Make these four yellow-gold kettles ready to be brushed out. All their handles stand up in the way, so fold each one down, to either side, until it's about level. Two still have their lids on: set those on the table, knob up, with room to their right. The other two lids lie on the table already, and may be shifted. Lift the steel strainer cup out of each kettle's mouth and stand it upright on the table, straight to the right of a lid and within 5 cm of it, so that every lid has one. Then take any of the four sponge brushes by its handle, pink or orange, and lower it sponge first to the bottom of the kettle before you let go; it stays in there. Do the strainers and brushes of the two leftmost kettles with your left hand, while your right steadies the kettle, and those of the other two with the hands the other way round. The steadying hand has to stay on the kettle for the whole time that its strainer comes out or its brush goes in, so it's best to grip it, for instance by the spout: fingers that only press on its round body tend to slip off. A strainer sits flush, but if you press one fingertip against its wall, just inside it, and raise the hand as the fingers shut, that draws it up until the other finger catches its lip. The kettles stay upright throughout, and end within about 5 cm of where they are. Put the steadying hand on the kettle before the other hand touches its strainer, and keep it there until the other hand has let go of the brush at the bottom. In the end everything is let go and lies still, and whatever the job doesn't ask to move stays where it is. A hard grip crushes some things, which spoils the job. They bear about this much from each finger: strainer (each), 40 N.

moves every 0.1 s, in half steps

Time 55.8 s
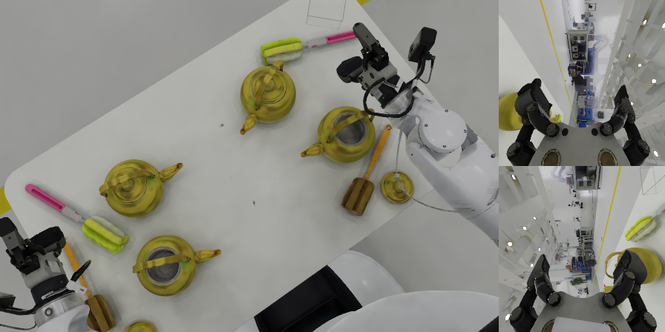C579 R547694352443509582504600492121e628676236 L403684265450508586496400508121e474670141

R491490499494494494460 L508490495495504508460
R484480499489488488460 L515480491489508517460
R464480501487482483460 L532490482485512524460
R447496502484478481460 L545504474481514526460
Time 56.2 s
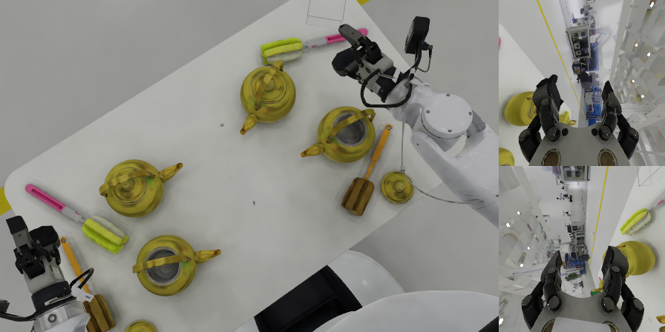C579 R542693352438523575515597482070e629675242 L408682262455509589510402515069e472667136

R439506500484476481460 L550518470479514527460
R440510502484476481460 L550520472480514528460
R441516503482478479460 L550524472480516528460
R443516505482478479467 L551524471480516528470
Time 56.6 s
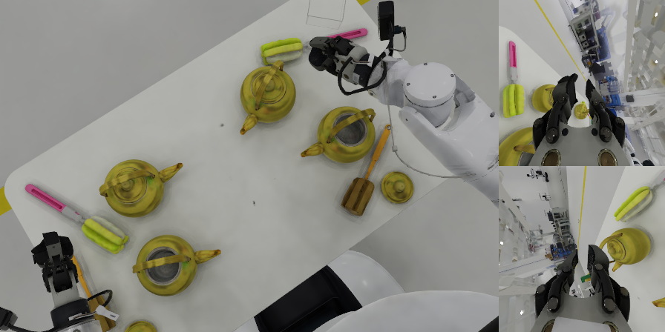C579 R529697351431543558533590473009e626673256 L418686257462513591533409527007e471660127

R443516505482476479483 L551524471480514528487
R445516506482476479500 L552526473480516528500
R443514505482478479500 L550526472480516528500
R443516505483478478500 L549526471480514528500
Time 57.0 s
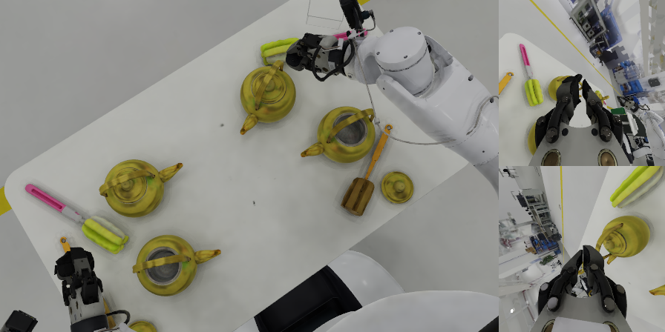C579 R519702350431559541550580468000e620670269 L426690252467517593552421533000e470654121

R443516505485478479500 L551526471480514528500
R444518507482478479500 L551524471480516528500
R443518505482478479500e436446580 L551524471479516527500
R445518506482478479500e429438576 L550526472479514527500
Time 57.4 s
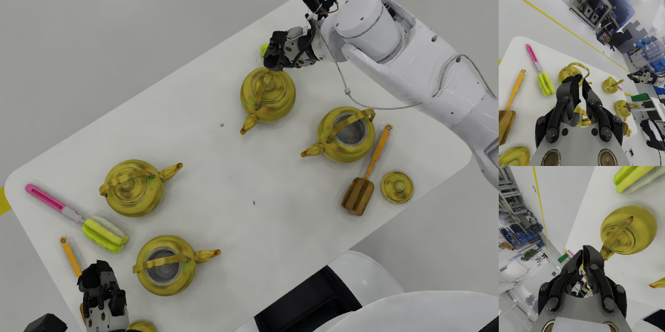C579 R507708349437575517569565468000e606661286 L437695245473526593573443537000e469646116

R448522503483478478500 L552526473481516526500
R451526503483478478500 L551524471481516526500
R471524494486482482500 L551526471480514528500
R494520494490488486500 L553526472480516528500
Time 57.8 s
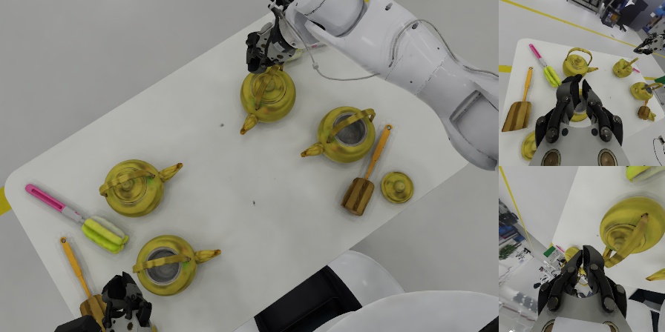C579 R500713348447585499581551471000e591651295 L446700240476533591587465535000e467640113

R502512497495494492500 L552526473481516526500
R502506501 L547524477482514524500
L535516486489510514500
L528514489491508511500
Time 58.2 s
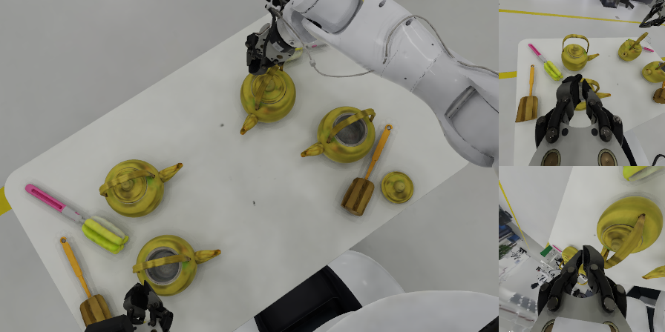C579 R500715348449586497583549472000e589649296 L454704236478539589594483531000e465637112

L524516491489508514500
Re503490507 L526516493491508511500
Re503488507 L522512495494506510500
R507500504 L514510497495504508500
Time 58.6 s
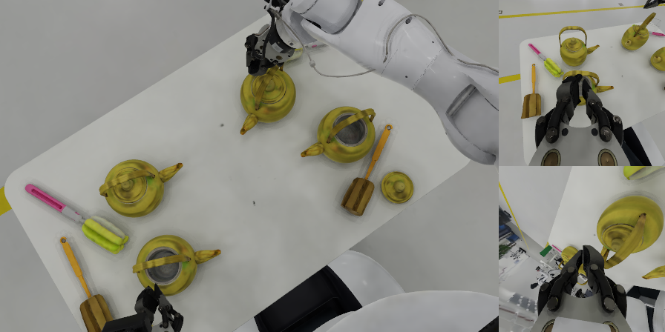C579 R500715348449586497583548473000e589648297 L458707234478543588596493527000e464636112

L511508502496504507500
L507510507496504507500
L507512507496506507500
L506514506495506508500
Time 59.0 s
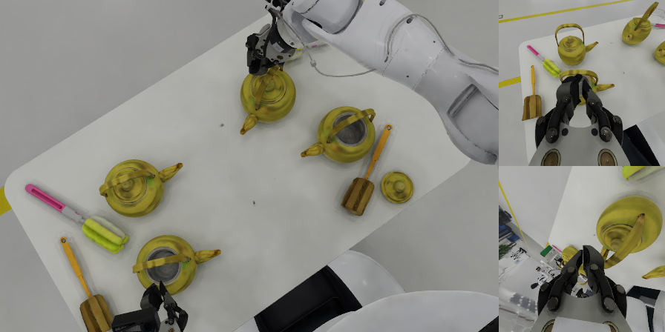C579 R500715348449586497583549472000e590648297 L459709235479544587597498524000e463638113

L502510504495502504500
hold
hold
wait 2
R514510492 L494512517
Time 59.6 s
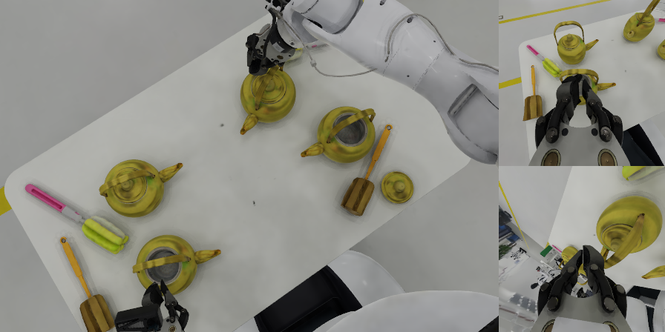C579 R500715348449586497583549472000e590648297 L459710236479545587597500524000e463638114

R527520486 L486524534499502502500
R539516479 L485512543
R541502476 L488496546
R550502472 L487496558
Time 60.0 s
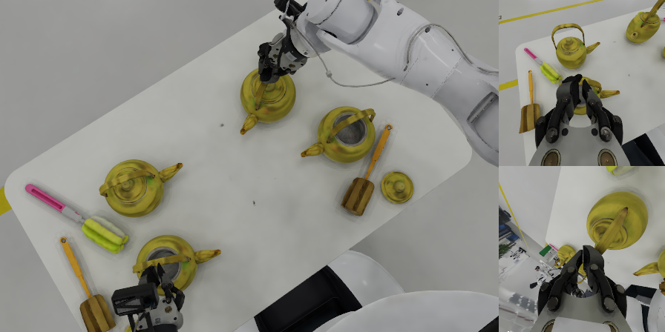C579 R506716344449586498583549473000e598651296 L457712243479546586597500523000e462646119

R558512468 L485506566
R561528467 L484518568
R560538469e561502486 L484528563
R538526481e539494494 L490520539
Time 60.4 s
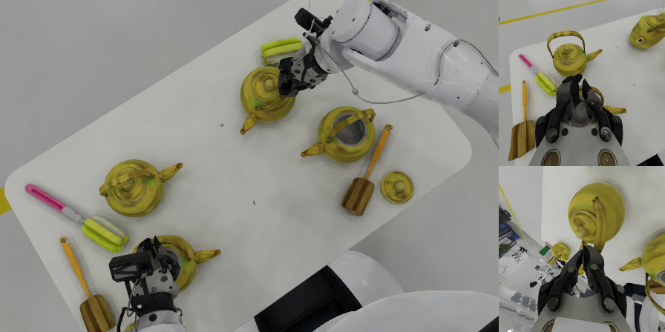C579 R517720338448586498582549472000e611653292 L454716257479546587597501523000e463657128

R529528487 L493524526
R520530487 L495532523
R524534484 L493532522
R519526488 L496524518
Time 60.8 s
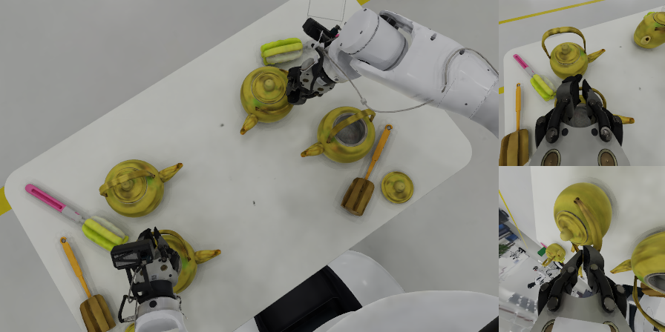C579 R521726335449586498583549473000e615653291 L453722261479546586597501523000e464661133

R511522493 L497522512
R507518497e505494503 L499520509
R507516497e504492505 L500518504
R510514499 L500514504
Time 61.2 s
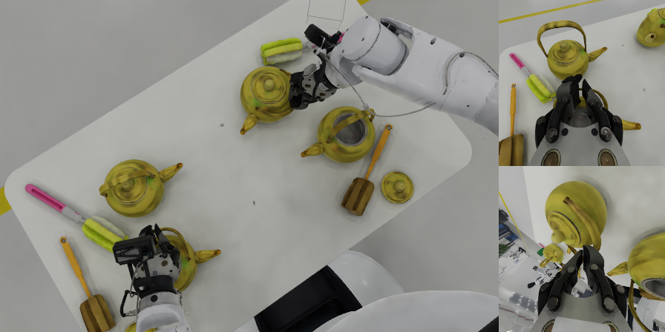C579 R522729334448586497583549472000e616653291 L452725263479546587597501523000e465663135

R507514500 L500514504
R506516499 L500514504
R505516496 L500514504
R502510497 L501508503
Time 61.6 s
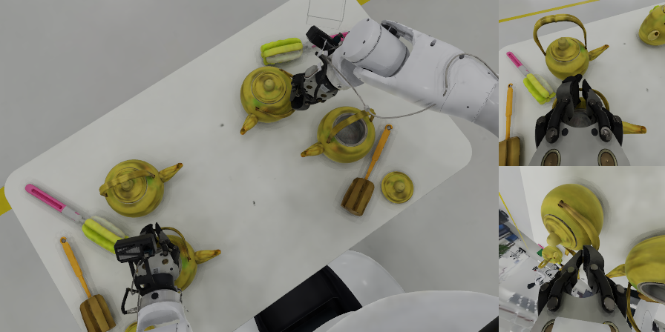C579 R524731334449586498583549472000e616653290 L452728263479546586597501523000e465665137

R502506497
hold
hold
hold
hold
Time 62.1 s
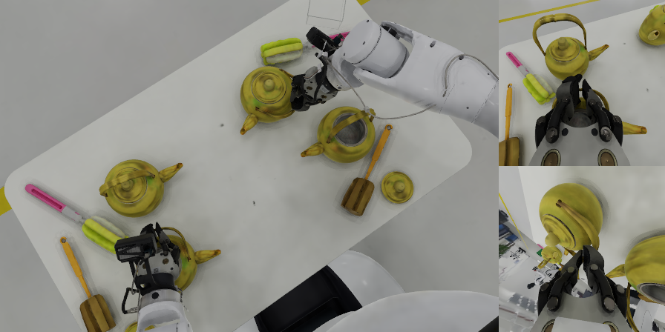C579 R524731334449586497583549472000e616653290 L452728263479546586597501523000e465664137

R494474501498502499540 L503472495
R490444505498500499540 L505444489
R484442511505488492539 L496442495486500500500
R487458513509478482520 L488454504468502502500
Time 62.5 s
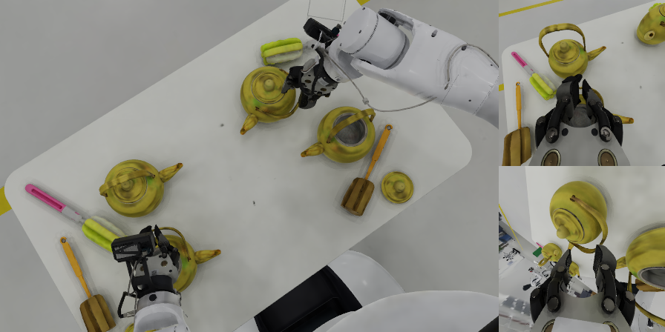C579 R523724334454589496587544477044e614650293 L453721262480554582597502523000e462662136

R480470513509474478508 L478452524467504503500
R475472517510474476500 L469454535469504504500
R472474518509472475500e425442541 L466464540467504503500
R469476519508472476500e422440534 L466468543467504503500
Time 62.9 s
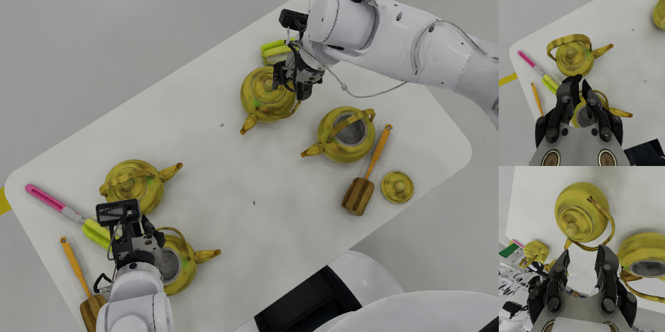C579 R519720337472596493596528497049e602641300 L447715267481574565598510518000e453662147

R481482519508484486500 L478476531483502504500
R483484513507486488500 L483482527486502503500
R486492510505484484500 L485498521477502500500
R479486511504484486500 L479488529481502500500
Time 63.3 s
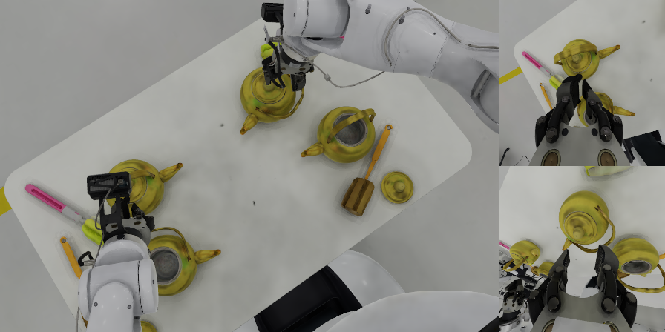C579 R516718340483598495598518510049e592635303 L443712272481582554598513515000e448663159

R486490508504490490500 L487492520490502501500
R488492509505490492500 L493498515492500502500
R488496509505488489500 L495506511488500500500
R484494507506486487500 L493504515490502501500
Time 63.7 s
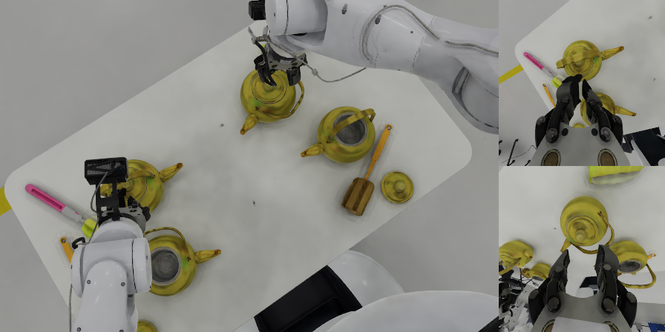C579 R514717341491600497598510518049e583632303 L441712275480586547598515513000e447663167

R484494507505486489500 L493504512492502502500
R487502506503488488500 L499502506
R494508506504488486500 Le487490506
R494506501504490490500 Le486488500
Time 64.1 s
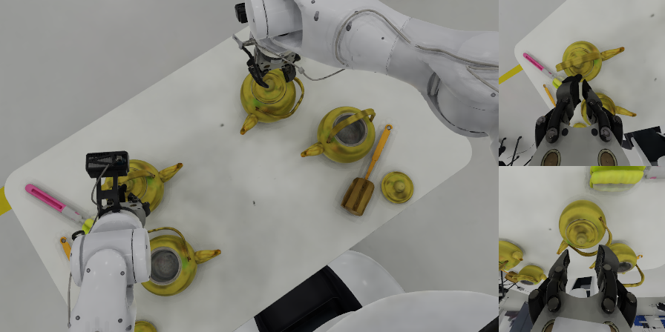C579 R512718343500600500596500528049e575630301 L441713276481587545598516512000e446662170

R496502500 L497500498
hold
hold
hold
R498522499 L492512514498498499500
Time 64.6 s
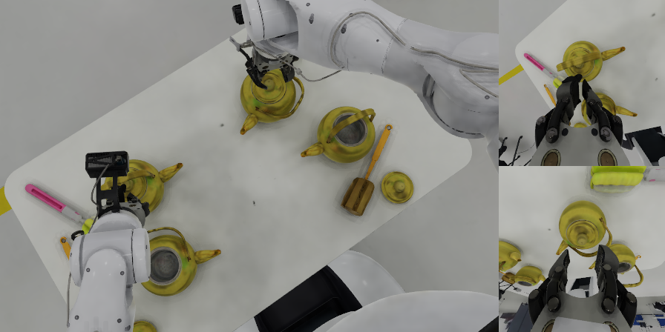C579 R512718343500600500596499529049e573630300 L440713276480587545598516512000e445661171

R498544499 L484522530
R499556494 L484512542
R499556494 L484498544
R499532494499500502460 L480500556
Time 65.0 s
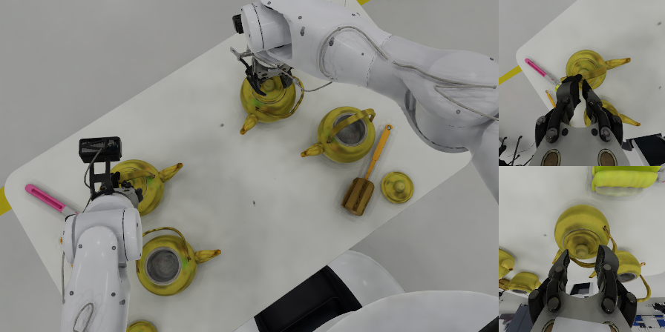C579 R512727343501600500596499529049e569635297 L437715283480588544598516513000e446662177

R499512494499502502460 L477508563
R498500499499502502464 L475522562
R500500500500500500478 L476530561
R500500500500500500478 L482544548
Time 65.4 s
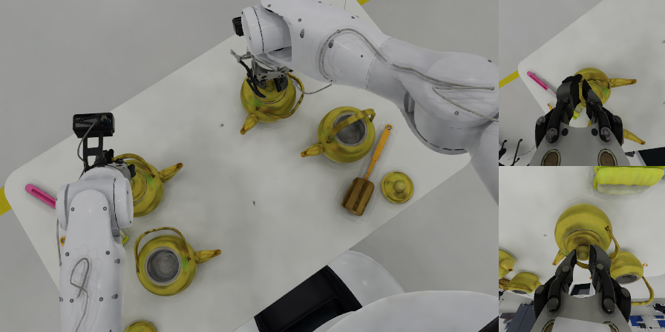C579 R512729342500600500596500529022e569636297 L431721296480587544598515513000e448661190

R500500500500500500478 L487546536
L492536521
R500484500 L496528514
R500472500 L497528512
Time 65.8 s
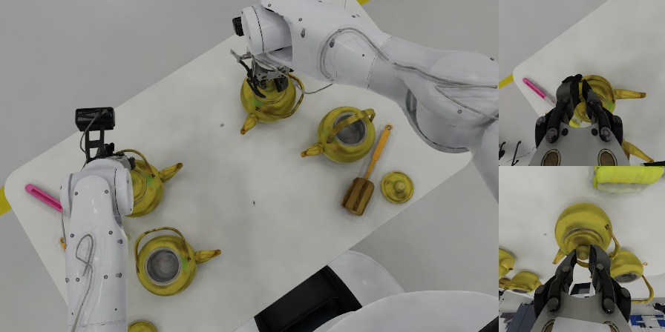C579 R512727342500600500596500529022e570635298 L429728301480588544598515513000e451661196

R499468502 L499528509
R501478503 L500520507
R501482503 L501508506
R501482503
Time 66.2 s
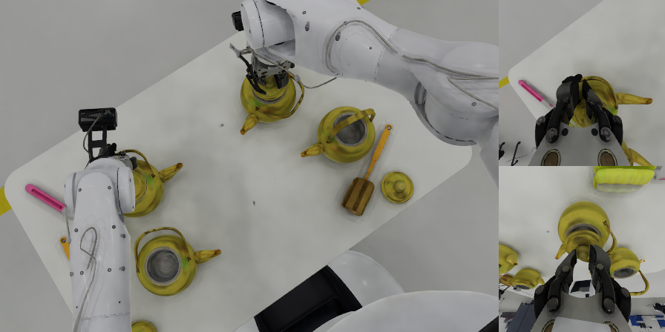C579 R512723342500600500596500529022e572633299 L429732301480588544598515513000e452661198

R501482503
R502484501
R502484501
R502484501
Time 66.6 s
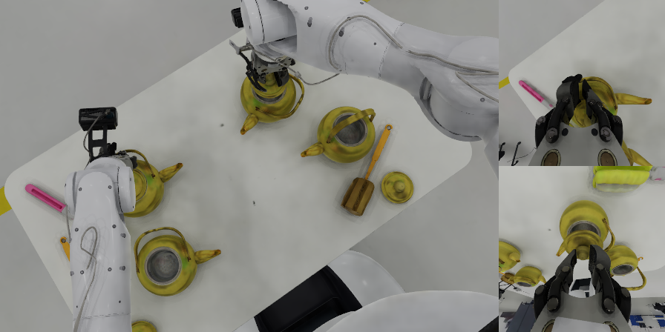C579 R511720342500600500596500529022e573631300 L429732302480588544598516513000e452661198

R501490503
R501498503
R502500501
hold
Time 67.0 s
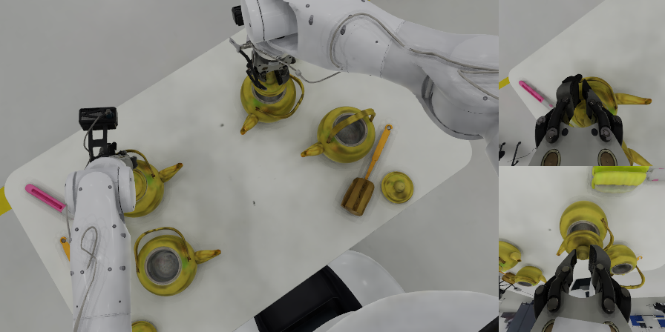C579 R512719342500600500596500529022e574630301 L429732302480588544598516513000e452661197

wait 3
R520484503500492500490 L503474495
R540470508500484500490 L506450490
R560480516500482500490 L505448484498506496540
R573496519500482500490 L505462477491514492540
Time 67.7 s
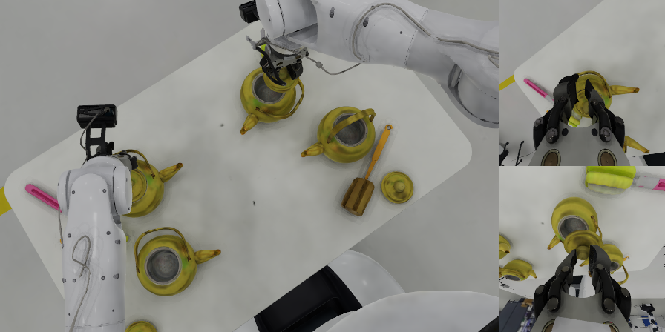C579 R520715344500600500592500540022e583627304 L432724299484589542599514508021e449660195

R575504516500484500490 L500466477490514494540
R572510517500484500490 L500466477490514494520
R570516516500482500490 L506474468488516493507
R570520516501482498490 L502478466489516495500
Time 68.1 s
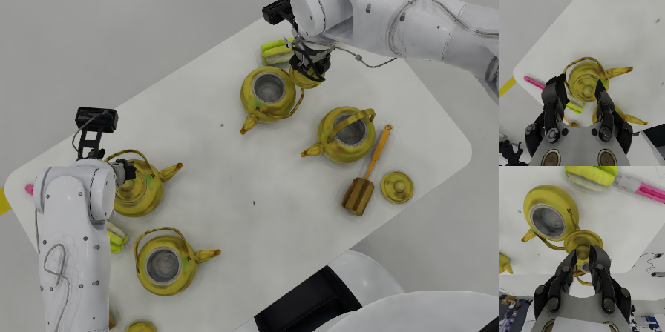C579 R534718347500600500585500552022e594626305 L433719293494593535599509495050e446657193

R567528513500482500490 L503482464489516495500
R565534512500482500490 L505482461488516493500
R565536512500484500490 L504484463488514493500e471474486
R557544510500484500490 L501494475492512495500e474474493
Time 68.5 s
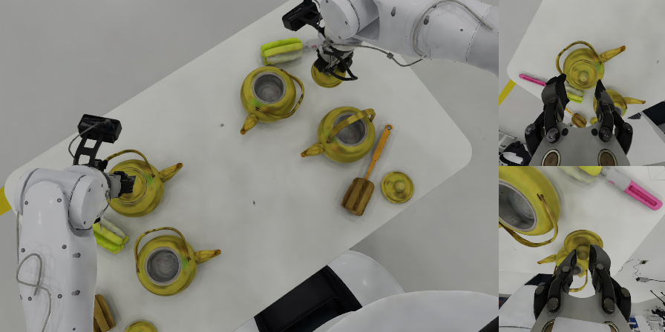C579 R546724349499600500577501564022e602628305 L435716286503596528598503482050e442654191

R554552508501482498490 L499506483492512497500
R551554506499482497490 L501514487492508497500
R541558507498484499490 L498508492
R529560506500486500490 Le487484501
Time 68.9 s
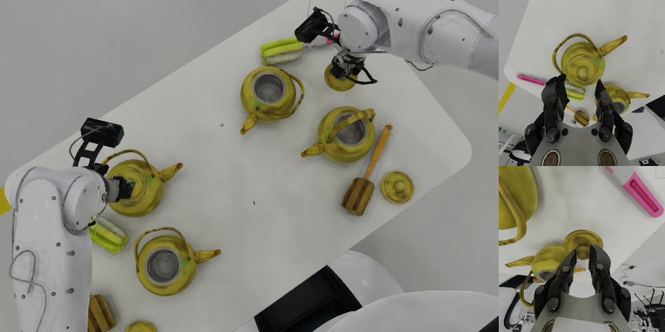C579 R555735351500600500568500574022e604631304 L435717284505597524597500478050e440652192

R521554501500488500490 Le484480499
R513538499500490500490 L495500497
R507530500
R503528499500496500490
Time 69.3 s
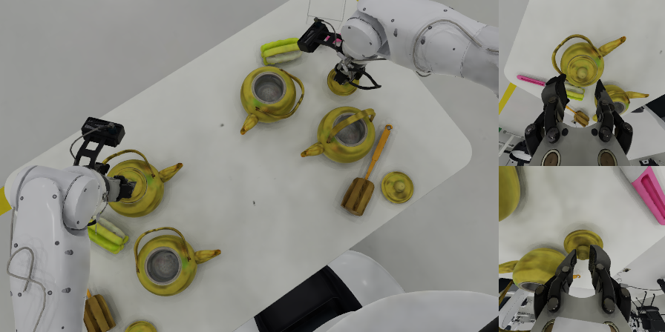C579 R557742351500600500563500578022e602635303 L435717284505597524597501477050e439650192

R501526498
R500518500 Le487482499
R498516499 Le484478499
R498516499 L494498499
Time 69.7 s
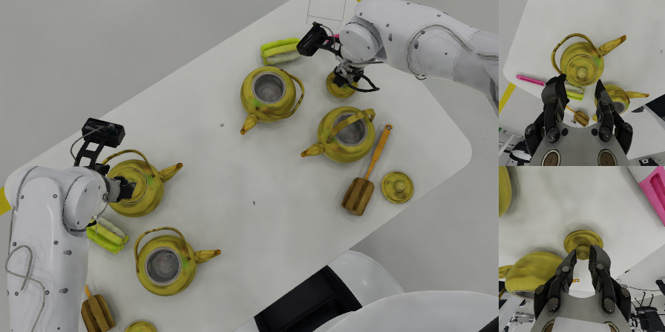C579 R557746351500600500562500578022e599637302 L435717284505597524597501477050e437648192

R498516499
R500516500
R500516500
R499510497500500500520
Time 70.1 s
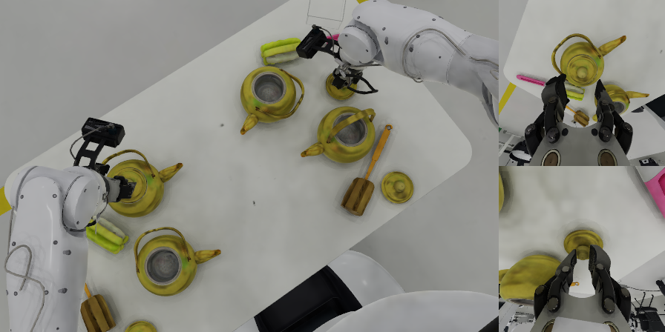C579 R557749351500600500562500578023e598639302 L435717284505597524597501477050e437648192

R498504499500500500521 Le492488502
R498502499500500500516 Le493488500
hold
hold
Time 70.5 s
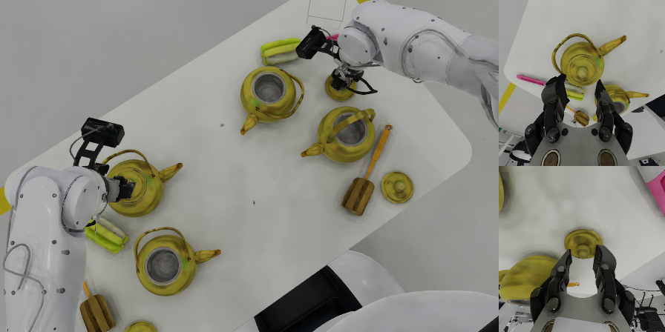C579 R557749351500600500562500578040e597639302 L435717284505597524597501477050e436646192

hold
hold
hold
hold
hold
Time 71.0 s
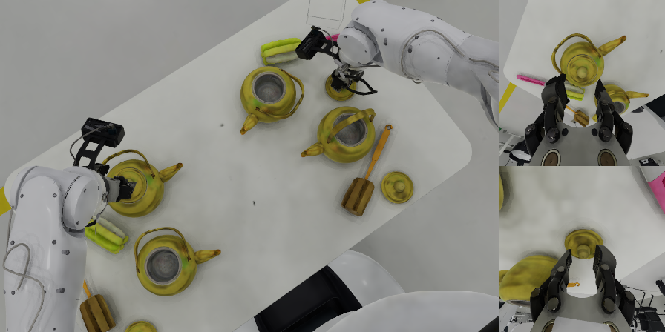C579 R557749351500600500562500578040e597639302 L435717284505597524597501477050e436646192

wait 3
R500474500 L501524503
R500448500 L501546506
R502430501502500501460 L505552503
R503424499504502500460 L506548501
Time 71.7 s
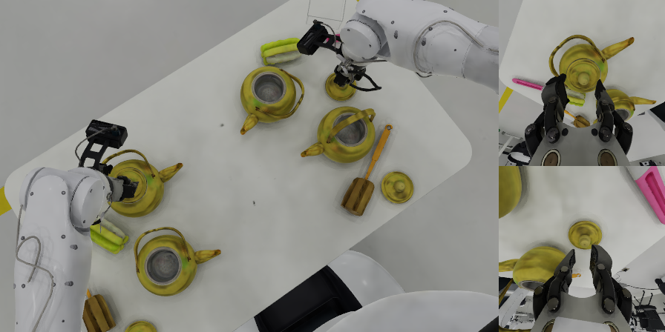C579 R557740350501600501563499578017e604633303 L435725285505597524598501478050e438648194

R502432497504504500473 L503538502
R503434488504504500493 L503522499498500499460
R507432478504504500500 L504508498500500500460
R505432477506502501500 L504502500500502500464
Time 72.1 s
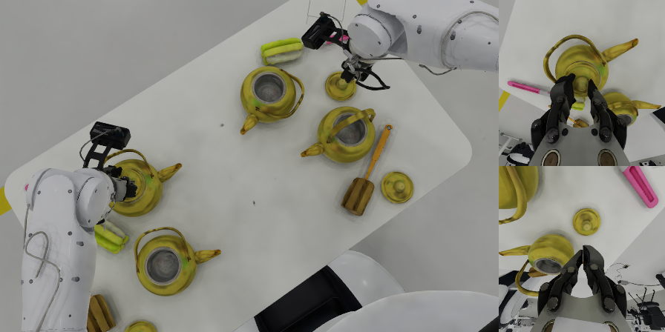C579 R558727347501600504565496576000e613626303 L435728285505597524598501478021e439649195

R505438470506502501500 L503502499500502500480
R507440459504504500500 L501502498500500500480
R508446458504504500500 L501502498500500500480
R509454451506504499500
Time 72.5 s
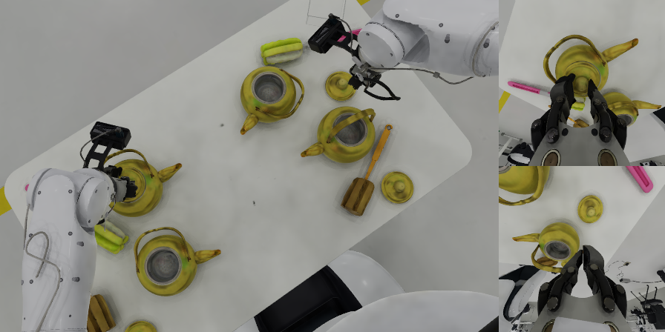C579 R559717340502600507567494574000e621621302 L435728285505597524597501478021e439649195

R510460443506504499500
R508466441504502500500
R512478439504502500500 L501486498
R513486433504502500500 L501472498
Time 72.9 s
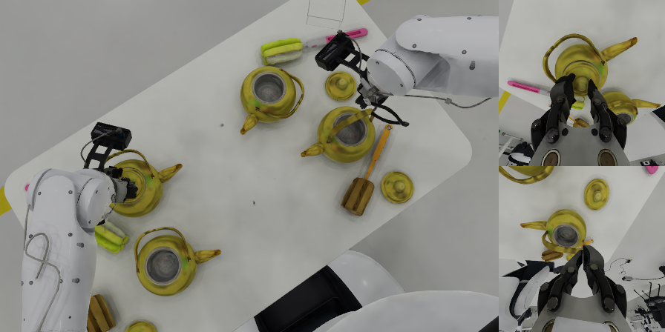C579 R561710326503599512570490571000e630619299 L436727285505597524597500477021e439649194

R512490432503502499500 L498464503
R510496438504504500500 L497464505
R509502447 L497468505
R508504453503500499500 L497472505
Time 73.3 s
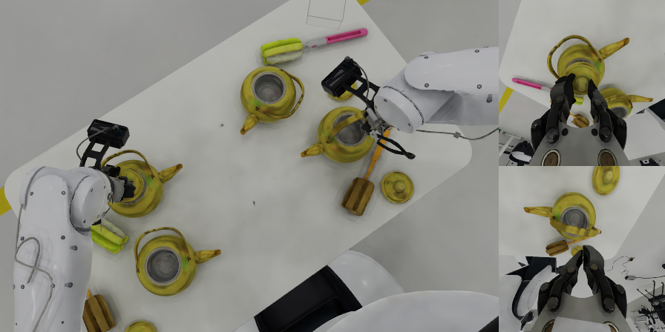C579 R563710314503599515571487569000e634619296 L436722284505597524597500477021e437647193

R506504464 L497476505e489482503
R506504468501502498500 L497480505e489480503
R504502482 L493488503
R500506488e505512496 L496492502
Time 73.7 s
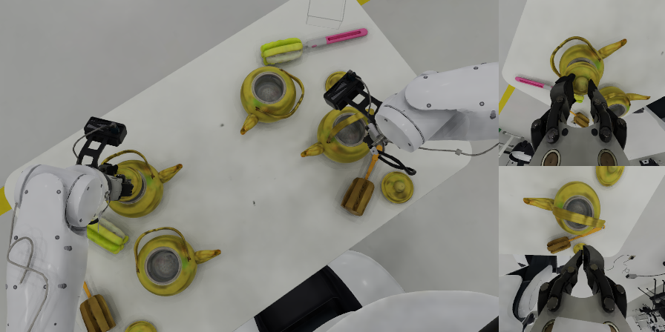C579 R564710309504599516572486568000e634619296 L436719285505597524597500477021e436645193

R499508490e502514497 L498494503
R498510485502502501500 L498496503
R499510487 L498496503
R497510486 L499496502
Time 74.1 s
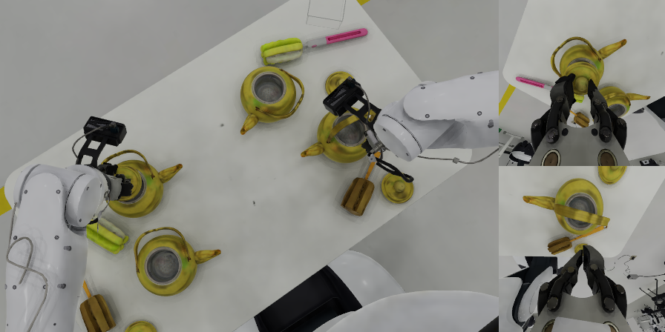C579 R564712307504598517573485567000e634621295 L436719285505597524597501477021e435645193

R497510489
R498506492 Le493488503
Le493488503
hold
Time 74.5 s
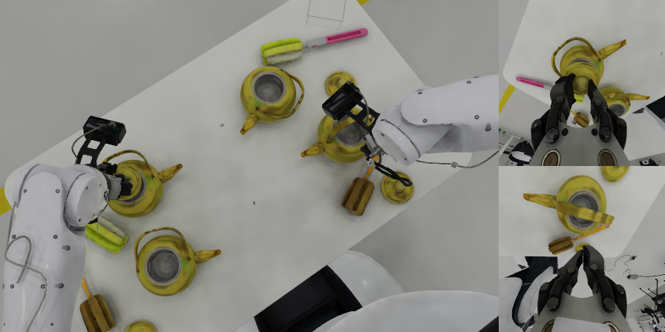C579 R564713306504598517573485567000e634622296 L435719285505597524597500477021e435644193

hold
hold
hold
hold
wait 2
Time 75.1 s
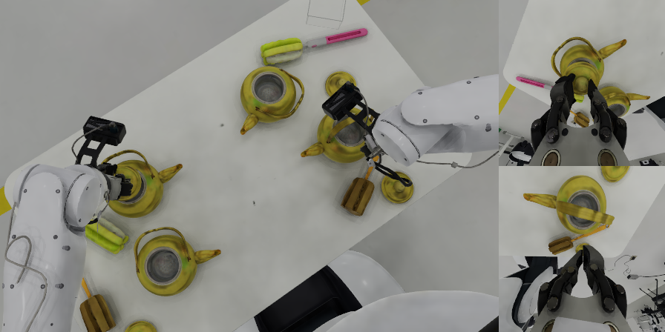C579 R563713306504598517573485567000e634622296 L435719285505597524597501477021e435644193

R491512518 L520484498500494500490
R482522533 L539470494500486500490
R481514535 L562484491500486500490
R484500530 L570504487498486499490
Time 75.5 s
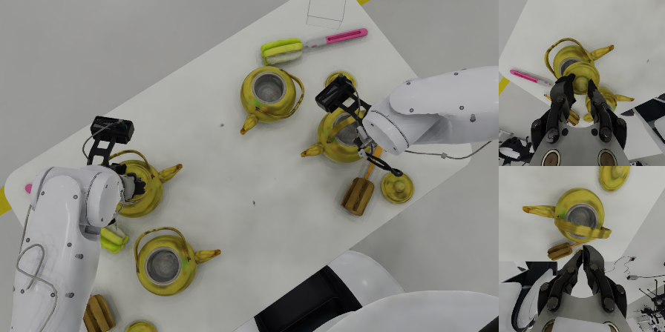C579 R561716311504598517572485567000e630623297 L444715284502597525599501488021e435644192

R485494528 L573514484498486499490
R482498536 L572526486501488498490e507512500
R478504543 L570536487501488498490e508512503
R477506545 L564538484497488501490
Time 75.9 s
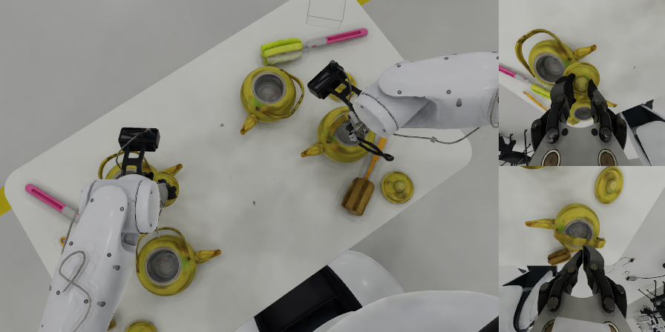C579 R557717318504598517572485567000e626624299 L457720281499597525600501500021e436648191

R477514540 L561544489498486499490
R478520538 L557554491499486497490
R481524535 L551560487498486499490
R483532532e475528503 L540566489498486499490
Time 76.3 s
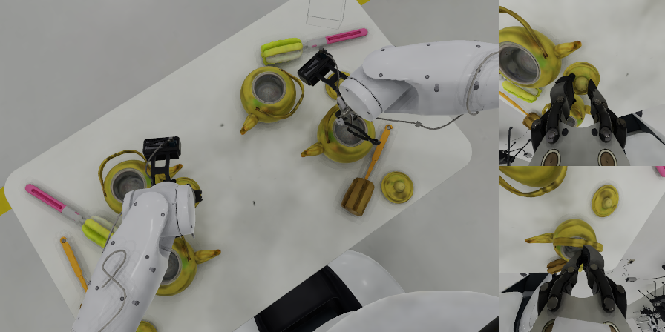C579 R553721326504598518572485567000e621626301 L467730280497597525599500512021e442653192

R485536528e476530501 L529566492498488499490
R490536520 L520560491497488501490
R493524512 L516540493498492499490
R495524508 L511530497498496499490
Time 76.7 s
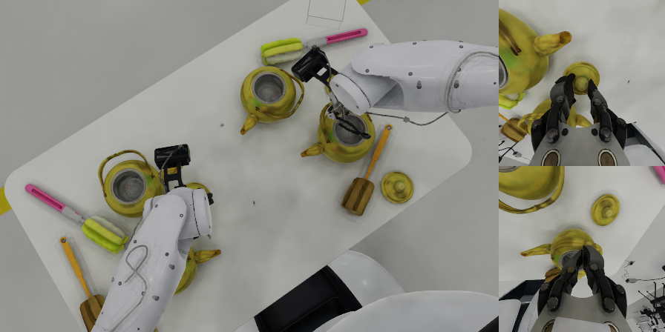C579 R551727330504598518573485567000e617630301 L470740279495597524598500519021e446658193

R495526508 L504528498
R496526507 L504526498500496500490
R495522504 L504522498
R496512502 L506512499
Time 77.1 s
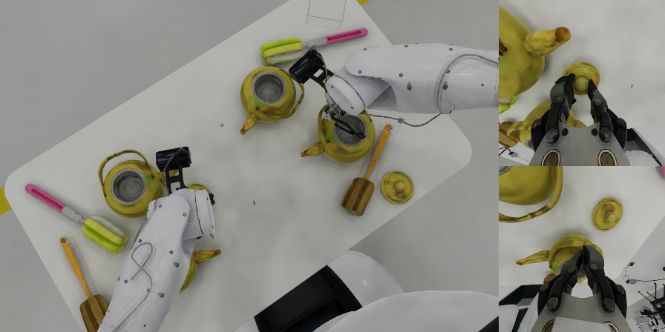C579 R551732331504598517573485567000e615633301 L471744279495597524598500521021e448660193

L503512499
L503516499
L501518498
L503516499
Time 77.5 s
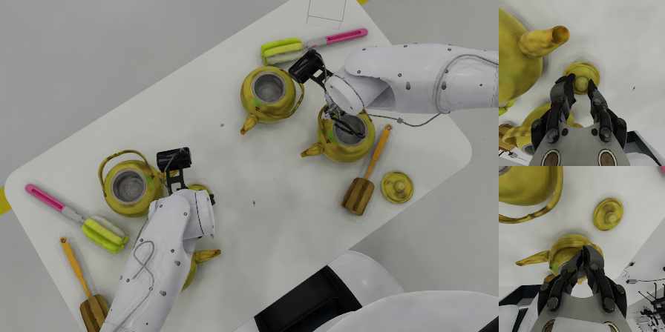C579 R550732331504598517573485567000e615633301 L470747279495597524598500521021e449660193

L504518498
L504512498
L504506498500500500522
L503502499500500500522
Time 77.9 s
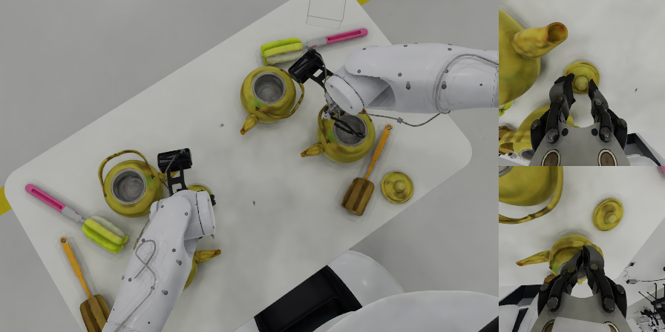C579 R550732331504598517573485567000e614633301 L470748279494597524598500521032e450661193

L503502499500500500517
hold
hold
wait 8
R503474495 L500470496
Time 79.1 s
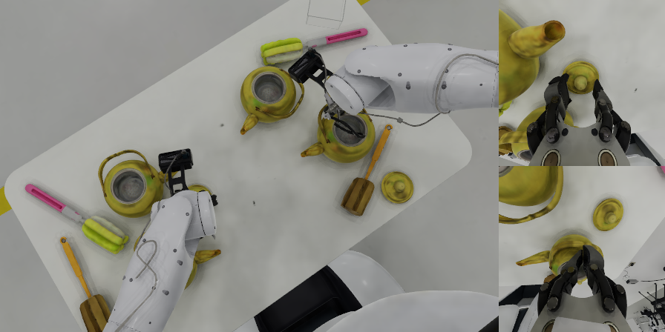C579 R550732331504598517573485567000e614633301 L471749279495597524598500521042e450661193

R506450490 L503442492
R483438508504492500531 L510430514512506491509
R460438527508484503531 L520432532525508483509
R442458537507482504522 L525454539526506481505
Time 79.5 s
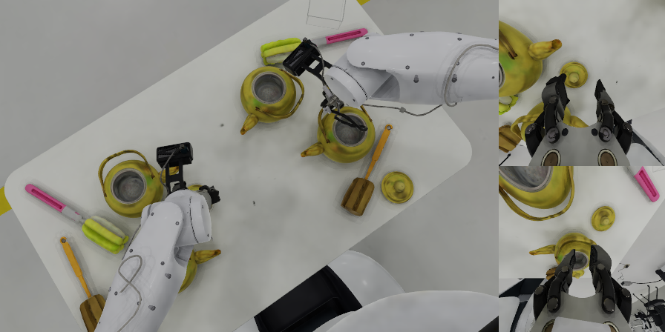C579 R547721333502598519569485571025e615628303 L474736281501595532598493517050e446659189

R440482540504484505505 L528476541521506482500
R445492539505486503500 L528486539517506485500
R443492538505486503500 L528486541518504486500
R438494539505484503500 L531488545519504484500
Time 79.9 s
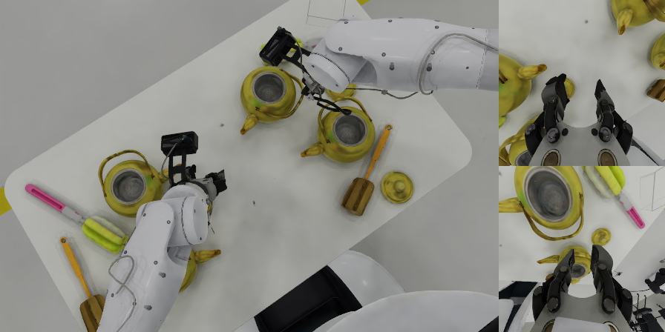C579 R534719341497598522559484579029e605628305 L481731292516587547597477509050e447661188

R442494540505486503500 L530490542518506483500
R442498540505486503500 L528490541519506484500
R439502542505486503500 L530490547519504484500
R445504536505488503500 L528492541517504485500
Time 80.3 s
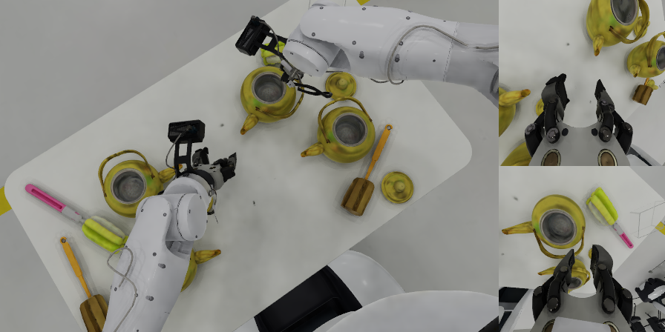C579 R522719349492597524551483584029e595629305 L488729301528576558594465500050e451663190

R462512523503490502500 L527494540517504485500
R481518512502492501500 L522498537516504486500
R490520508 L520500532514504490500
R493518507503496499500 L515500526510502492500
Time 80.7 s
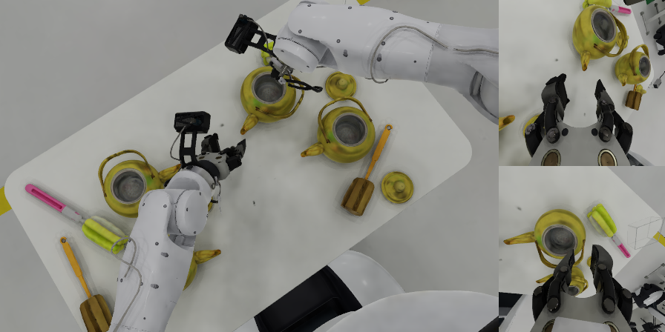C579 R517722352489596525547483587029e590631304 L493728308536566565590458493050e455665193

R495512504 L510498518506500494500
R497506501 L508502514506500494500
L508504514506502494500
Re504510498 L505506510505502496500
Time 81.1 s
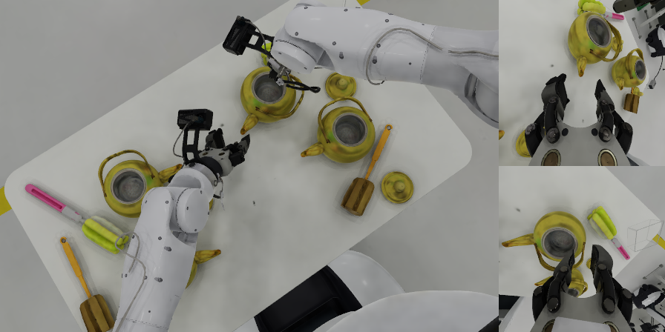C579 R516723352489596526546482587029e589631304 L495729311540562568589455490050e457665194

Re504510498 L505504510505502496500
R502502497 L506504513505502496500
R504500500 L506506513505500496500
L502502508
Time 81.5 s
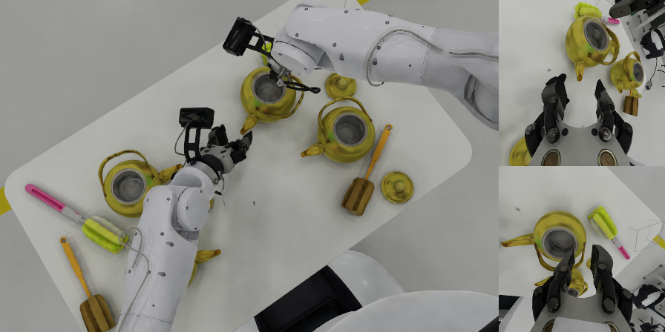C579 R516723352489596526546482587029e589632304 L496730313542559570587452488050e459666196

hold
hold
hold
hold
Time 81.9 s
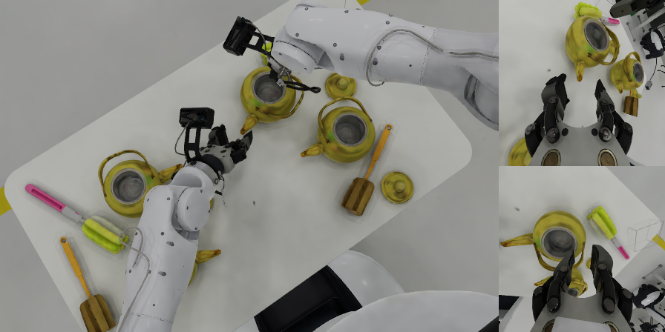C579 R516723352489596526546482587029e589632304 L496730313542558570587452488050e459666197

L506512513
L513526525
L518530528
L514526523
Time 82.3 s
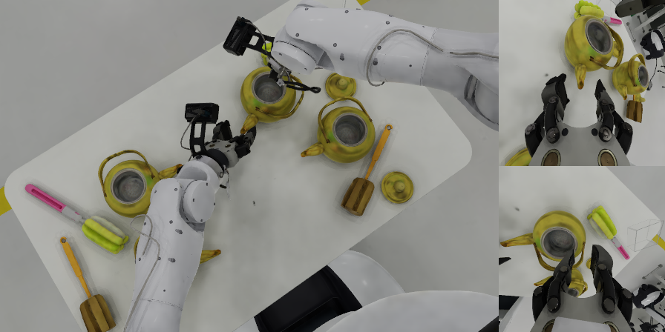C579 R516723352489596526546482587029e589633304 L499735318542558570587452488050e463666202

L510520518
L507514511501500498500
L505512510
L504512509
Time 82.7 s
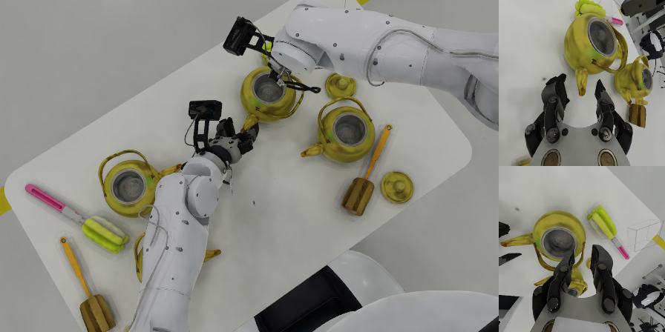C579 R516723352489596526546482587029e589633304 L500738320542557570586451488050e467665207

L505510510
L506510509
L505510508
L505508508
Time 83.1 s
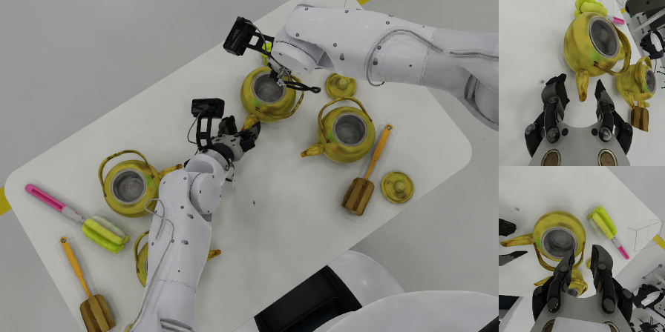C579 R516723352489596526546482587029e589633304 L501740322542557570586451488050e470664210

L503504507500500500460
L501500503502500501460
L500500500501500503464
L500500500499500502479
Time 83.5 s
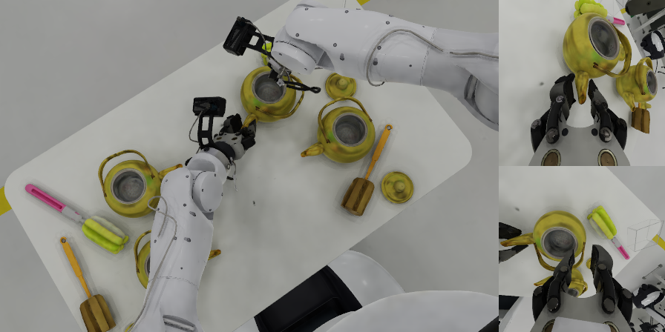C579 R516723352489596526546482587029e589633303 L502740323542557570587452487023e471664211

L498500499500500500479
L499502497500500500479
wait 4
R500524500
R500548500497500501500
R499554497
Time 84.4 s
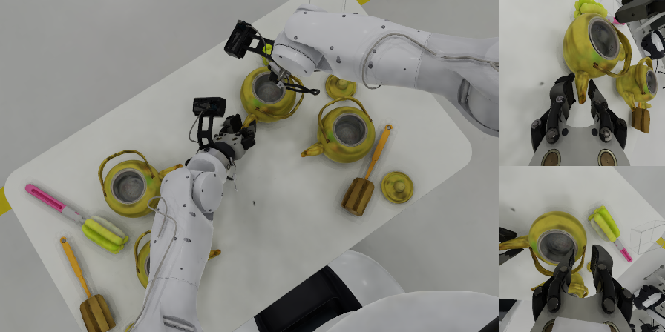C579 R517728353489596525546483587029e587635303 L502740323542557570587452487023e471664210

R499546497
R498532499
R500522500
R503510507
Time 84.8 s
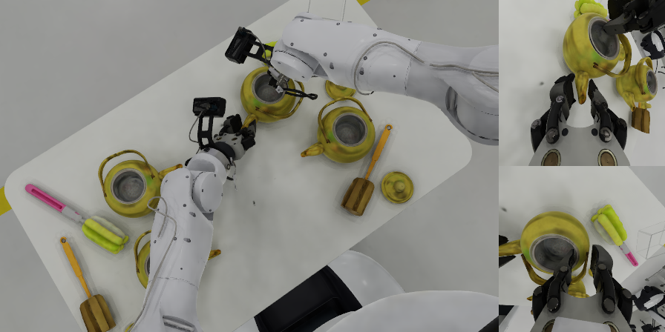C579 R517734353489596524546483587029e585638301 L502740323542557570587452487023e471664210

R504504512
R505500515
R507500516
R508496514
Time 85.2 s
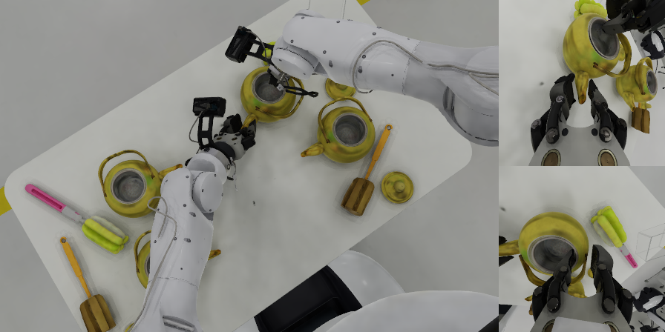C579 R517735353488597523545484588030e584638301 L502740323542557570587452487023e471664210

R507492511
R507486511
R507482511
R505486508496502502486
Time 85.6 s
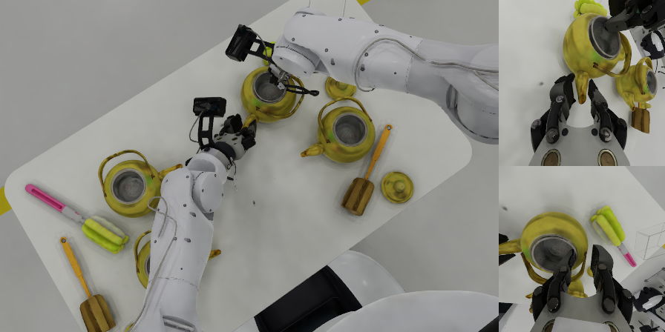C579 R517733353488597523545484588031e585637301 L502740323542557570587452487023e471664210

R501490503492500505486
R502494501491500506483
R502496501490500505489
R502498501490500505485
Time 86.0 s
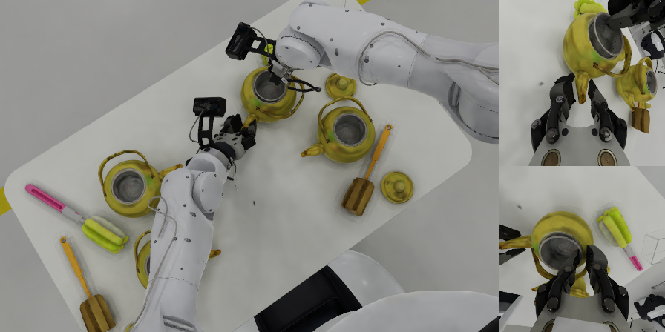C579 R516732351483598514543495590010e585637302 L502740323542557570587452487023e471664210

R502496501490500505488
R500488500493500503491
R500500500500500500495
R500500500500500500495
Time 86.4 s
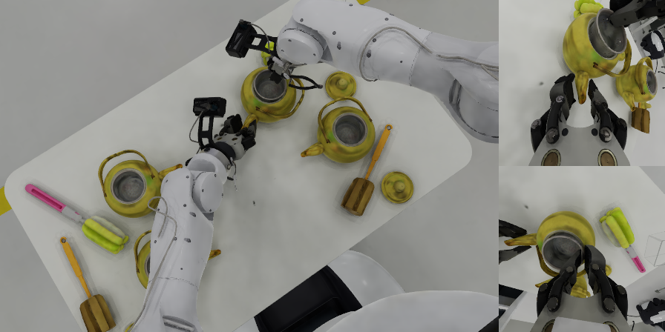C579 R515731350482598511543498590005e586637302 L502740323542557570587452487023e471664210

R499500497500500500495
hold
hold
hold
R500490500497500501496
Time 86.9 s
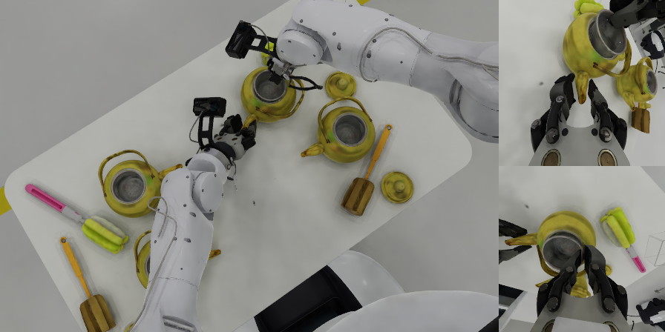C579 R515731350482598511543498590005e586637302 L502740323542557570587452487023e471664210

R500482500
R499468502
R499462502497502501496
R498450503
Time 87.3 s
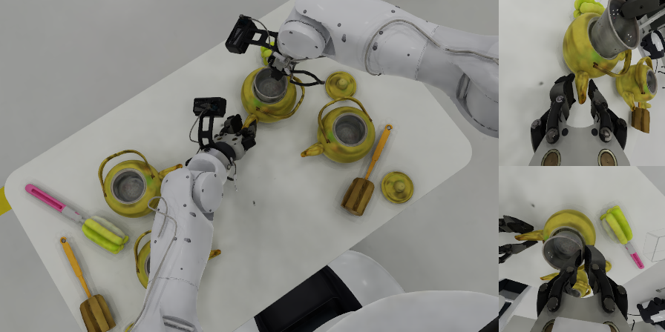C579 R515725350482598508543500590005e588634303 L502740322542557570587452487023e471664210

R500444504
R498462503
R498486503
hold
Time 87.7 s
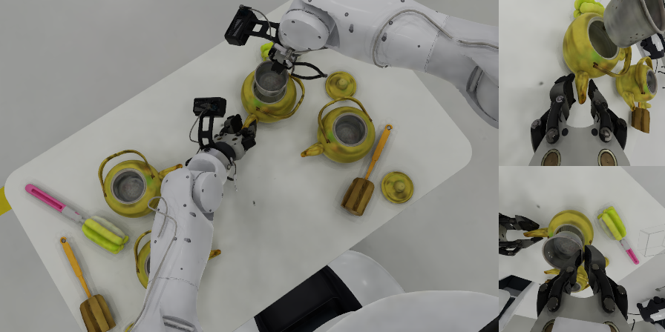C579 R515719350481598509543500590005e590632304 L502740322542557570587452487023e471664210

hold
R515488502500510500496
R532474506500522500496
R554480512502528501496
R566494515502530501496
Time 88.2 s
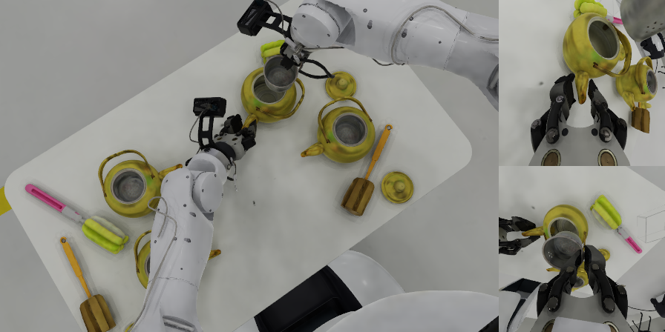C579 R521716351483598511555500583005e596630305 L502740322542557570587452487023e471664210

R556502512500522500496
R556506512499522502496
R563508513499530502496
R559510511500526500496
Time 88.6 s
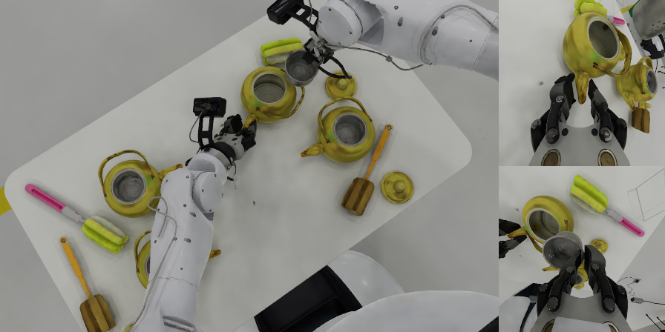C579 R535717354486598515572500569005e607630304 L502740322542557570587452487023e471664210

R555510511500524500496
R562512510500528500496
R556512512500524500496
R557514510500524500496
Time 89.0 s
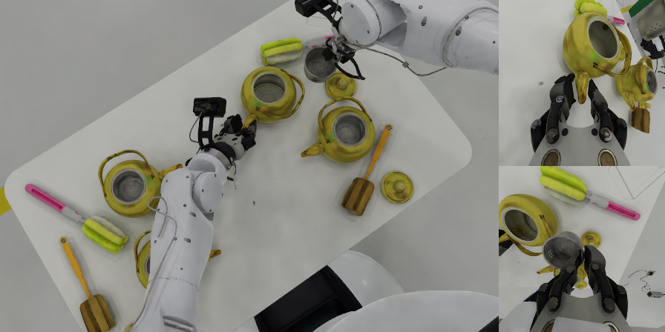C579 R547720356489598517583500555005e614631302 L502740323542557570587452487023e471664210

R561514512502528501496
R555512511500522500496
R556514509500524500496
R563518513500530500496
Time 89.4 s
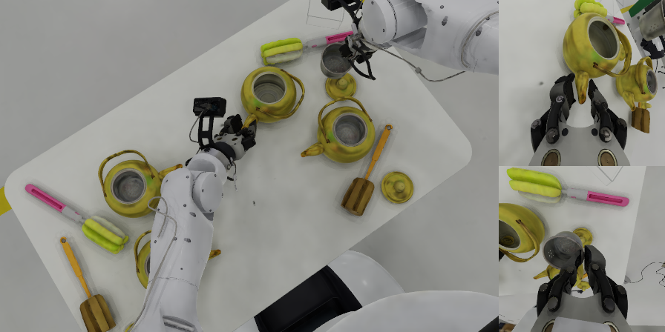C579 R558722358492598519592500538005e620632300 L502740323542557570587452487023e471664210

R557518510500524500496
R556518512500524500496
R561522512500530500496
R555520511501524498496e518516486
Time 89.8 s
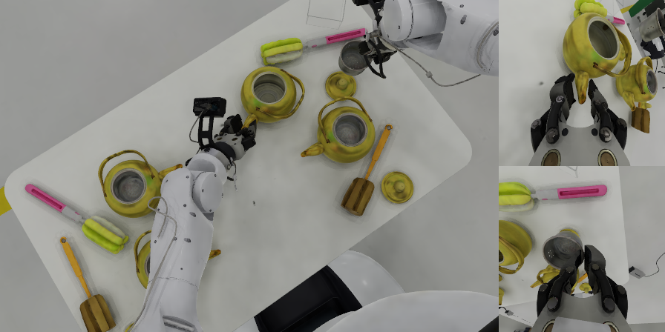C579 R570726360496598520598500520005e625633298 L502740323542557570587452487023e471664210

R555524511501524498496e517518485
R559532508499530502496
R554528508500524500496
R545534507499524497496
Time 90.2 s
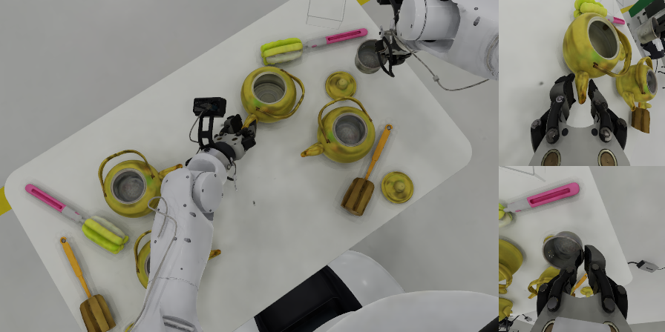C579 R581732362499598521600500502005e628636295 L502740323542557570587452487023e471664210

R536540506500526500496
R532540506500522500496
R518524502500512500496
R506520501500506500496
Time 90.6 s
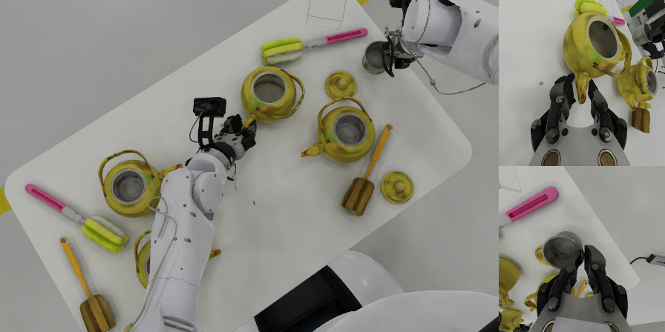C579 R586738363502598521599500489005e627639294 L502740323542557570587452487023e471664210

R502524501500506500496
R503526499500506500496
R500518500
R500514500
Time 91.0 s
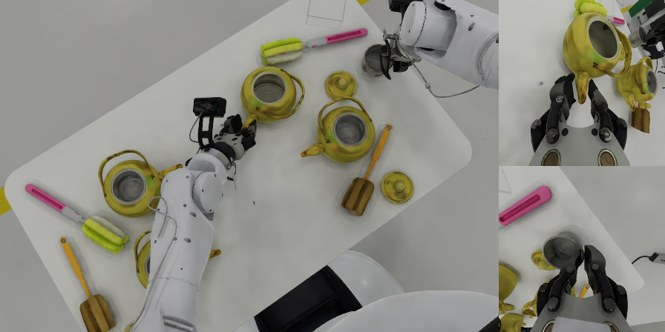C579 R587742363503598520599500486005e625641294 L502740323542557570587452487023e471664210

R497514501
R497516501
R497516501
R497516501
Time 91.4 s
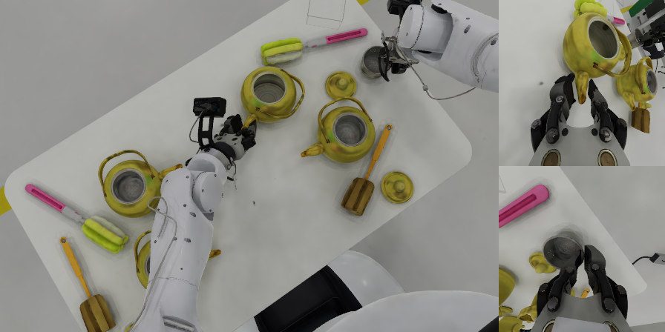C579 R587745363503598520599500486005e623643294 L502740323542557570587452487023e471664210

R497510501
R497504501500500500520
R499502502500500500520
R499500502500500500514
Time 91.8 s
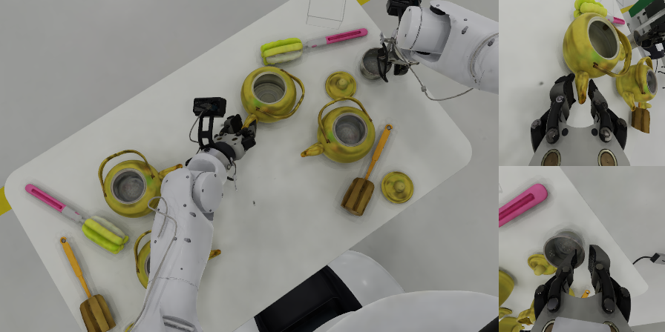C579 R587746363503598520599500486021e623643294 L502740323542557570587452487023e471664210

hold
hold
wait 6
R501474498
R503446499
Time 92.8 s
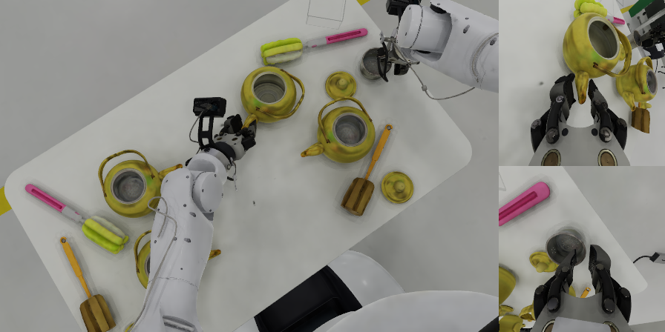C579 R586744362503598520599500486022e623643294 L502740323542557570587452487023e471664210

R499440506510504511507
R494450510517510522507
R489470507516514524505
R481482512517516525500
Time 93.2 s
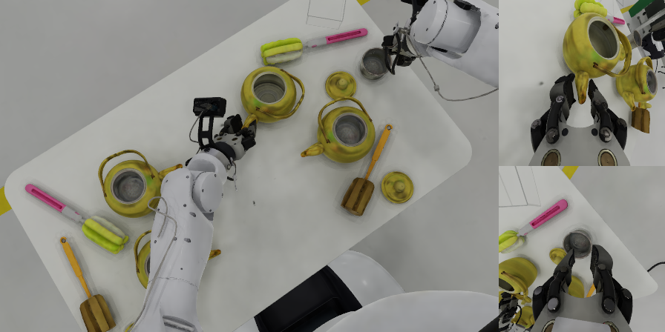C579 R583734365490595531596517480029e633639290 L502740323542557570587452487023e471664210

R469492511516518527500
R469500511513520525500
R467502512511522524500
R462504512510522525500
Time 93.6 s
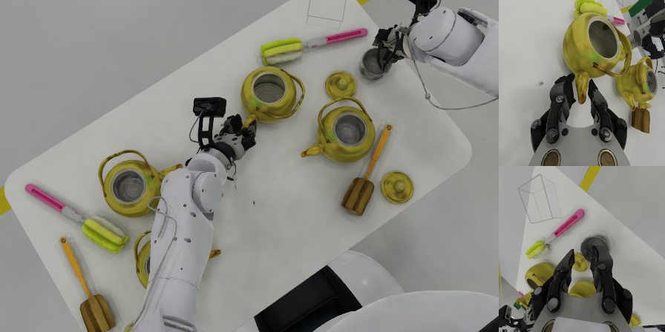C579 R576732369479587543587537468029e635643287 L502740323542557570587452487023e471664210

R461504509509524524500
R463506510505526522500
R460506511502528523500
R464506513501530522500
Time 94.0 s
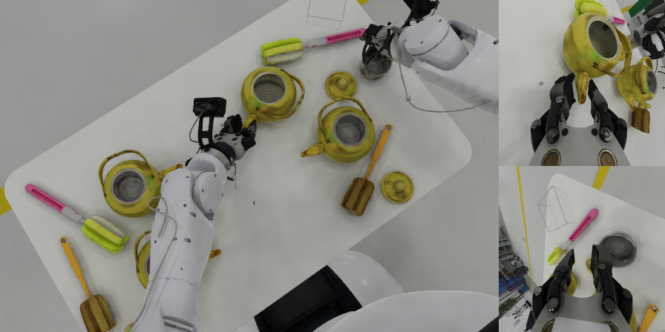C579 R568733372474582552572552454029e632649285 L502740323542557570587452487023e471664210

R464506513500532519500
R461506513498532518500
R460506511494532517500
R464508513492532516500
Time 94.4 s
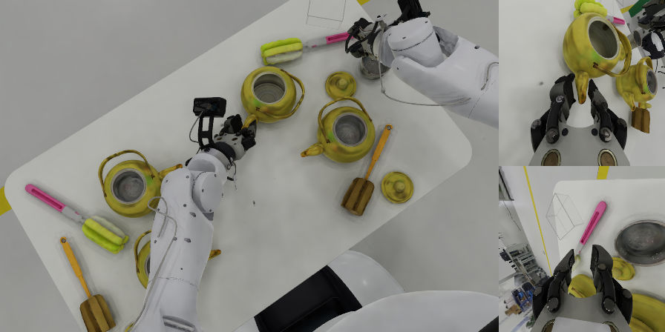C579 R561734375477579556552559438029e625656284 L502740323542557570587452487023e471664210

R464510513492532514500
R467510512491530511500
R474504507493518507500
R482506506491516506500
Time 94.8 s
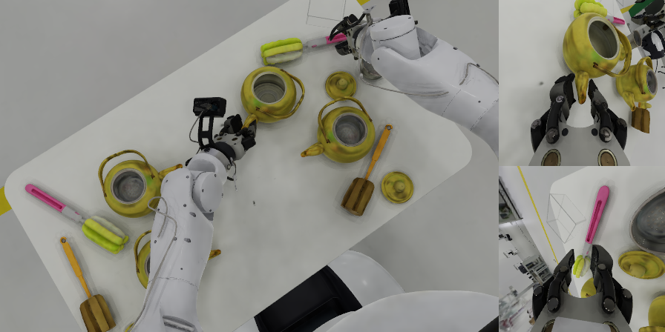C579 R556736377481581555535558427029e616661284 L502740323542557570587452487023e471664210

R490510508492518505500
R487510506492516505500
R488510504492514505500
R492504505496508502500
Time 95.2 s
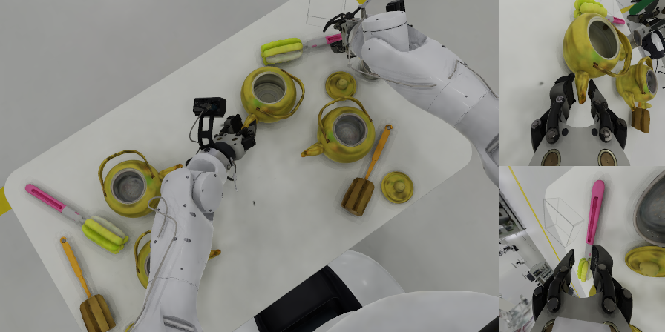C579 R554738378485583553526556421029e610662284 L502740323542557570587452487023e471664210

R496506502496508502500
R500512504493512503500
R498512503493512503500
R496504502496506502500
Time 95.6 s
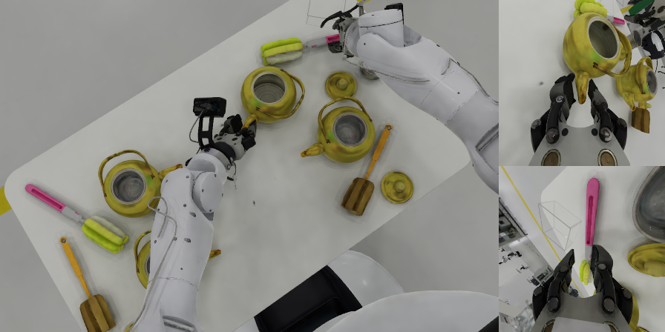C579 R553740379487585551520553417029e606662285 L502740323542557570587452487023e471664210

hold
hold
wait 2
R500516504
R497532508
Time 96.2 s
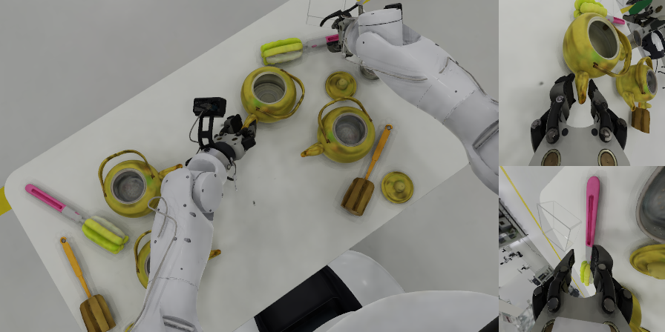C579 R553742380486585551519553417029e604662286 L502740323542557570587452487023e471664210

R499540509
R496542510
R496538510
R496534507
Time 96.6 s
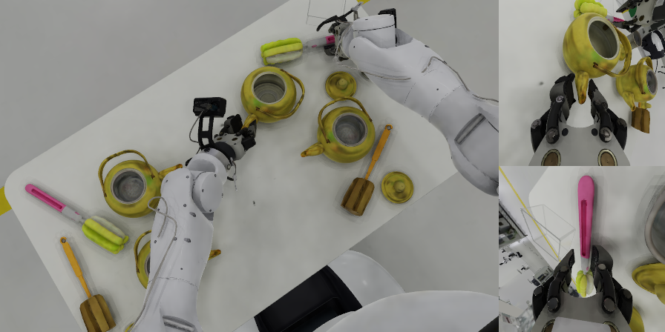C579 R553750382486585551519553417029e597661287 L502740323542557570587452487023e471664210

R497518505501502498477
R499506502499502497477
R499500502501500498487
R502500501501498498494
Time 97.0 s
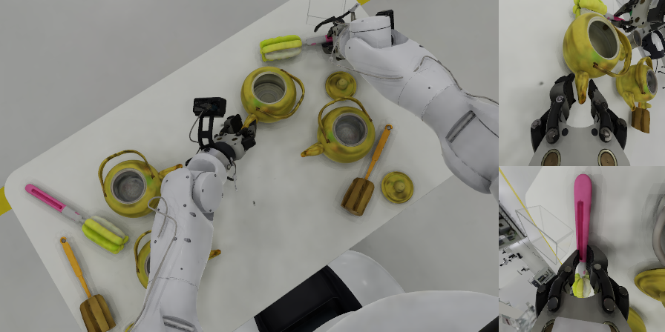C579 R552751382487585551518553417012e593660288 L502740323542557570587452487023e471664210

R500500500500498500495
R500500500500500500495
R502474501
R502448501
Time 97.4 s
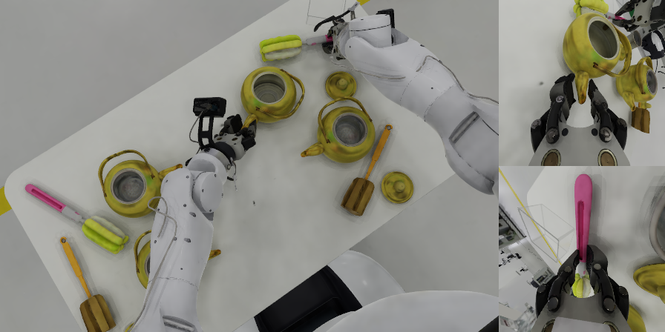C579 R552748382488585551519552417012e596661288 L502740323542557570587452487023e471664210

R501436503
R503440502
R502466501
R501488503
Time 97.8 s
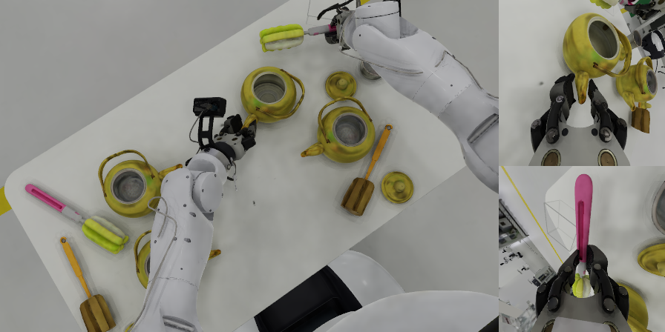C579 R552739382487585551519553417012e602661287 L502740323542557570587452487023e471664210

hold
hold
hold
R501482498506494494490
R499462497514490490490
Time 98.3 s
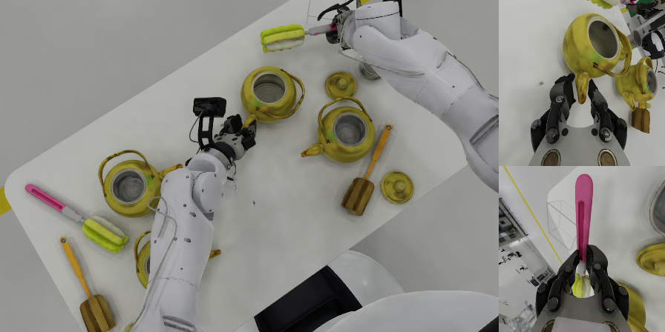C579 R552736382488584553522555419012e604661287 L502740323542557570587452487023e471664210

R493442496521484485490
R489436491523480482490
R487432487524478480490
R485432486524478480490
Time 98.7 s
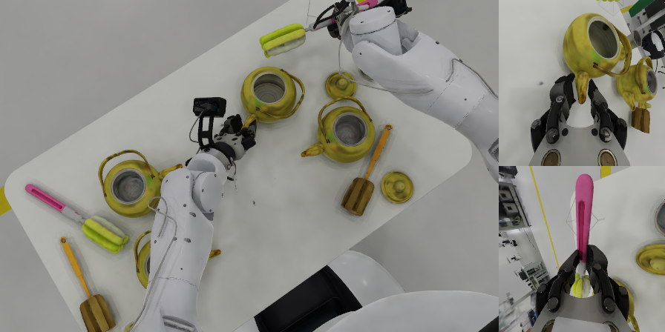C579 R550722381491575566540563433011e611661285 L502740323542557570587452487023e471664210

R482432484526478481490
R482432484526480481490
R479436480524480480490
R478434479523478482490e529474511
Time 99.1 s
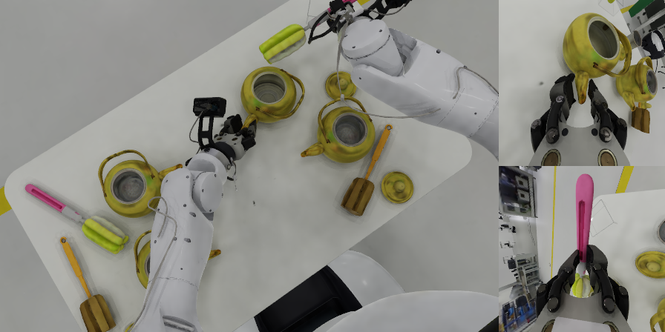C579 R546708378490563577558567453011e617659285 L502740323542557570587452487023e471664210

R476436478523478482490e528470515
R478432482527480479490
R475432480526480481490
R471436475523478482490
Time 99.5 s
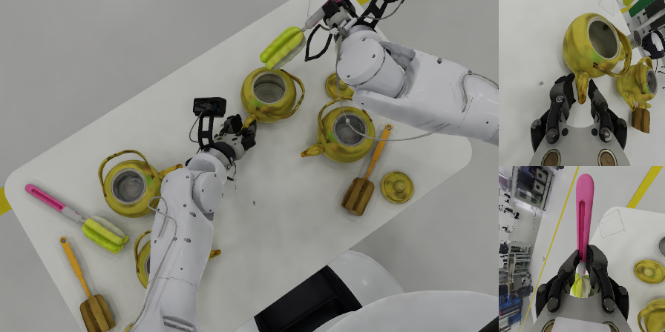C579 R542695373486550586573564474011e622654287 L502740323542557570587452487023e471664210

R471436475524480480490
R469436474526480481490
R466440472526478481490e509468520
R465442469524480480490e508464521
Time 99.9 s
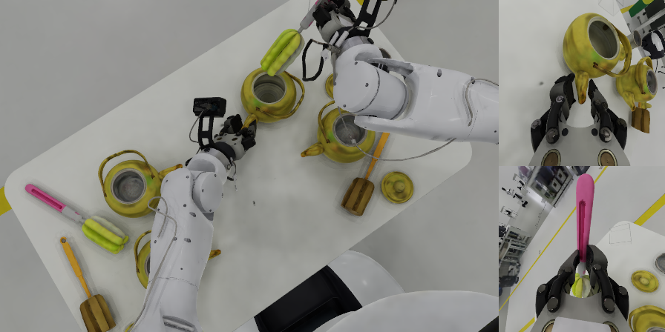C579 R536684368481538590582557494011e624650289 L502740323542557570587452487023e471664210

R463442468526480481490
R459444467525478483490
R458454462524478480490
R454456460526480481490
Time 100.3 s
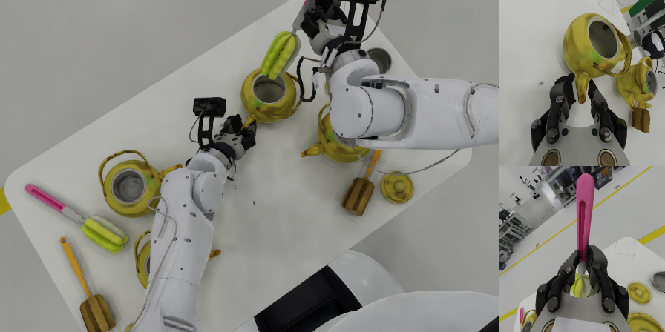C579 R527671361471522593589541519011e623645293 L502740323542557570587452487023e471664210

R450470455523480482490
R447478453523478482490e478466528
R445500452524478480490
R451514458523480482490
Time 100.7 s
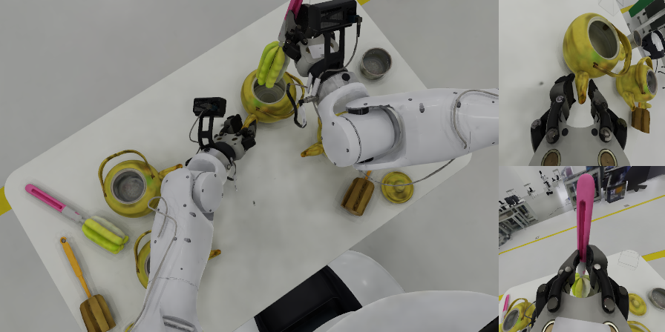C579 R517669352459511591590523537011e619641297 L502740323542557570587452487023e471664210

R469518474515488488490
R482522484512490491490
R484524488514490490490
R487532487511490490490
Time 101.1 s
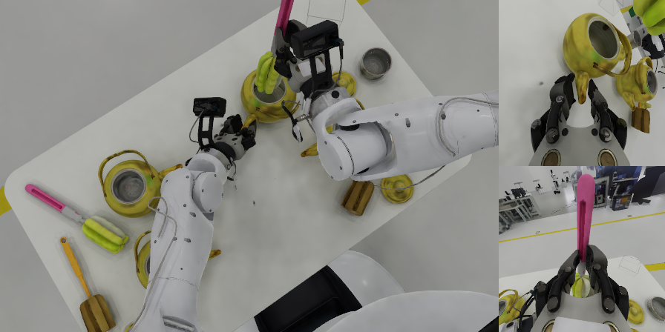C579 R514673348454506589588513545011e616641298 L502740323542557570587452487023e471664210

R487524490510492492490
R490518494506494494490
R493514496505494496490
R495514497505496496490e490490508
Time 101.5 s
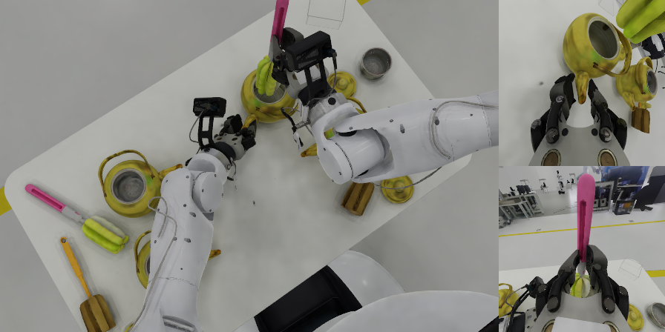C579 R512678347450503587586507550011e615641298 L502740323542557570587452487023e471664210

R497516498505496496490e488490509
R492510497507494497490
R497512498505494496490
R497510498505496496490
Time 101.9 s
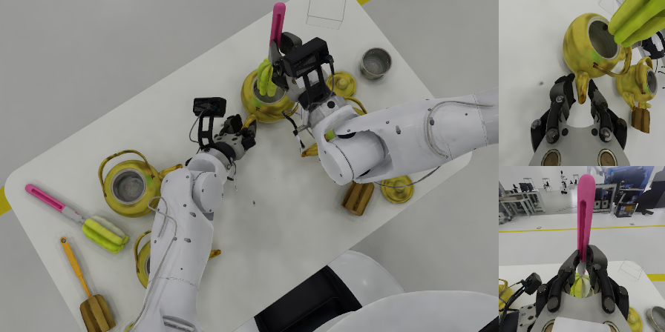C579 R512680346447501585585502553011e613640299 L502740323542557570587452487023e471664210

R498504499
hold
hold
hold
R496514500504500498490
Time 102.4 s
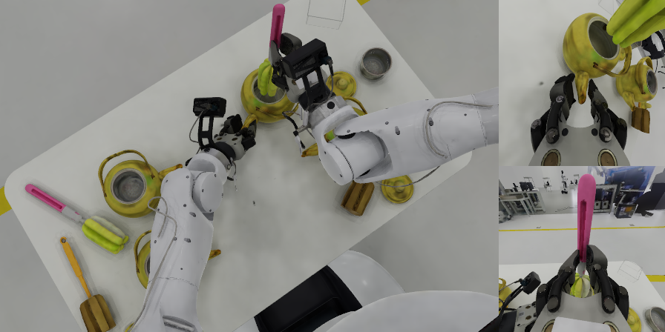C579 R511681346447501585585501553011e612641299 L502740323542557570587452487023e471664210

R496528500509500496490
R498552499507500497490
R499566497
R499570497
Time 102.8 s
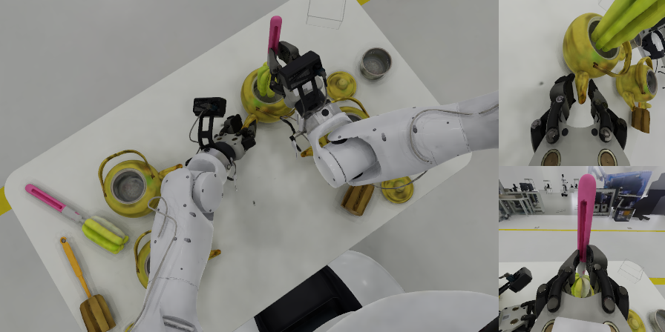C579 R511690347447498585585498553011e609646297 L502740323542557570587452487023e471664210

R498562496
R499552497
R499542497
R499534497
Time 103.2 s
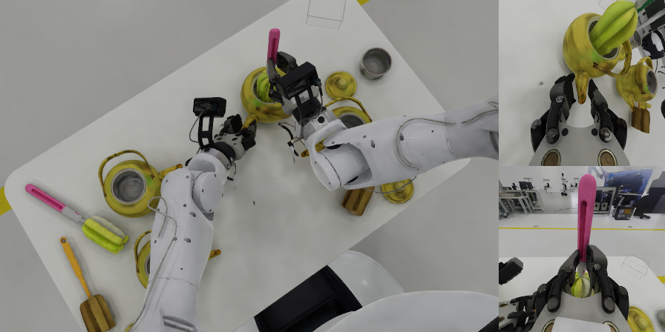C579 R511700347447498585585498553011e605650295 L502740323542557570587452487023e471664210

R498528496
R499522497
R499518497
R499516497
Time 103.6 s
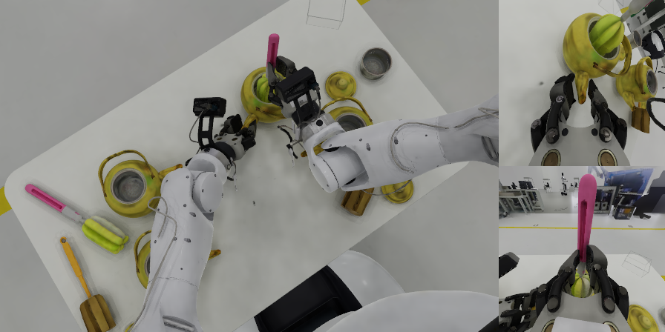C579 R511703347447498585585498553011e604652294 L502740323542557570587452487023e471664210

R498516499
R498518499
R499514497
R499508497e493496503
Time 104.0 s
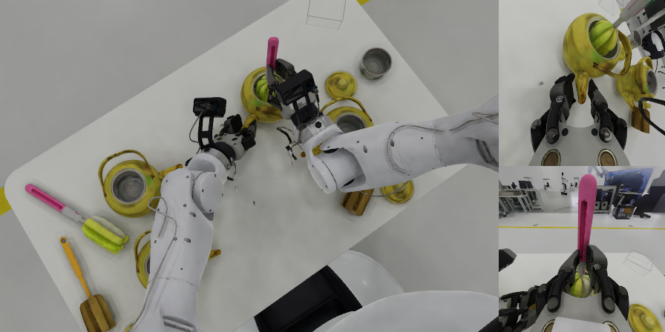C579 R511706346447498585585498553011e602654293 L502740323542557570587452487023e471664210

Re494494506
hold
hold
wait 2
R500500500497500501531
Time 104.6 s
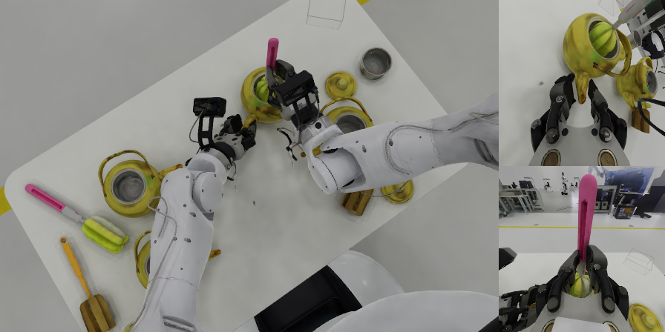C579 R511707346447498585585498553014e602653294 L502740323542557570587452487023e471664210

R500500500498500499531
R500500500500500500523
R502502501500500500506
hold
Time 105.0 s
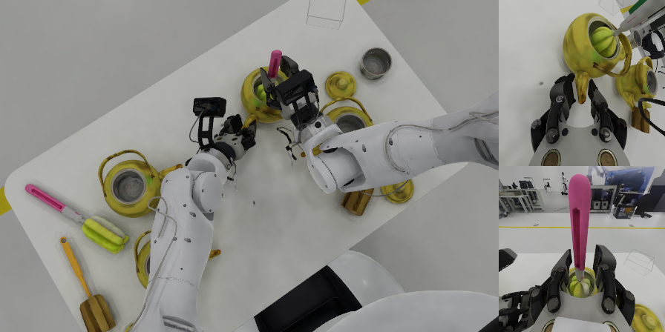C579 R511707346447499585585498553040e602653294 L502740323542557570587452487023e471664210

hold
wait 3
R516494475
R531488451
R539488442492500497490
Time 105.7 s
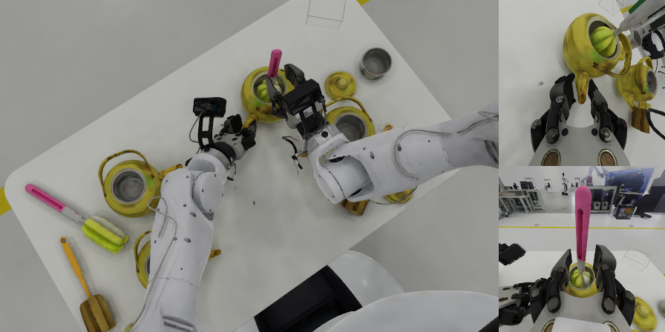C579 R514705340447499585585498553039e606652294 L502740323542557570587452487023e471664210

R542486444487500494490
R543488458479500489493
R543494473469500485500
R545494485467498484500 L500500500500500500529
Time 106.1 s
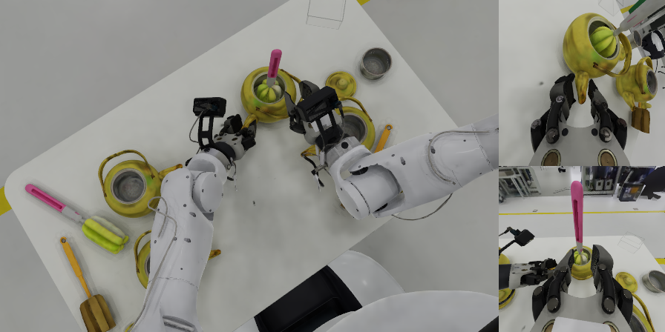C579 R523705331447520582584501554031e617645295 L502740323542557570587452487025e471664210

R547498492468498483500 L500500500500500500529
R553504495469500481500 L502498501500500500523
R552504497471500482500 L502498501500500500505
R553506498472498480500 L493480484
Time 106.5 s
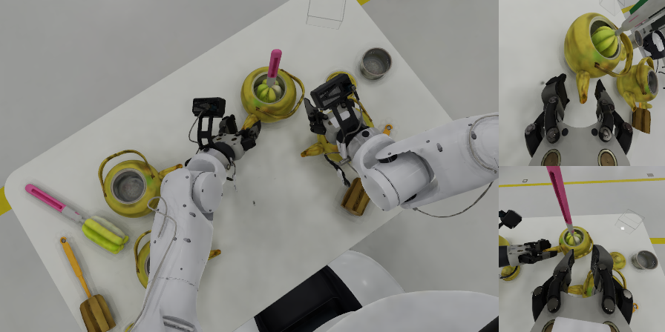C579 R533708329451547573584502555031e626633297 L501740322542558570587452488050e469664209

R553506498473498479500 L482464468
R549504500475500480500 L476452459
R545502500477502481500 L477448457501504498500
R531498503485502486500 L486460470
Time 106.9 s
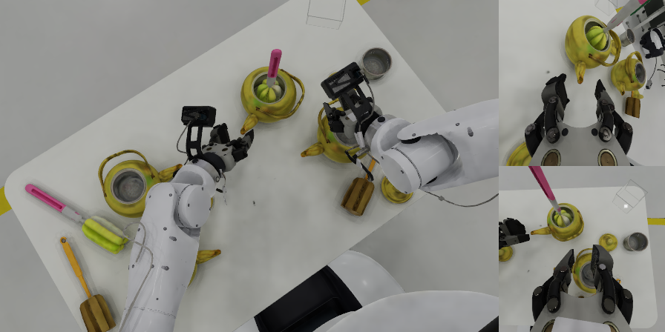C579 R543711327459567562584500555031e633623296 L496731314543558569587452487050e460666198

R534502502483500485500 L512466472498514503500
R547510496478500479500 L543464465494528506500
R550508498479504477500 L562468473494532506500
R545506500480504478500e497464505 L568482479496530507500
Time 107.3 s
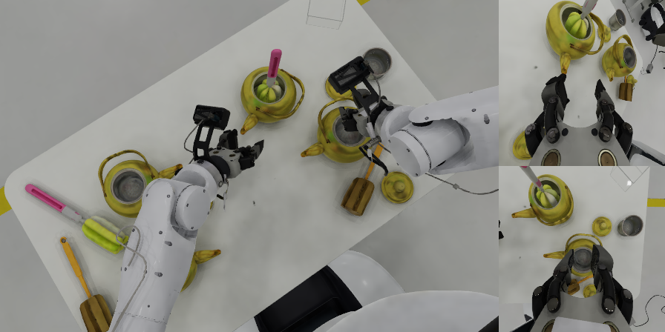C579 R551714325470580551584497555031e635618295 L502726308550562560586455475050e456664197

R531504503486502484500e493472507 L553490486498520503500
R528504504487502483500 L557492488498522503500
R536510499483504478500 L564494484494526506500
R529508502489504484500 L557494488497520505500
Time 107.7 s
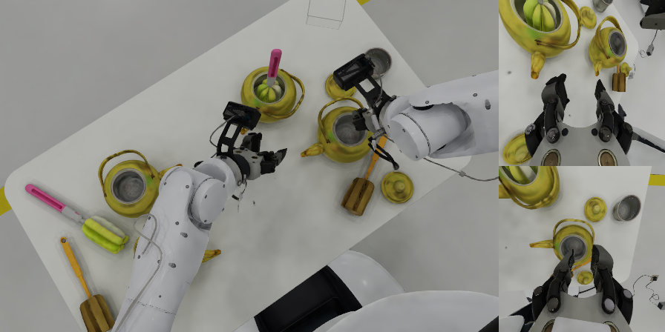C579 R559716324484590540584491553031e634613297 L515726304558566548582456462050e457663201

R523508505491504488500 L546498491498518503500
R524514499488506485500 L543502491497518505500
R521512501490504486500 L541500495498516503500
R515510502493502489500 L534500495499514502500
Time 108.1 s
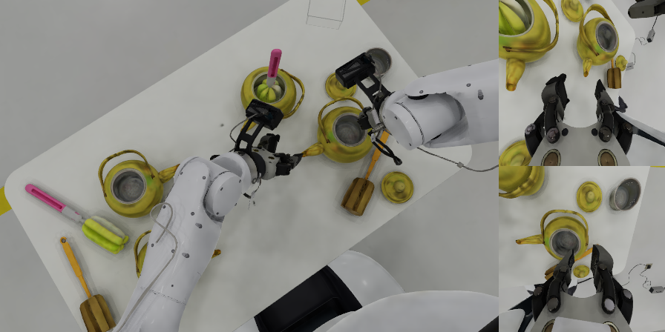C579 R565719323495594533585487551031e630611298 L524726302561569539577458453050e460662206

R511508502495502492500 L524502496498510503500
R504508500497502493500 L519504500498508503500
R504510500497504493500e473488514 L517506503499506502500
R503510499495502492500e470486514 L514508504499506502500
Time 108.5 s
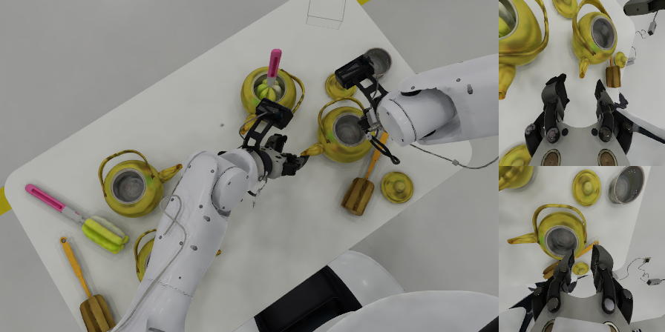C579 R566721323500596529585485550031e627610300 L527727302562570535575458449050e463661209

R501506506497500493500 L515508502499508502500
R501508503496502495500 L515506502499506502500
R502508501496502495500 L512506503499506502500
R499504502 L509502501
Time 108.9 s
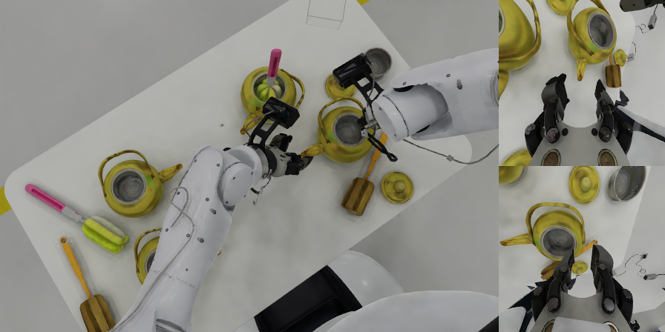C579 R567723323504596527585483549031e623609302 L529729302563571531573458447050e465661211

hold
hold
hold
L513514506
L524530510
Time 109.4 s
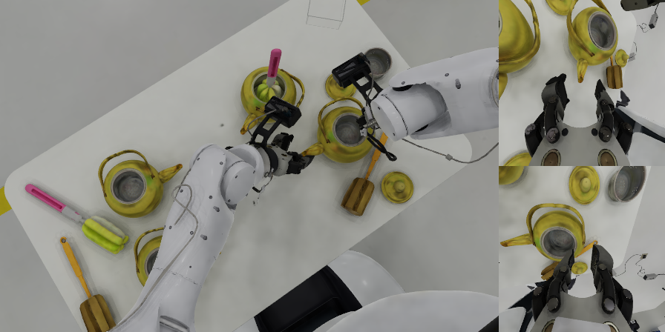C579 R567723323504596527585483550031e623609302 L531731303563571531573459446050e467660213

L529534511501498498500
L522530509
L518526504
L512516503
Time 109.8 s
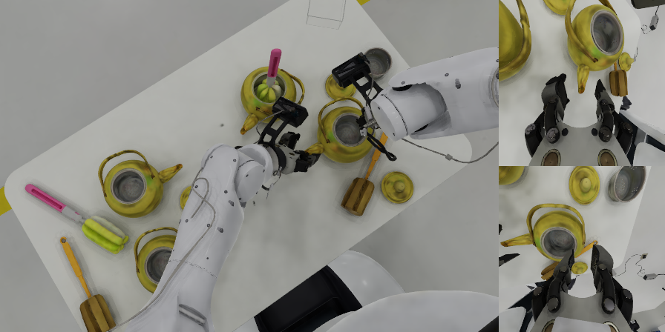C579 R567723323504596527585483550031e623609302 L534736305563571532574459447050e473661216

L512512503
L511512502
L511512502
L510512504
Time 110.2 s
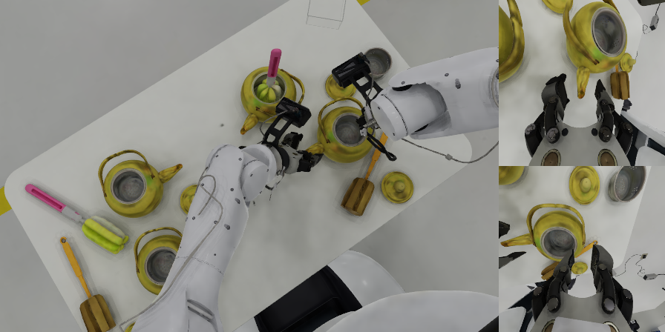C579 R567723323504596527585483550031e623609302 L536739305563571532574458447050e476660217

L510512504
L510510504
L505506503500500500460
L503502502500500500460
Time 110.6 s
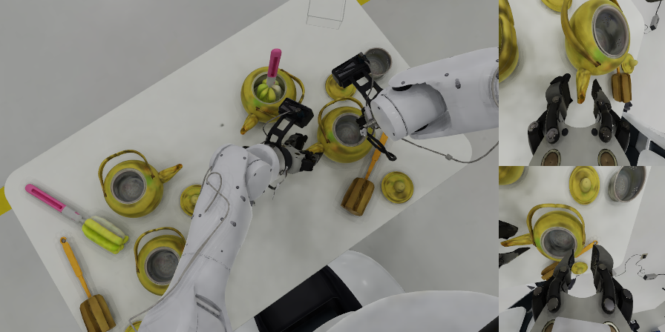C579 R567723323504596527585483550031e623609302 L538740306563571532574458447030e479660219

L502498501500500500464
L500500500500500500479
L500500500500500500479
L500500500500500500479
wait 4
R498524499
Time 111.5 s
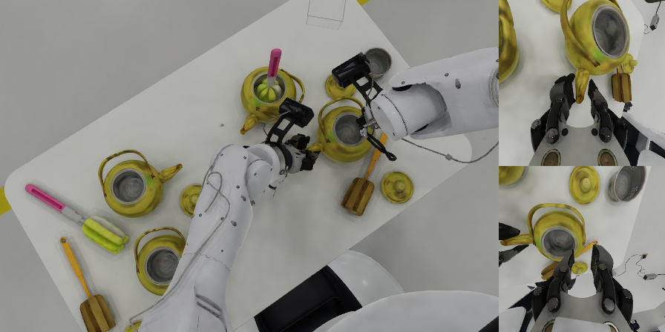C579 R567724323504596527585483549031e623610302 L538740306563571532574458447023e479660219

R497548498502502501500
R500552496
R503546495
R501532498
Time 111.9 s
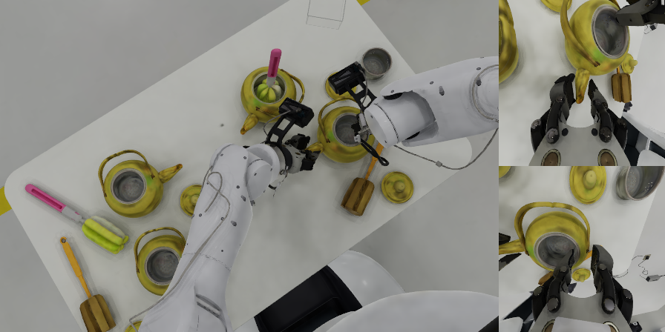C579 R567733323504596527586483549031e620615303 L538740306563571532574458447023e479660219

R502520501e481502507
R506508506e487492506
R514502511
R514498511
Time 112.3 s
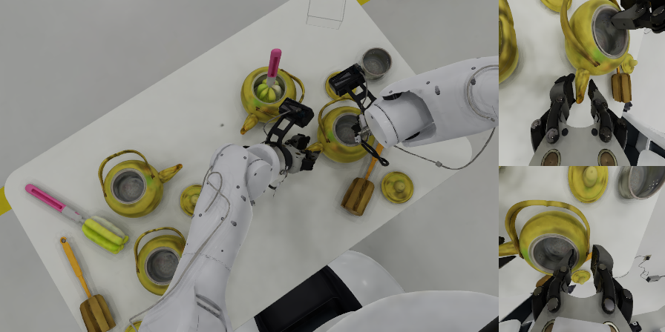C579 R567734323503596527586483549031e618615304 L538740306563571532574458447023e479660219

R514498511
R512494507
R510492506
R507488504e493482503
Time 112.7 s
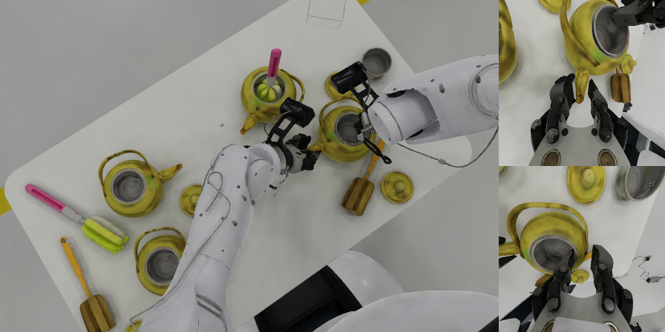C579 R568733324503596527586484549031e619614303 L539740306563570532573458446023e479660219

R507486504e493478503
R502490504499498502486
R497496501495498508486
R497498498494498510483
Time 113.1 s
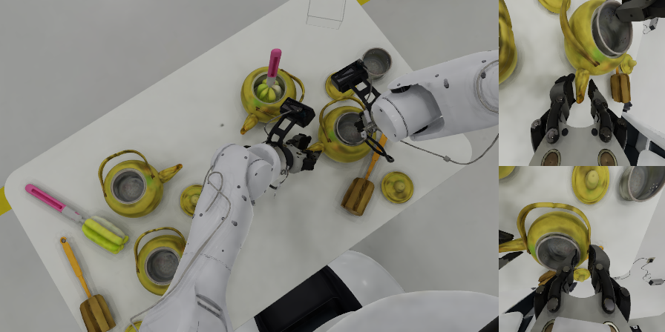C579 R566732323498597524585489551017e619611303 L539740306564570532573458446023e479660219

R498498499494500510489
R497498498494500510485
R497496498494498510490
R497488498496498507494
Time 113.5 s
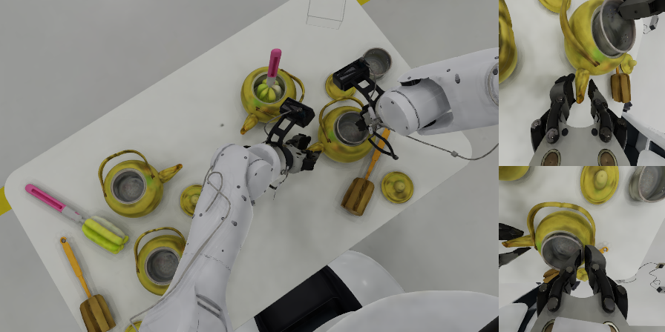C579 R565731322491598519585498552005e623610302 L538740306563570532573458446023e479660219

R497478498498500503495
R497470498501500503495
R499464502
R502452501
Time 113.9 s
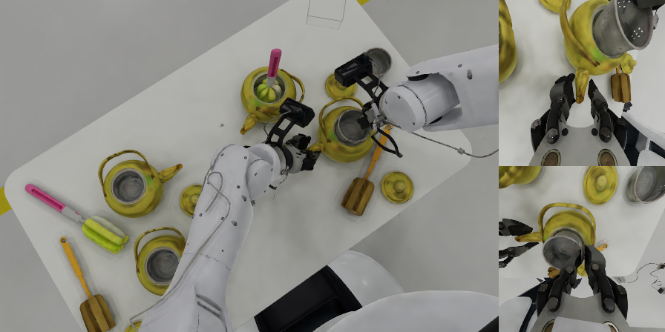C579 R564725322489598518585500553005e626607300 L538740306563570532573458446023e479660219

R502442501
R500462504
R500488504
hold
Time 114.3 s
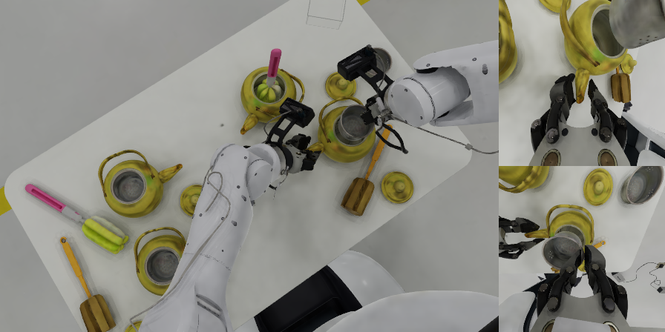C579 R564719322489598518585500553005e630604298 L538740306563570532573458446023e479660219

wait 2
R523486493500504500496
R545474485500510500496
R558486479500512500496
R563502475500512500496
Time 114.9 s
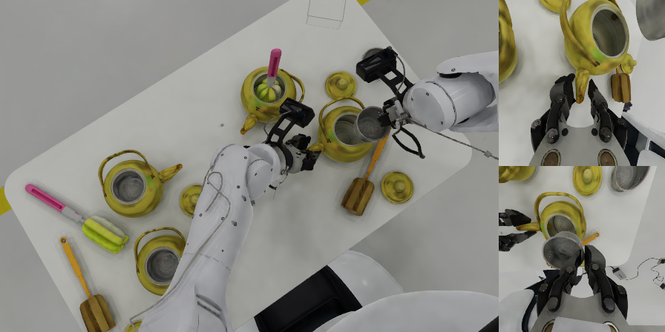C579 R574716319491598520588499548005e639605293 L538740306563570532573458446023e479660219

R567510471499512502496
R538506484499508502496
R536508484499510502496
R553512483500510500496
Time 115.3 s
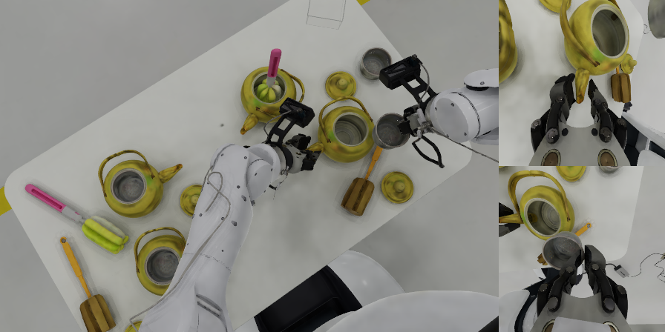C579 R585718316493598520590498543005e649610283 L538740306563570532573458446023e479660219

R565518472497514501496
R529508483500510504496e557596401
R529512480499514509496e537564415
R548518480500512504496
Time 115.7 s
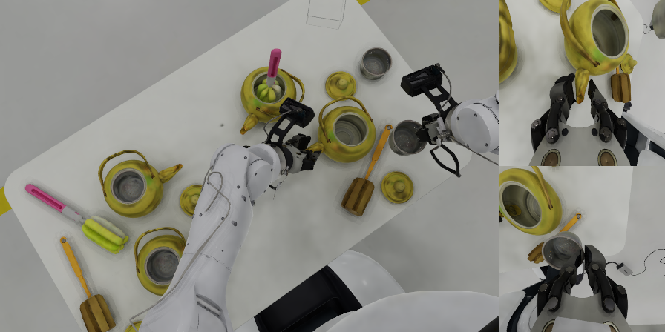C579 R592720313492597521592499539005e660625266 L538740306563570532573458446023e479660219

R568528467497514501496
R567532469497514501496
R565534472497514501496
R564536476500512500496
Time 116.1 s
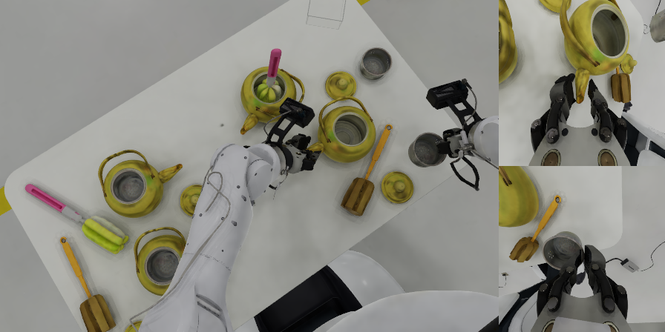C579 R607727307494598521596500530005e664629250 L538740306563570532573458446023e479660219

R540522485500508500496
R533530485498508499496
R534540491500508500496e501500494
R537546486498510499496e501500494
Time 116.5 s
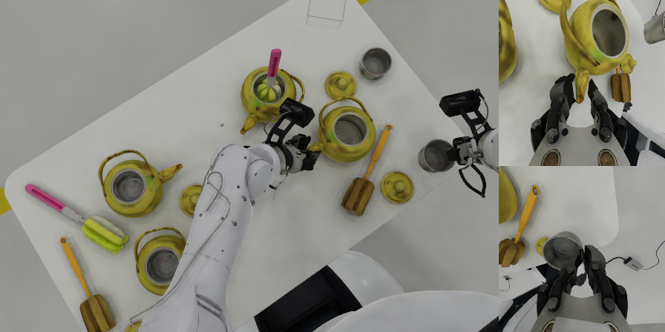C579 R613733305495598521597500524005e665629245 L538740306563570532573458446023e479660219

R526532488498506499496
R511528493
R506526499502502501496
R503524499
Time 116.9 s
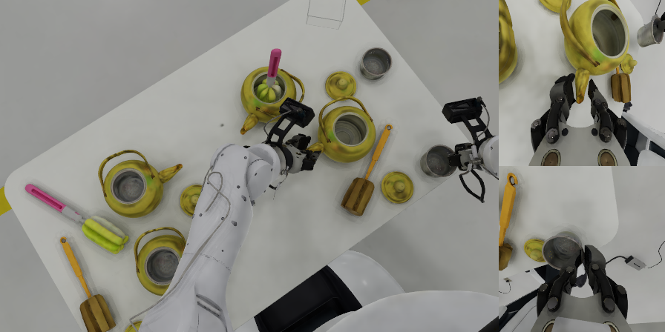C579 R617740303496598521598500521005e665631245 L538740306563571532573458446023e479660219

R500518500500502500496
R500516500
R501514503
R501514503
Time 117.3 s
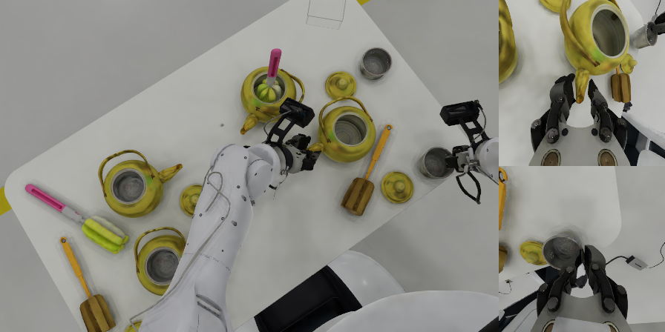C579 R617743302496598521598499521005e664633246 L538740306563571532573458446023e479660219

R498514503
R498514503
R499508502
R499502502500500500520
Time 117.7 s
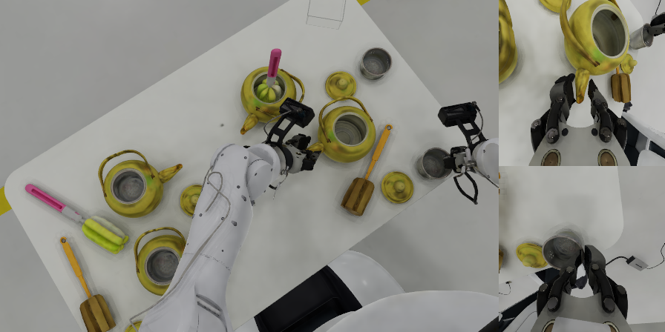C579 R617745302496598521598499520007e664634247 L538740306563571532573458446023e479660219

R499500502500500500520
R499500502500500500514
hold
hold
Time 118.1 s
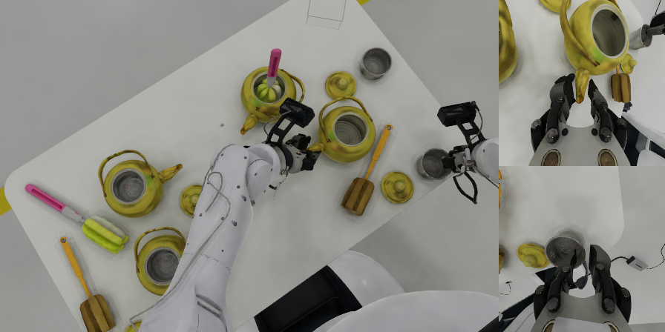C579 R617745303496598521598500521023e664633247 L538740306563571532573458446023e479660219

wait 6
R500472500
R499442502
R483436508496510510511
R469446511492522516511
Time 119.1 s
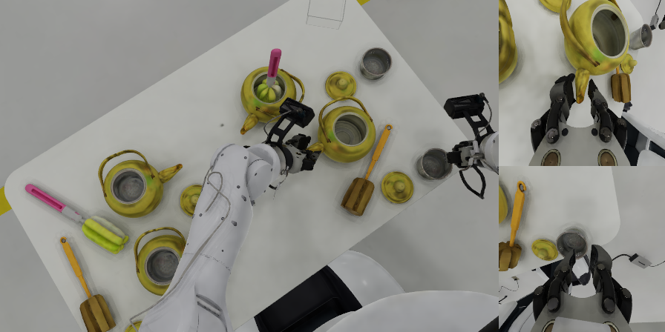C579 R615736303493598518599504515029e665631245 L538740306563571532573458446023e479660219

R455468524492528521507
R437484534491528522500
R461494525494516513500e491514525
R458498526497514512500e491512530
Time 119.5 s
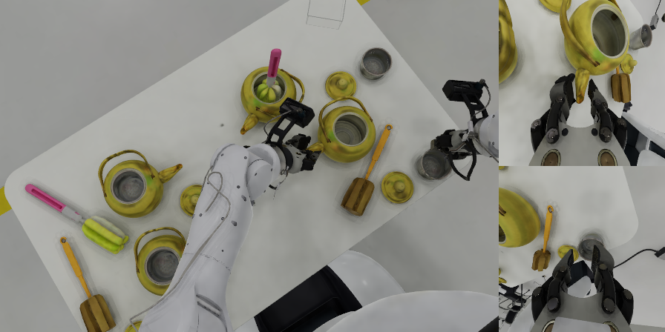C579 R605733308483598514598517497033e663635247 L538740306563571532573458446023e479660219

R445502527492522516500
R460498522495514511500
R459498528496516514500
R449504525491524518500
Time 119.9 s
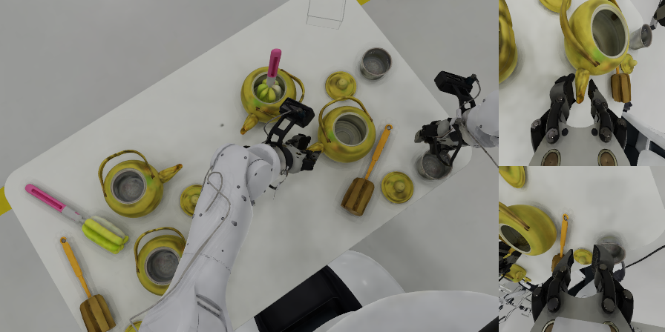C579 R596733312475596511595526482033e660641251 L538740306563571532573458446023e479660219

R459502524496516514500
R464504520497514512500
R466508517495516511500
R466508517495514511500e484522511
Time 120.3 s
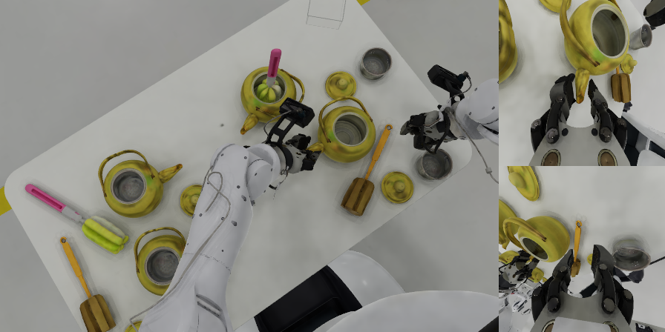C579 R589735315468594510590534471033e656647252 L538740306563571532573458446023e479660219

R473506514496510510500e488514511
R484504511497506505500
R489508507498506503500
R488512504499506506500
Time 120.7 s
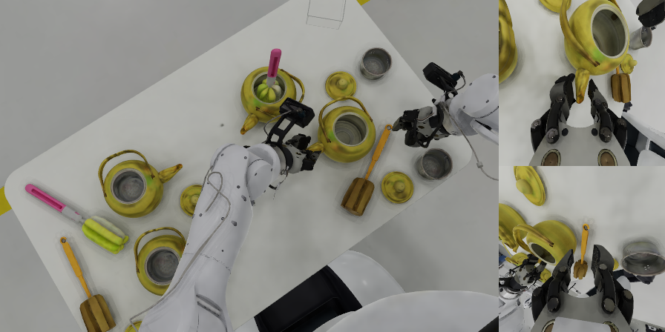C579 R585736317465593510587536466033e654650253 L538740306563571532573458446023e479660219

R490512501499508506500
R491512504497508505500
R491512504497506505500e495506504
R493510503e497500505
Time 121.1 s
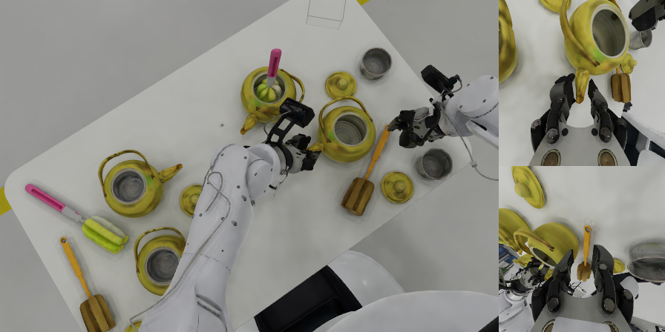C579 R584738317462592510583539461033e653652253 L538740306563571532573458446023e479660219

R499504502
hold
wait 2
R494514501
R492530502
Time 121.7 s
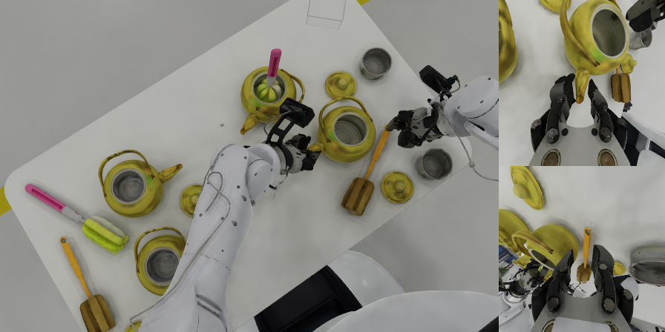C579 R583741318462592510583539461033e652653253 L538740306563571532573458446023e479660219

R491542499500502500500
R490544501
R488540500
R490536501
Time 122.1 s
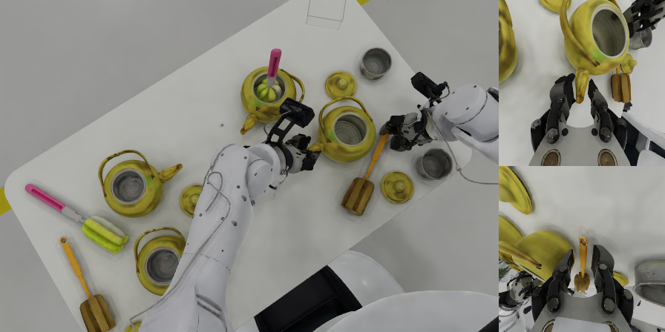C579 R582749318462592511583539460033e649657254 L538740306563571532573458446023e479660219

R493520500499502502473
R496506500499502502473
R497500501500500500484
hold
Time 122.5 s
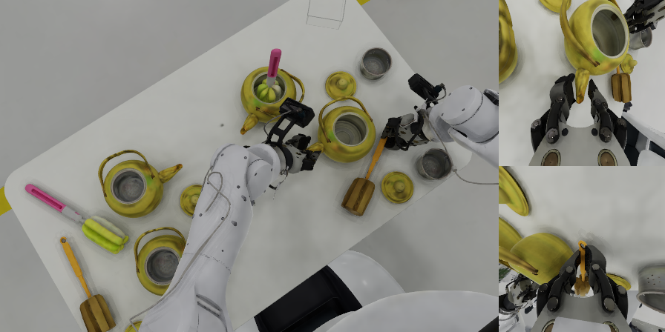C579 R581751318462592511583539460006e647659254 L538740306563571532573458446023e479660219

hold
hold
hold
R500474500
R500448500
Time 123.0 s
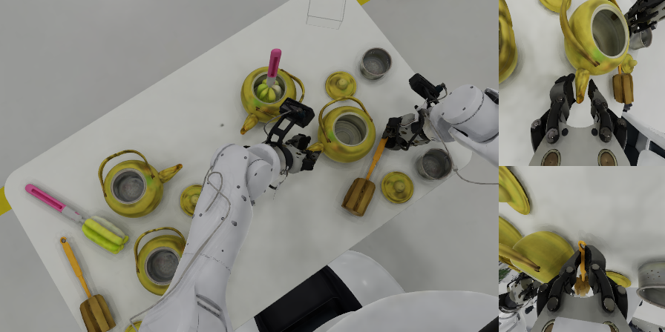C579 R581749317462592510583538459005e648658254 L538740306563571532573458446023e479660219

R501436503
R500440500
R501464498e517474506
R500488500e510484506
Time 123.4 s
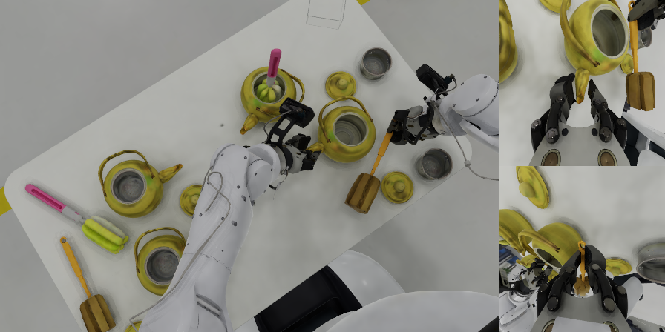C579 R581738318462592511583539459005e652653254 L538740306563571532573458446023e479660219

hold
hold
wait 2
R500482500512496500500
R497466501521492501500
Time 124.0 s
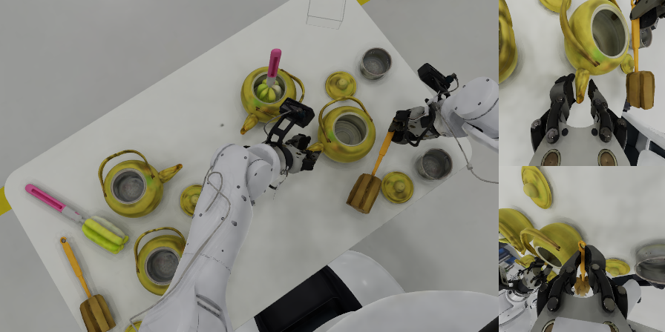C579 R581736318462591515583541463005e654651253 L538740306563571532573458446023e479660219

R495452497527486498500
R497444498533484497500
R492440497533484500500
R493442496533484500500
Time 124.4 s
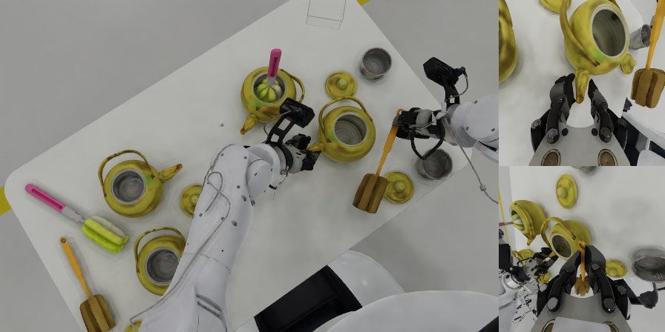C579 R579724319460586532587547484005e659645247 L538740306563571532573458446023e479660219

R492442495534484498500e525460475
R490442494534484498500e522460476
R488444493534484498500
R489444495533484500500
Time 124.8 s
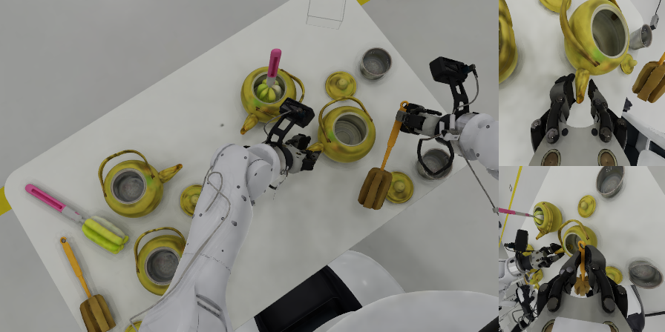C579 R577712320456575549588547507005e663638241 L538740306563571532573458446023e479660219

R487444494532484498500
R488444497534486498500
R483442497533486500500
R483444497533486500500e509470489
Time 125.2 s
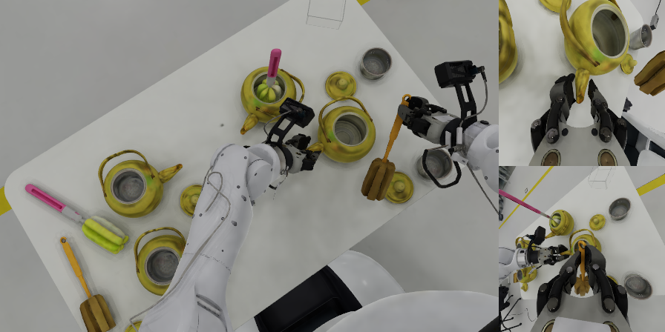C579 R573699320450561562586542528005e665634236 L538740306563571532573458446023e479660219

R479444499533484500500e509470496
R479448496533484497500
R478446498534484498500
R474446496533484500500
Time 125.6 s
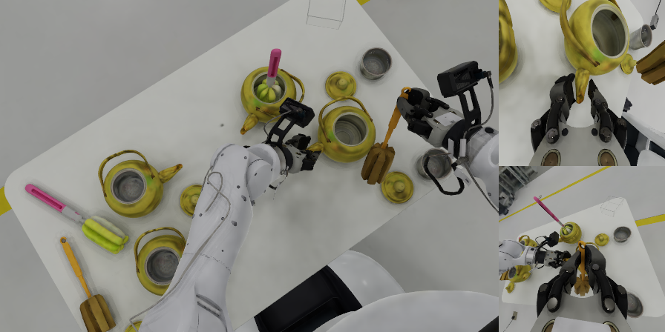C579 R569689320444547568583533546005e666630236 L538740306563571532573458446023e479660219

R472448499533486500500
R469448500534486498500e502484523
R464452497534484498500e502484534
R460456496534482498500
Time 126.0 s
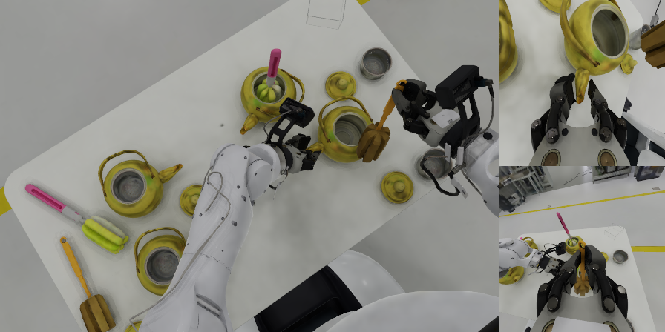C579 R562676320435526572576516563005e666627240 L538740306563571532573458446023e479660219

R462472497529486499500
R468488502522490499500
R474494500517492499500
R478494501514494500500
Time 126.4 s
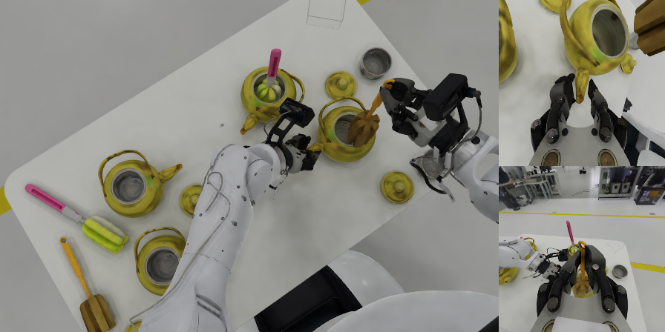C579 R556673320431516571572506569005e665628247 L538740306563571532573458446023e479660219

R486496500508496498500
R493504500507496497500
R496510502507496500500
R496514502509496501500
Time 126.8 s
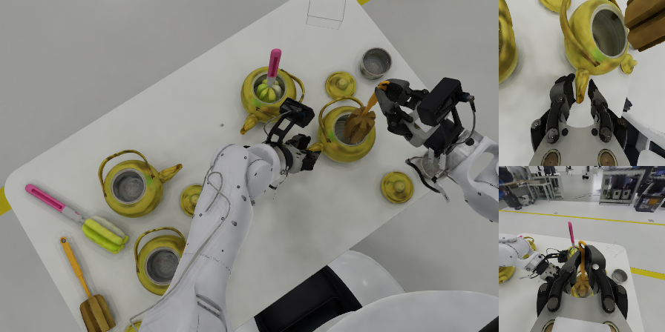C579 R554674320429512569570501572005e664628251 L538740306563571532573458446023e479660219

R496514500510496499500e493498531
R496512500508496498500e493496526
R497506501
hold
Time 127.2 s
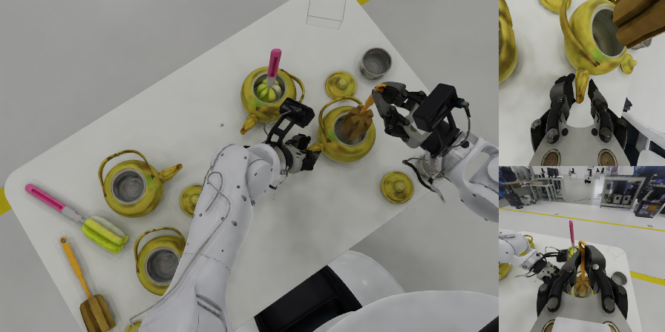C579 R554676320427509568568497573005e663628255 L538740306563571532573458446023e479660219

hold
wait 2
R497520501501500498500
R497542501502500497500
R499558502
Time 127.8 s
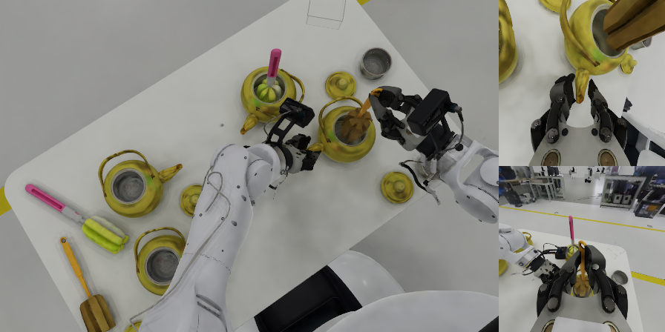C579 R553681320427510568568496573005e662631257 L538740306563571532573458446023e479660219

R498560503
R498560503
R500552504
R501542503
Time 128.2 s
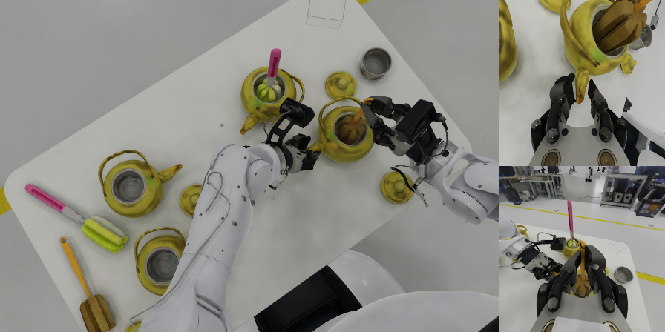C579 R553693320427510568568495573005e660640254 L538740306563571532573458446023e479660219

R501534503
R499518502
R499516502
R500518500
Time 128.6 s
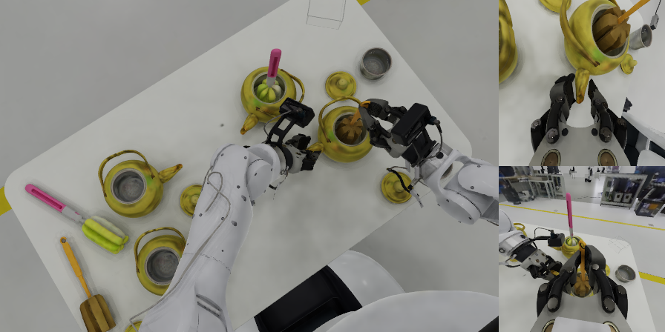C579 R553697320427509568568495573005e658644253 L538740306563571532573458446023e479660219

R500520500
R500516500
R500514500
R500514500
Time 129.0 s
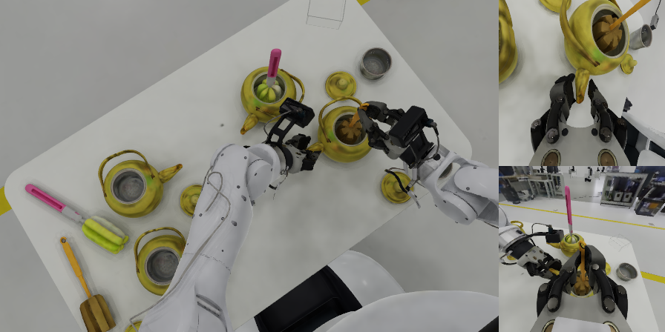C579 R553700321427510568568495573005e657646252 L538740306563571532573458446023e479660219

R498514499
R498510499
R498504499
hold
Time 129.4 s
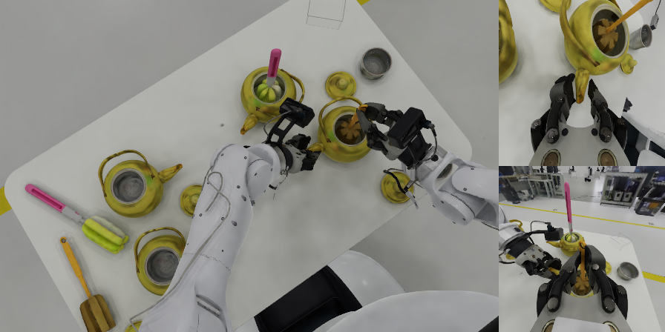C579 R553702321427510568568495573005e656648251 L538740306563571532573458446023e479660219

hold
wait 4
R500500500500500500536
R500500500500500500536
R500500500500500500524
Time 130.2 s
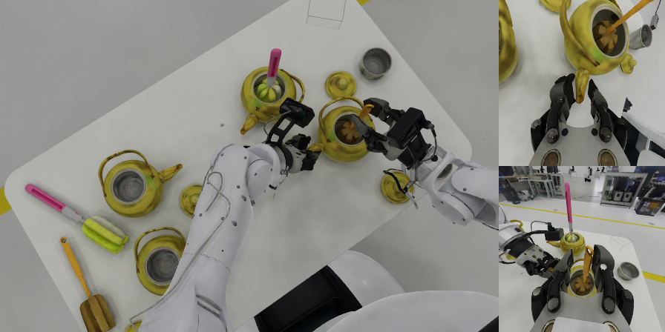C579 R553702320427509568568495573037e656648251 L538740306563571532573458446023e479660219

R500500500500500500507
hold
hold
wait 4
R522494480
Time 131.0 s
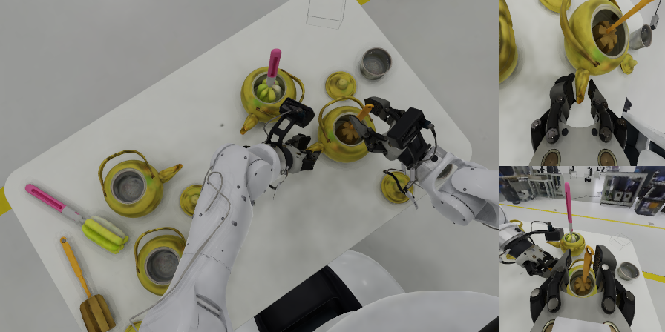C579 R554702320427509568568496573041e657646251 L538740306563571532573458446023e479660219

R542490460
R547492444503496492508
R543490439504494486508
R524496461501494491505
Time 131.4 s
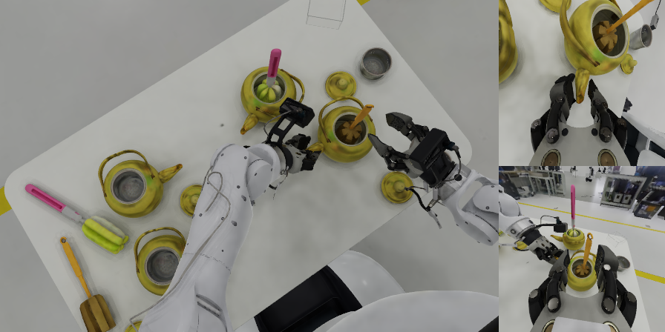C579 R562699310426510567566491574048e662636252 L538740306563571532573458446023e479660219

R501500461502488482500
R492498453506484471500
R477500443507478469500e499454544 L500500500500500500529
R468506442507476469500e493468541 L500500500500500500529
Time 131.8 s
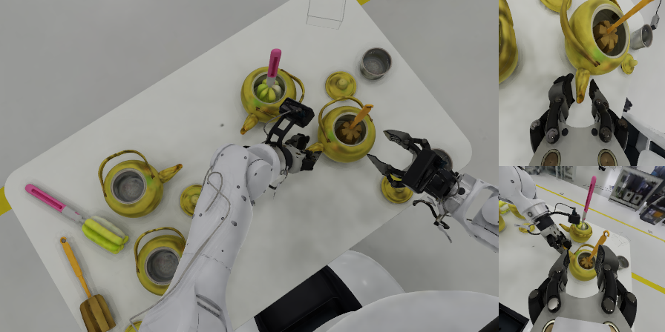C579 R559699301422522559554475581048e662628259 L538740306563571532574458447036e478660219

R462508451507478469500 L500498500500500500523
R457508452507478469500 L502498501500500500506
R453506459508478472500 L488476493
R449508464509478475500 L473452486
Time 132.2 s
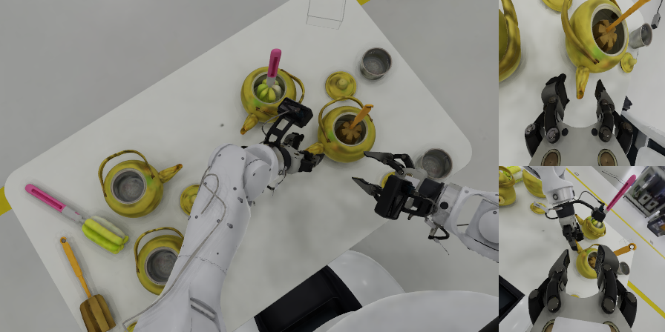C579 R551703291420538547531460586048e660626264 L536738305562571532574459447051e475660217

R450506471509478478500 L461442483501498498481
R451504477508482479500 L462442481500498500481
R460502485505486484500 L470452484498498499489
R461500487505488489500 L461464487495492504500
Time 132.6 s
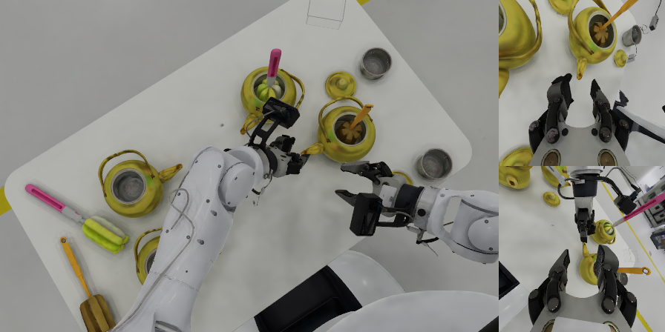C579 R542705285421548538512452587048e660634261 L528728301561573532576459449032e464661210

R456506487507486485500e491554473 L442474487489484510500
R455504486507484485500e486560473 L439474485488484511500
R452502489506486487500 L436478486490484513500
R450504490506484487500 L435482488491484511500
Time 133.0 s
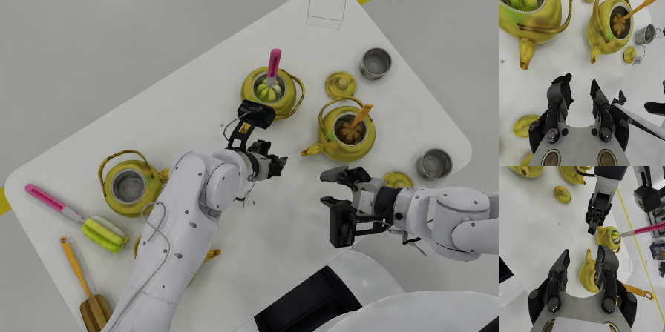C579 R533708281423557530495448585048e656645257 L514724298550581532585462463032e456659206

R445504489507484488500 L430488487489484510500
R445506494508484486500 L430490487488482511500
R442508495507482488500 L430490487488482511500
R440506498507482488500 L433488487489484510500
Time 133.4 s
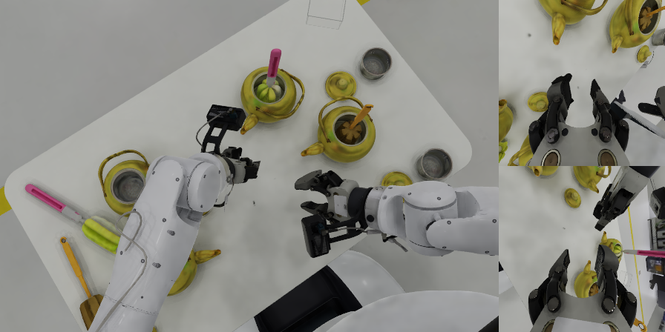C579 R524710279426563523479445581048e649656257 L502723295540587530591466476032e451657203

R437510499507482488500 L429490489488484511500
R429508501508480491500e430560503 L429490489490484513500
R429510501508480491500e425556507 L432490488490482513500
R426508506506482494500 L430492487488482511500
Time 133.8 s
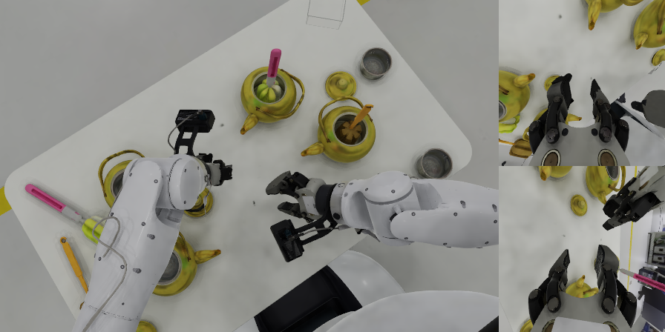C579 R510714278429569515460444573048e634668259 L485722292527593526596474493032e446654201

R425510507506482494500 L432492488488484511500
R424512512507482493500 L431492490490484513500
R451506507505488496500 L455494493495490508500
R451506514503490499500 L455494493493490507500
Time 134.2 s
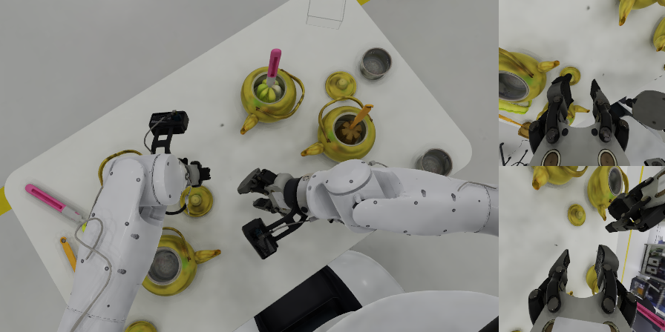C579 R499716279431571510451443566048e621673263 L474721290518596522598480503032e444651200

R441514515501486498500 L441496489489486510500
R430514522504486498500 L429494489490482513500e478470505
R453506515503492499500 L455496493493488507500e481472504
R454508516500494500500 L454496490493490507500
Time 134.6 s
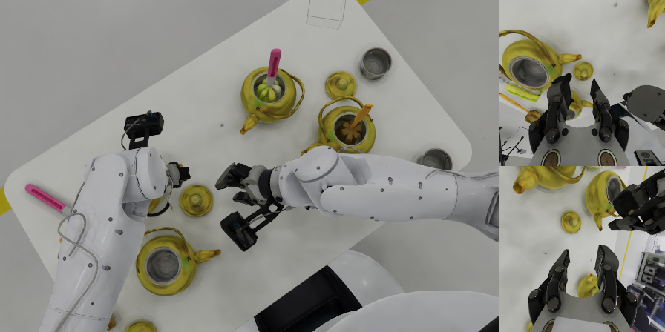C579 R487719282431573504444443560048e609674268 L462720287509598517598488515032e440646201

R444514522497490501500e446488537 L442496487489486510500
R433514531499490502500e435482544 L429496486487484513500
R455508526 L455496493492490509500
R460508527497496501500 L456498491493488507500e488474509
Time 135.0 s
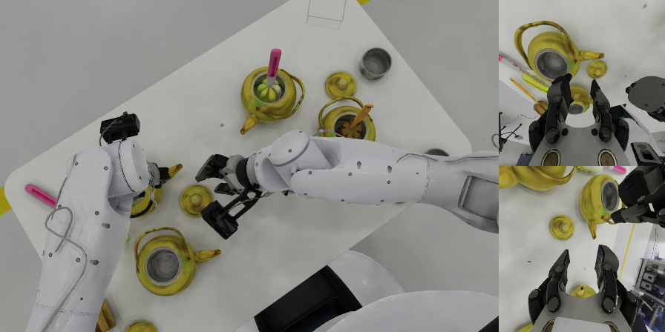C579 R476722286431572499441444558048e598672274 L452719285502599510597496525032e439643202

R448514531493494503500 L441498485489484510500e486468510
R441518546494496501500 L425496484489484514500
R460510530 L453496492493490507500
R473508521497500501500 L458500492493490507500
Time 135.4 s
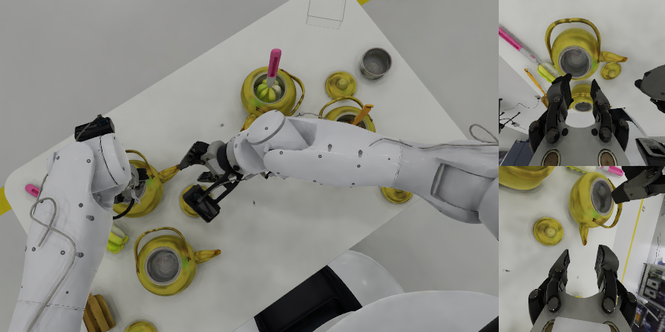C579 R467725292430571494440446558048e588669278 L440719283494600503594504535032e437639204

R475514513e472482518 L452502489490488508500
R478516517497500501500e472482518 L454502490490488508500e497474520
R483510515497500501500 L462502493493490507500e498472518
R485506512 L467500496495494508500
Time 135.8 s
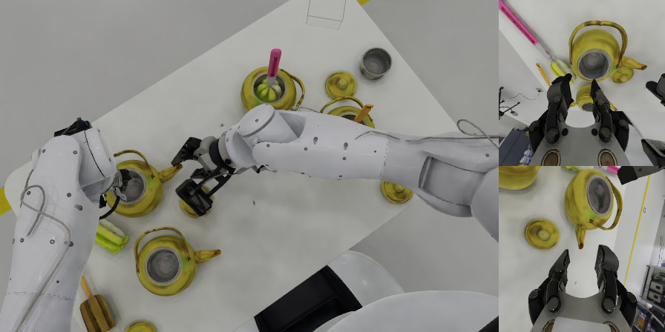C579 R463728295430571492440447559048e584667280 L431720280488599497590512542032e437635207

R491504506 L479506496495494504500
R496500502 L488510497496496502500
L489510498496496502500
L491508499498496503500e503488514
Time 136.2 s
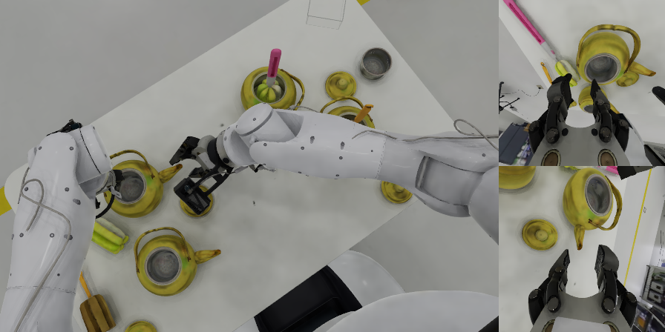C579 R463728295430571492440447560048e582666280 L427721280487599494588515545032e438635209

L491508499498496503500e503486514
L488506497495498504500
L491508499496498502500
L497504501
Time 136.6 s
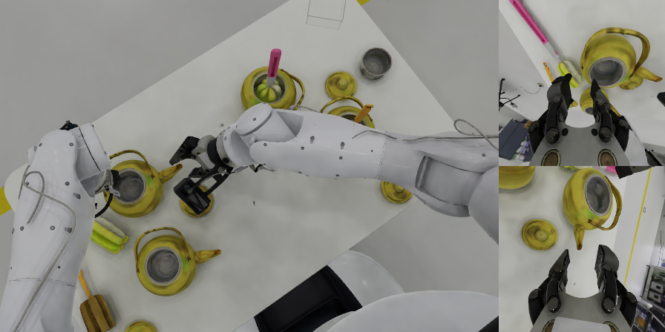C579 R463728295430571492440447560048e582666280 L425723279485598491587518546032e439633211

Re500494507
Re500494507
R502502504
hold
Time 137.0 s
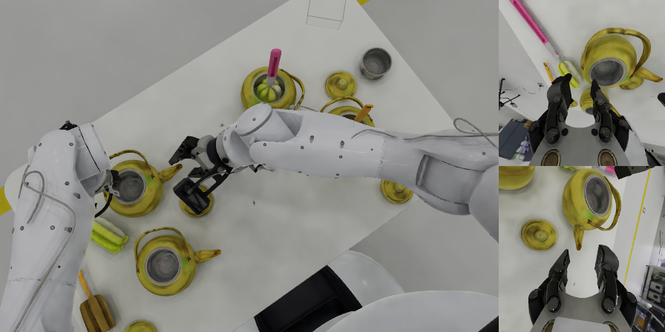C579 R462728295429570492440446559048e582666281 L425723279485598491587518546032e439634211

hold
hold
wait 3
R489516498
R477532495
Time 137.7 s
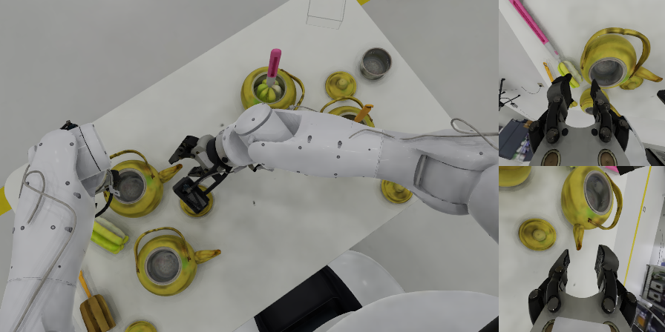C579 R462729296429571493440446560048e581665281 L425723279485598491587518546032e439634211

R473536490
R475528491497498501500
R480522495
R486514496
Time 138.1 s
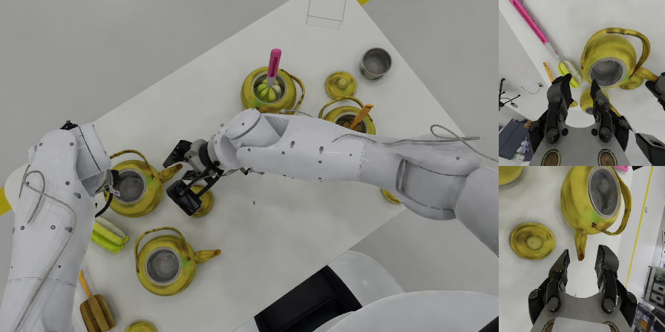C579 R457736295430570492440447560048e574665278 L425723279485598491587518546032e439634211

R487510494
R487510494e480504483
R487510494e481506481
R489510491
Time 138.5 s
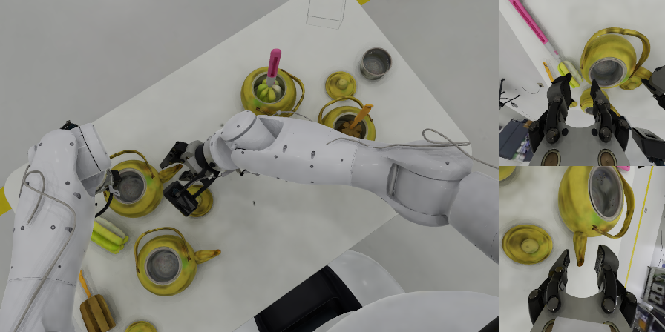C579 R456738295429570492440447560048e571665276 L425723279485598491587518546032e439634211

R491512492
R489510495
R492504495500500500460
R495500497500500500460
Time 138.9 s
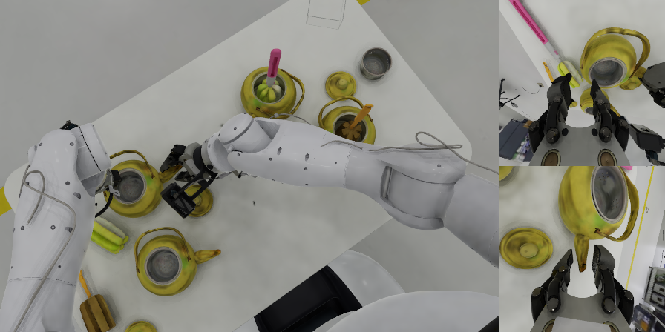C579 R454740295430571492440447560029e568665275 L425723279485598491587518546032e439634211

R498500496500498500464
R498498496500498500479
R498498496500500500478
R498498496500500500478
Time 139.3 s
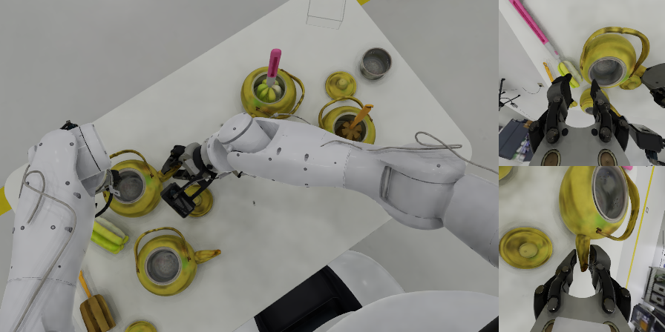C579 R454740295430571492440447560022e568664275 L425723279485598491587518546032e439634211

hold
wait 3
L503524499500496500500
L504546498502494501500
L504552493
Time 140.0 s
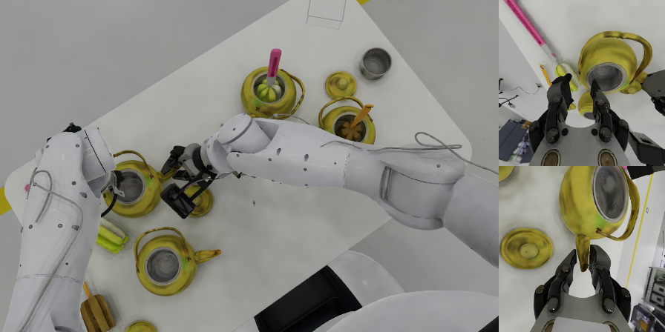C579 R454740294430571492440447560022e568665275 L425728280484598492586518548032e441636212

L501546494
L501532498
L501520498
L493510496
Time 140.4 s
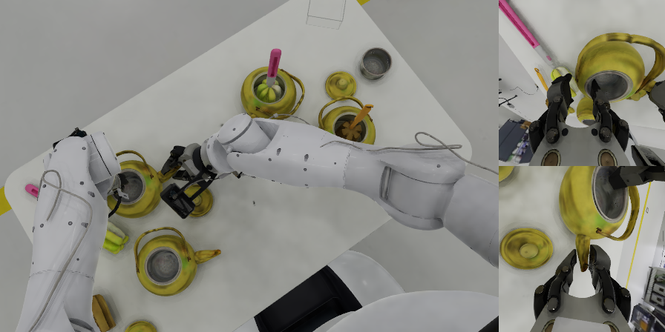C579 R454740294430571492440447560022e568665275 L425734279484598492586518548032e444639214

L489504491
L487502490
L485502490
L488498493
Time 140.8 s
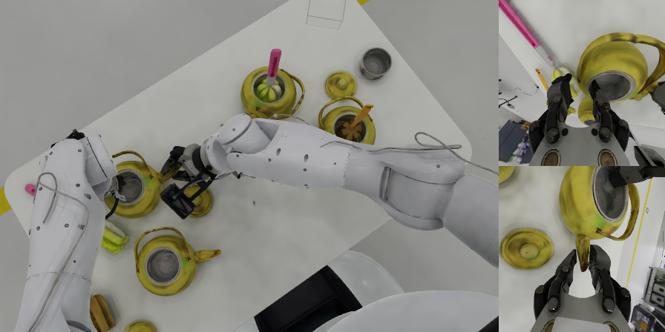C579 R454740294430571492440447560022e568665275 L424734279485599492586517548032e443638213

L490494494
L492488495e491484499
L492484497e488482500
L494488501502500497485
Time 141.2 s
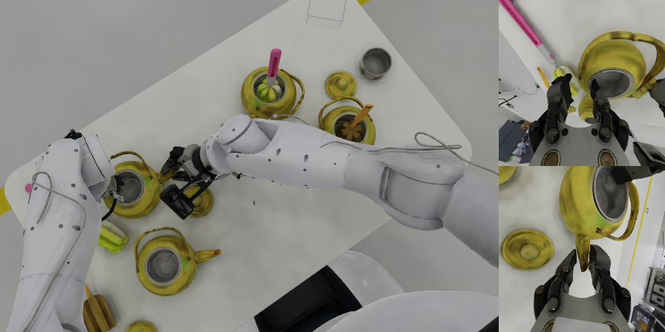C579 R454740294430571492440447560022e568665275 L424732278486599492586516548030e441637212

L499496502505500492485
L503498502507498488483
L503500502507498488490
L503500502506498490486
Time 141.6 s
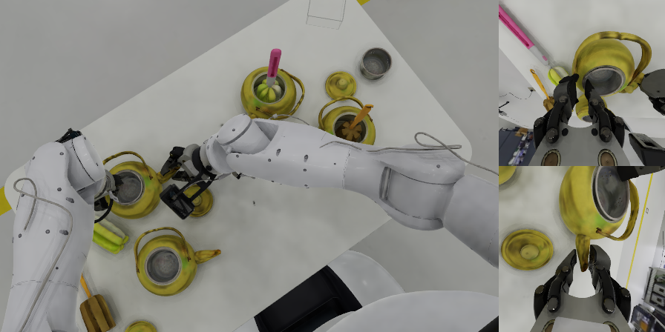C579 R454740294430571491440447560022e568665275 L426731280495600497588506548007e440636210

L504500500505498489491
L502490501504498490500
L502480501503498495500
L502470501
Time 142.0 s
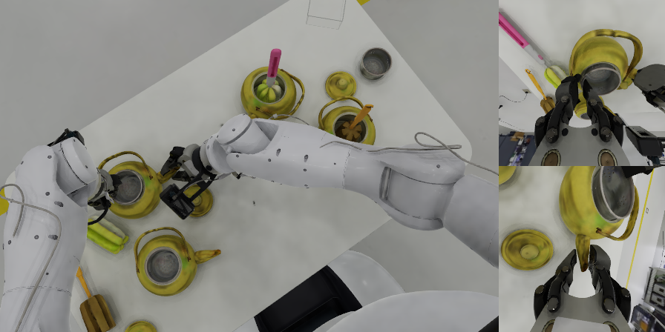C579 R454740294430571492440447560022e568665275 L427729280500600499587501549003e438636209

L501462503
L499450502
L497442501
L496462502
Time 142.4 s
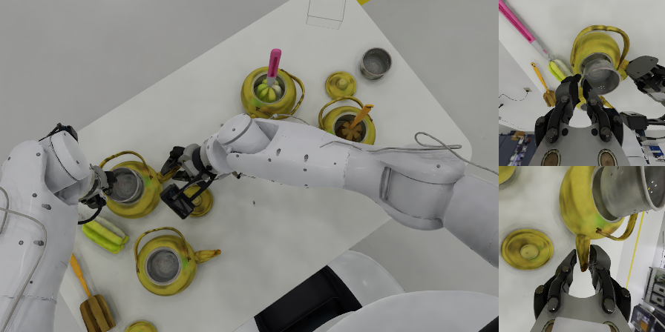C579 R454740294430571492440447560022e568665275 L428720280500600499587500548003e435632206

L496488502
hold
hold
L482484479500508500499
L464468459500516500499
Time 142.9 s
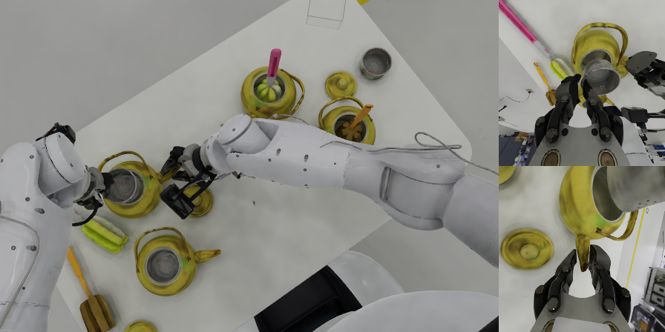C579 R454740294430571492440447560022e568665275 L426717278501600500590500544003e433630203

L454468445500518500499
L460476440499518502499
L465480436499518502499
L478488460502512501499
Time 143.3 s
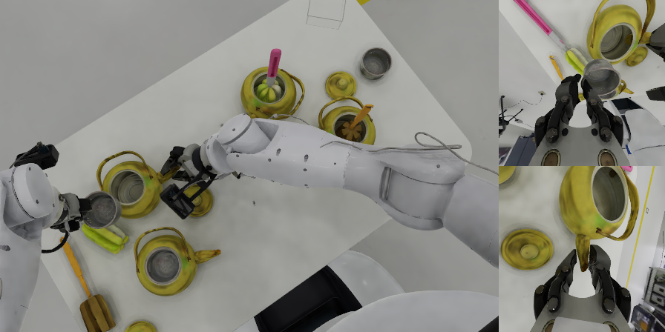C579 R454740294430571492440447560022e568665275 L419712266500600500595500533003e427626192

L483488456502510501499e482472461
L489486442500518500499e479466447
L480482426499518502499
L486488454499510502499
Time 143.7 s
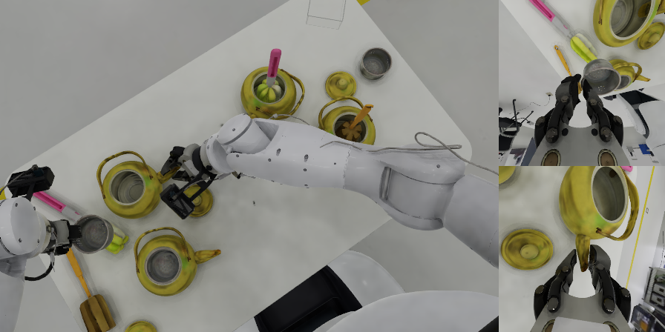C579 R454740294430571492440447560022e568665275 L416709255500600500598500522003e423621181

L495492455499512502499
L506490440500518500499
L504490425500518500499
L502494452502512501499
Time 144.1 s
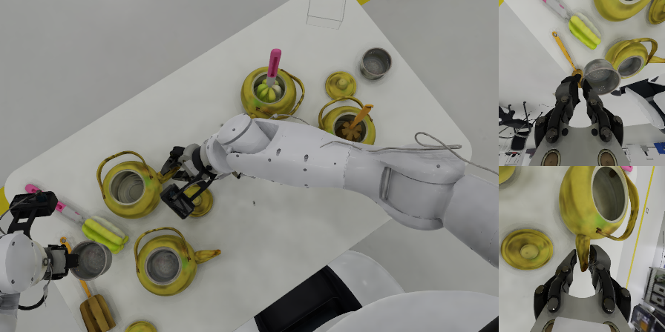C579 R454740294430571492440447560022e568665275 L417707244500600500599500511003e422618170

L511500455500512500499
L525504445500516500499
L527506430499518502499
L518504452499512502499
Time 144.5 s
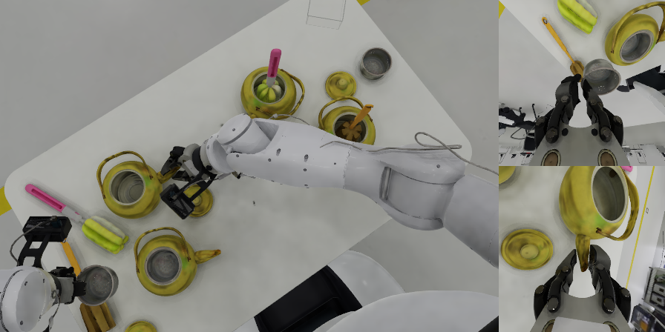C579 R454740294430571492440447560022e568665275 L421708233500600500600500500003e423616161

L527512460500512500499
L539520456500516500499
L546524441498518499499
L529516461498512499499
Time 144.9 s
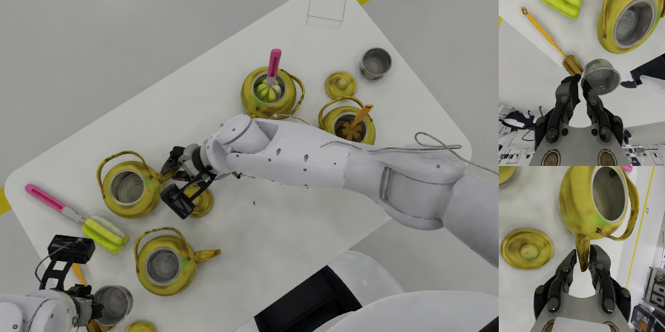C579 R454740294430571492440447560022e568665275 L428711225500600501599500489003e424615154

L532522471
L544532471500504500499
L556540459
L534526472
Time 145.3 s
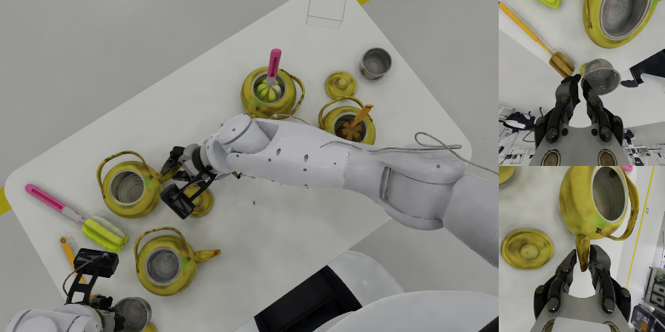C579 R454740294430571492440447560022e568665275 L437717219500600500599500486003e424616152

L533532481
L538544484
L555552476
L537534483
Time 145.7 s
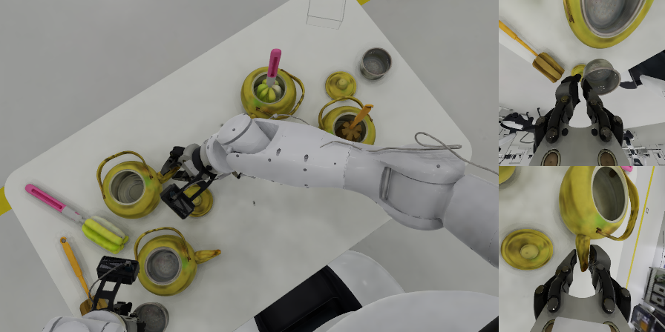C579 R454740294430571492440447560022e568665275 L444725216500600500599500487003e424618154

L532538490
L534548495
L537552490
L526538493
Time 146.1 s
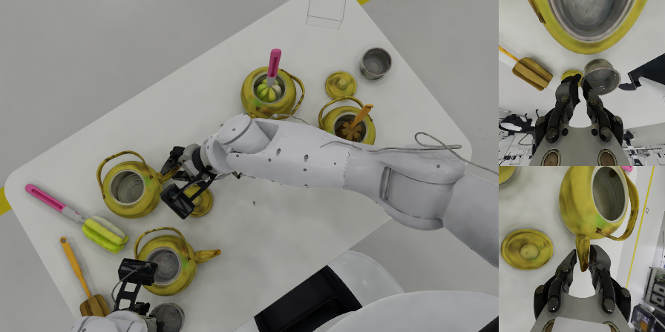C579 R454740294430571492440447560022e568665275 L450733215500600501599500487003e424623157

L515532495
L508532498
L507530497
L505522496
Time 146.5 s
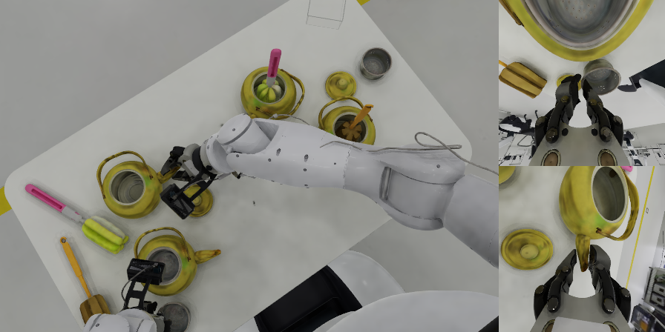C579 R454740294430571492440447560022e568665275 L452739215500600500599500487003e424626160

L502518497
L499516497
L498516499
L498516499
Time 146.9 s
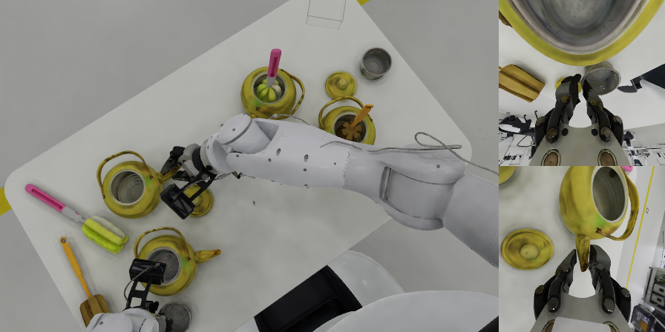C579 R454740294430571492440447560022e568665275 L452742215500600500599500487003e425627161

L501516498
L501512498
L499506497500500500523
L498504499500500500523
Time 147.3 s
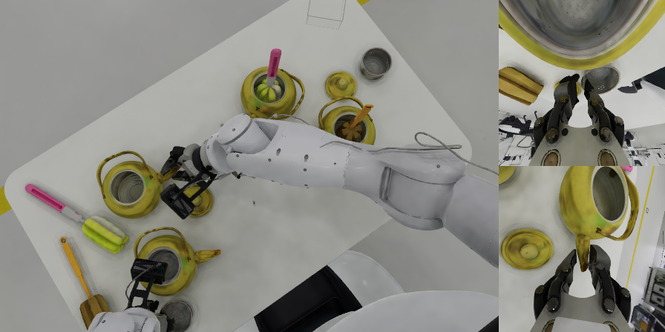C579 R454740294430571492440447560022e568665275 L453743215500600500599500487015e425628162

L498502499499500502515
hold
hold
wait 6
L501472498
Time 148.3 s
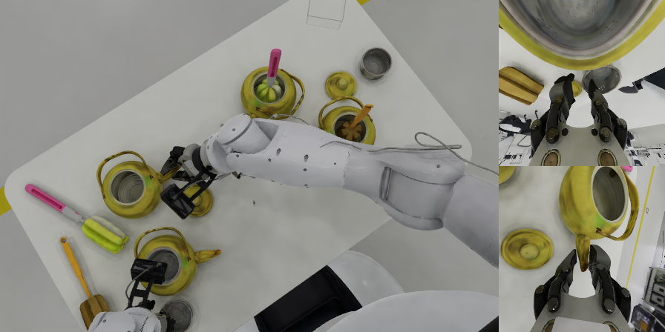C579 R454740294430571492440447560022e568665275 L452743215500600500599500487024e425628162

L501446498
L471438520500488500516
L442442537500476500516
L428464544502474501510
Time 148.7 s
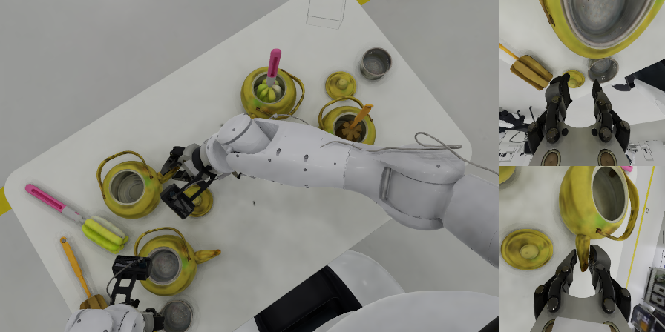C579 R454740294430571492440447560022e568665275 L449733217501600498600499494039e424623159

L428488540499476502500
L430498537499478502500
L432498540500478500500
L431500539499478502500
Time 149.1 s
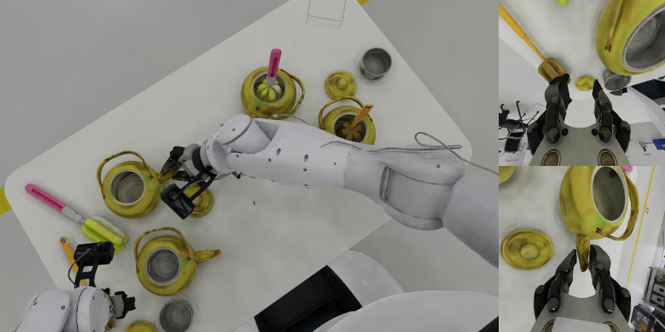C579 R454740294430571492440447560022e568665275 L433732224501600496599500513040e424624163

L432500540499478502500
L435500540498478499500
L432500538500478500500
L431502539499478502500e504522531
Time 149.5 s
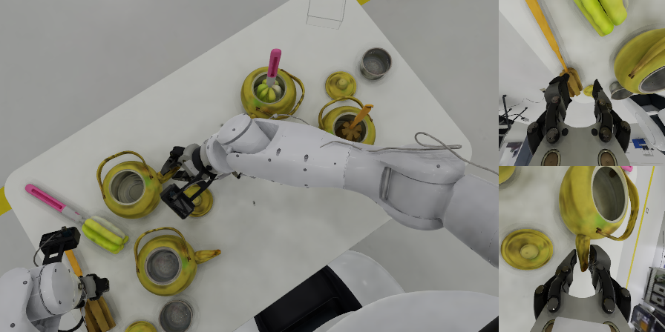C579 R454740294430571492440447560022e568665275 L420733231502600495596500528040e424626170

L437504536497478501500e507524535
L447508533500480500500
L456508525500484500500
L464506520500488500500
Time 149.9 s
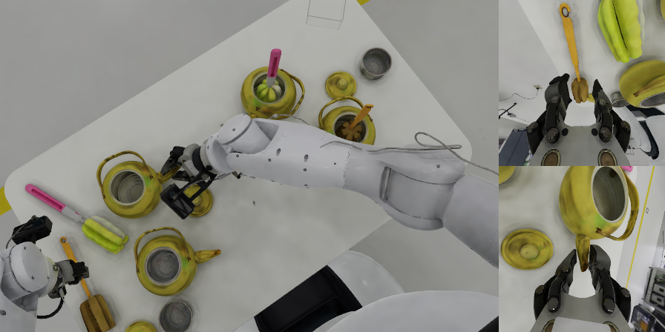C579 R454740294430571492440447560022e568665275 L410735237502600494592501540040e425630176

L473502516500492500500
L480506513500492500500
L485510512500492500500
L489510510501494498500
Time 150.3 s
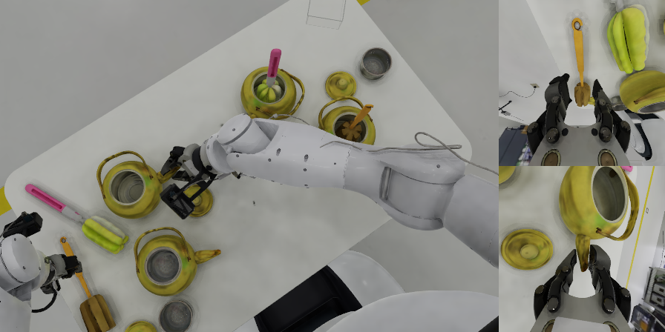C579 R454740294430571492440447560022e568665275 L406736239502600493589501545040e426632181

L491510506501494498500
L491510506500494500500
L492510509500494500500
L492508509
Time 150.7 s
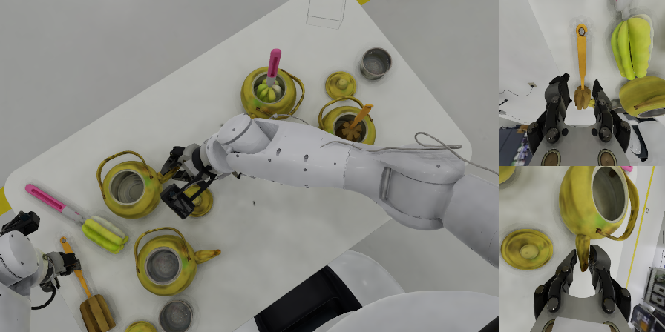C579 R454740294430571492440447560022e568665275 L404739240503600492588501548040e427634183

L494504506
hold
hold
hold
L501514503
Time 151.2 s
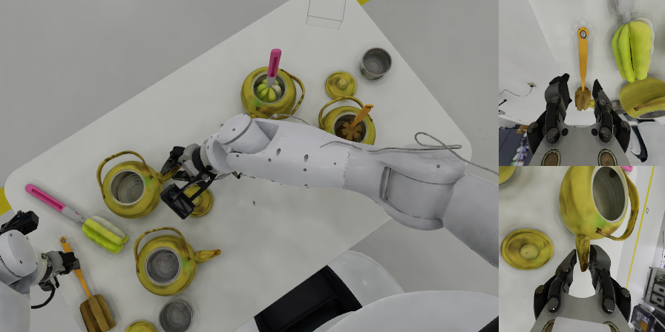C579 R454740294430571492440447560022e568665275 L403739240503600493588501548040e428634184

L502530501
L505540496
L505542496
L505540496
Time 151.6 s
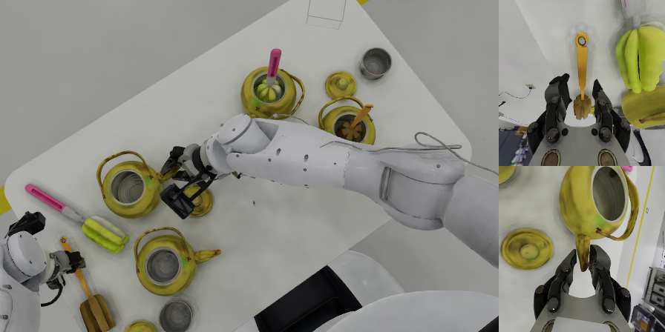C579 R454740294430571492440447560022e568665275 L404747240503600493588501548040e430638187

L504538498
L502522497498498499467
L500508496498498499467
L498500499500500500480
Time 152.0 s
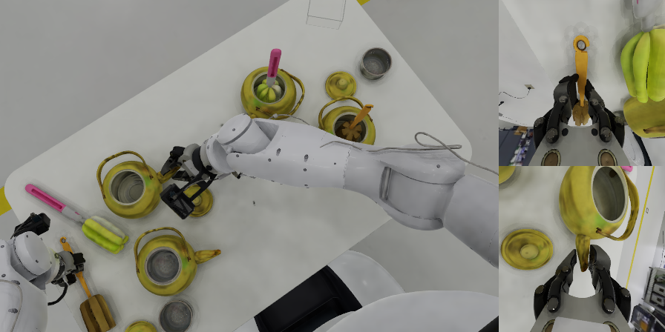C579 R454740294430571492440447560022e568665275 L404751240503600493587501549008e432641189

hold
hold
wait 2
L500474500
L498446499
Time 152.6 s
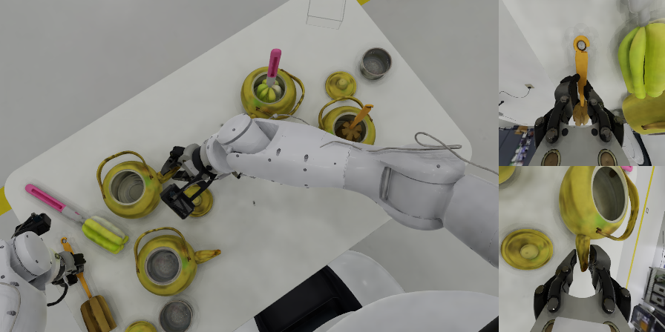C579 R454740294430571492440447560022e568665275 L405748240504600492587500549006e431639188

L494436501
L495438504
L497462505
L495486504
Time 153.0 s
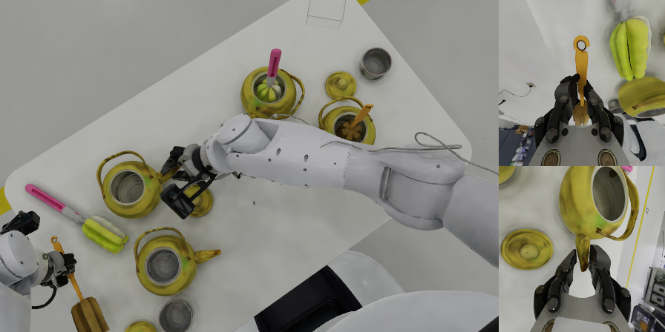C579 R454740294430571492440447560022e568665275 L405739240504600493587500549006e427633183

hold
hold
L500482504511502502500
L504466509520506503500
L510454518527510503500
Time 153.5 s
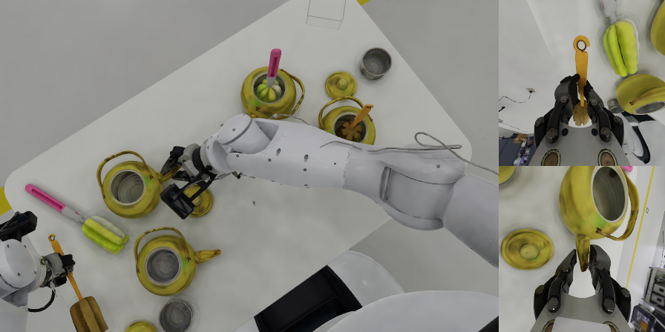C579 R454740294430571492440447560022e568665275 L405734242502600503589497546006e425631176

L516448527533512504500
L520448532536512503500
L522452533536512503500
L524452534535512505500
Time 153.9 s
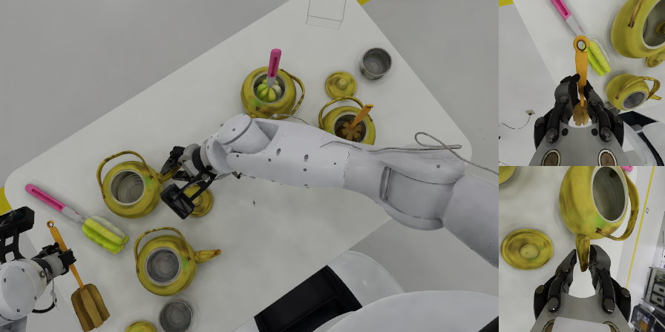C579 R454740294430571492440447560022e568665275 L409724249501596529593489536006e424625164

L524452534533512504500
L524454534533512504500
L522454533535510505500
L524456534533512504500
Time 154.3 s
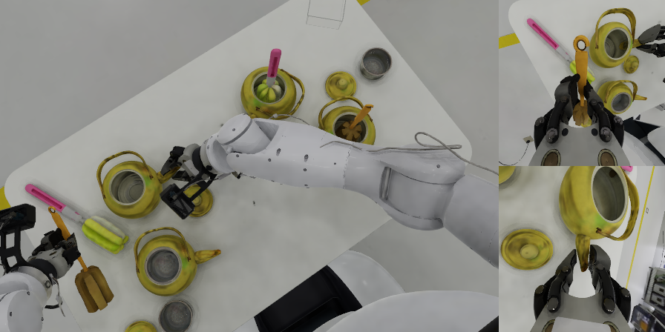C579 R454740294430571492440447560022e568665275 L414714257501585552596484524006e424622156

L524456534533512504500
L524456536535512505500
L524456534533512504500
L525458535533512504500
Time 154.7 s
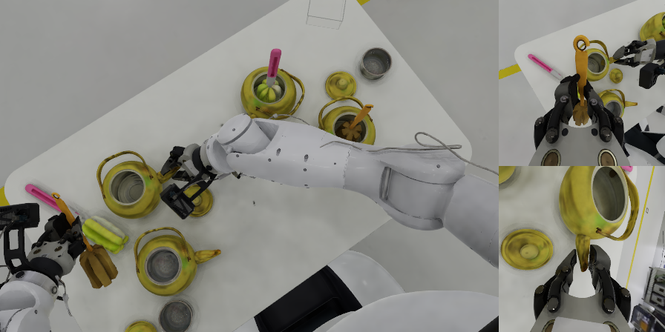C579 R454740294430571492440447560022e568665275 L420704265504569572598483511006e425621152

L524456536535510505500
L525460535533510504500
L524460536533512504500
L525460539533512504500
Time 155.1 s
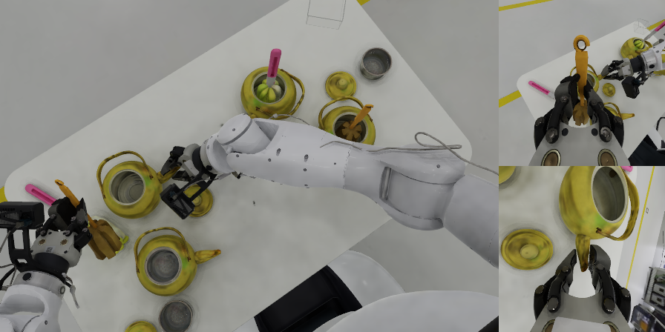C579 R454740294430571492440447560022e568665275 L425695273509549587599485498006e425622152

L527462540533512504500
L528464541535512505500
L527466543536512503500e504538519
L526478537527510503500e506540520
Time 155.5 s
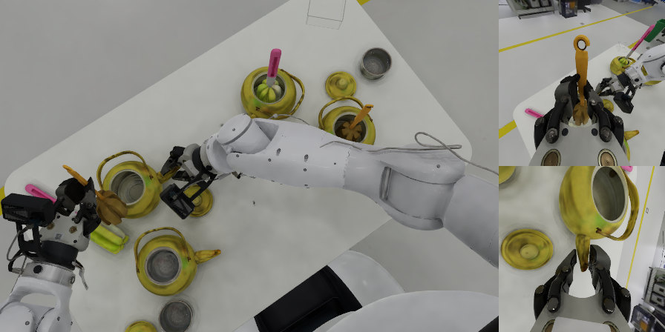C579 R454740294430571492440447560022e568665275 L431687282516526595599490486006e426627156

L517492529521506501500
L514494523516504501500
L510498518512504503500
L508496514511502502500
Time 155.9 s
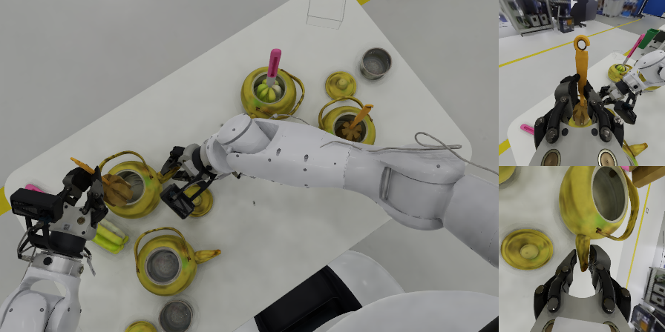C579 R454740294430571492440447560022e568665275 L434686287519515597598494481006e427632159

L504504509507502500500
L505510508507504500500
L503514507509502501500
L506516506508502503500
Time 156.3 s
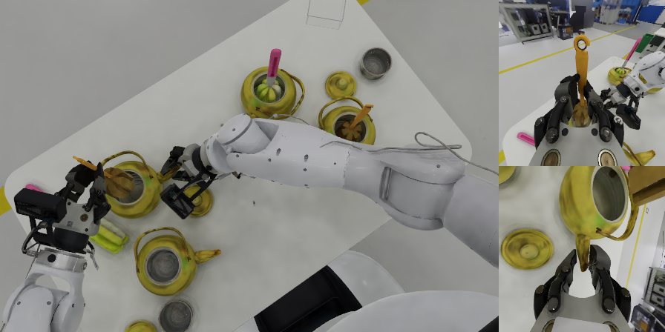C579 R454740294430571492440447560022e568665275 L434687288521509597598495479006e427635162

L505516503506502501500
L502508501
L500506500
hold
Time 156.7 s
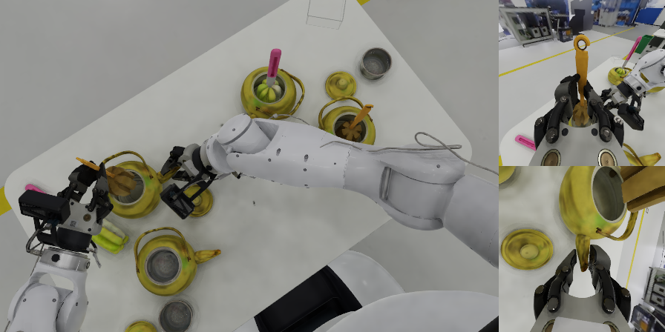C579 R454740294430571492440447560022e568665275 L435688289522507597598496479006e428637163

hold
L501520498
L501540494498502499500
L501562494
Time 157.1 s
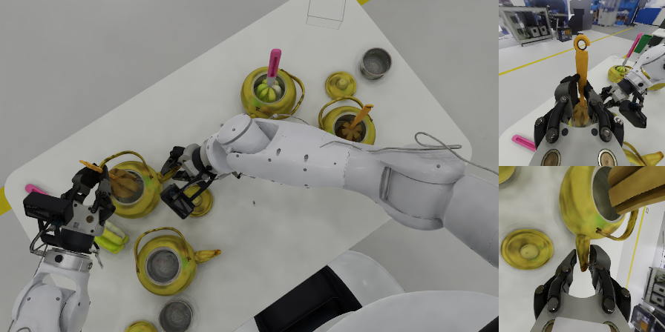C579 R454740294430571492440447560022e568665275 L435693288522507597597496478006e429639165

L499568497
L501568498
L501560498
L500548500
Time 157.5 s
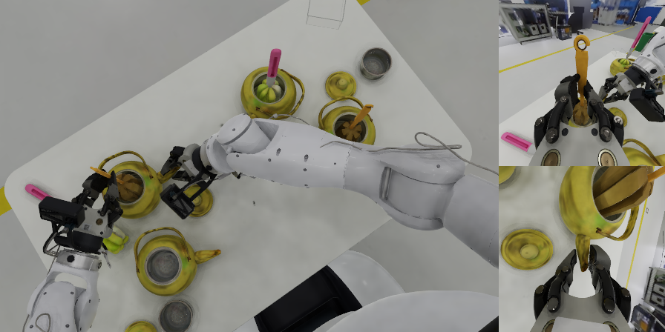C579 R454740294430571492440447560022e568665275 L435705288522507597597496478006e432646170

L500538500
L500522500
L500518500
L500520500
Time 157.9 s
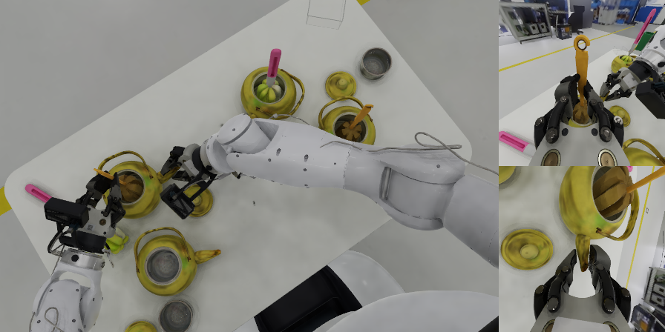C579 R454740294430571492440447560022e568665275 L434710288522507597597496478006e434648173

L503522499
L503520499
L501516498
L501516498
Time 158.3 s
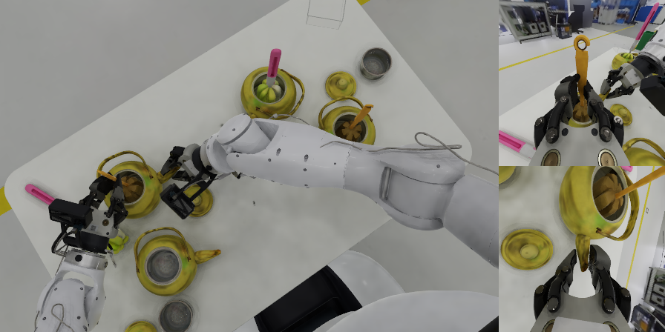C579 R454740294430571492440447560022e568665275 L435713288522507597597496478006e435650174

L500518500
L502512501
L500506500
hold
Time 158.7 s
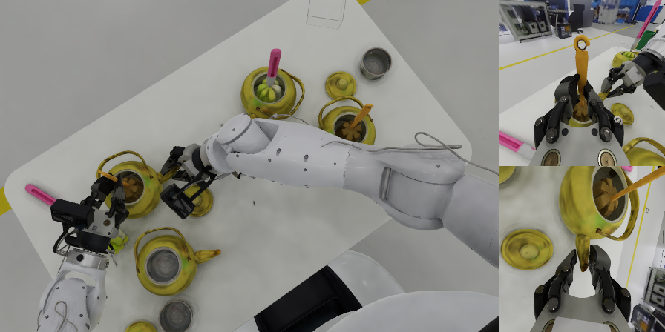C579 R454740294430571492440447560022e568665275 L434715288522508597597495478006e436651176

hold
hold
hold
L503502499500500500537
L503500499500500500537
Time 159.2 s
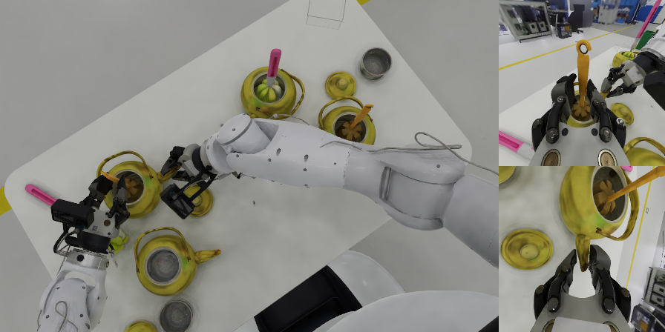C579 R454740294430571492440447560022e568665275 L435715288522508597597495478027e436651176

L500500500500500500524
L500500500500500500506
hold
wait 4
L494494472
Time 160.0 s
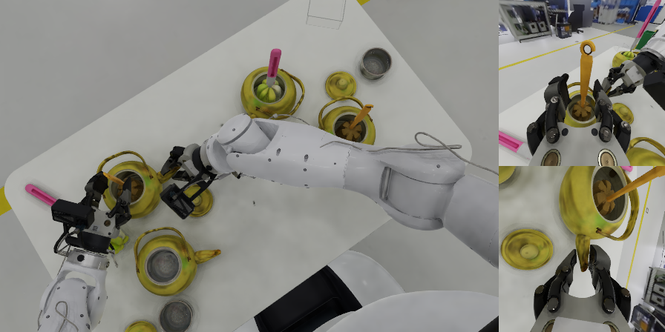C579 R454740294430571492440447560022e568665275 L435715288522508597597495478042e436651176

L486488444
L480488431492498502489
L484486436486496503489
L494482449476494504494
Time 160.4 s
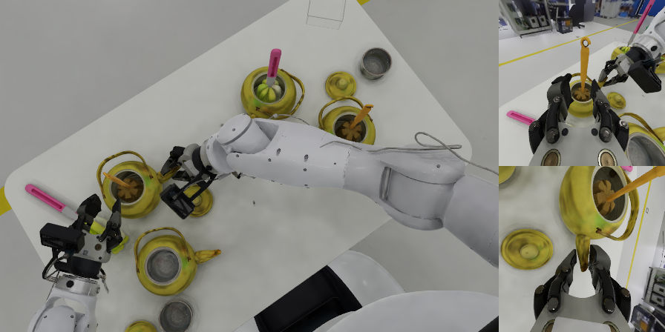C579 R454740294430571492440447560022e568665275 L432713275520516597598496480032e431643163

L501488461466492505500
R500500500500500500528 L508486468466492505500
R500500500500500500528 L510488469466492505500
R500500500500500500523 L513494468466492505500
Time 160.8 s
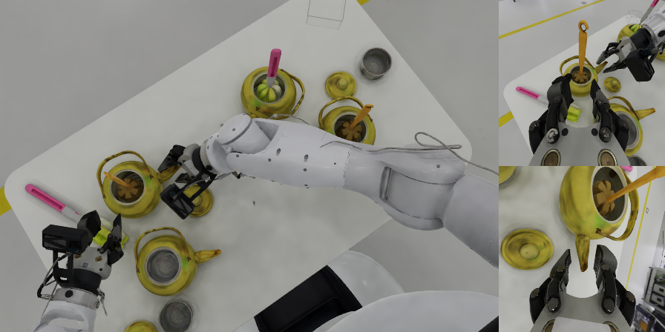C579 R454740294430571492440447560046e569665275 L433713267513542590599495488032e428631153

R500500500500500500506 L515496469468492506500
R518476502 L518498471468492506500
R536452503 L517498473466492505500
R527466505 L511494486482496503500
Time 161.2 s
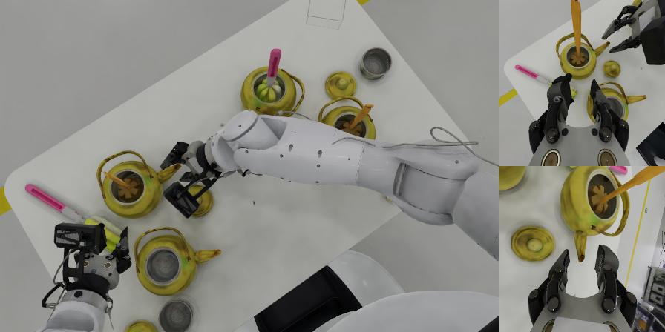C579 R457734295430571492440447560049e575666277 L436714260506563578600497495032e427625149

R531468503496502502500 L508492491486496503500
R540454497493502500500 L505502480475494506500
R536454499494502501500 L510496485479496503500
R537472478485508505500 L508494486479494503500
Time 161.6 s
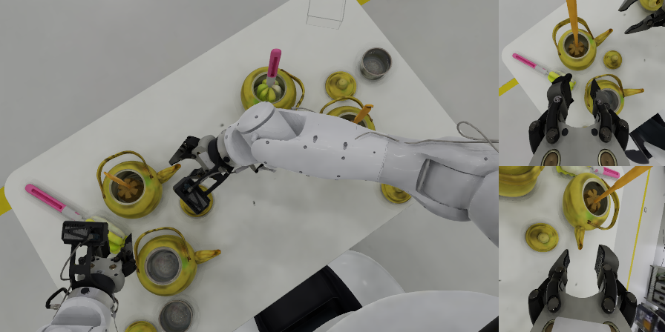C579 R463725294428569490442449564049e584668278 L438715256501575566600500499032e427623149

R544486452475514506500 L510500480474492505500
R539496453479510503500 L512496489482496503500
R536502449478510505500 L514496490482496503500
R538506443474514507500 L511500483475494506500
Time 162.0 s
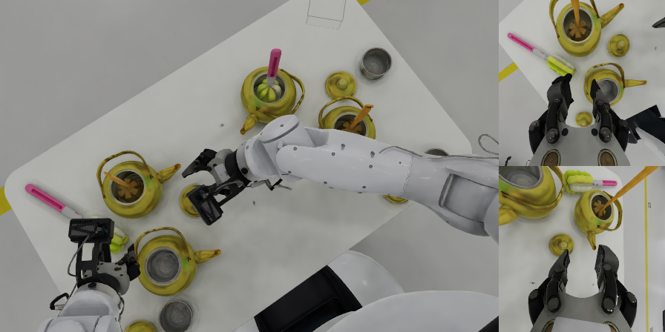C579 R470723284424563486451458577049e594673272 L439716251495586551600504504032e426623151

R537512445478510505500 L515498491479496503500
R537512445479510503500 L514498490481496504500
R538510443475514506500 L512502484476494504500
R535512444476512504500 L513502487480496502500
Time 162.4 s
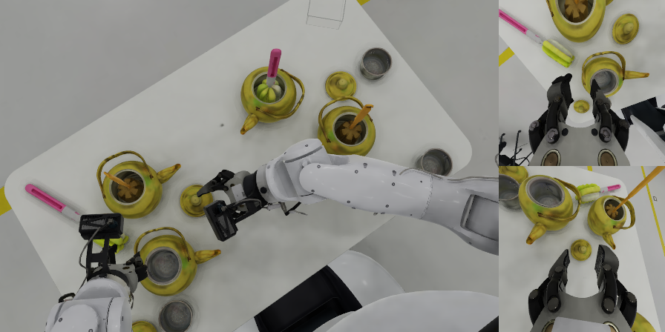C579 R476724274420558483459468585049e603677264 L441717247491593536599507507032e425625155

R537512445476510504500 L512504489479496503500
R537510441475512506500 L509508482475494506500
R535512444478510505500 L512506489479496503500e503522530
R528512447481510504500 L506508490482496503500e503524530
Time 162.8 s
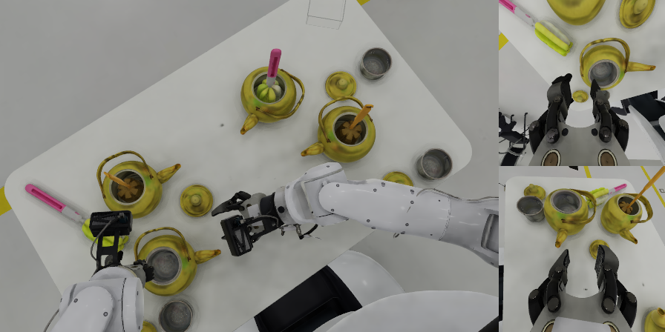C579 R483726263416551481468483593049e612679255 L444718243487597518599512509032e425629162

R523510455481510504500 L504510493483494504500
R522510457482508503500 L503510495483496504500
R518510467486506503500 L504508498487498501500
R512506472491504504500 L501506498492498502500
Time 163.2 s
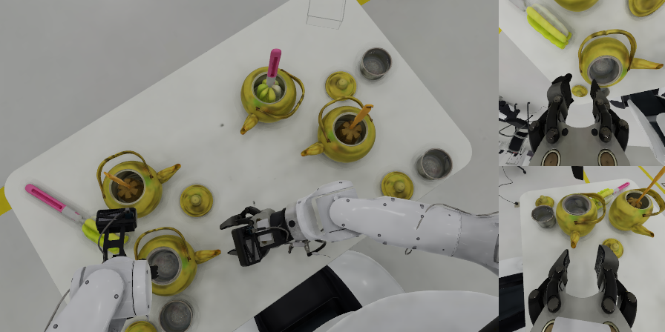C579 R487728255414546480474492596049e616679250 L445720241485599507598515510032e425632168

R505510480492504502500 L500506500492498502500
R499508483492504502500 L499506502492498502500
R498510485493504500500 L498504503494498501500
R495508485492502502500 L499504502494498501500
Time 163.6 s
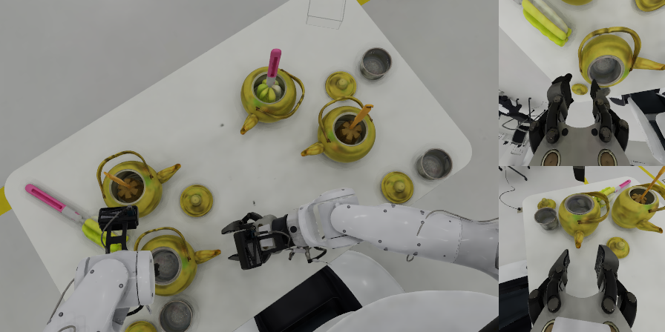C579 R487729253412544480477497597049e617679247 L445722241484599501598516511032e426633172

R495508485492502502500 L500506500494498501500e497488524
R496510483493504500500e495506478 L499506502494498501500e496486526
R497506486e496504481 L496502502
R500504493
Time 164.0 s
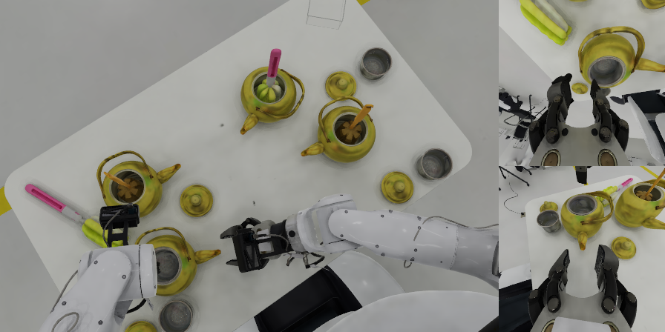C579 R486731251412543480478500598049e616680245 L445723241483598498598517511032e425631175

hold
hold
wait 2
R486512496
R472522492
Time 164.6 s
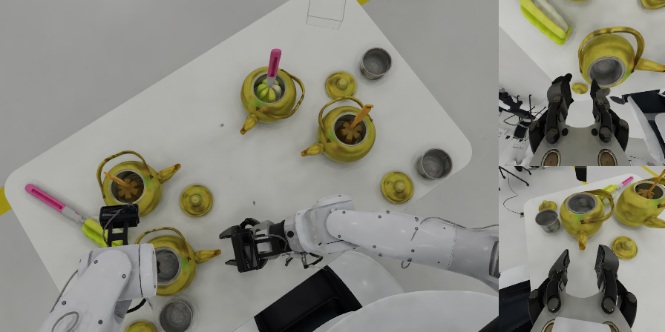C579 R485733250412543480479500598049e614681244 L445723241483598498598517511032e425631175

R466522491
R468518492
R474514493
R482510496
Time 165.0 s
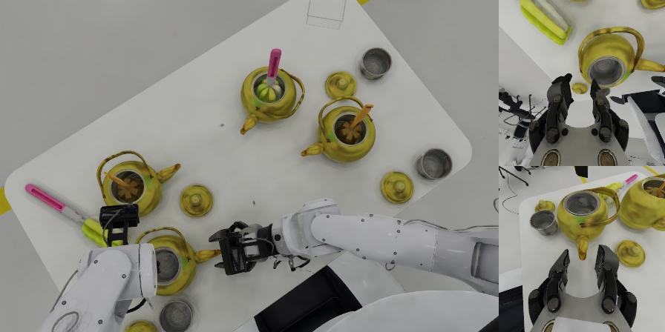C579 R479736249412543480478501598049e608682244 L445723241483598498598517511032e425631175

R486508496
R486508496
R486508496
R486506496
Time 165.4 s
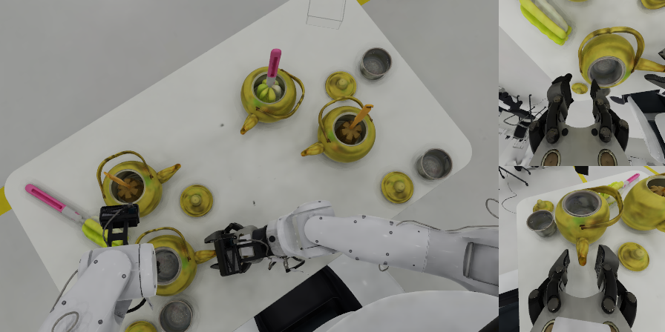C579 R477738248412543480478501598049e605682244 L445723241483598498598517511032e425631175

R488506497501498503500
R488506497
R494504499500500500460
R498500496500500500460
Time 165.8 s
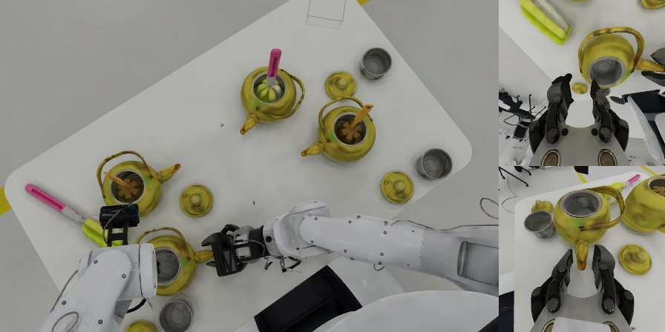C579 R475739248411542480478500598036e603683244 L445723241483598498598517511032e425631175

R499500497500500500464
R498500499500500500478
R498500499500500500478
R499500497500500500478
R501500498
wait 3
L500522500499498502500
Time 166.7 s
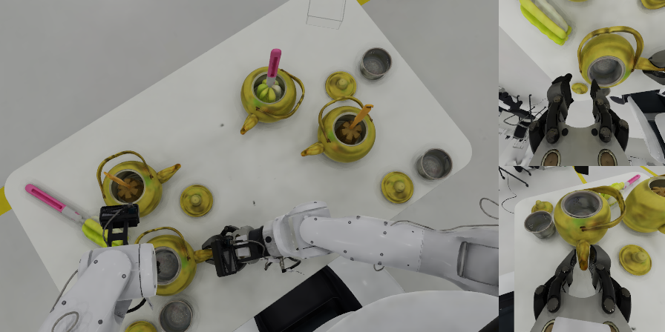C579 R475739248411542480478500598023e603683244 L444723241483598498598518512032e426632175

L497546501499496502500
L499552497
L500546496
L502532497
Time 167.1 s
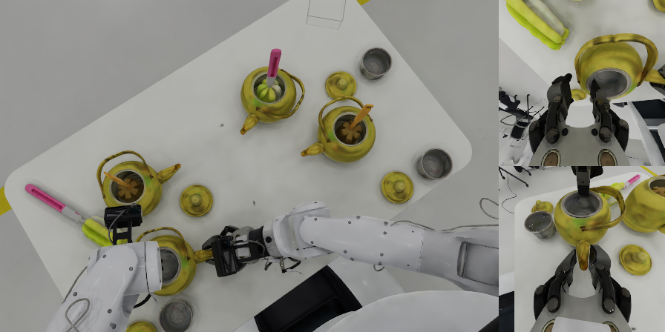C579 R475739248411542480478500598023e603683244 L444732241482598498597518513032e427635177

L500520496
L492510497
L486504496
L486502496
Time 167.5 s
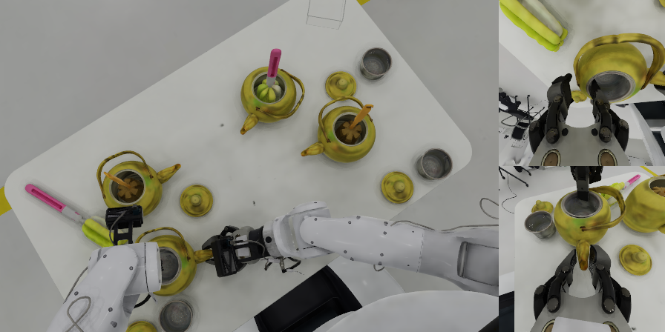C579 R475739248411542480478500598023e603683244 L444734241483598498598518512032e427636177

L482500496
L483496497e494486499
L485492498e493484500
L487488499
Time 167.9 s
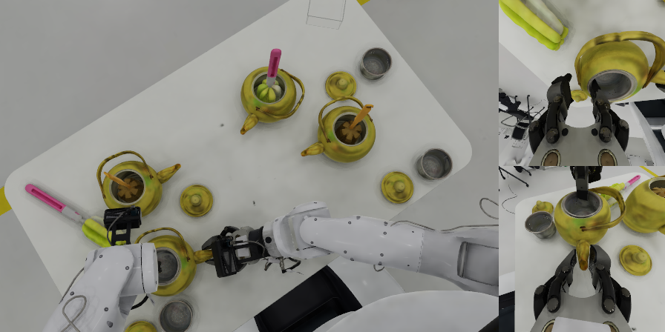C579 R475739248411542480478500598023e603683244 L443733240484599497598517512033e427635177

L488484500
L493488500502498497485
L497494501502498489485
L499498502503498488482
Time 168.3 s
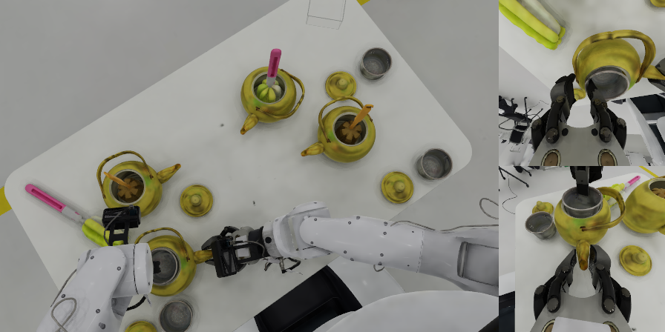C579 R475739248411542480478500598023e603683244 L444731241488599498599512512021e426633176

L499500502502498489489
L499498502502498489485
L500496500503498488490
L497488501503496492500
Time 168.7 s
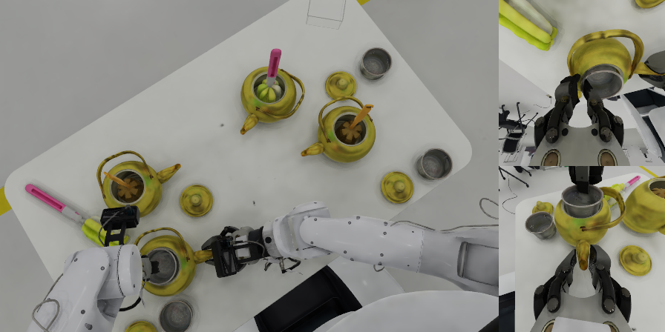C579 R475739248411542480478500598023e603683244 L446731241498600499599502512005e426633174

L499478502
L501468503
L501460503
L499450502
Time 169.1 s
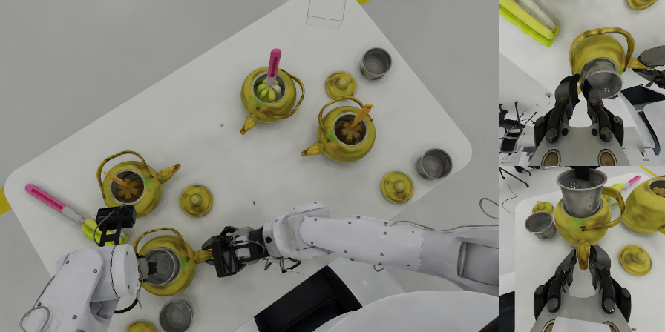C579 R475739248411542480478500598023e603683244 L447724240499600499599501514005e425631173

L499444502
L500464504
L498486503
hold
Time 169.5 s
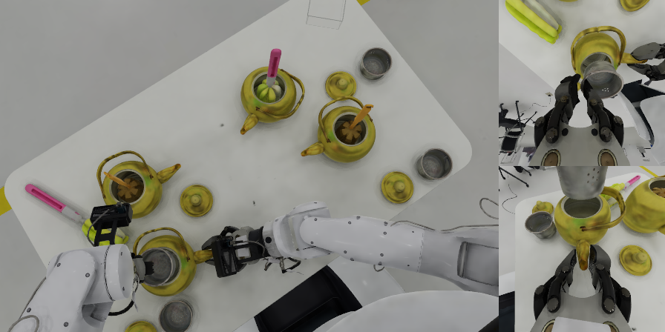C579 R475739248411542480478500598023e603683244 L447719241499600499599501514005e424628171

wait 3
L503468507
L507440511
L515414528
L523402538
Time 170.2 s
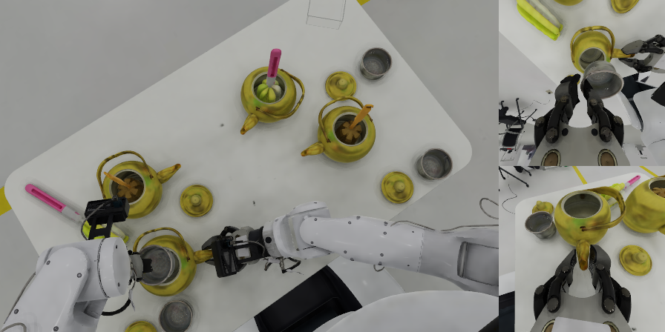C579 R475739248411542480478500598023e603683244 L449706243499600498599501514005e423624173

L540408558
L549420568e499464573
L552452568503500499497e505466579
L541478563502496501497
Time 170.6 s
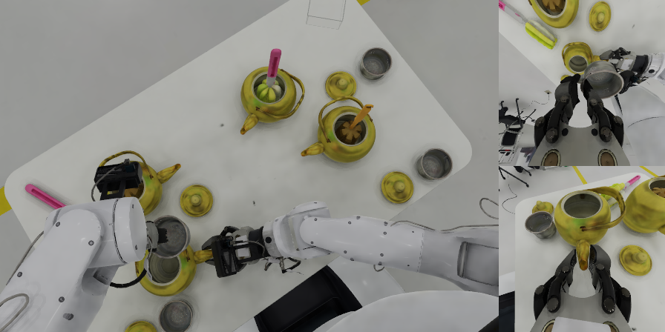C579 R475739248411542480478500598023e603683244 L458692256500600500599500516005e424619186

L542492557500494500497
L527496536
L527512533500496500497e512482545
L534526544500490500497e521484558
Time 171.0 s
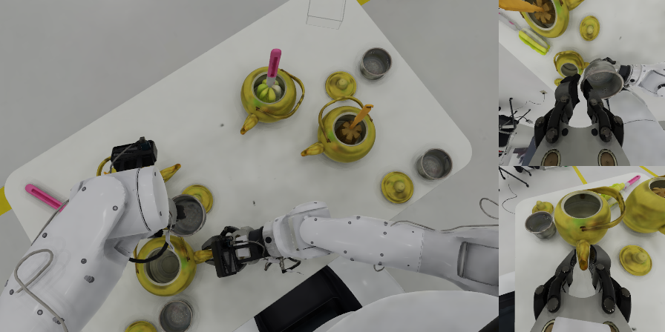C579 R475739248411542480478500598023e603683244 L466693265500600500598500520005e427618196

L538532549501490503497
L523522531499492502497
L525532525497492501497
L527546533500488500497e526512545
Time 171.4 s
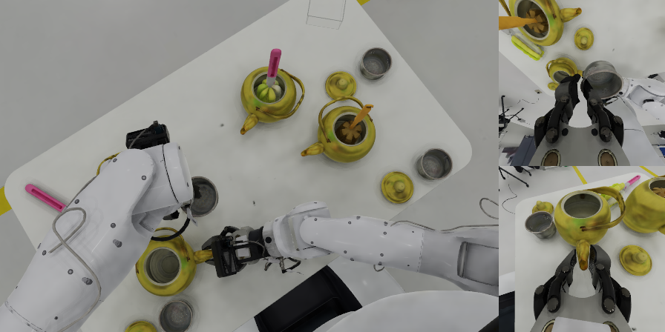C579 R475739248411542480478500598023e603683244 L470697272499600500596501527005e431619205

L536556537498490499497e531516548
L518536521499494502497
L519540519500492500497
L521556523498488499497
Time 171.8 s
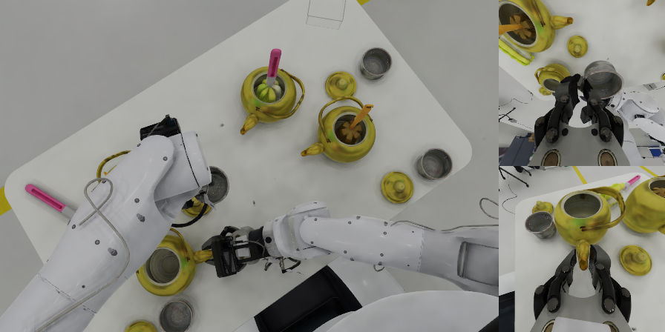C579 R475739248411542480478500598023e603683244 L476708278499600500594501534005e436624212

L528564527498488499497
L518542516500492500497
L516544512500492500497
L516558519500490500497
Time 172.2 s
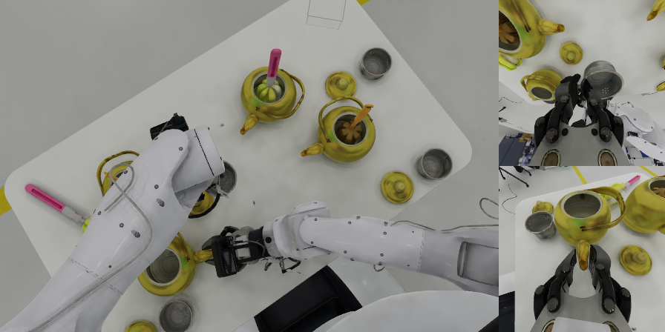C579 R475739248411542480478500598023e603683244 L479718283499600500591501541005e442631216

L523570519498488499497
L516546512498492499497
L512548507498492499497
L510558511500490500497
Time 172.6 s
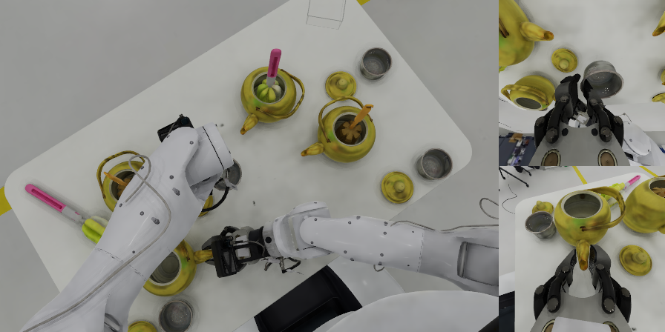C579 R475739248411542480478500598023e603683244 L481727286499600500589501546005e448637219

L514562504498490499497
L512546503498492499497
L508536503
L505532503500496500497
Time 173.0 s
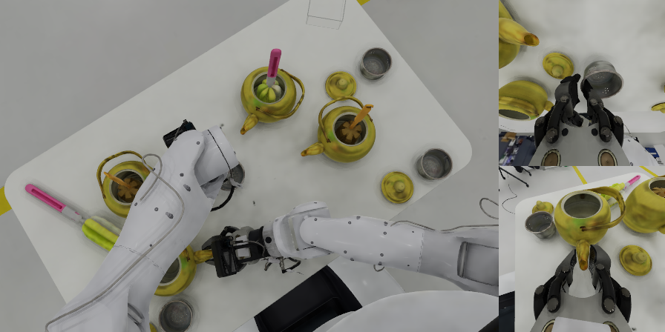C579 R475739248411542480478500598023e603683244 L483738287499600500586501551005e454643220

L504530500
L504524500
L503520499
L503518499
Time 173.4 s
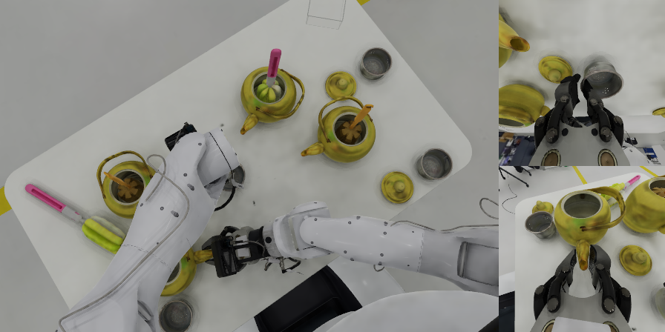C579 R475739248411542480478500598023e603683244 L483742287499600499585501552005e457645221

L503516499
L503516499e506500506
L501518498
L498512499
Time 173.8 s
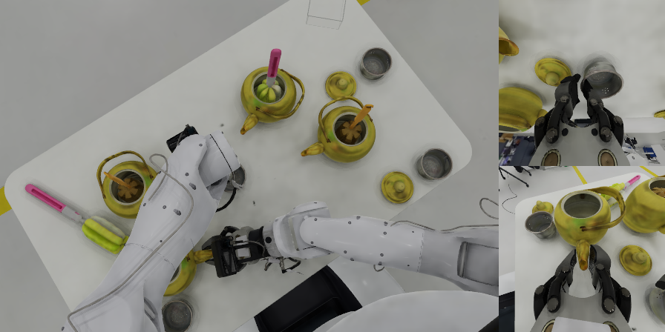C579 R475739248411542480478500598023e603683244 L483745287500600500585501552005e458646221

L500504500500500500521
L501504498500500500521
L501504498500500500515
hold
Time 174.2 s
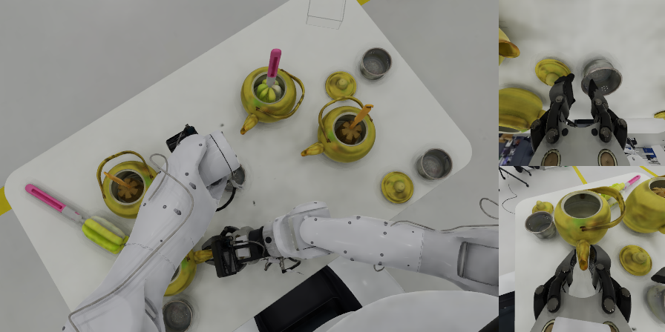C579 R475739248411542480478500598023e603683244 L483745287500600500585501552024e458646221

hold
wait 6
L503470499
L503442499
L489414514502500501516
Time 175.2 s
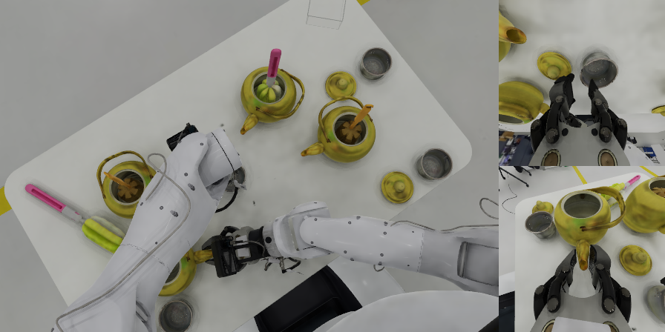C579 R475739248411542480478500598023e603683244 L484738287500600499585501552028e455642221

L479400527502500501516
L467396538502500501509
L460396541
L450400539
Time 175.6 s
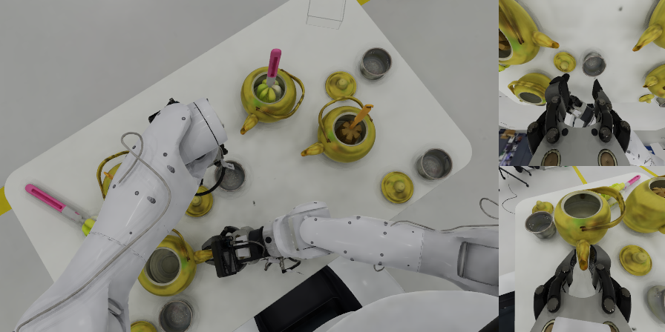C579 R475739248411542480478500598023e603683244 L479720292500600499585501552040e450632224

L445402536
L437406534
L434408534
L424414531
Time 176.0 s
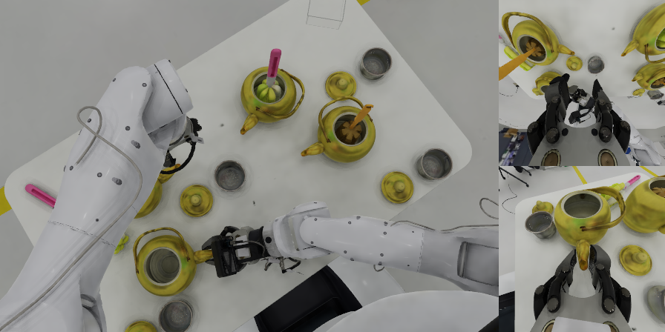C579 R475739248411542480478500598023e603683244 L467699300500600499586501552040e447619225

L419418527
L409428521505492503500
L404434518508486505500e481448488
L410454508508486505500e480456483
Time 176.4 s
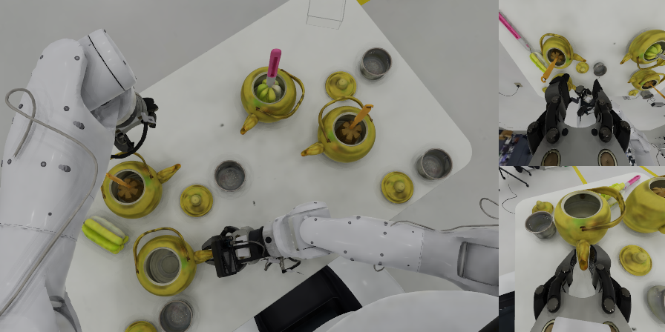C579 R475739248411542480478500598023e603683244 L450686304499600503583500556040e445610225

L414468503509488508500
L422480496507488504500
L454488498503494502500
L454496495505494503500
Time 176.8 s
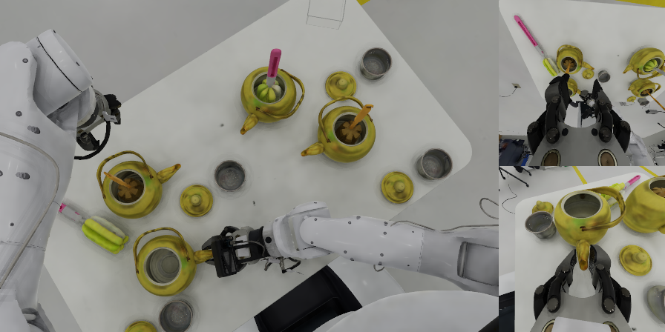C579 R475739248411542480478500598023e603683244 L438683304495600507579499561040e441607221

L438502490507492504500
L422506485507488504500
L455504489503492502500
L460514485503492502500e486498482
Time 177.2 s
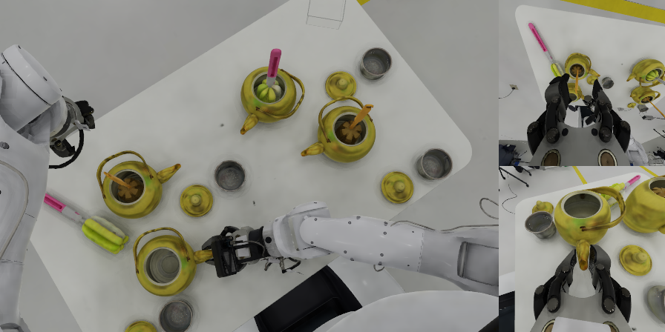C579 R475739248411542480478500598023e603683244 L426684302493599511575498566040e438608217

L449526480508492503500e479504473
L434532470507490504500
L461522480502492501500
L472528480502494501500
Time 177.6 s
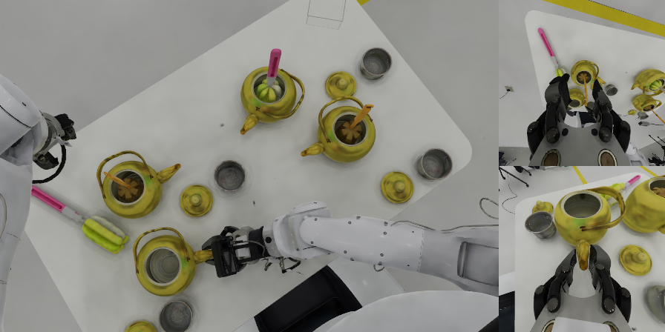C579 R475739248411542480478500598023e603683244 L417689298490598514572497570040e434610212

L463538477505492503500
L450548467506488501500
L471530479504494500500
L478532479503494502500
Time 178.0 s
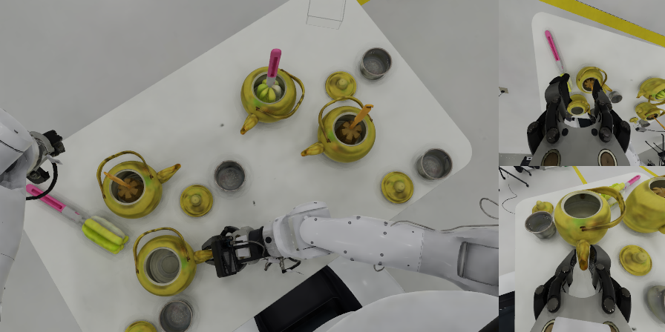C579 R475739248411542480478500598023e603683244 L409697294487598517568496574040e431614207

L472544478505492503500
L463556465506490501500
L477534476504494500500
L482536477503492499500
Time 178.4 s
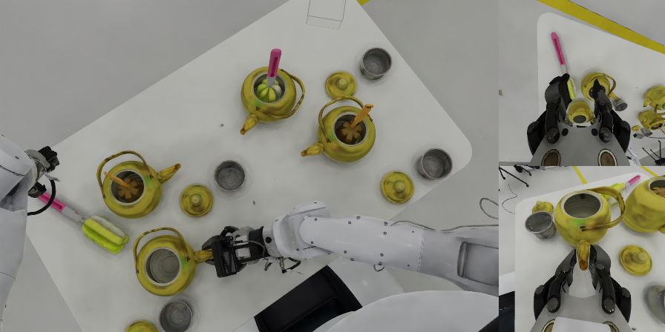C579 R475739248411542480478500598023e603683244 L403705289484597520564494577040e429619203

L479548477506492501500
L470562465505490503500
L483538475503492502500
L488538478504494500500
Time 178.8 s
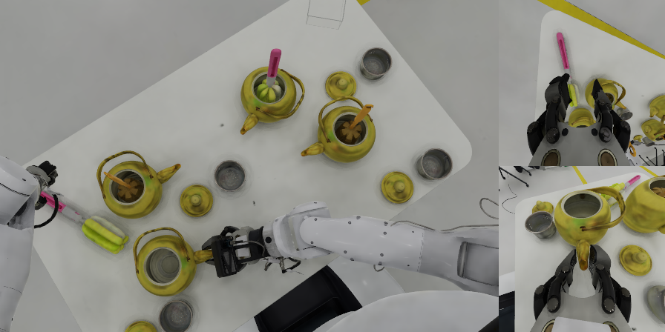C579 R475739248411542480478500598023e603683244 L399715285481595523559492580040e429624199

L483550478506492501500
L478566463505488503500
L486540477503492502500
L490540478502494501500
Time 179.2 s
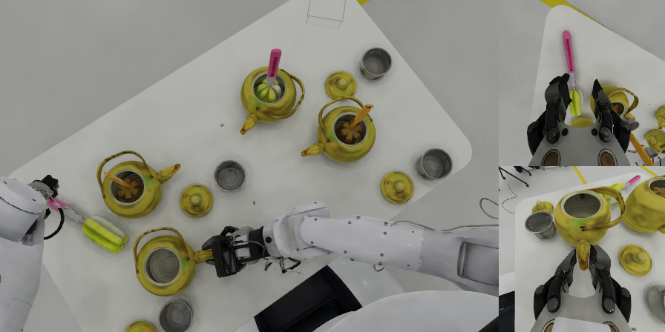C579 R475739248411542480478500598023e603683244 L395724280477594526555490583040e429629195

L487544483506492501500
L491550476504492500500
L493540481502494501500
L494526487502496501500
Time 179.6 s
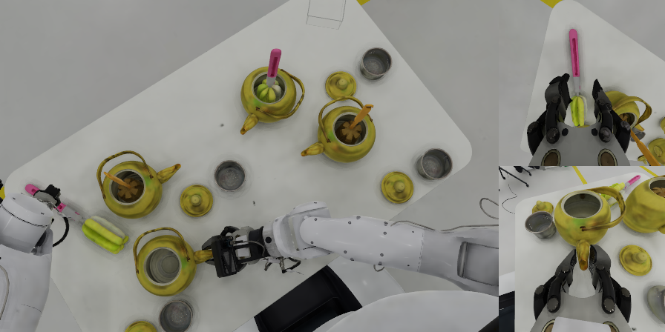C579 R475739248411542480478500598023e603683244 L393733276475593527551489585040e430634194

L495522492502496501500e507522493
L497520493e506522494
L499520494503496499500
L498516496
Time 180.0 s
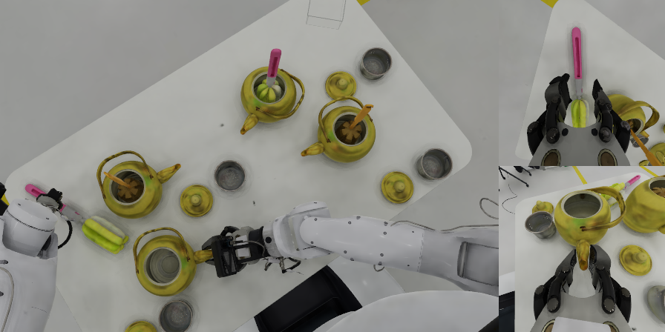C579 R475739248411542480478500598023e603683244 L393737275474592528549488586040e431637193

L499514494
L499512497502498501500
L499514497
L499512497
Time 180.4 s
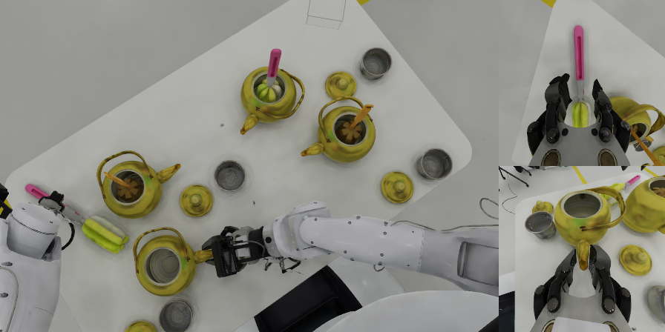C579 R475739248411542480478500598023e603683244 L392740275473592529549487586040e432639193

L498504499
hold
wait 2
L498514503500498500500
L496530507
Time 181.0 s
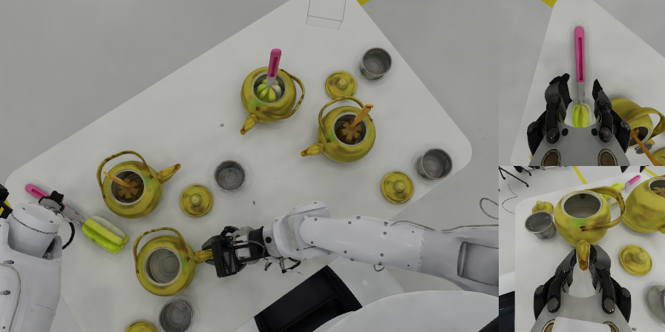C579 R475739248411542480478500598023e603683244 L392742275473592529548487587040e434640195

L497542505
L493544503
L493540500
L493538500
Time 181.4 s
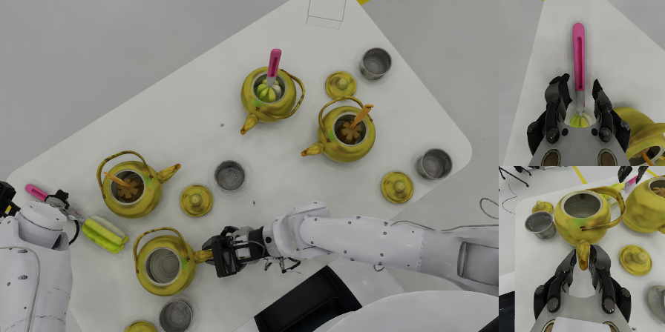C579 R475739248411542480478500598023e603683244 L391750277473592529548486587040e440645202

L497522498500498500468
L499508494500498500468
L498500496500500500480
L497500498500500500495
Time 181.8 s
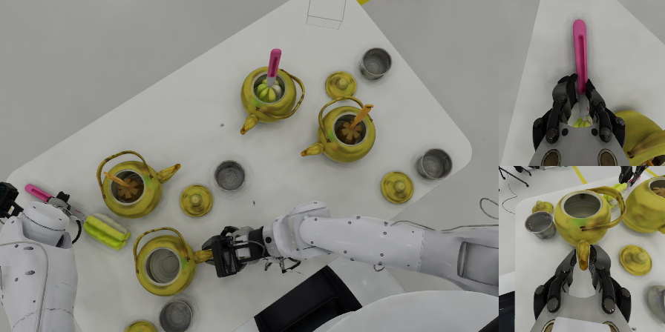C579 R475739248411542480478500598023e603683244 L391752277473592529548486587013e442647204

L497500498500500500495
L497500498498500499495
L500474500
L499446502
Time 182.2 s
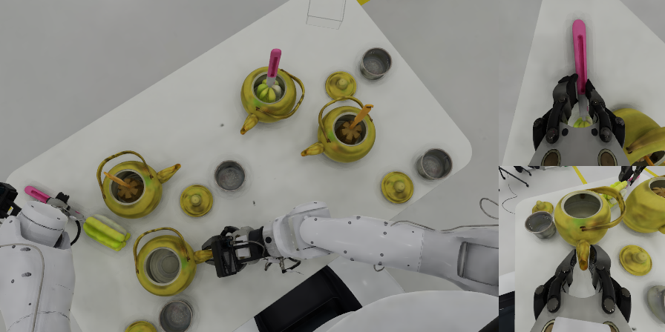C579 R475739248411542480478500598023e603683244 L391749276474592528547487587012e440645202

L497434505
L497436505
L501462506
L500486504
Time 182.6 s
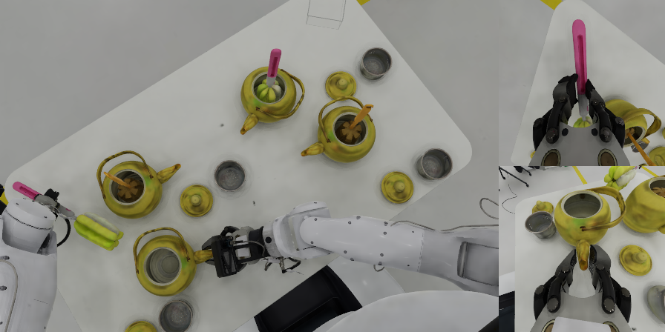C579 R475739248411542480478500598023e603683244 L390739277473592529548487587012e433639196

hold
hold
hold
L501478498507504507490
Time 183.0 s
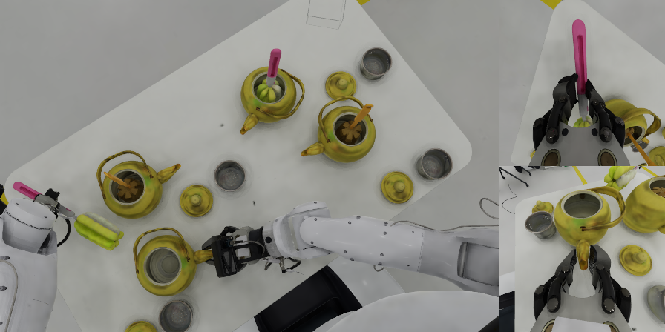C579 R475739248411542480478500598023e603683244 L391738277472591530548486586012e432639194

L504456498515506514490
L513438494520510517504
L523426493522514521500
L528422489524514522500
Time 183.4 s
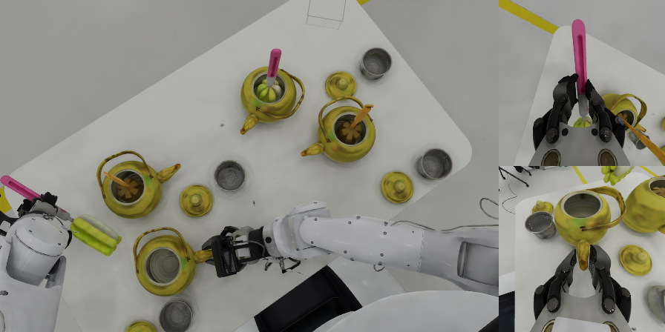C579 R475739248411542480478500598023e603683244 L393724276462581546557481580012e427634179

L533424488525514520490
L538430484524514522490
L541430483524512522504
L547434482524514522500
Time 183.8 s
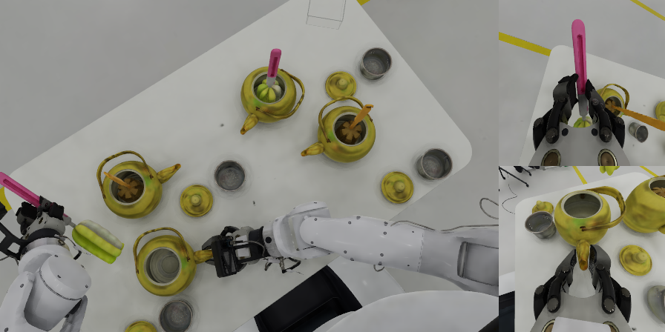C579 R475739248411542480478500598023e603683244 L400709274455563563568478570012e425630164

L547436482524514522500
L551442478524514522490
L557444477524514522490
L561450474522512521504
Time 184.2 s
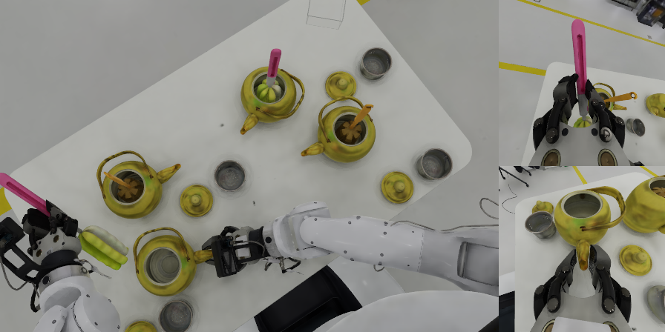C579 R475739248411542480478500598023e603683244 L409696271452544576577478560012e426627155

L563452475522512521500
L566458473522514521500
L567462471522514521500e511506471
L566470470521512520500e512512477
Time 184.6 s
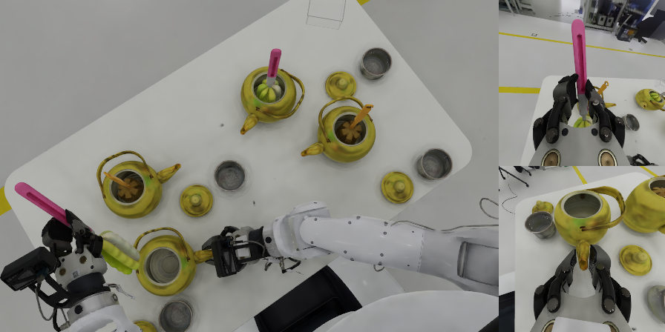C579 R475739248411542480478500598023e603683244 L422685266455521587585482549012e427626149

L562474473519510519490
L545486481513508513504
L549492481513508513500
L559486478518510516500
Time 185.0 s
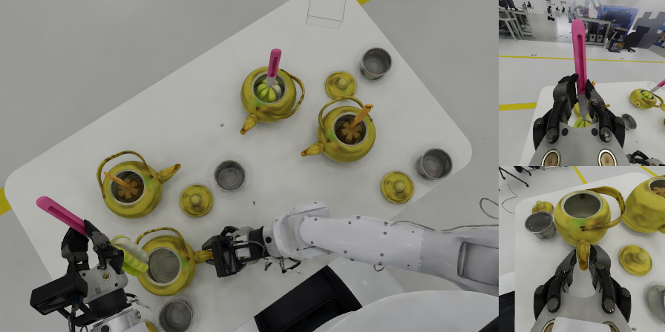C579 R475739248411542480478500598023e603683244 L434679261459500591591488540012e429629148

L549496481513510510490
L541506483510508511490
L539506482511506512504
L538512484508506510500
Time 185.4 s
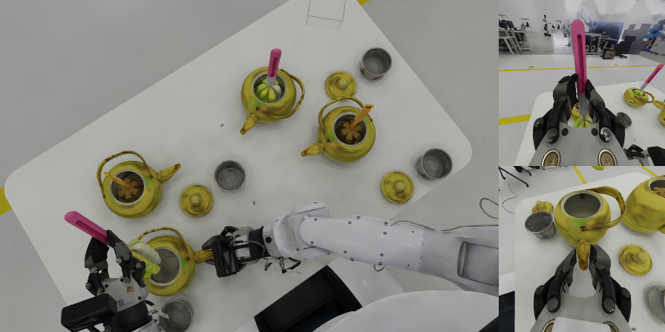C579 R475739248411542480478500598023e603683244 L442678258465489593594493534012e430633148

L531508489507506507500
L522506490506504506500
L516512493506502506500
L512516496504502505490
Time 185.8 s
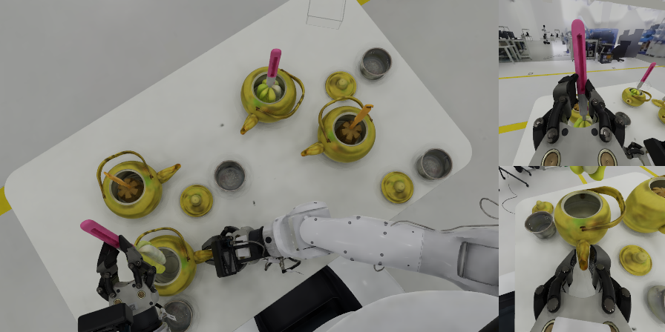C579 R475739248411542480478500598023e603683244 L446679256468482593595495532012e431636149

L510518495502504504490
L510514495504504505504
L510516495504502505500
L509516496503502502500e513520494
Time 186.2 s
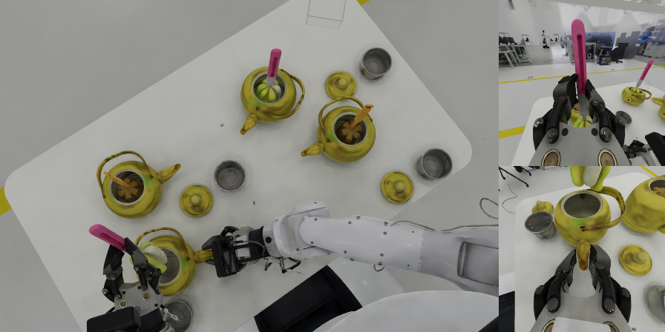C579 R475739248411542480478500598023e603683244 L448682255470478593595498530012e432639150

L507510497e510514492
L501504498
hold
L502500501502502501490
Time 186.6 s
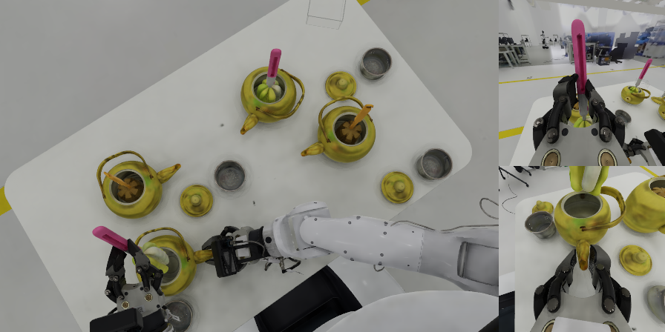C579 R475739248411542480478500598023e603683244 L449682255471478593595498530012e433640149

hold
L500502500500500500504
hold
hold
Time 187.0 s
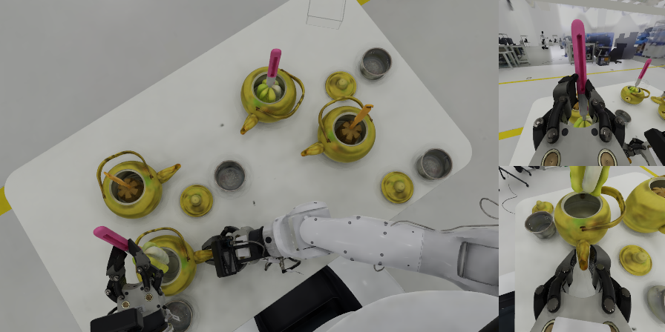C579 R475739248411542480478500598023e603683244 L449683255471478593596498529012e433641149

L501520498
L503542495
L505560492
L506568490
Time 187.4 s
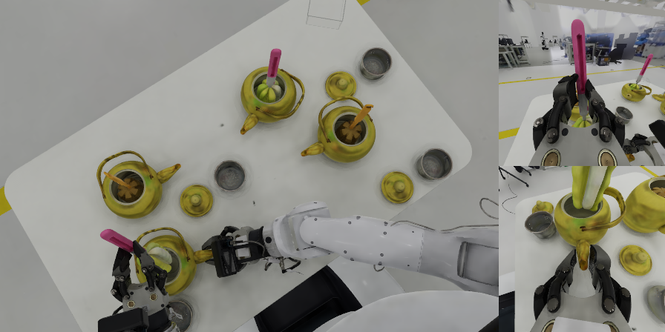C579 R475739248411542480478500598023e603683244 L449691254471477593596498529012e436646151

L507568488
L506560490e530538493
L505548492e530532490
L501538491
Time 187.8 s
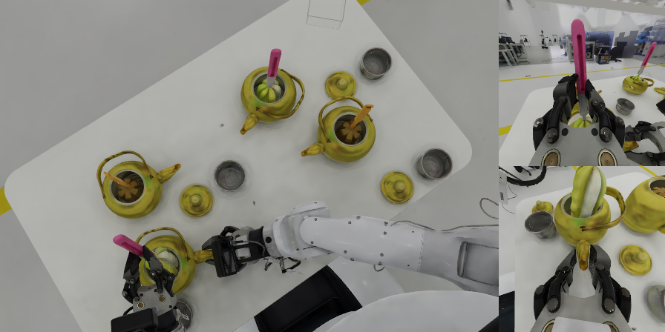C579 R475739248411542480478500598023e603683244 L450702252471478593596498529012e441653151

L501530494
L502524497
L502518497
L502516497e517512487
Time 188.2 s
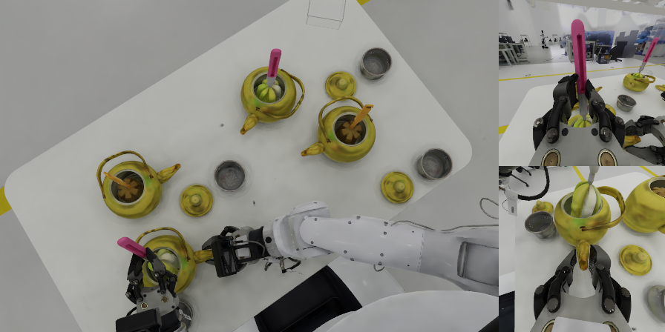C579 R475739248411542480478500598023e603683244 L451706251471478593596498529012e443656152

L501516498e518514486
L498518496
L500516496
L501510498
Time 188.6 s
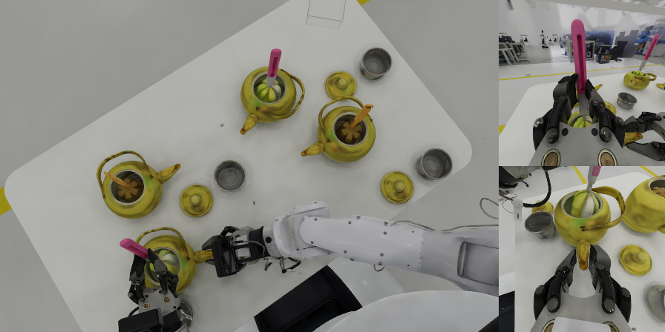C579 R475739248411542480478500598023e603683244 L451709251471478593596498529012e446658151

L500504500
L500502500499500502490e505502492
L501502498499500502504e505502492
hold
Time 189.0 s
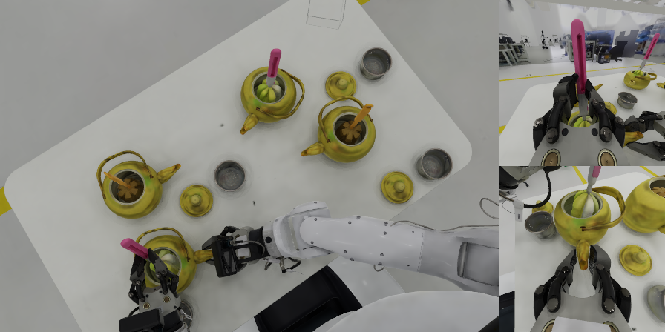C579 R475739248411542480478500598023e603683244 L451709251471478593596498530012e447659150

hold
hold
L500500500500500500490
hold
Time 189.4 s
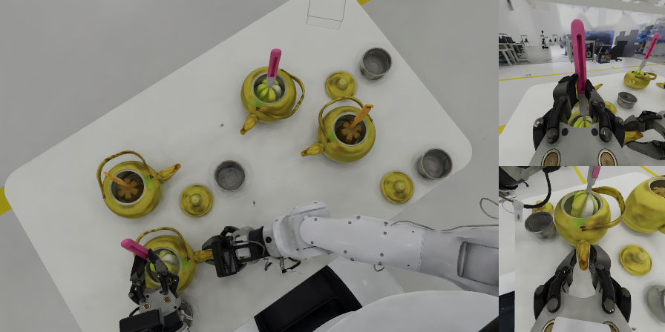C579 R475739248411542480478500598023e603683244 L451709251471478593596498530012e447659150

L500500500500500500532
L500500500500500500532
L500500500500500500524
L500500500500500500506
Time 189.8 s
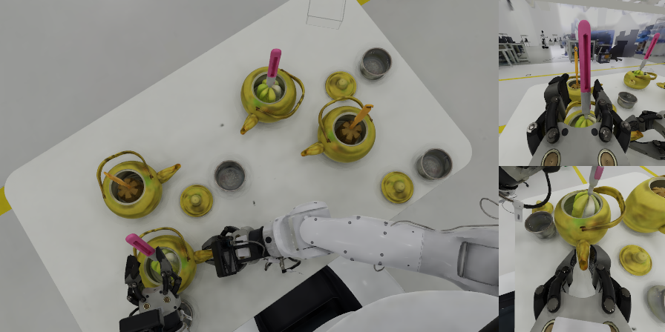C579 R475739248411542480478500598023e603683244 L451709251471478593596498530042e447659150

hold
hold
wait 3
L504492482
L512484462
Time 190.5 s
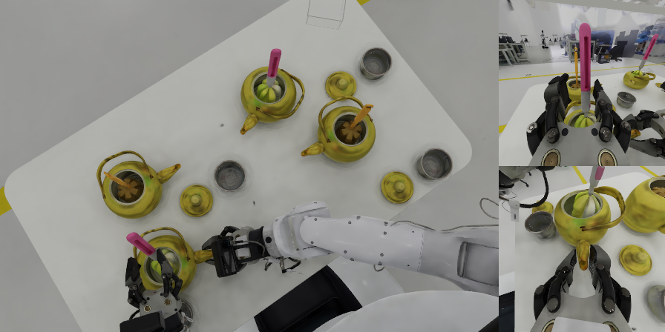C579 R475739248411542480478500598023e603683244 L452708249471478593595498530042e447658148

L516480444
L517478435
L510488457e507482459
L518496459498500499540e515490460
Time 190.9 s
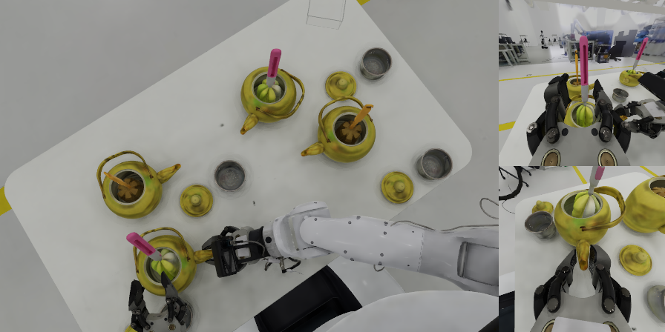C579 R475739248411542480478500598023e603683244 L455705238471478593596498529049e447654141

L527494446500498500540
L525498457498500499534
R500500500500500500528 L519502469498500499515
R500500500500500500528 L520502468500500500506e522500472
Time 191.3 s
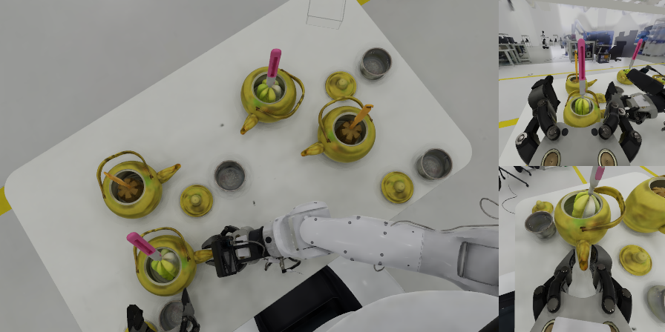C579 R475739248411542480478500598035e604683244 L460704230471478593596498529090e449652137

R500500500500500500522 L515504476e520500475
R500500500500500500506 L502504489
R517486503
R535474508
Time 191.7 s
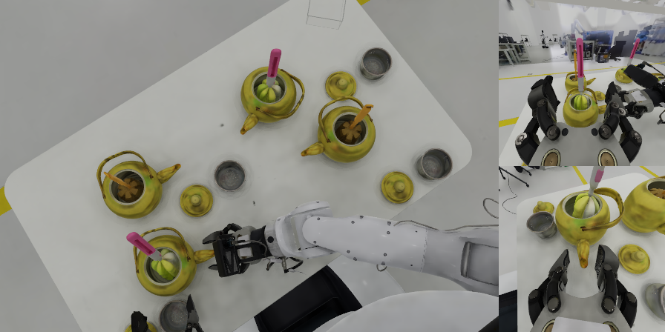C579 R477737248411542480478500598049e606682244 L461705228471478593596498529090e451652134

R551464513
R558462513
R540474508 Le517502485
R535490512501500498540 Le521502482
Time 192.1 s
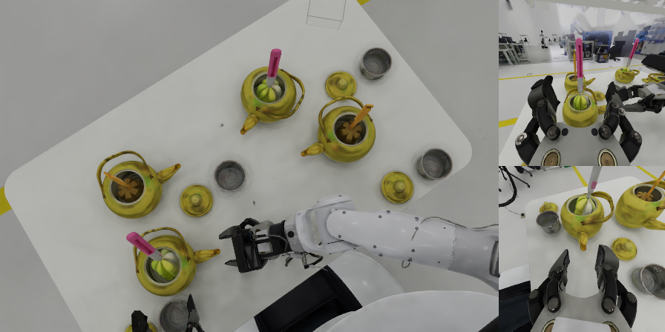C579 R486731250411542480478500598056e616680245 L461705228471478593596498529090e452653133

R536496518498500499540
R536498522500500500527
R529498518501500498508
R520498510
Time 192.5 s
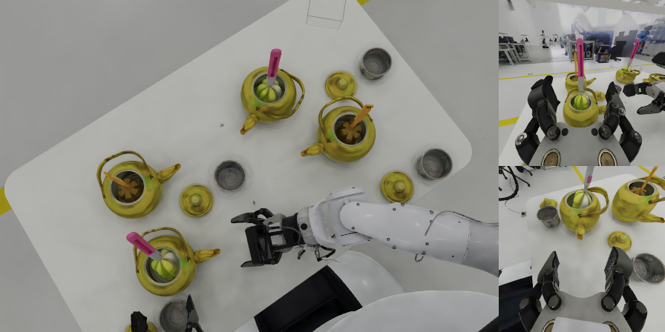C579 R492730254412542480478500598089e621678246 L461705228471478593595498530090e453653132

R516500508 Le519502484
R516502508 Le521502482
R514502508
R514502508e506498494
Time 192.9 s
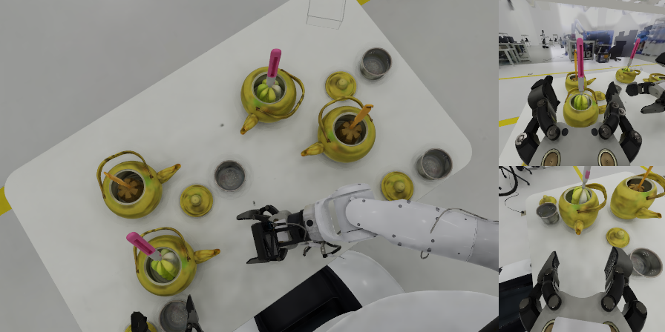C579 R495731256412543480478500598089e623677247 L461705228471478593595498530090e455653130

R514502508
R511502509
R507500504 Le518502486
R503500502 Le517502487
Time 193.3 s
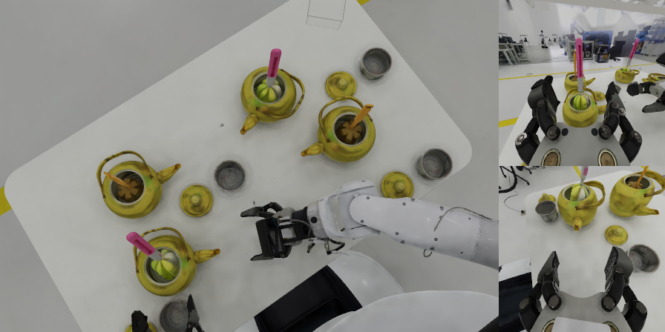C579 R497731257412543480478500598089e624677246 L461705228471478593596498529090e457653129

hold
hold
hold
hold
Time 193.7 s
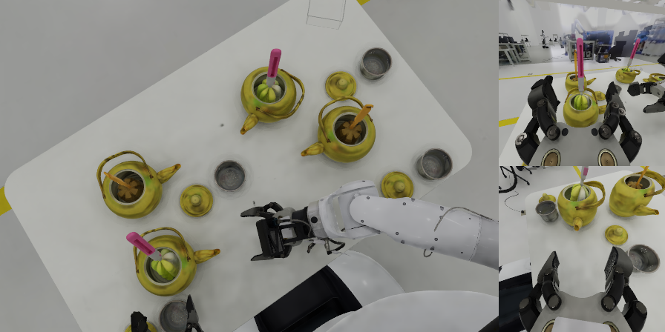C579 R497731257412543480478500598089e624677246 L461705228471478593595498530090e457653129

hold
hold
hold
hold
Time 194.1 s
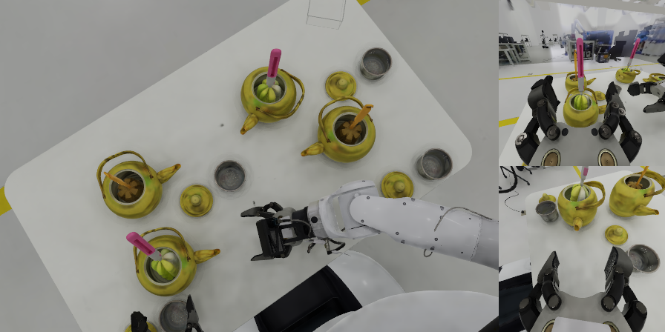C579 R497731257412543480478500598089e624677246 L461705228471478593596498530090e458653128

hold
hold
hold
hold
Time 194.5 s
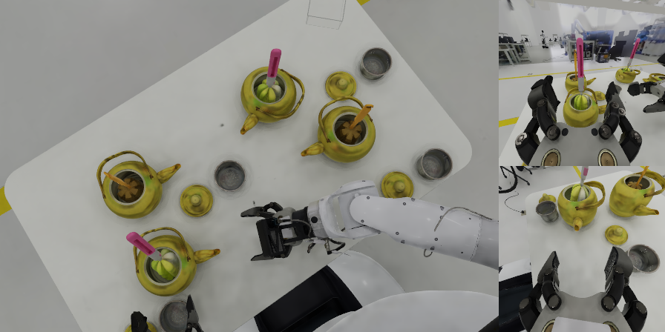C579 R497731257412543480478500598089e624677246 L461705228471478593596498530090e458653128

hold
hold
hold
hold
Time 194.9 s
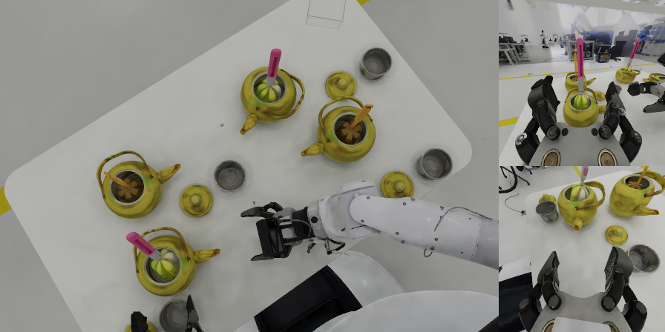C579 R497731257412543480478500598089e624677246 L461705228471478593596498530090e458653128

hold
hold
hold
hold
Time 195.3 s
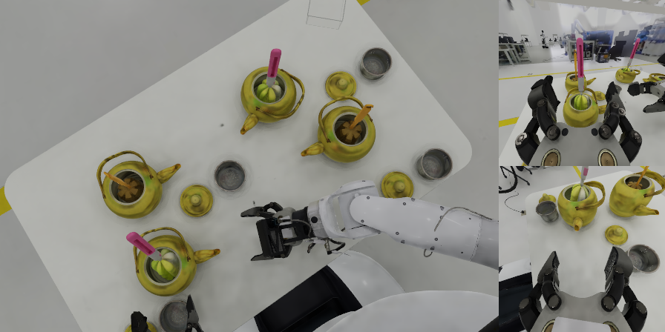C579 R497731257412543480478500598089e624677246 L461705228471478593596498530090e458653128

done
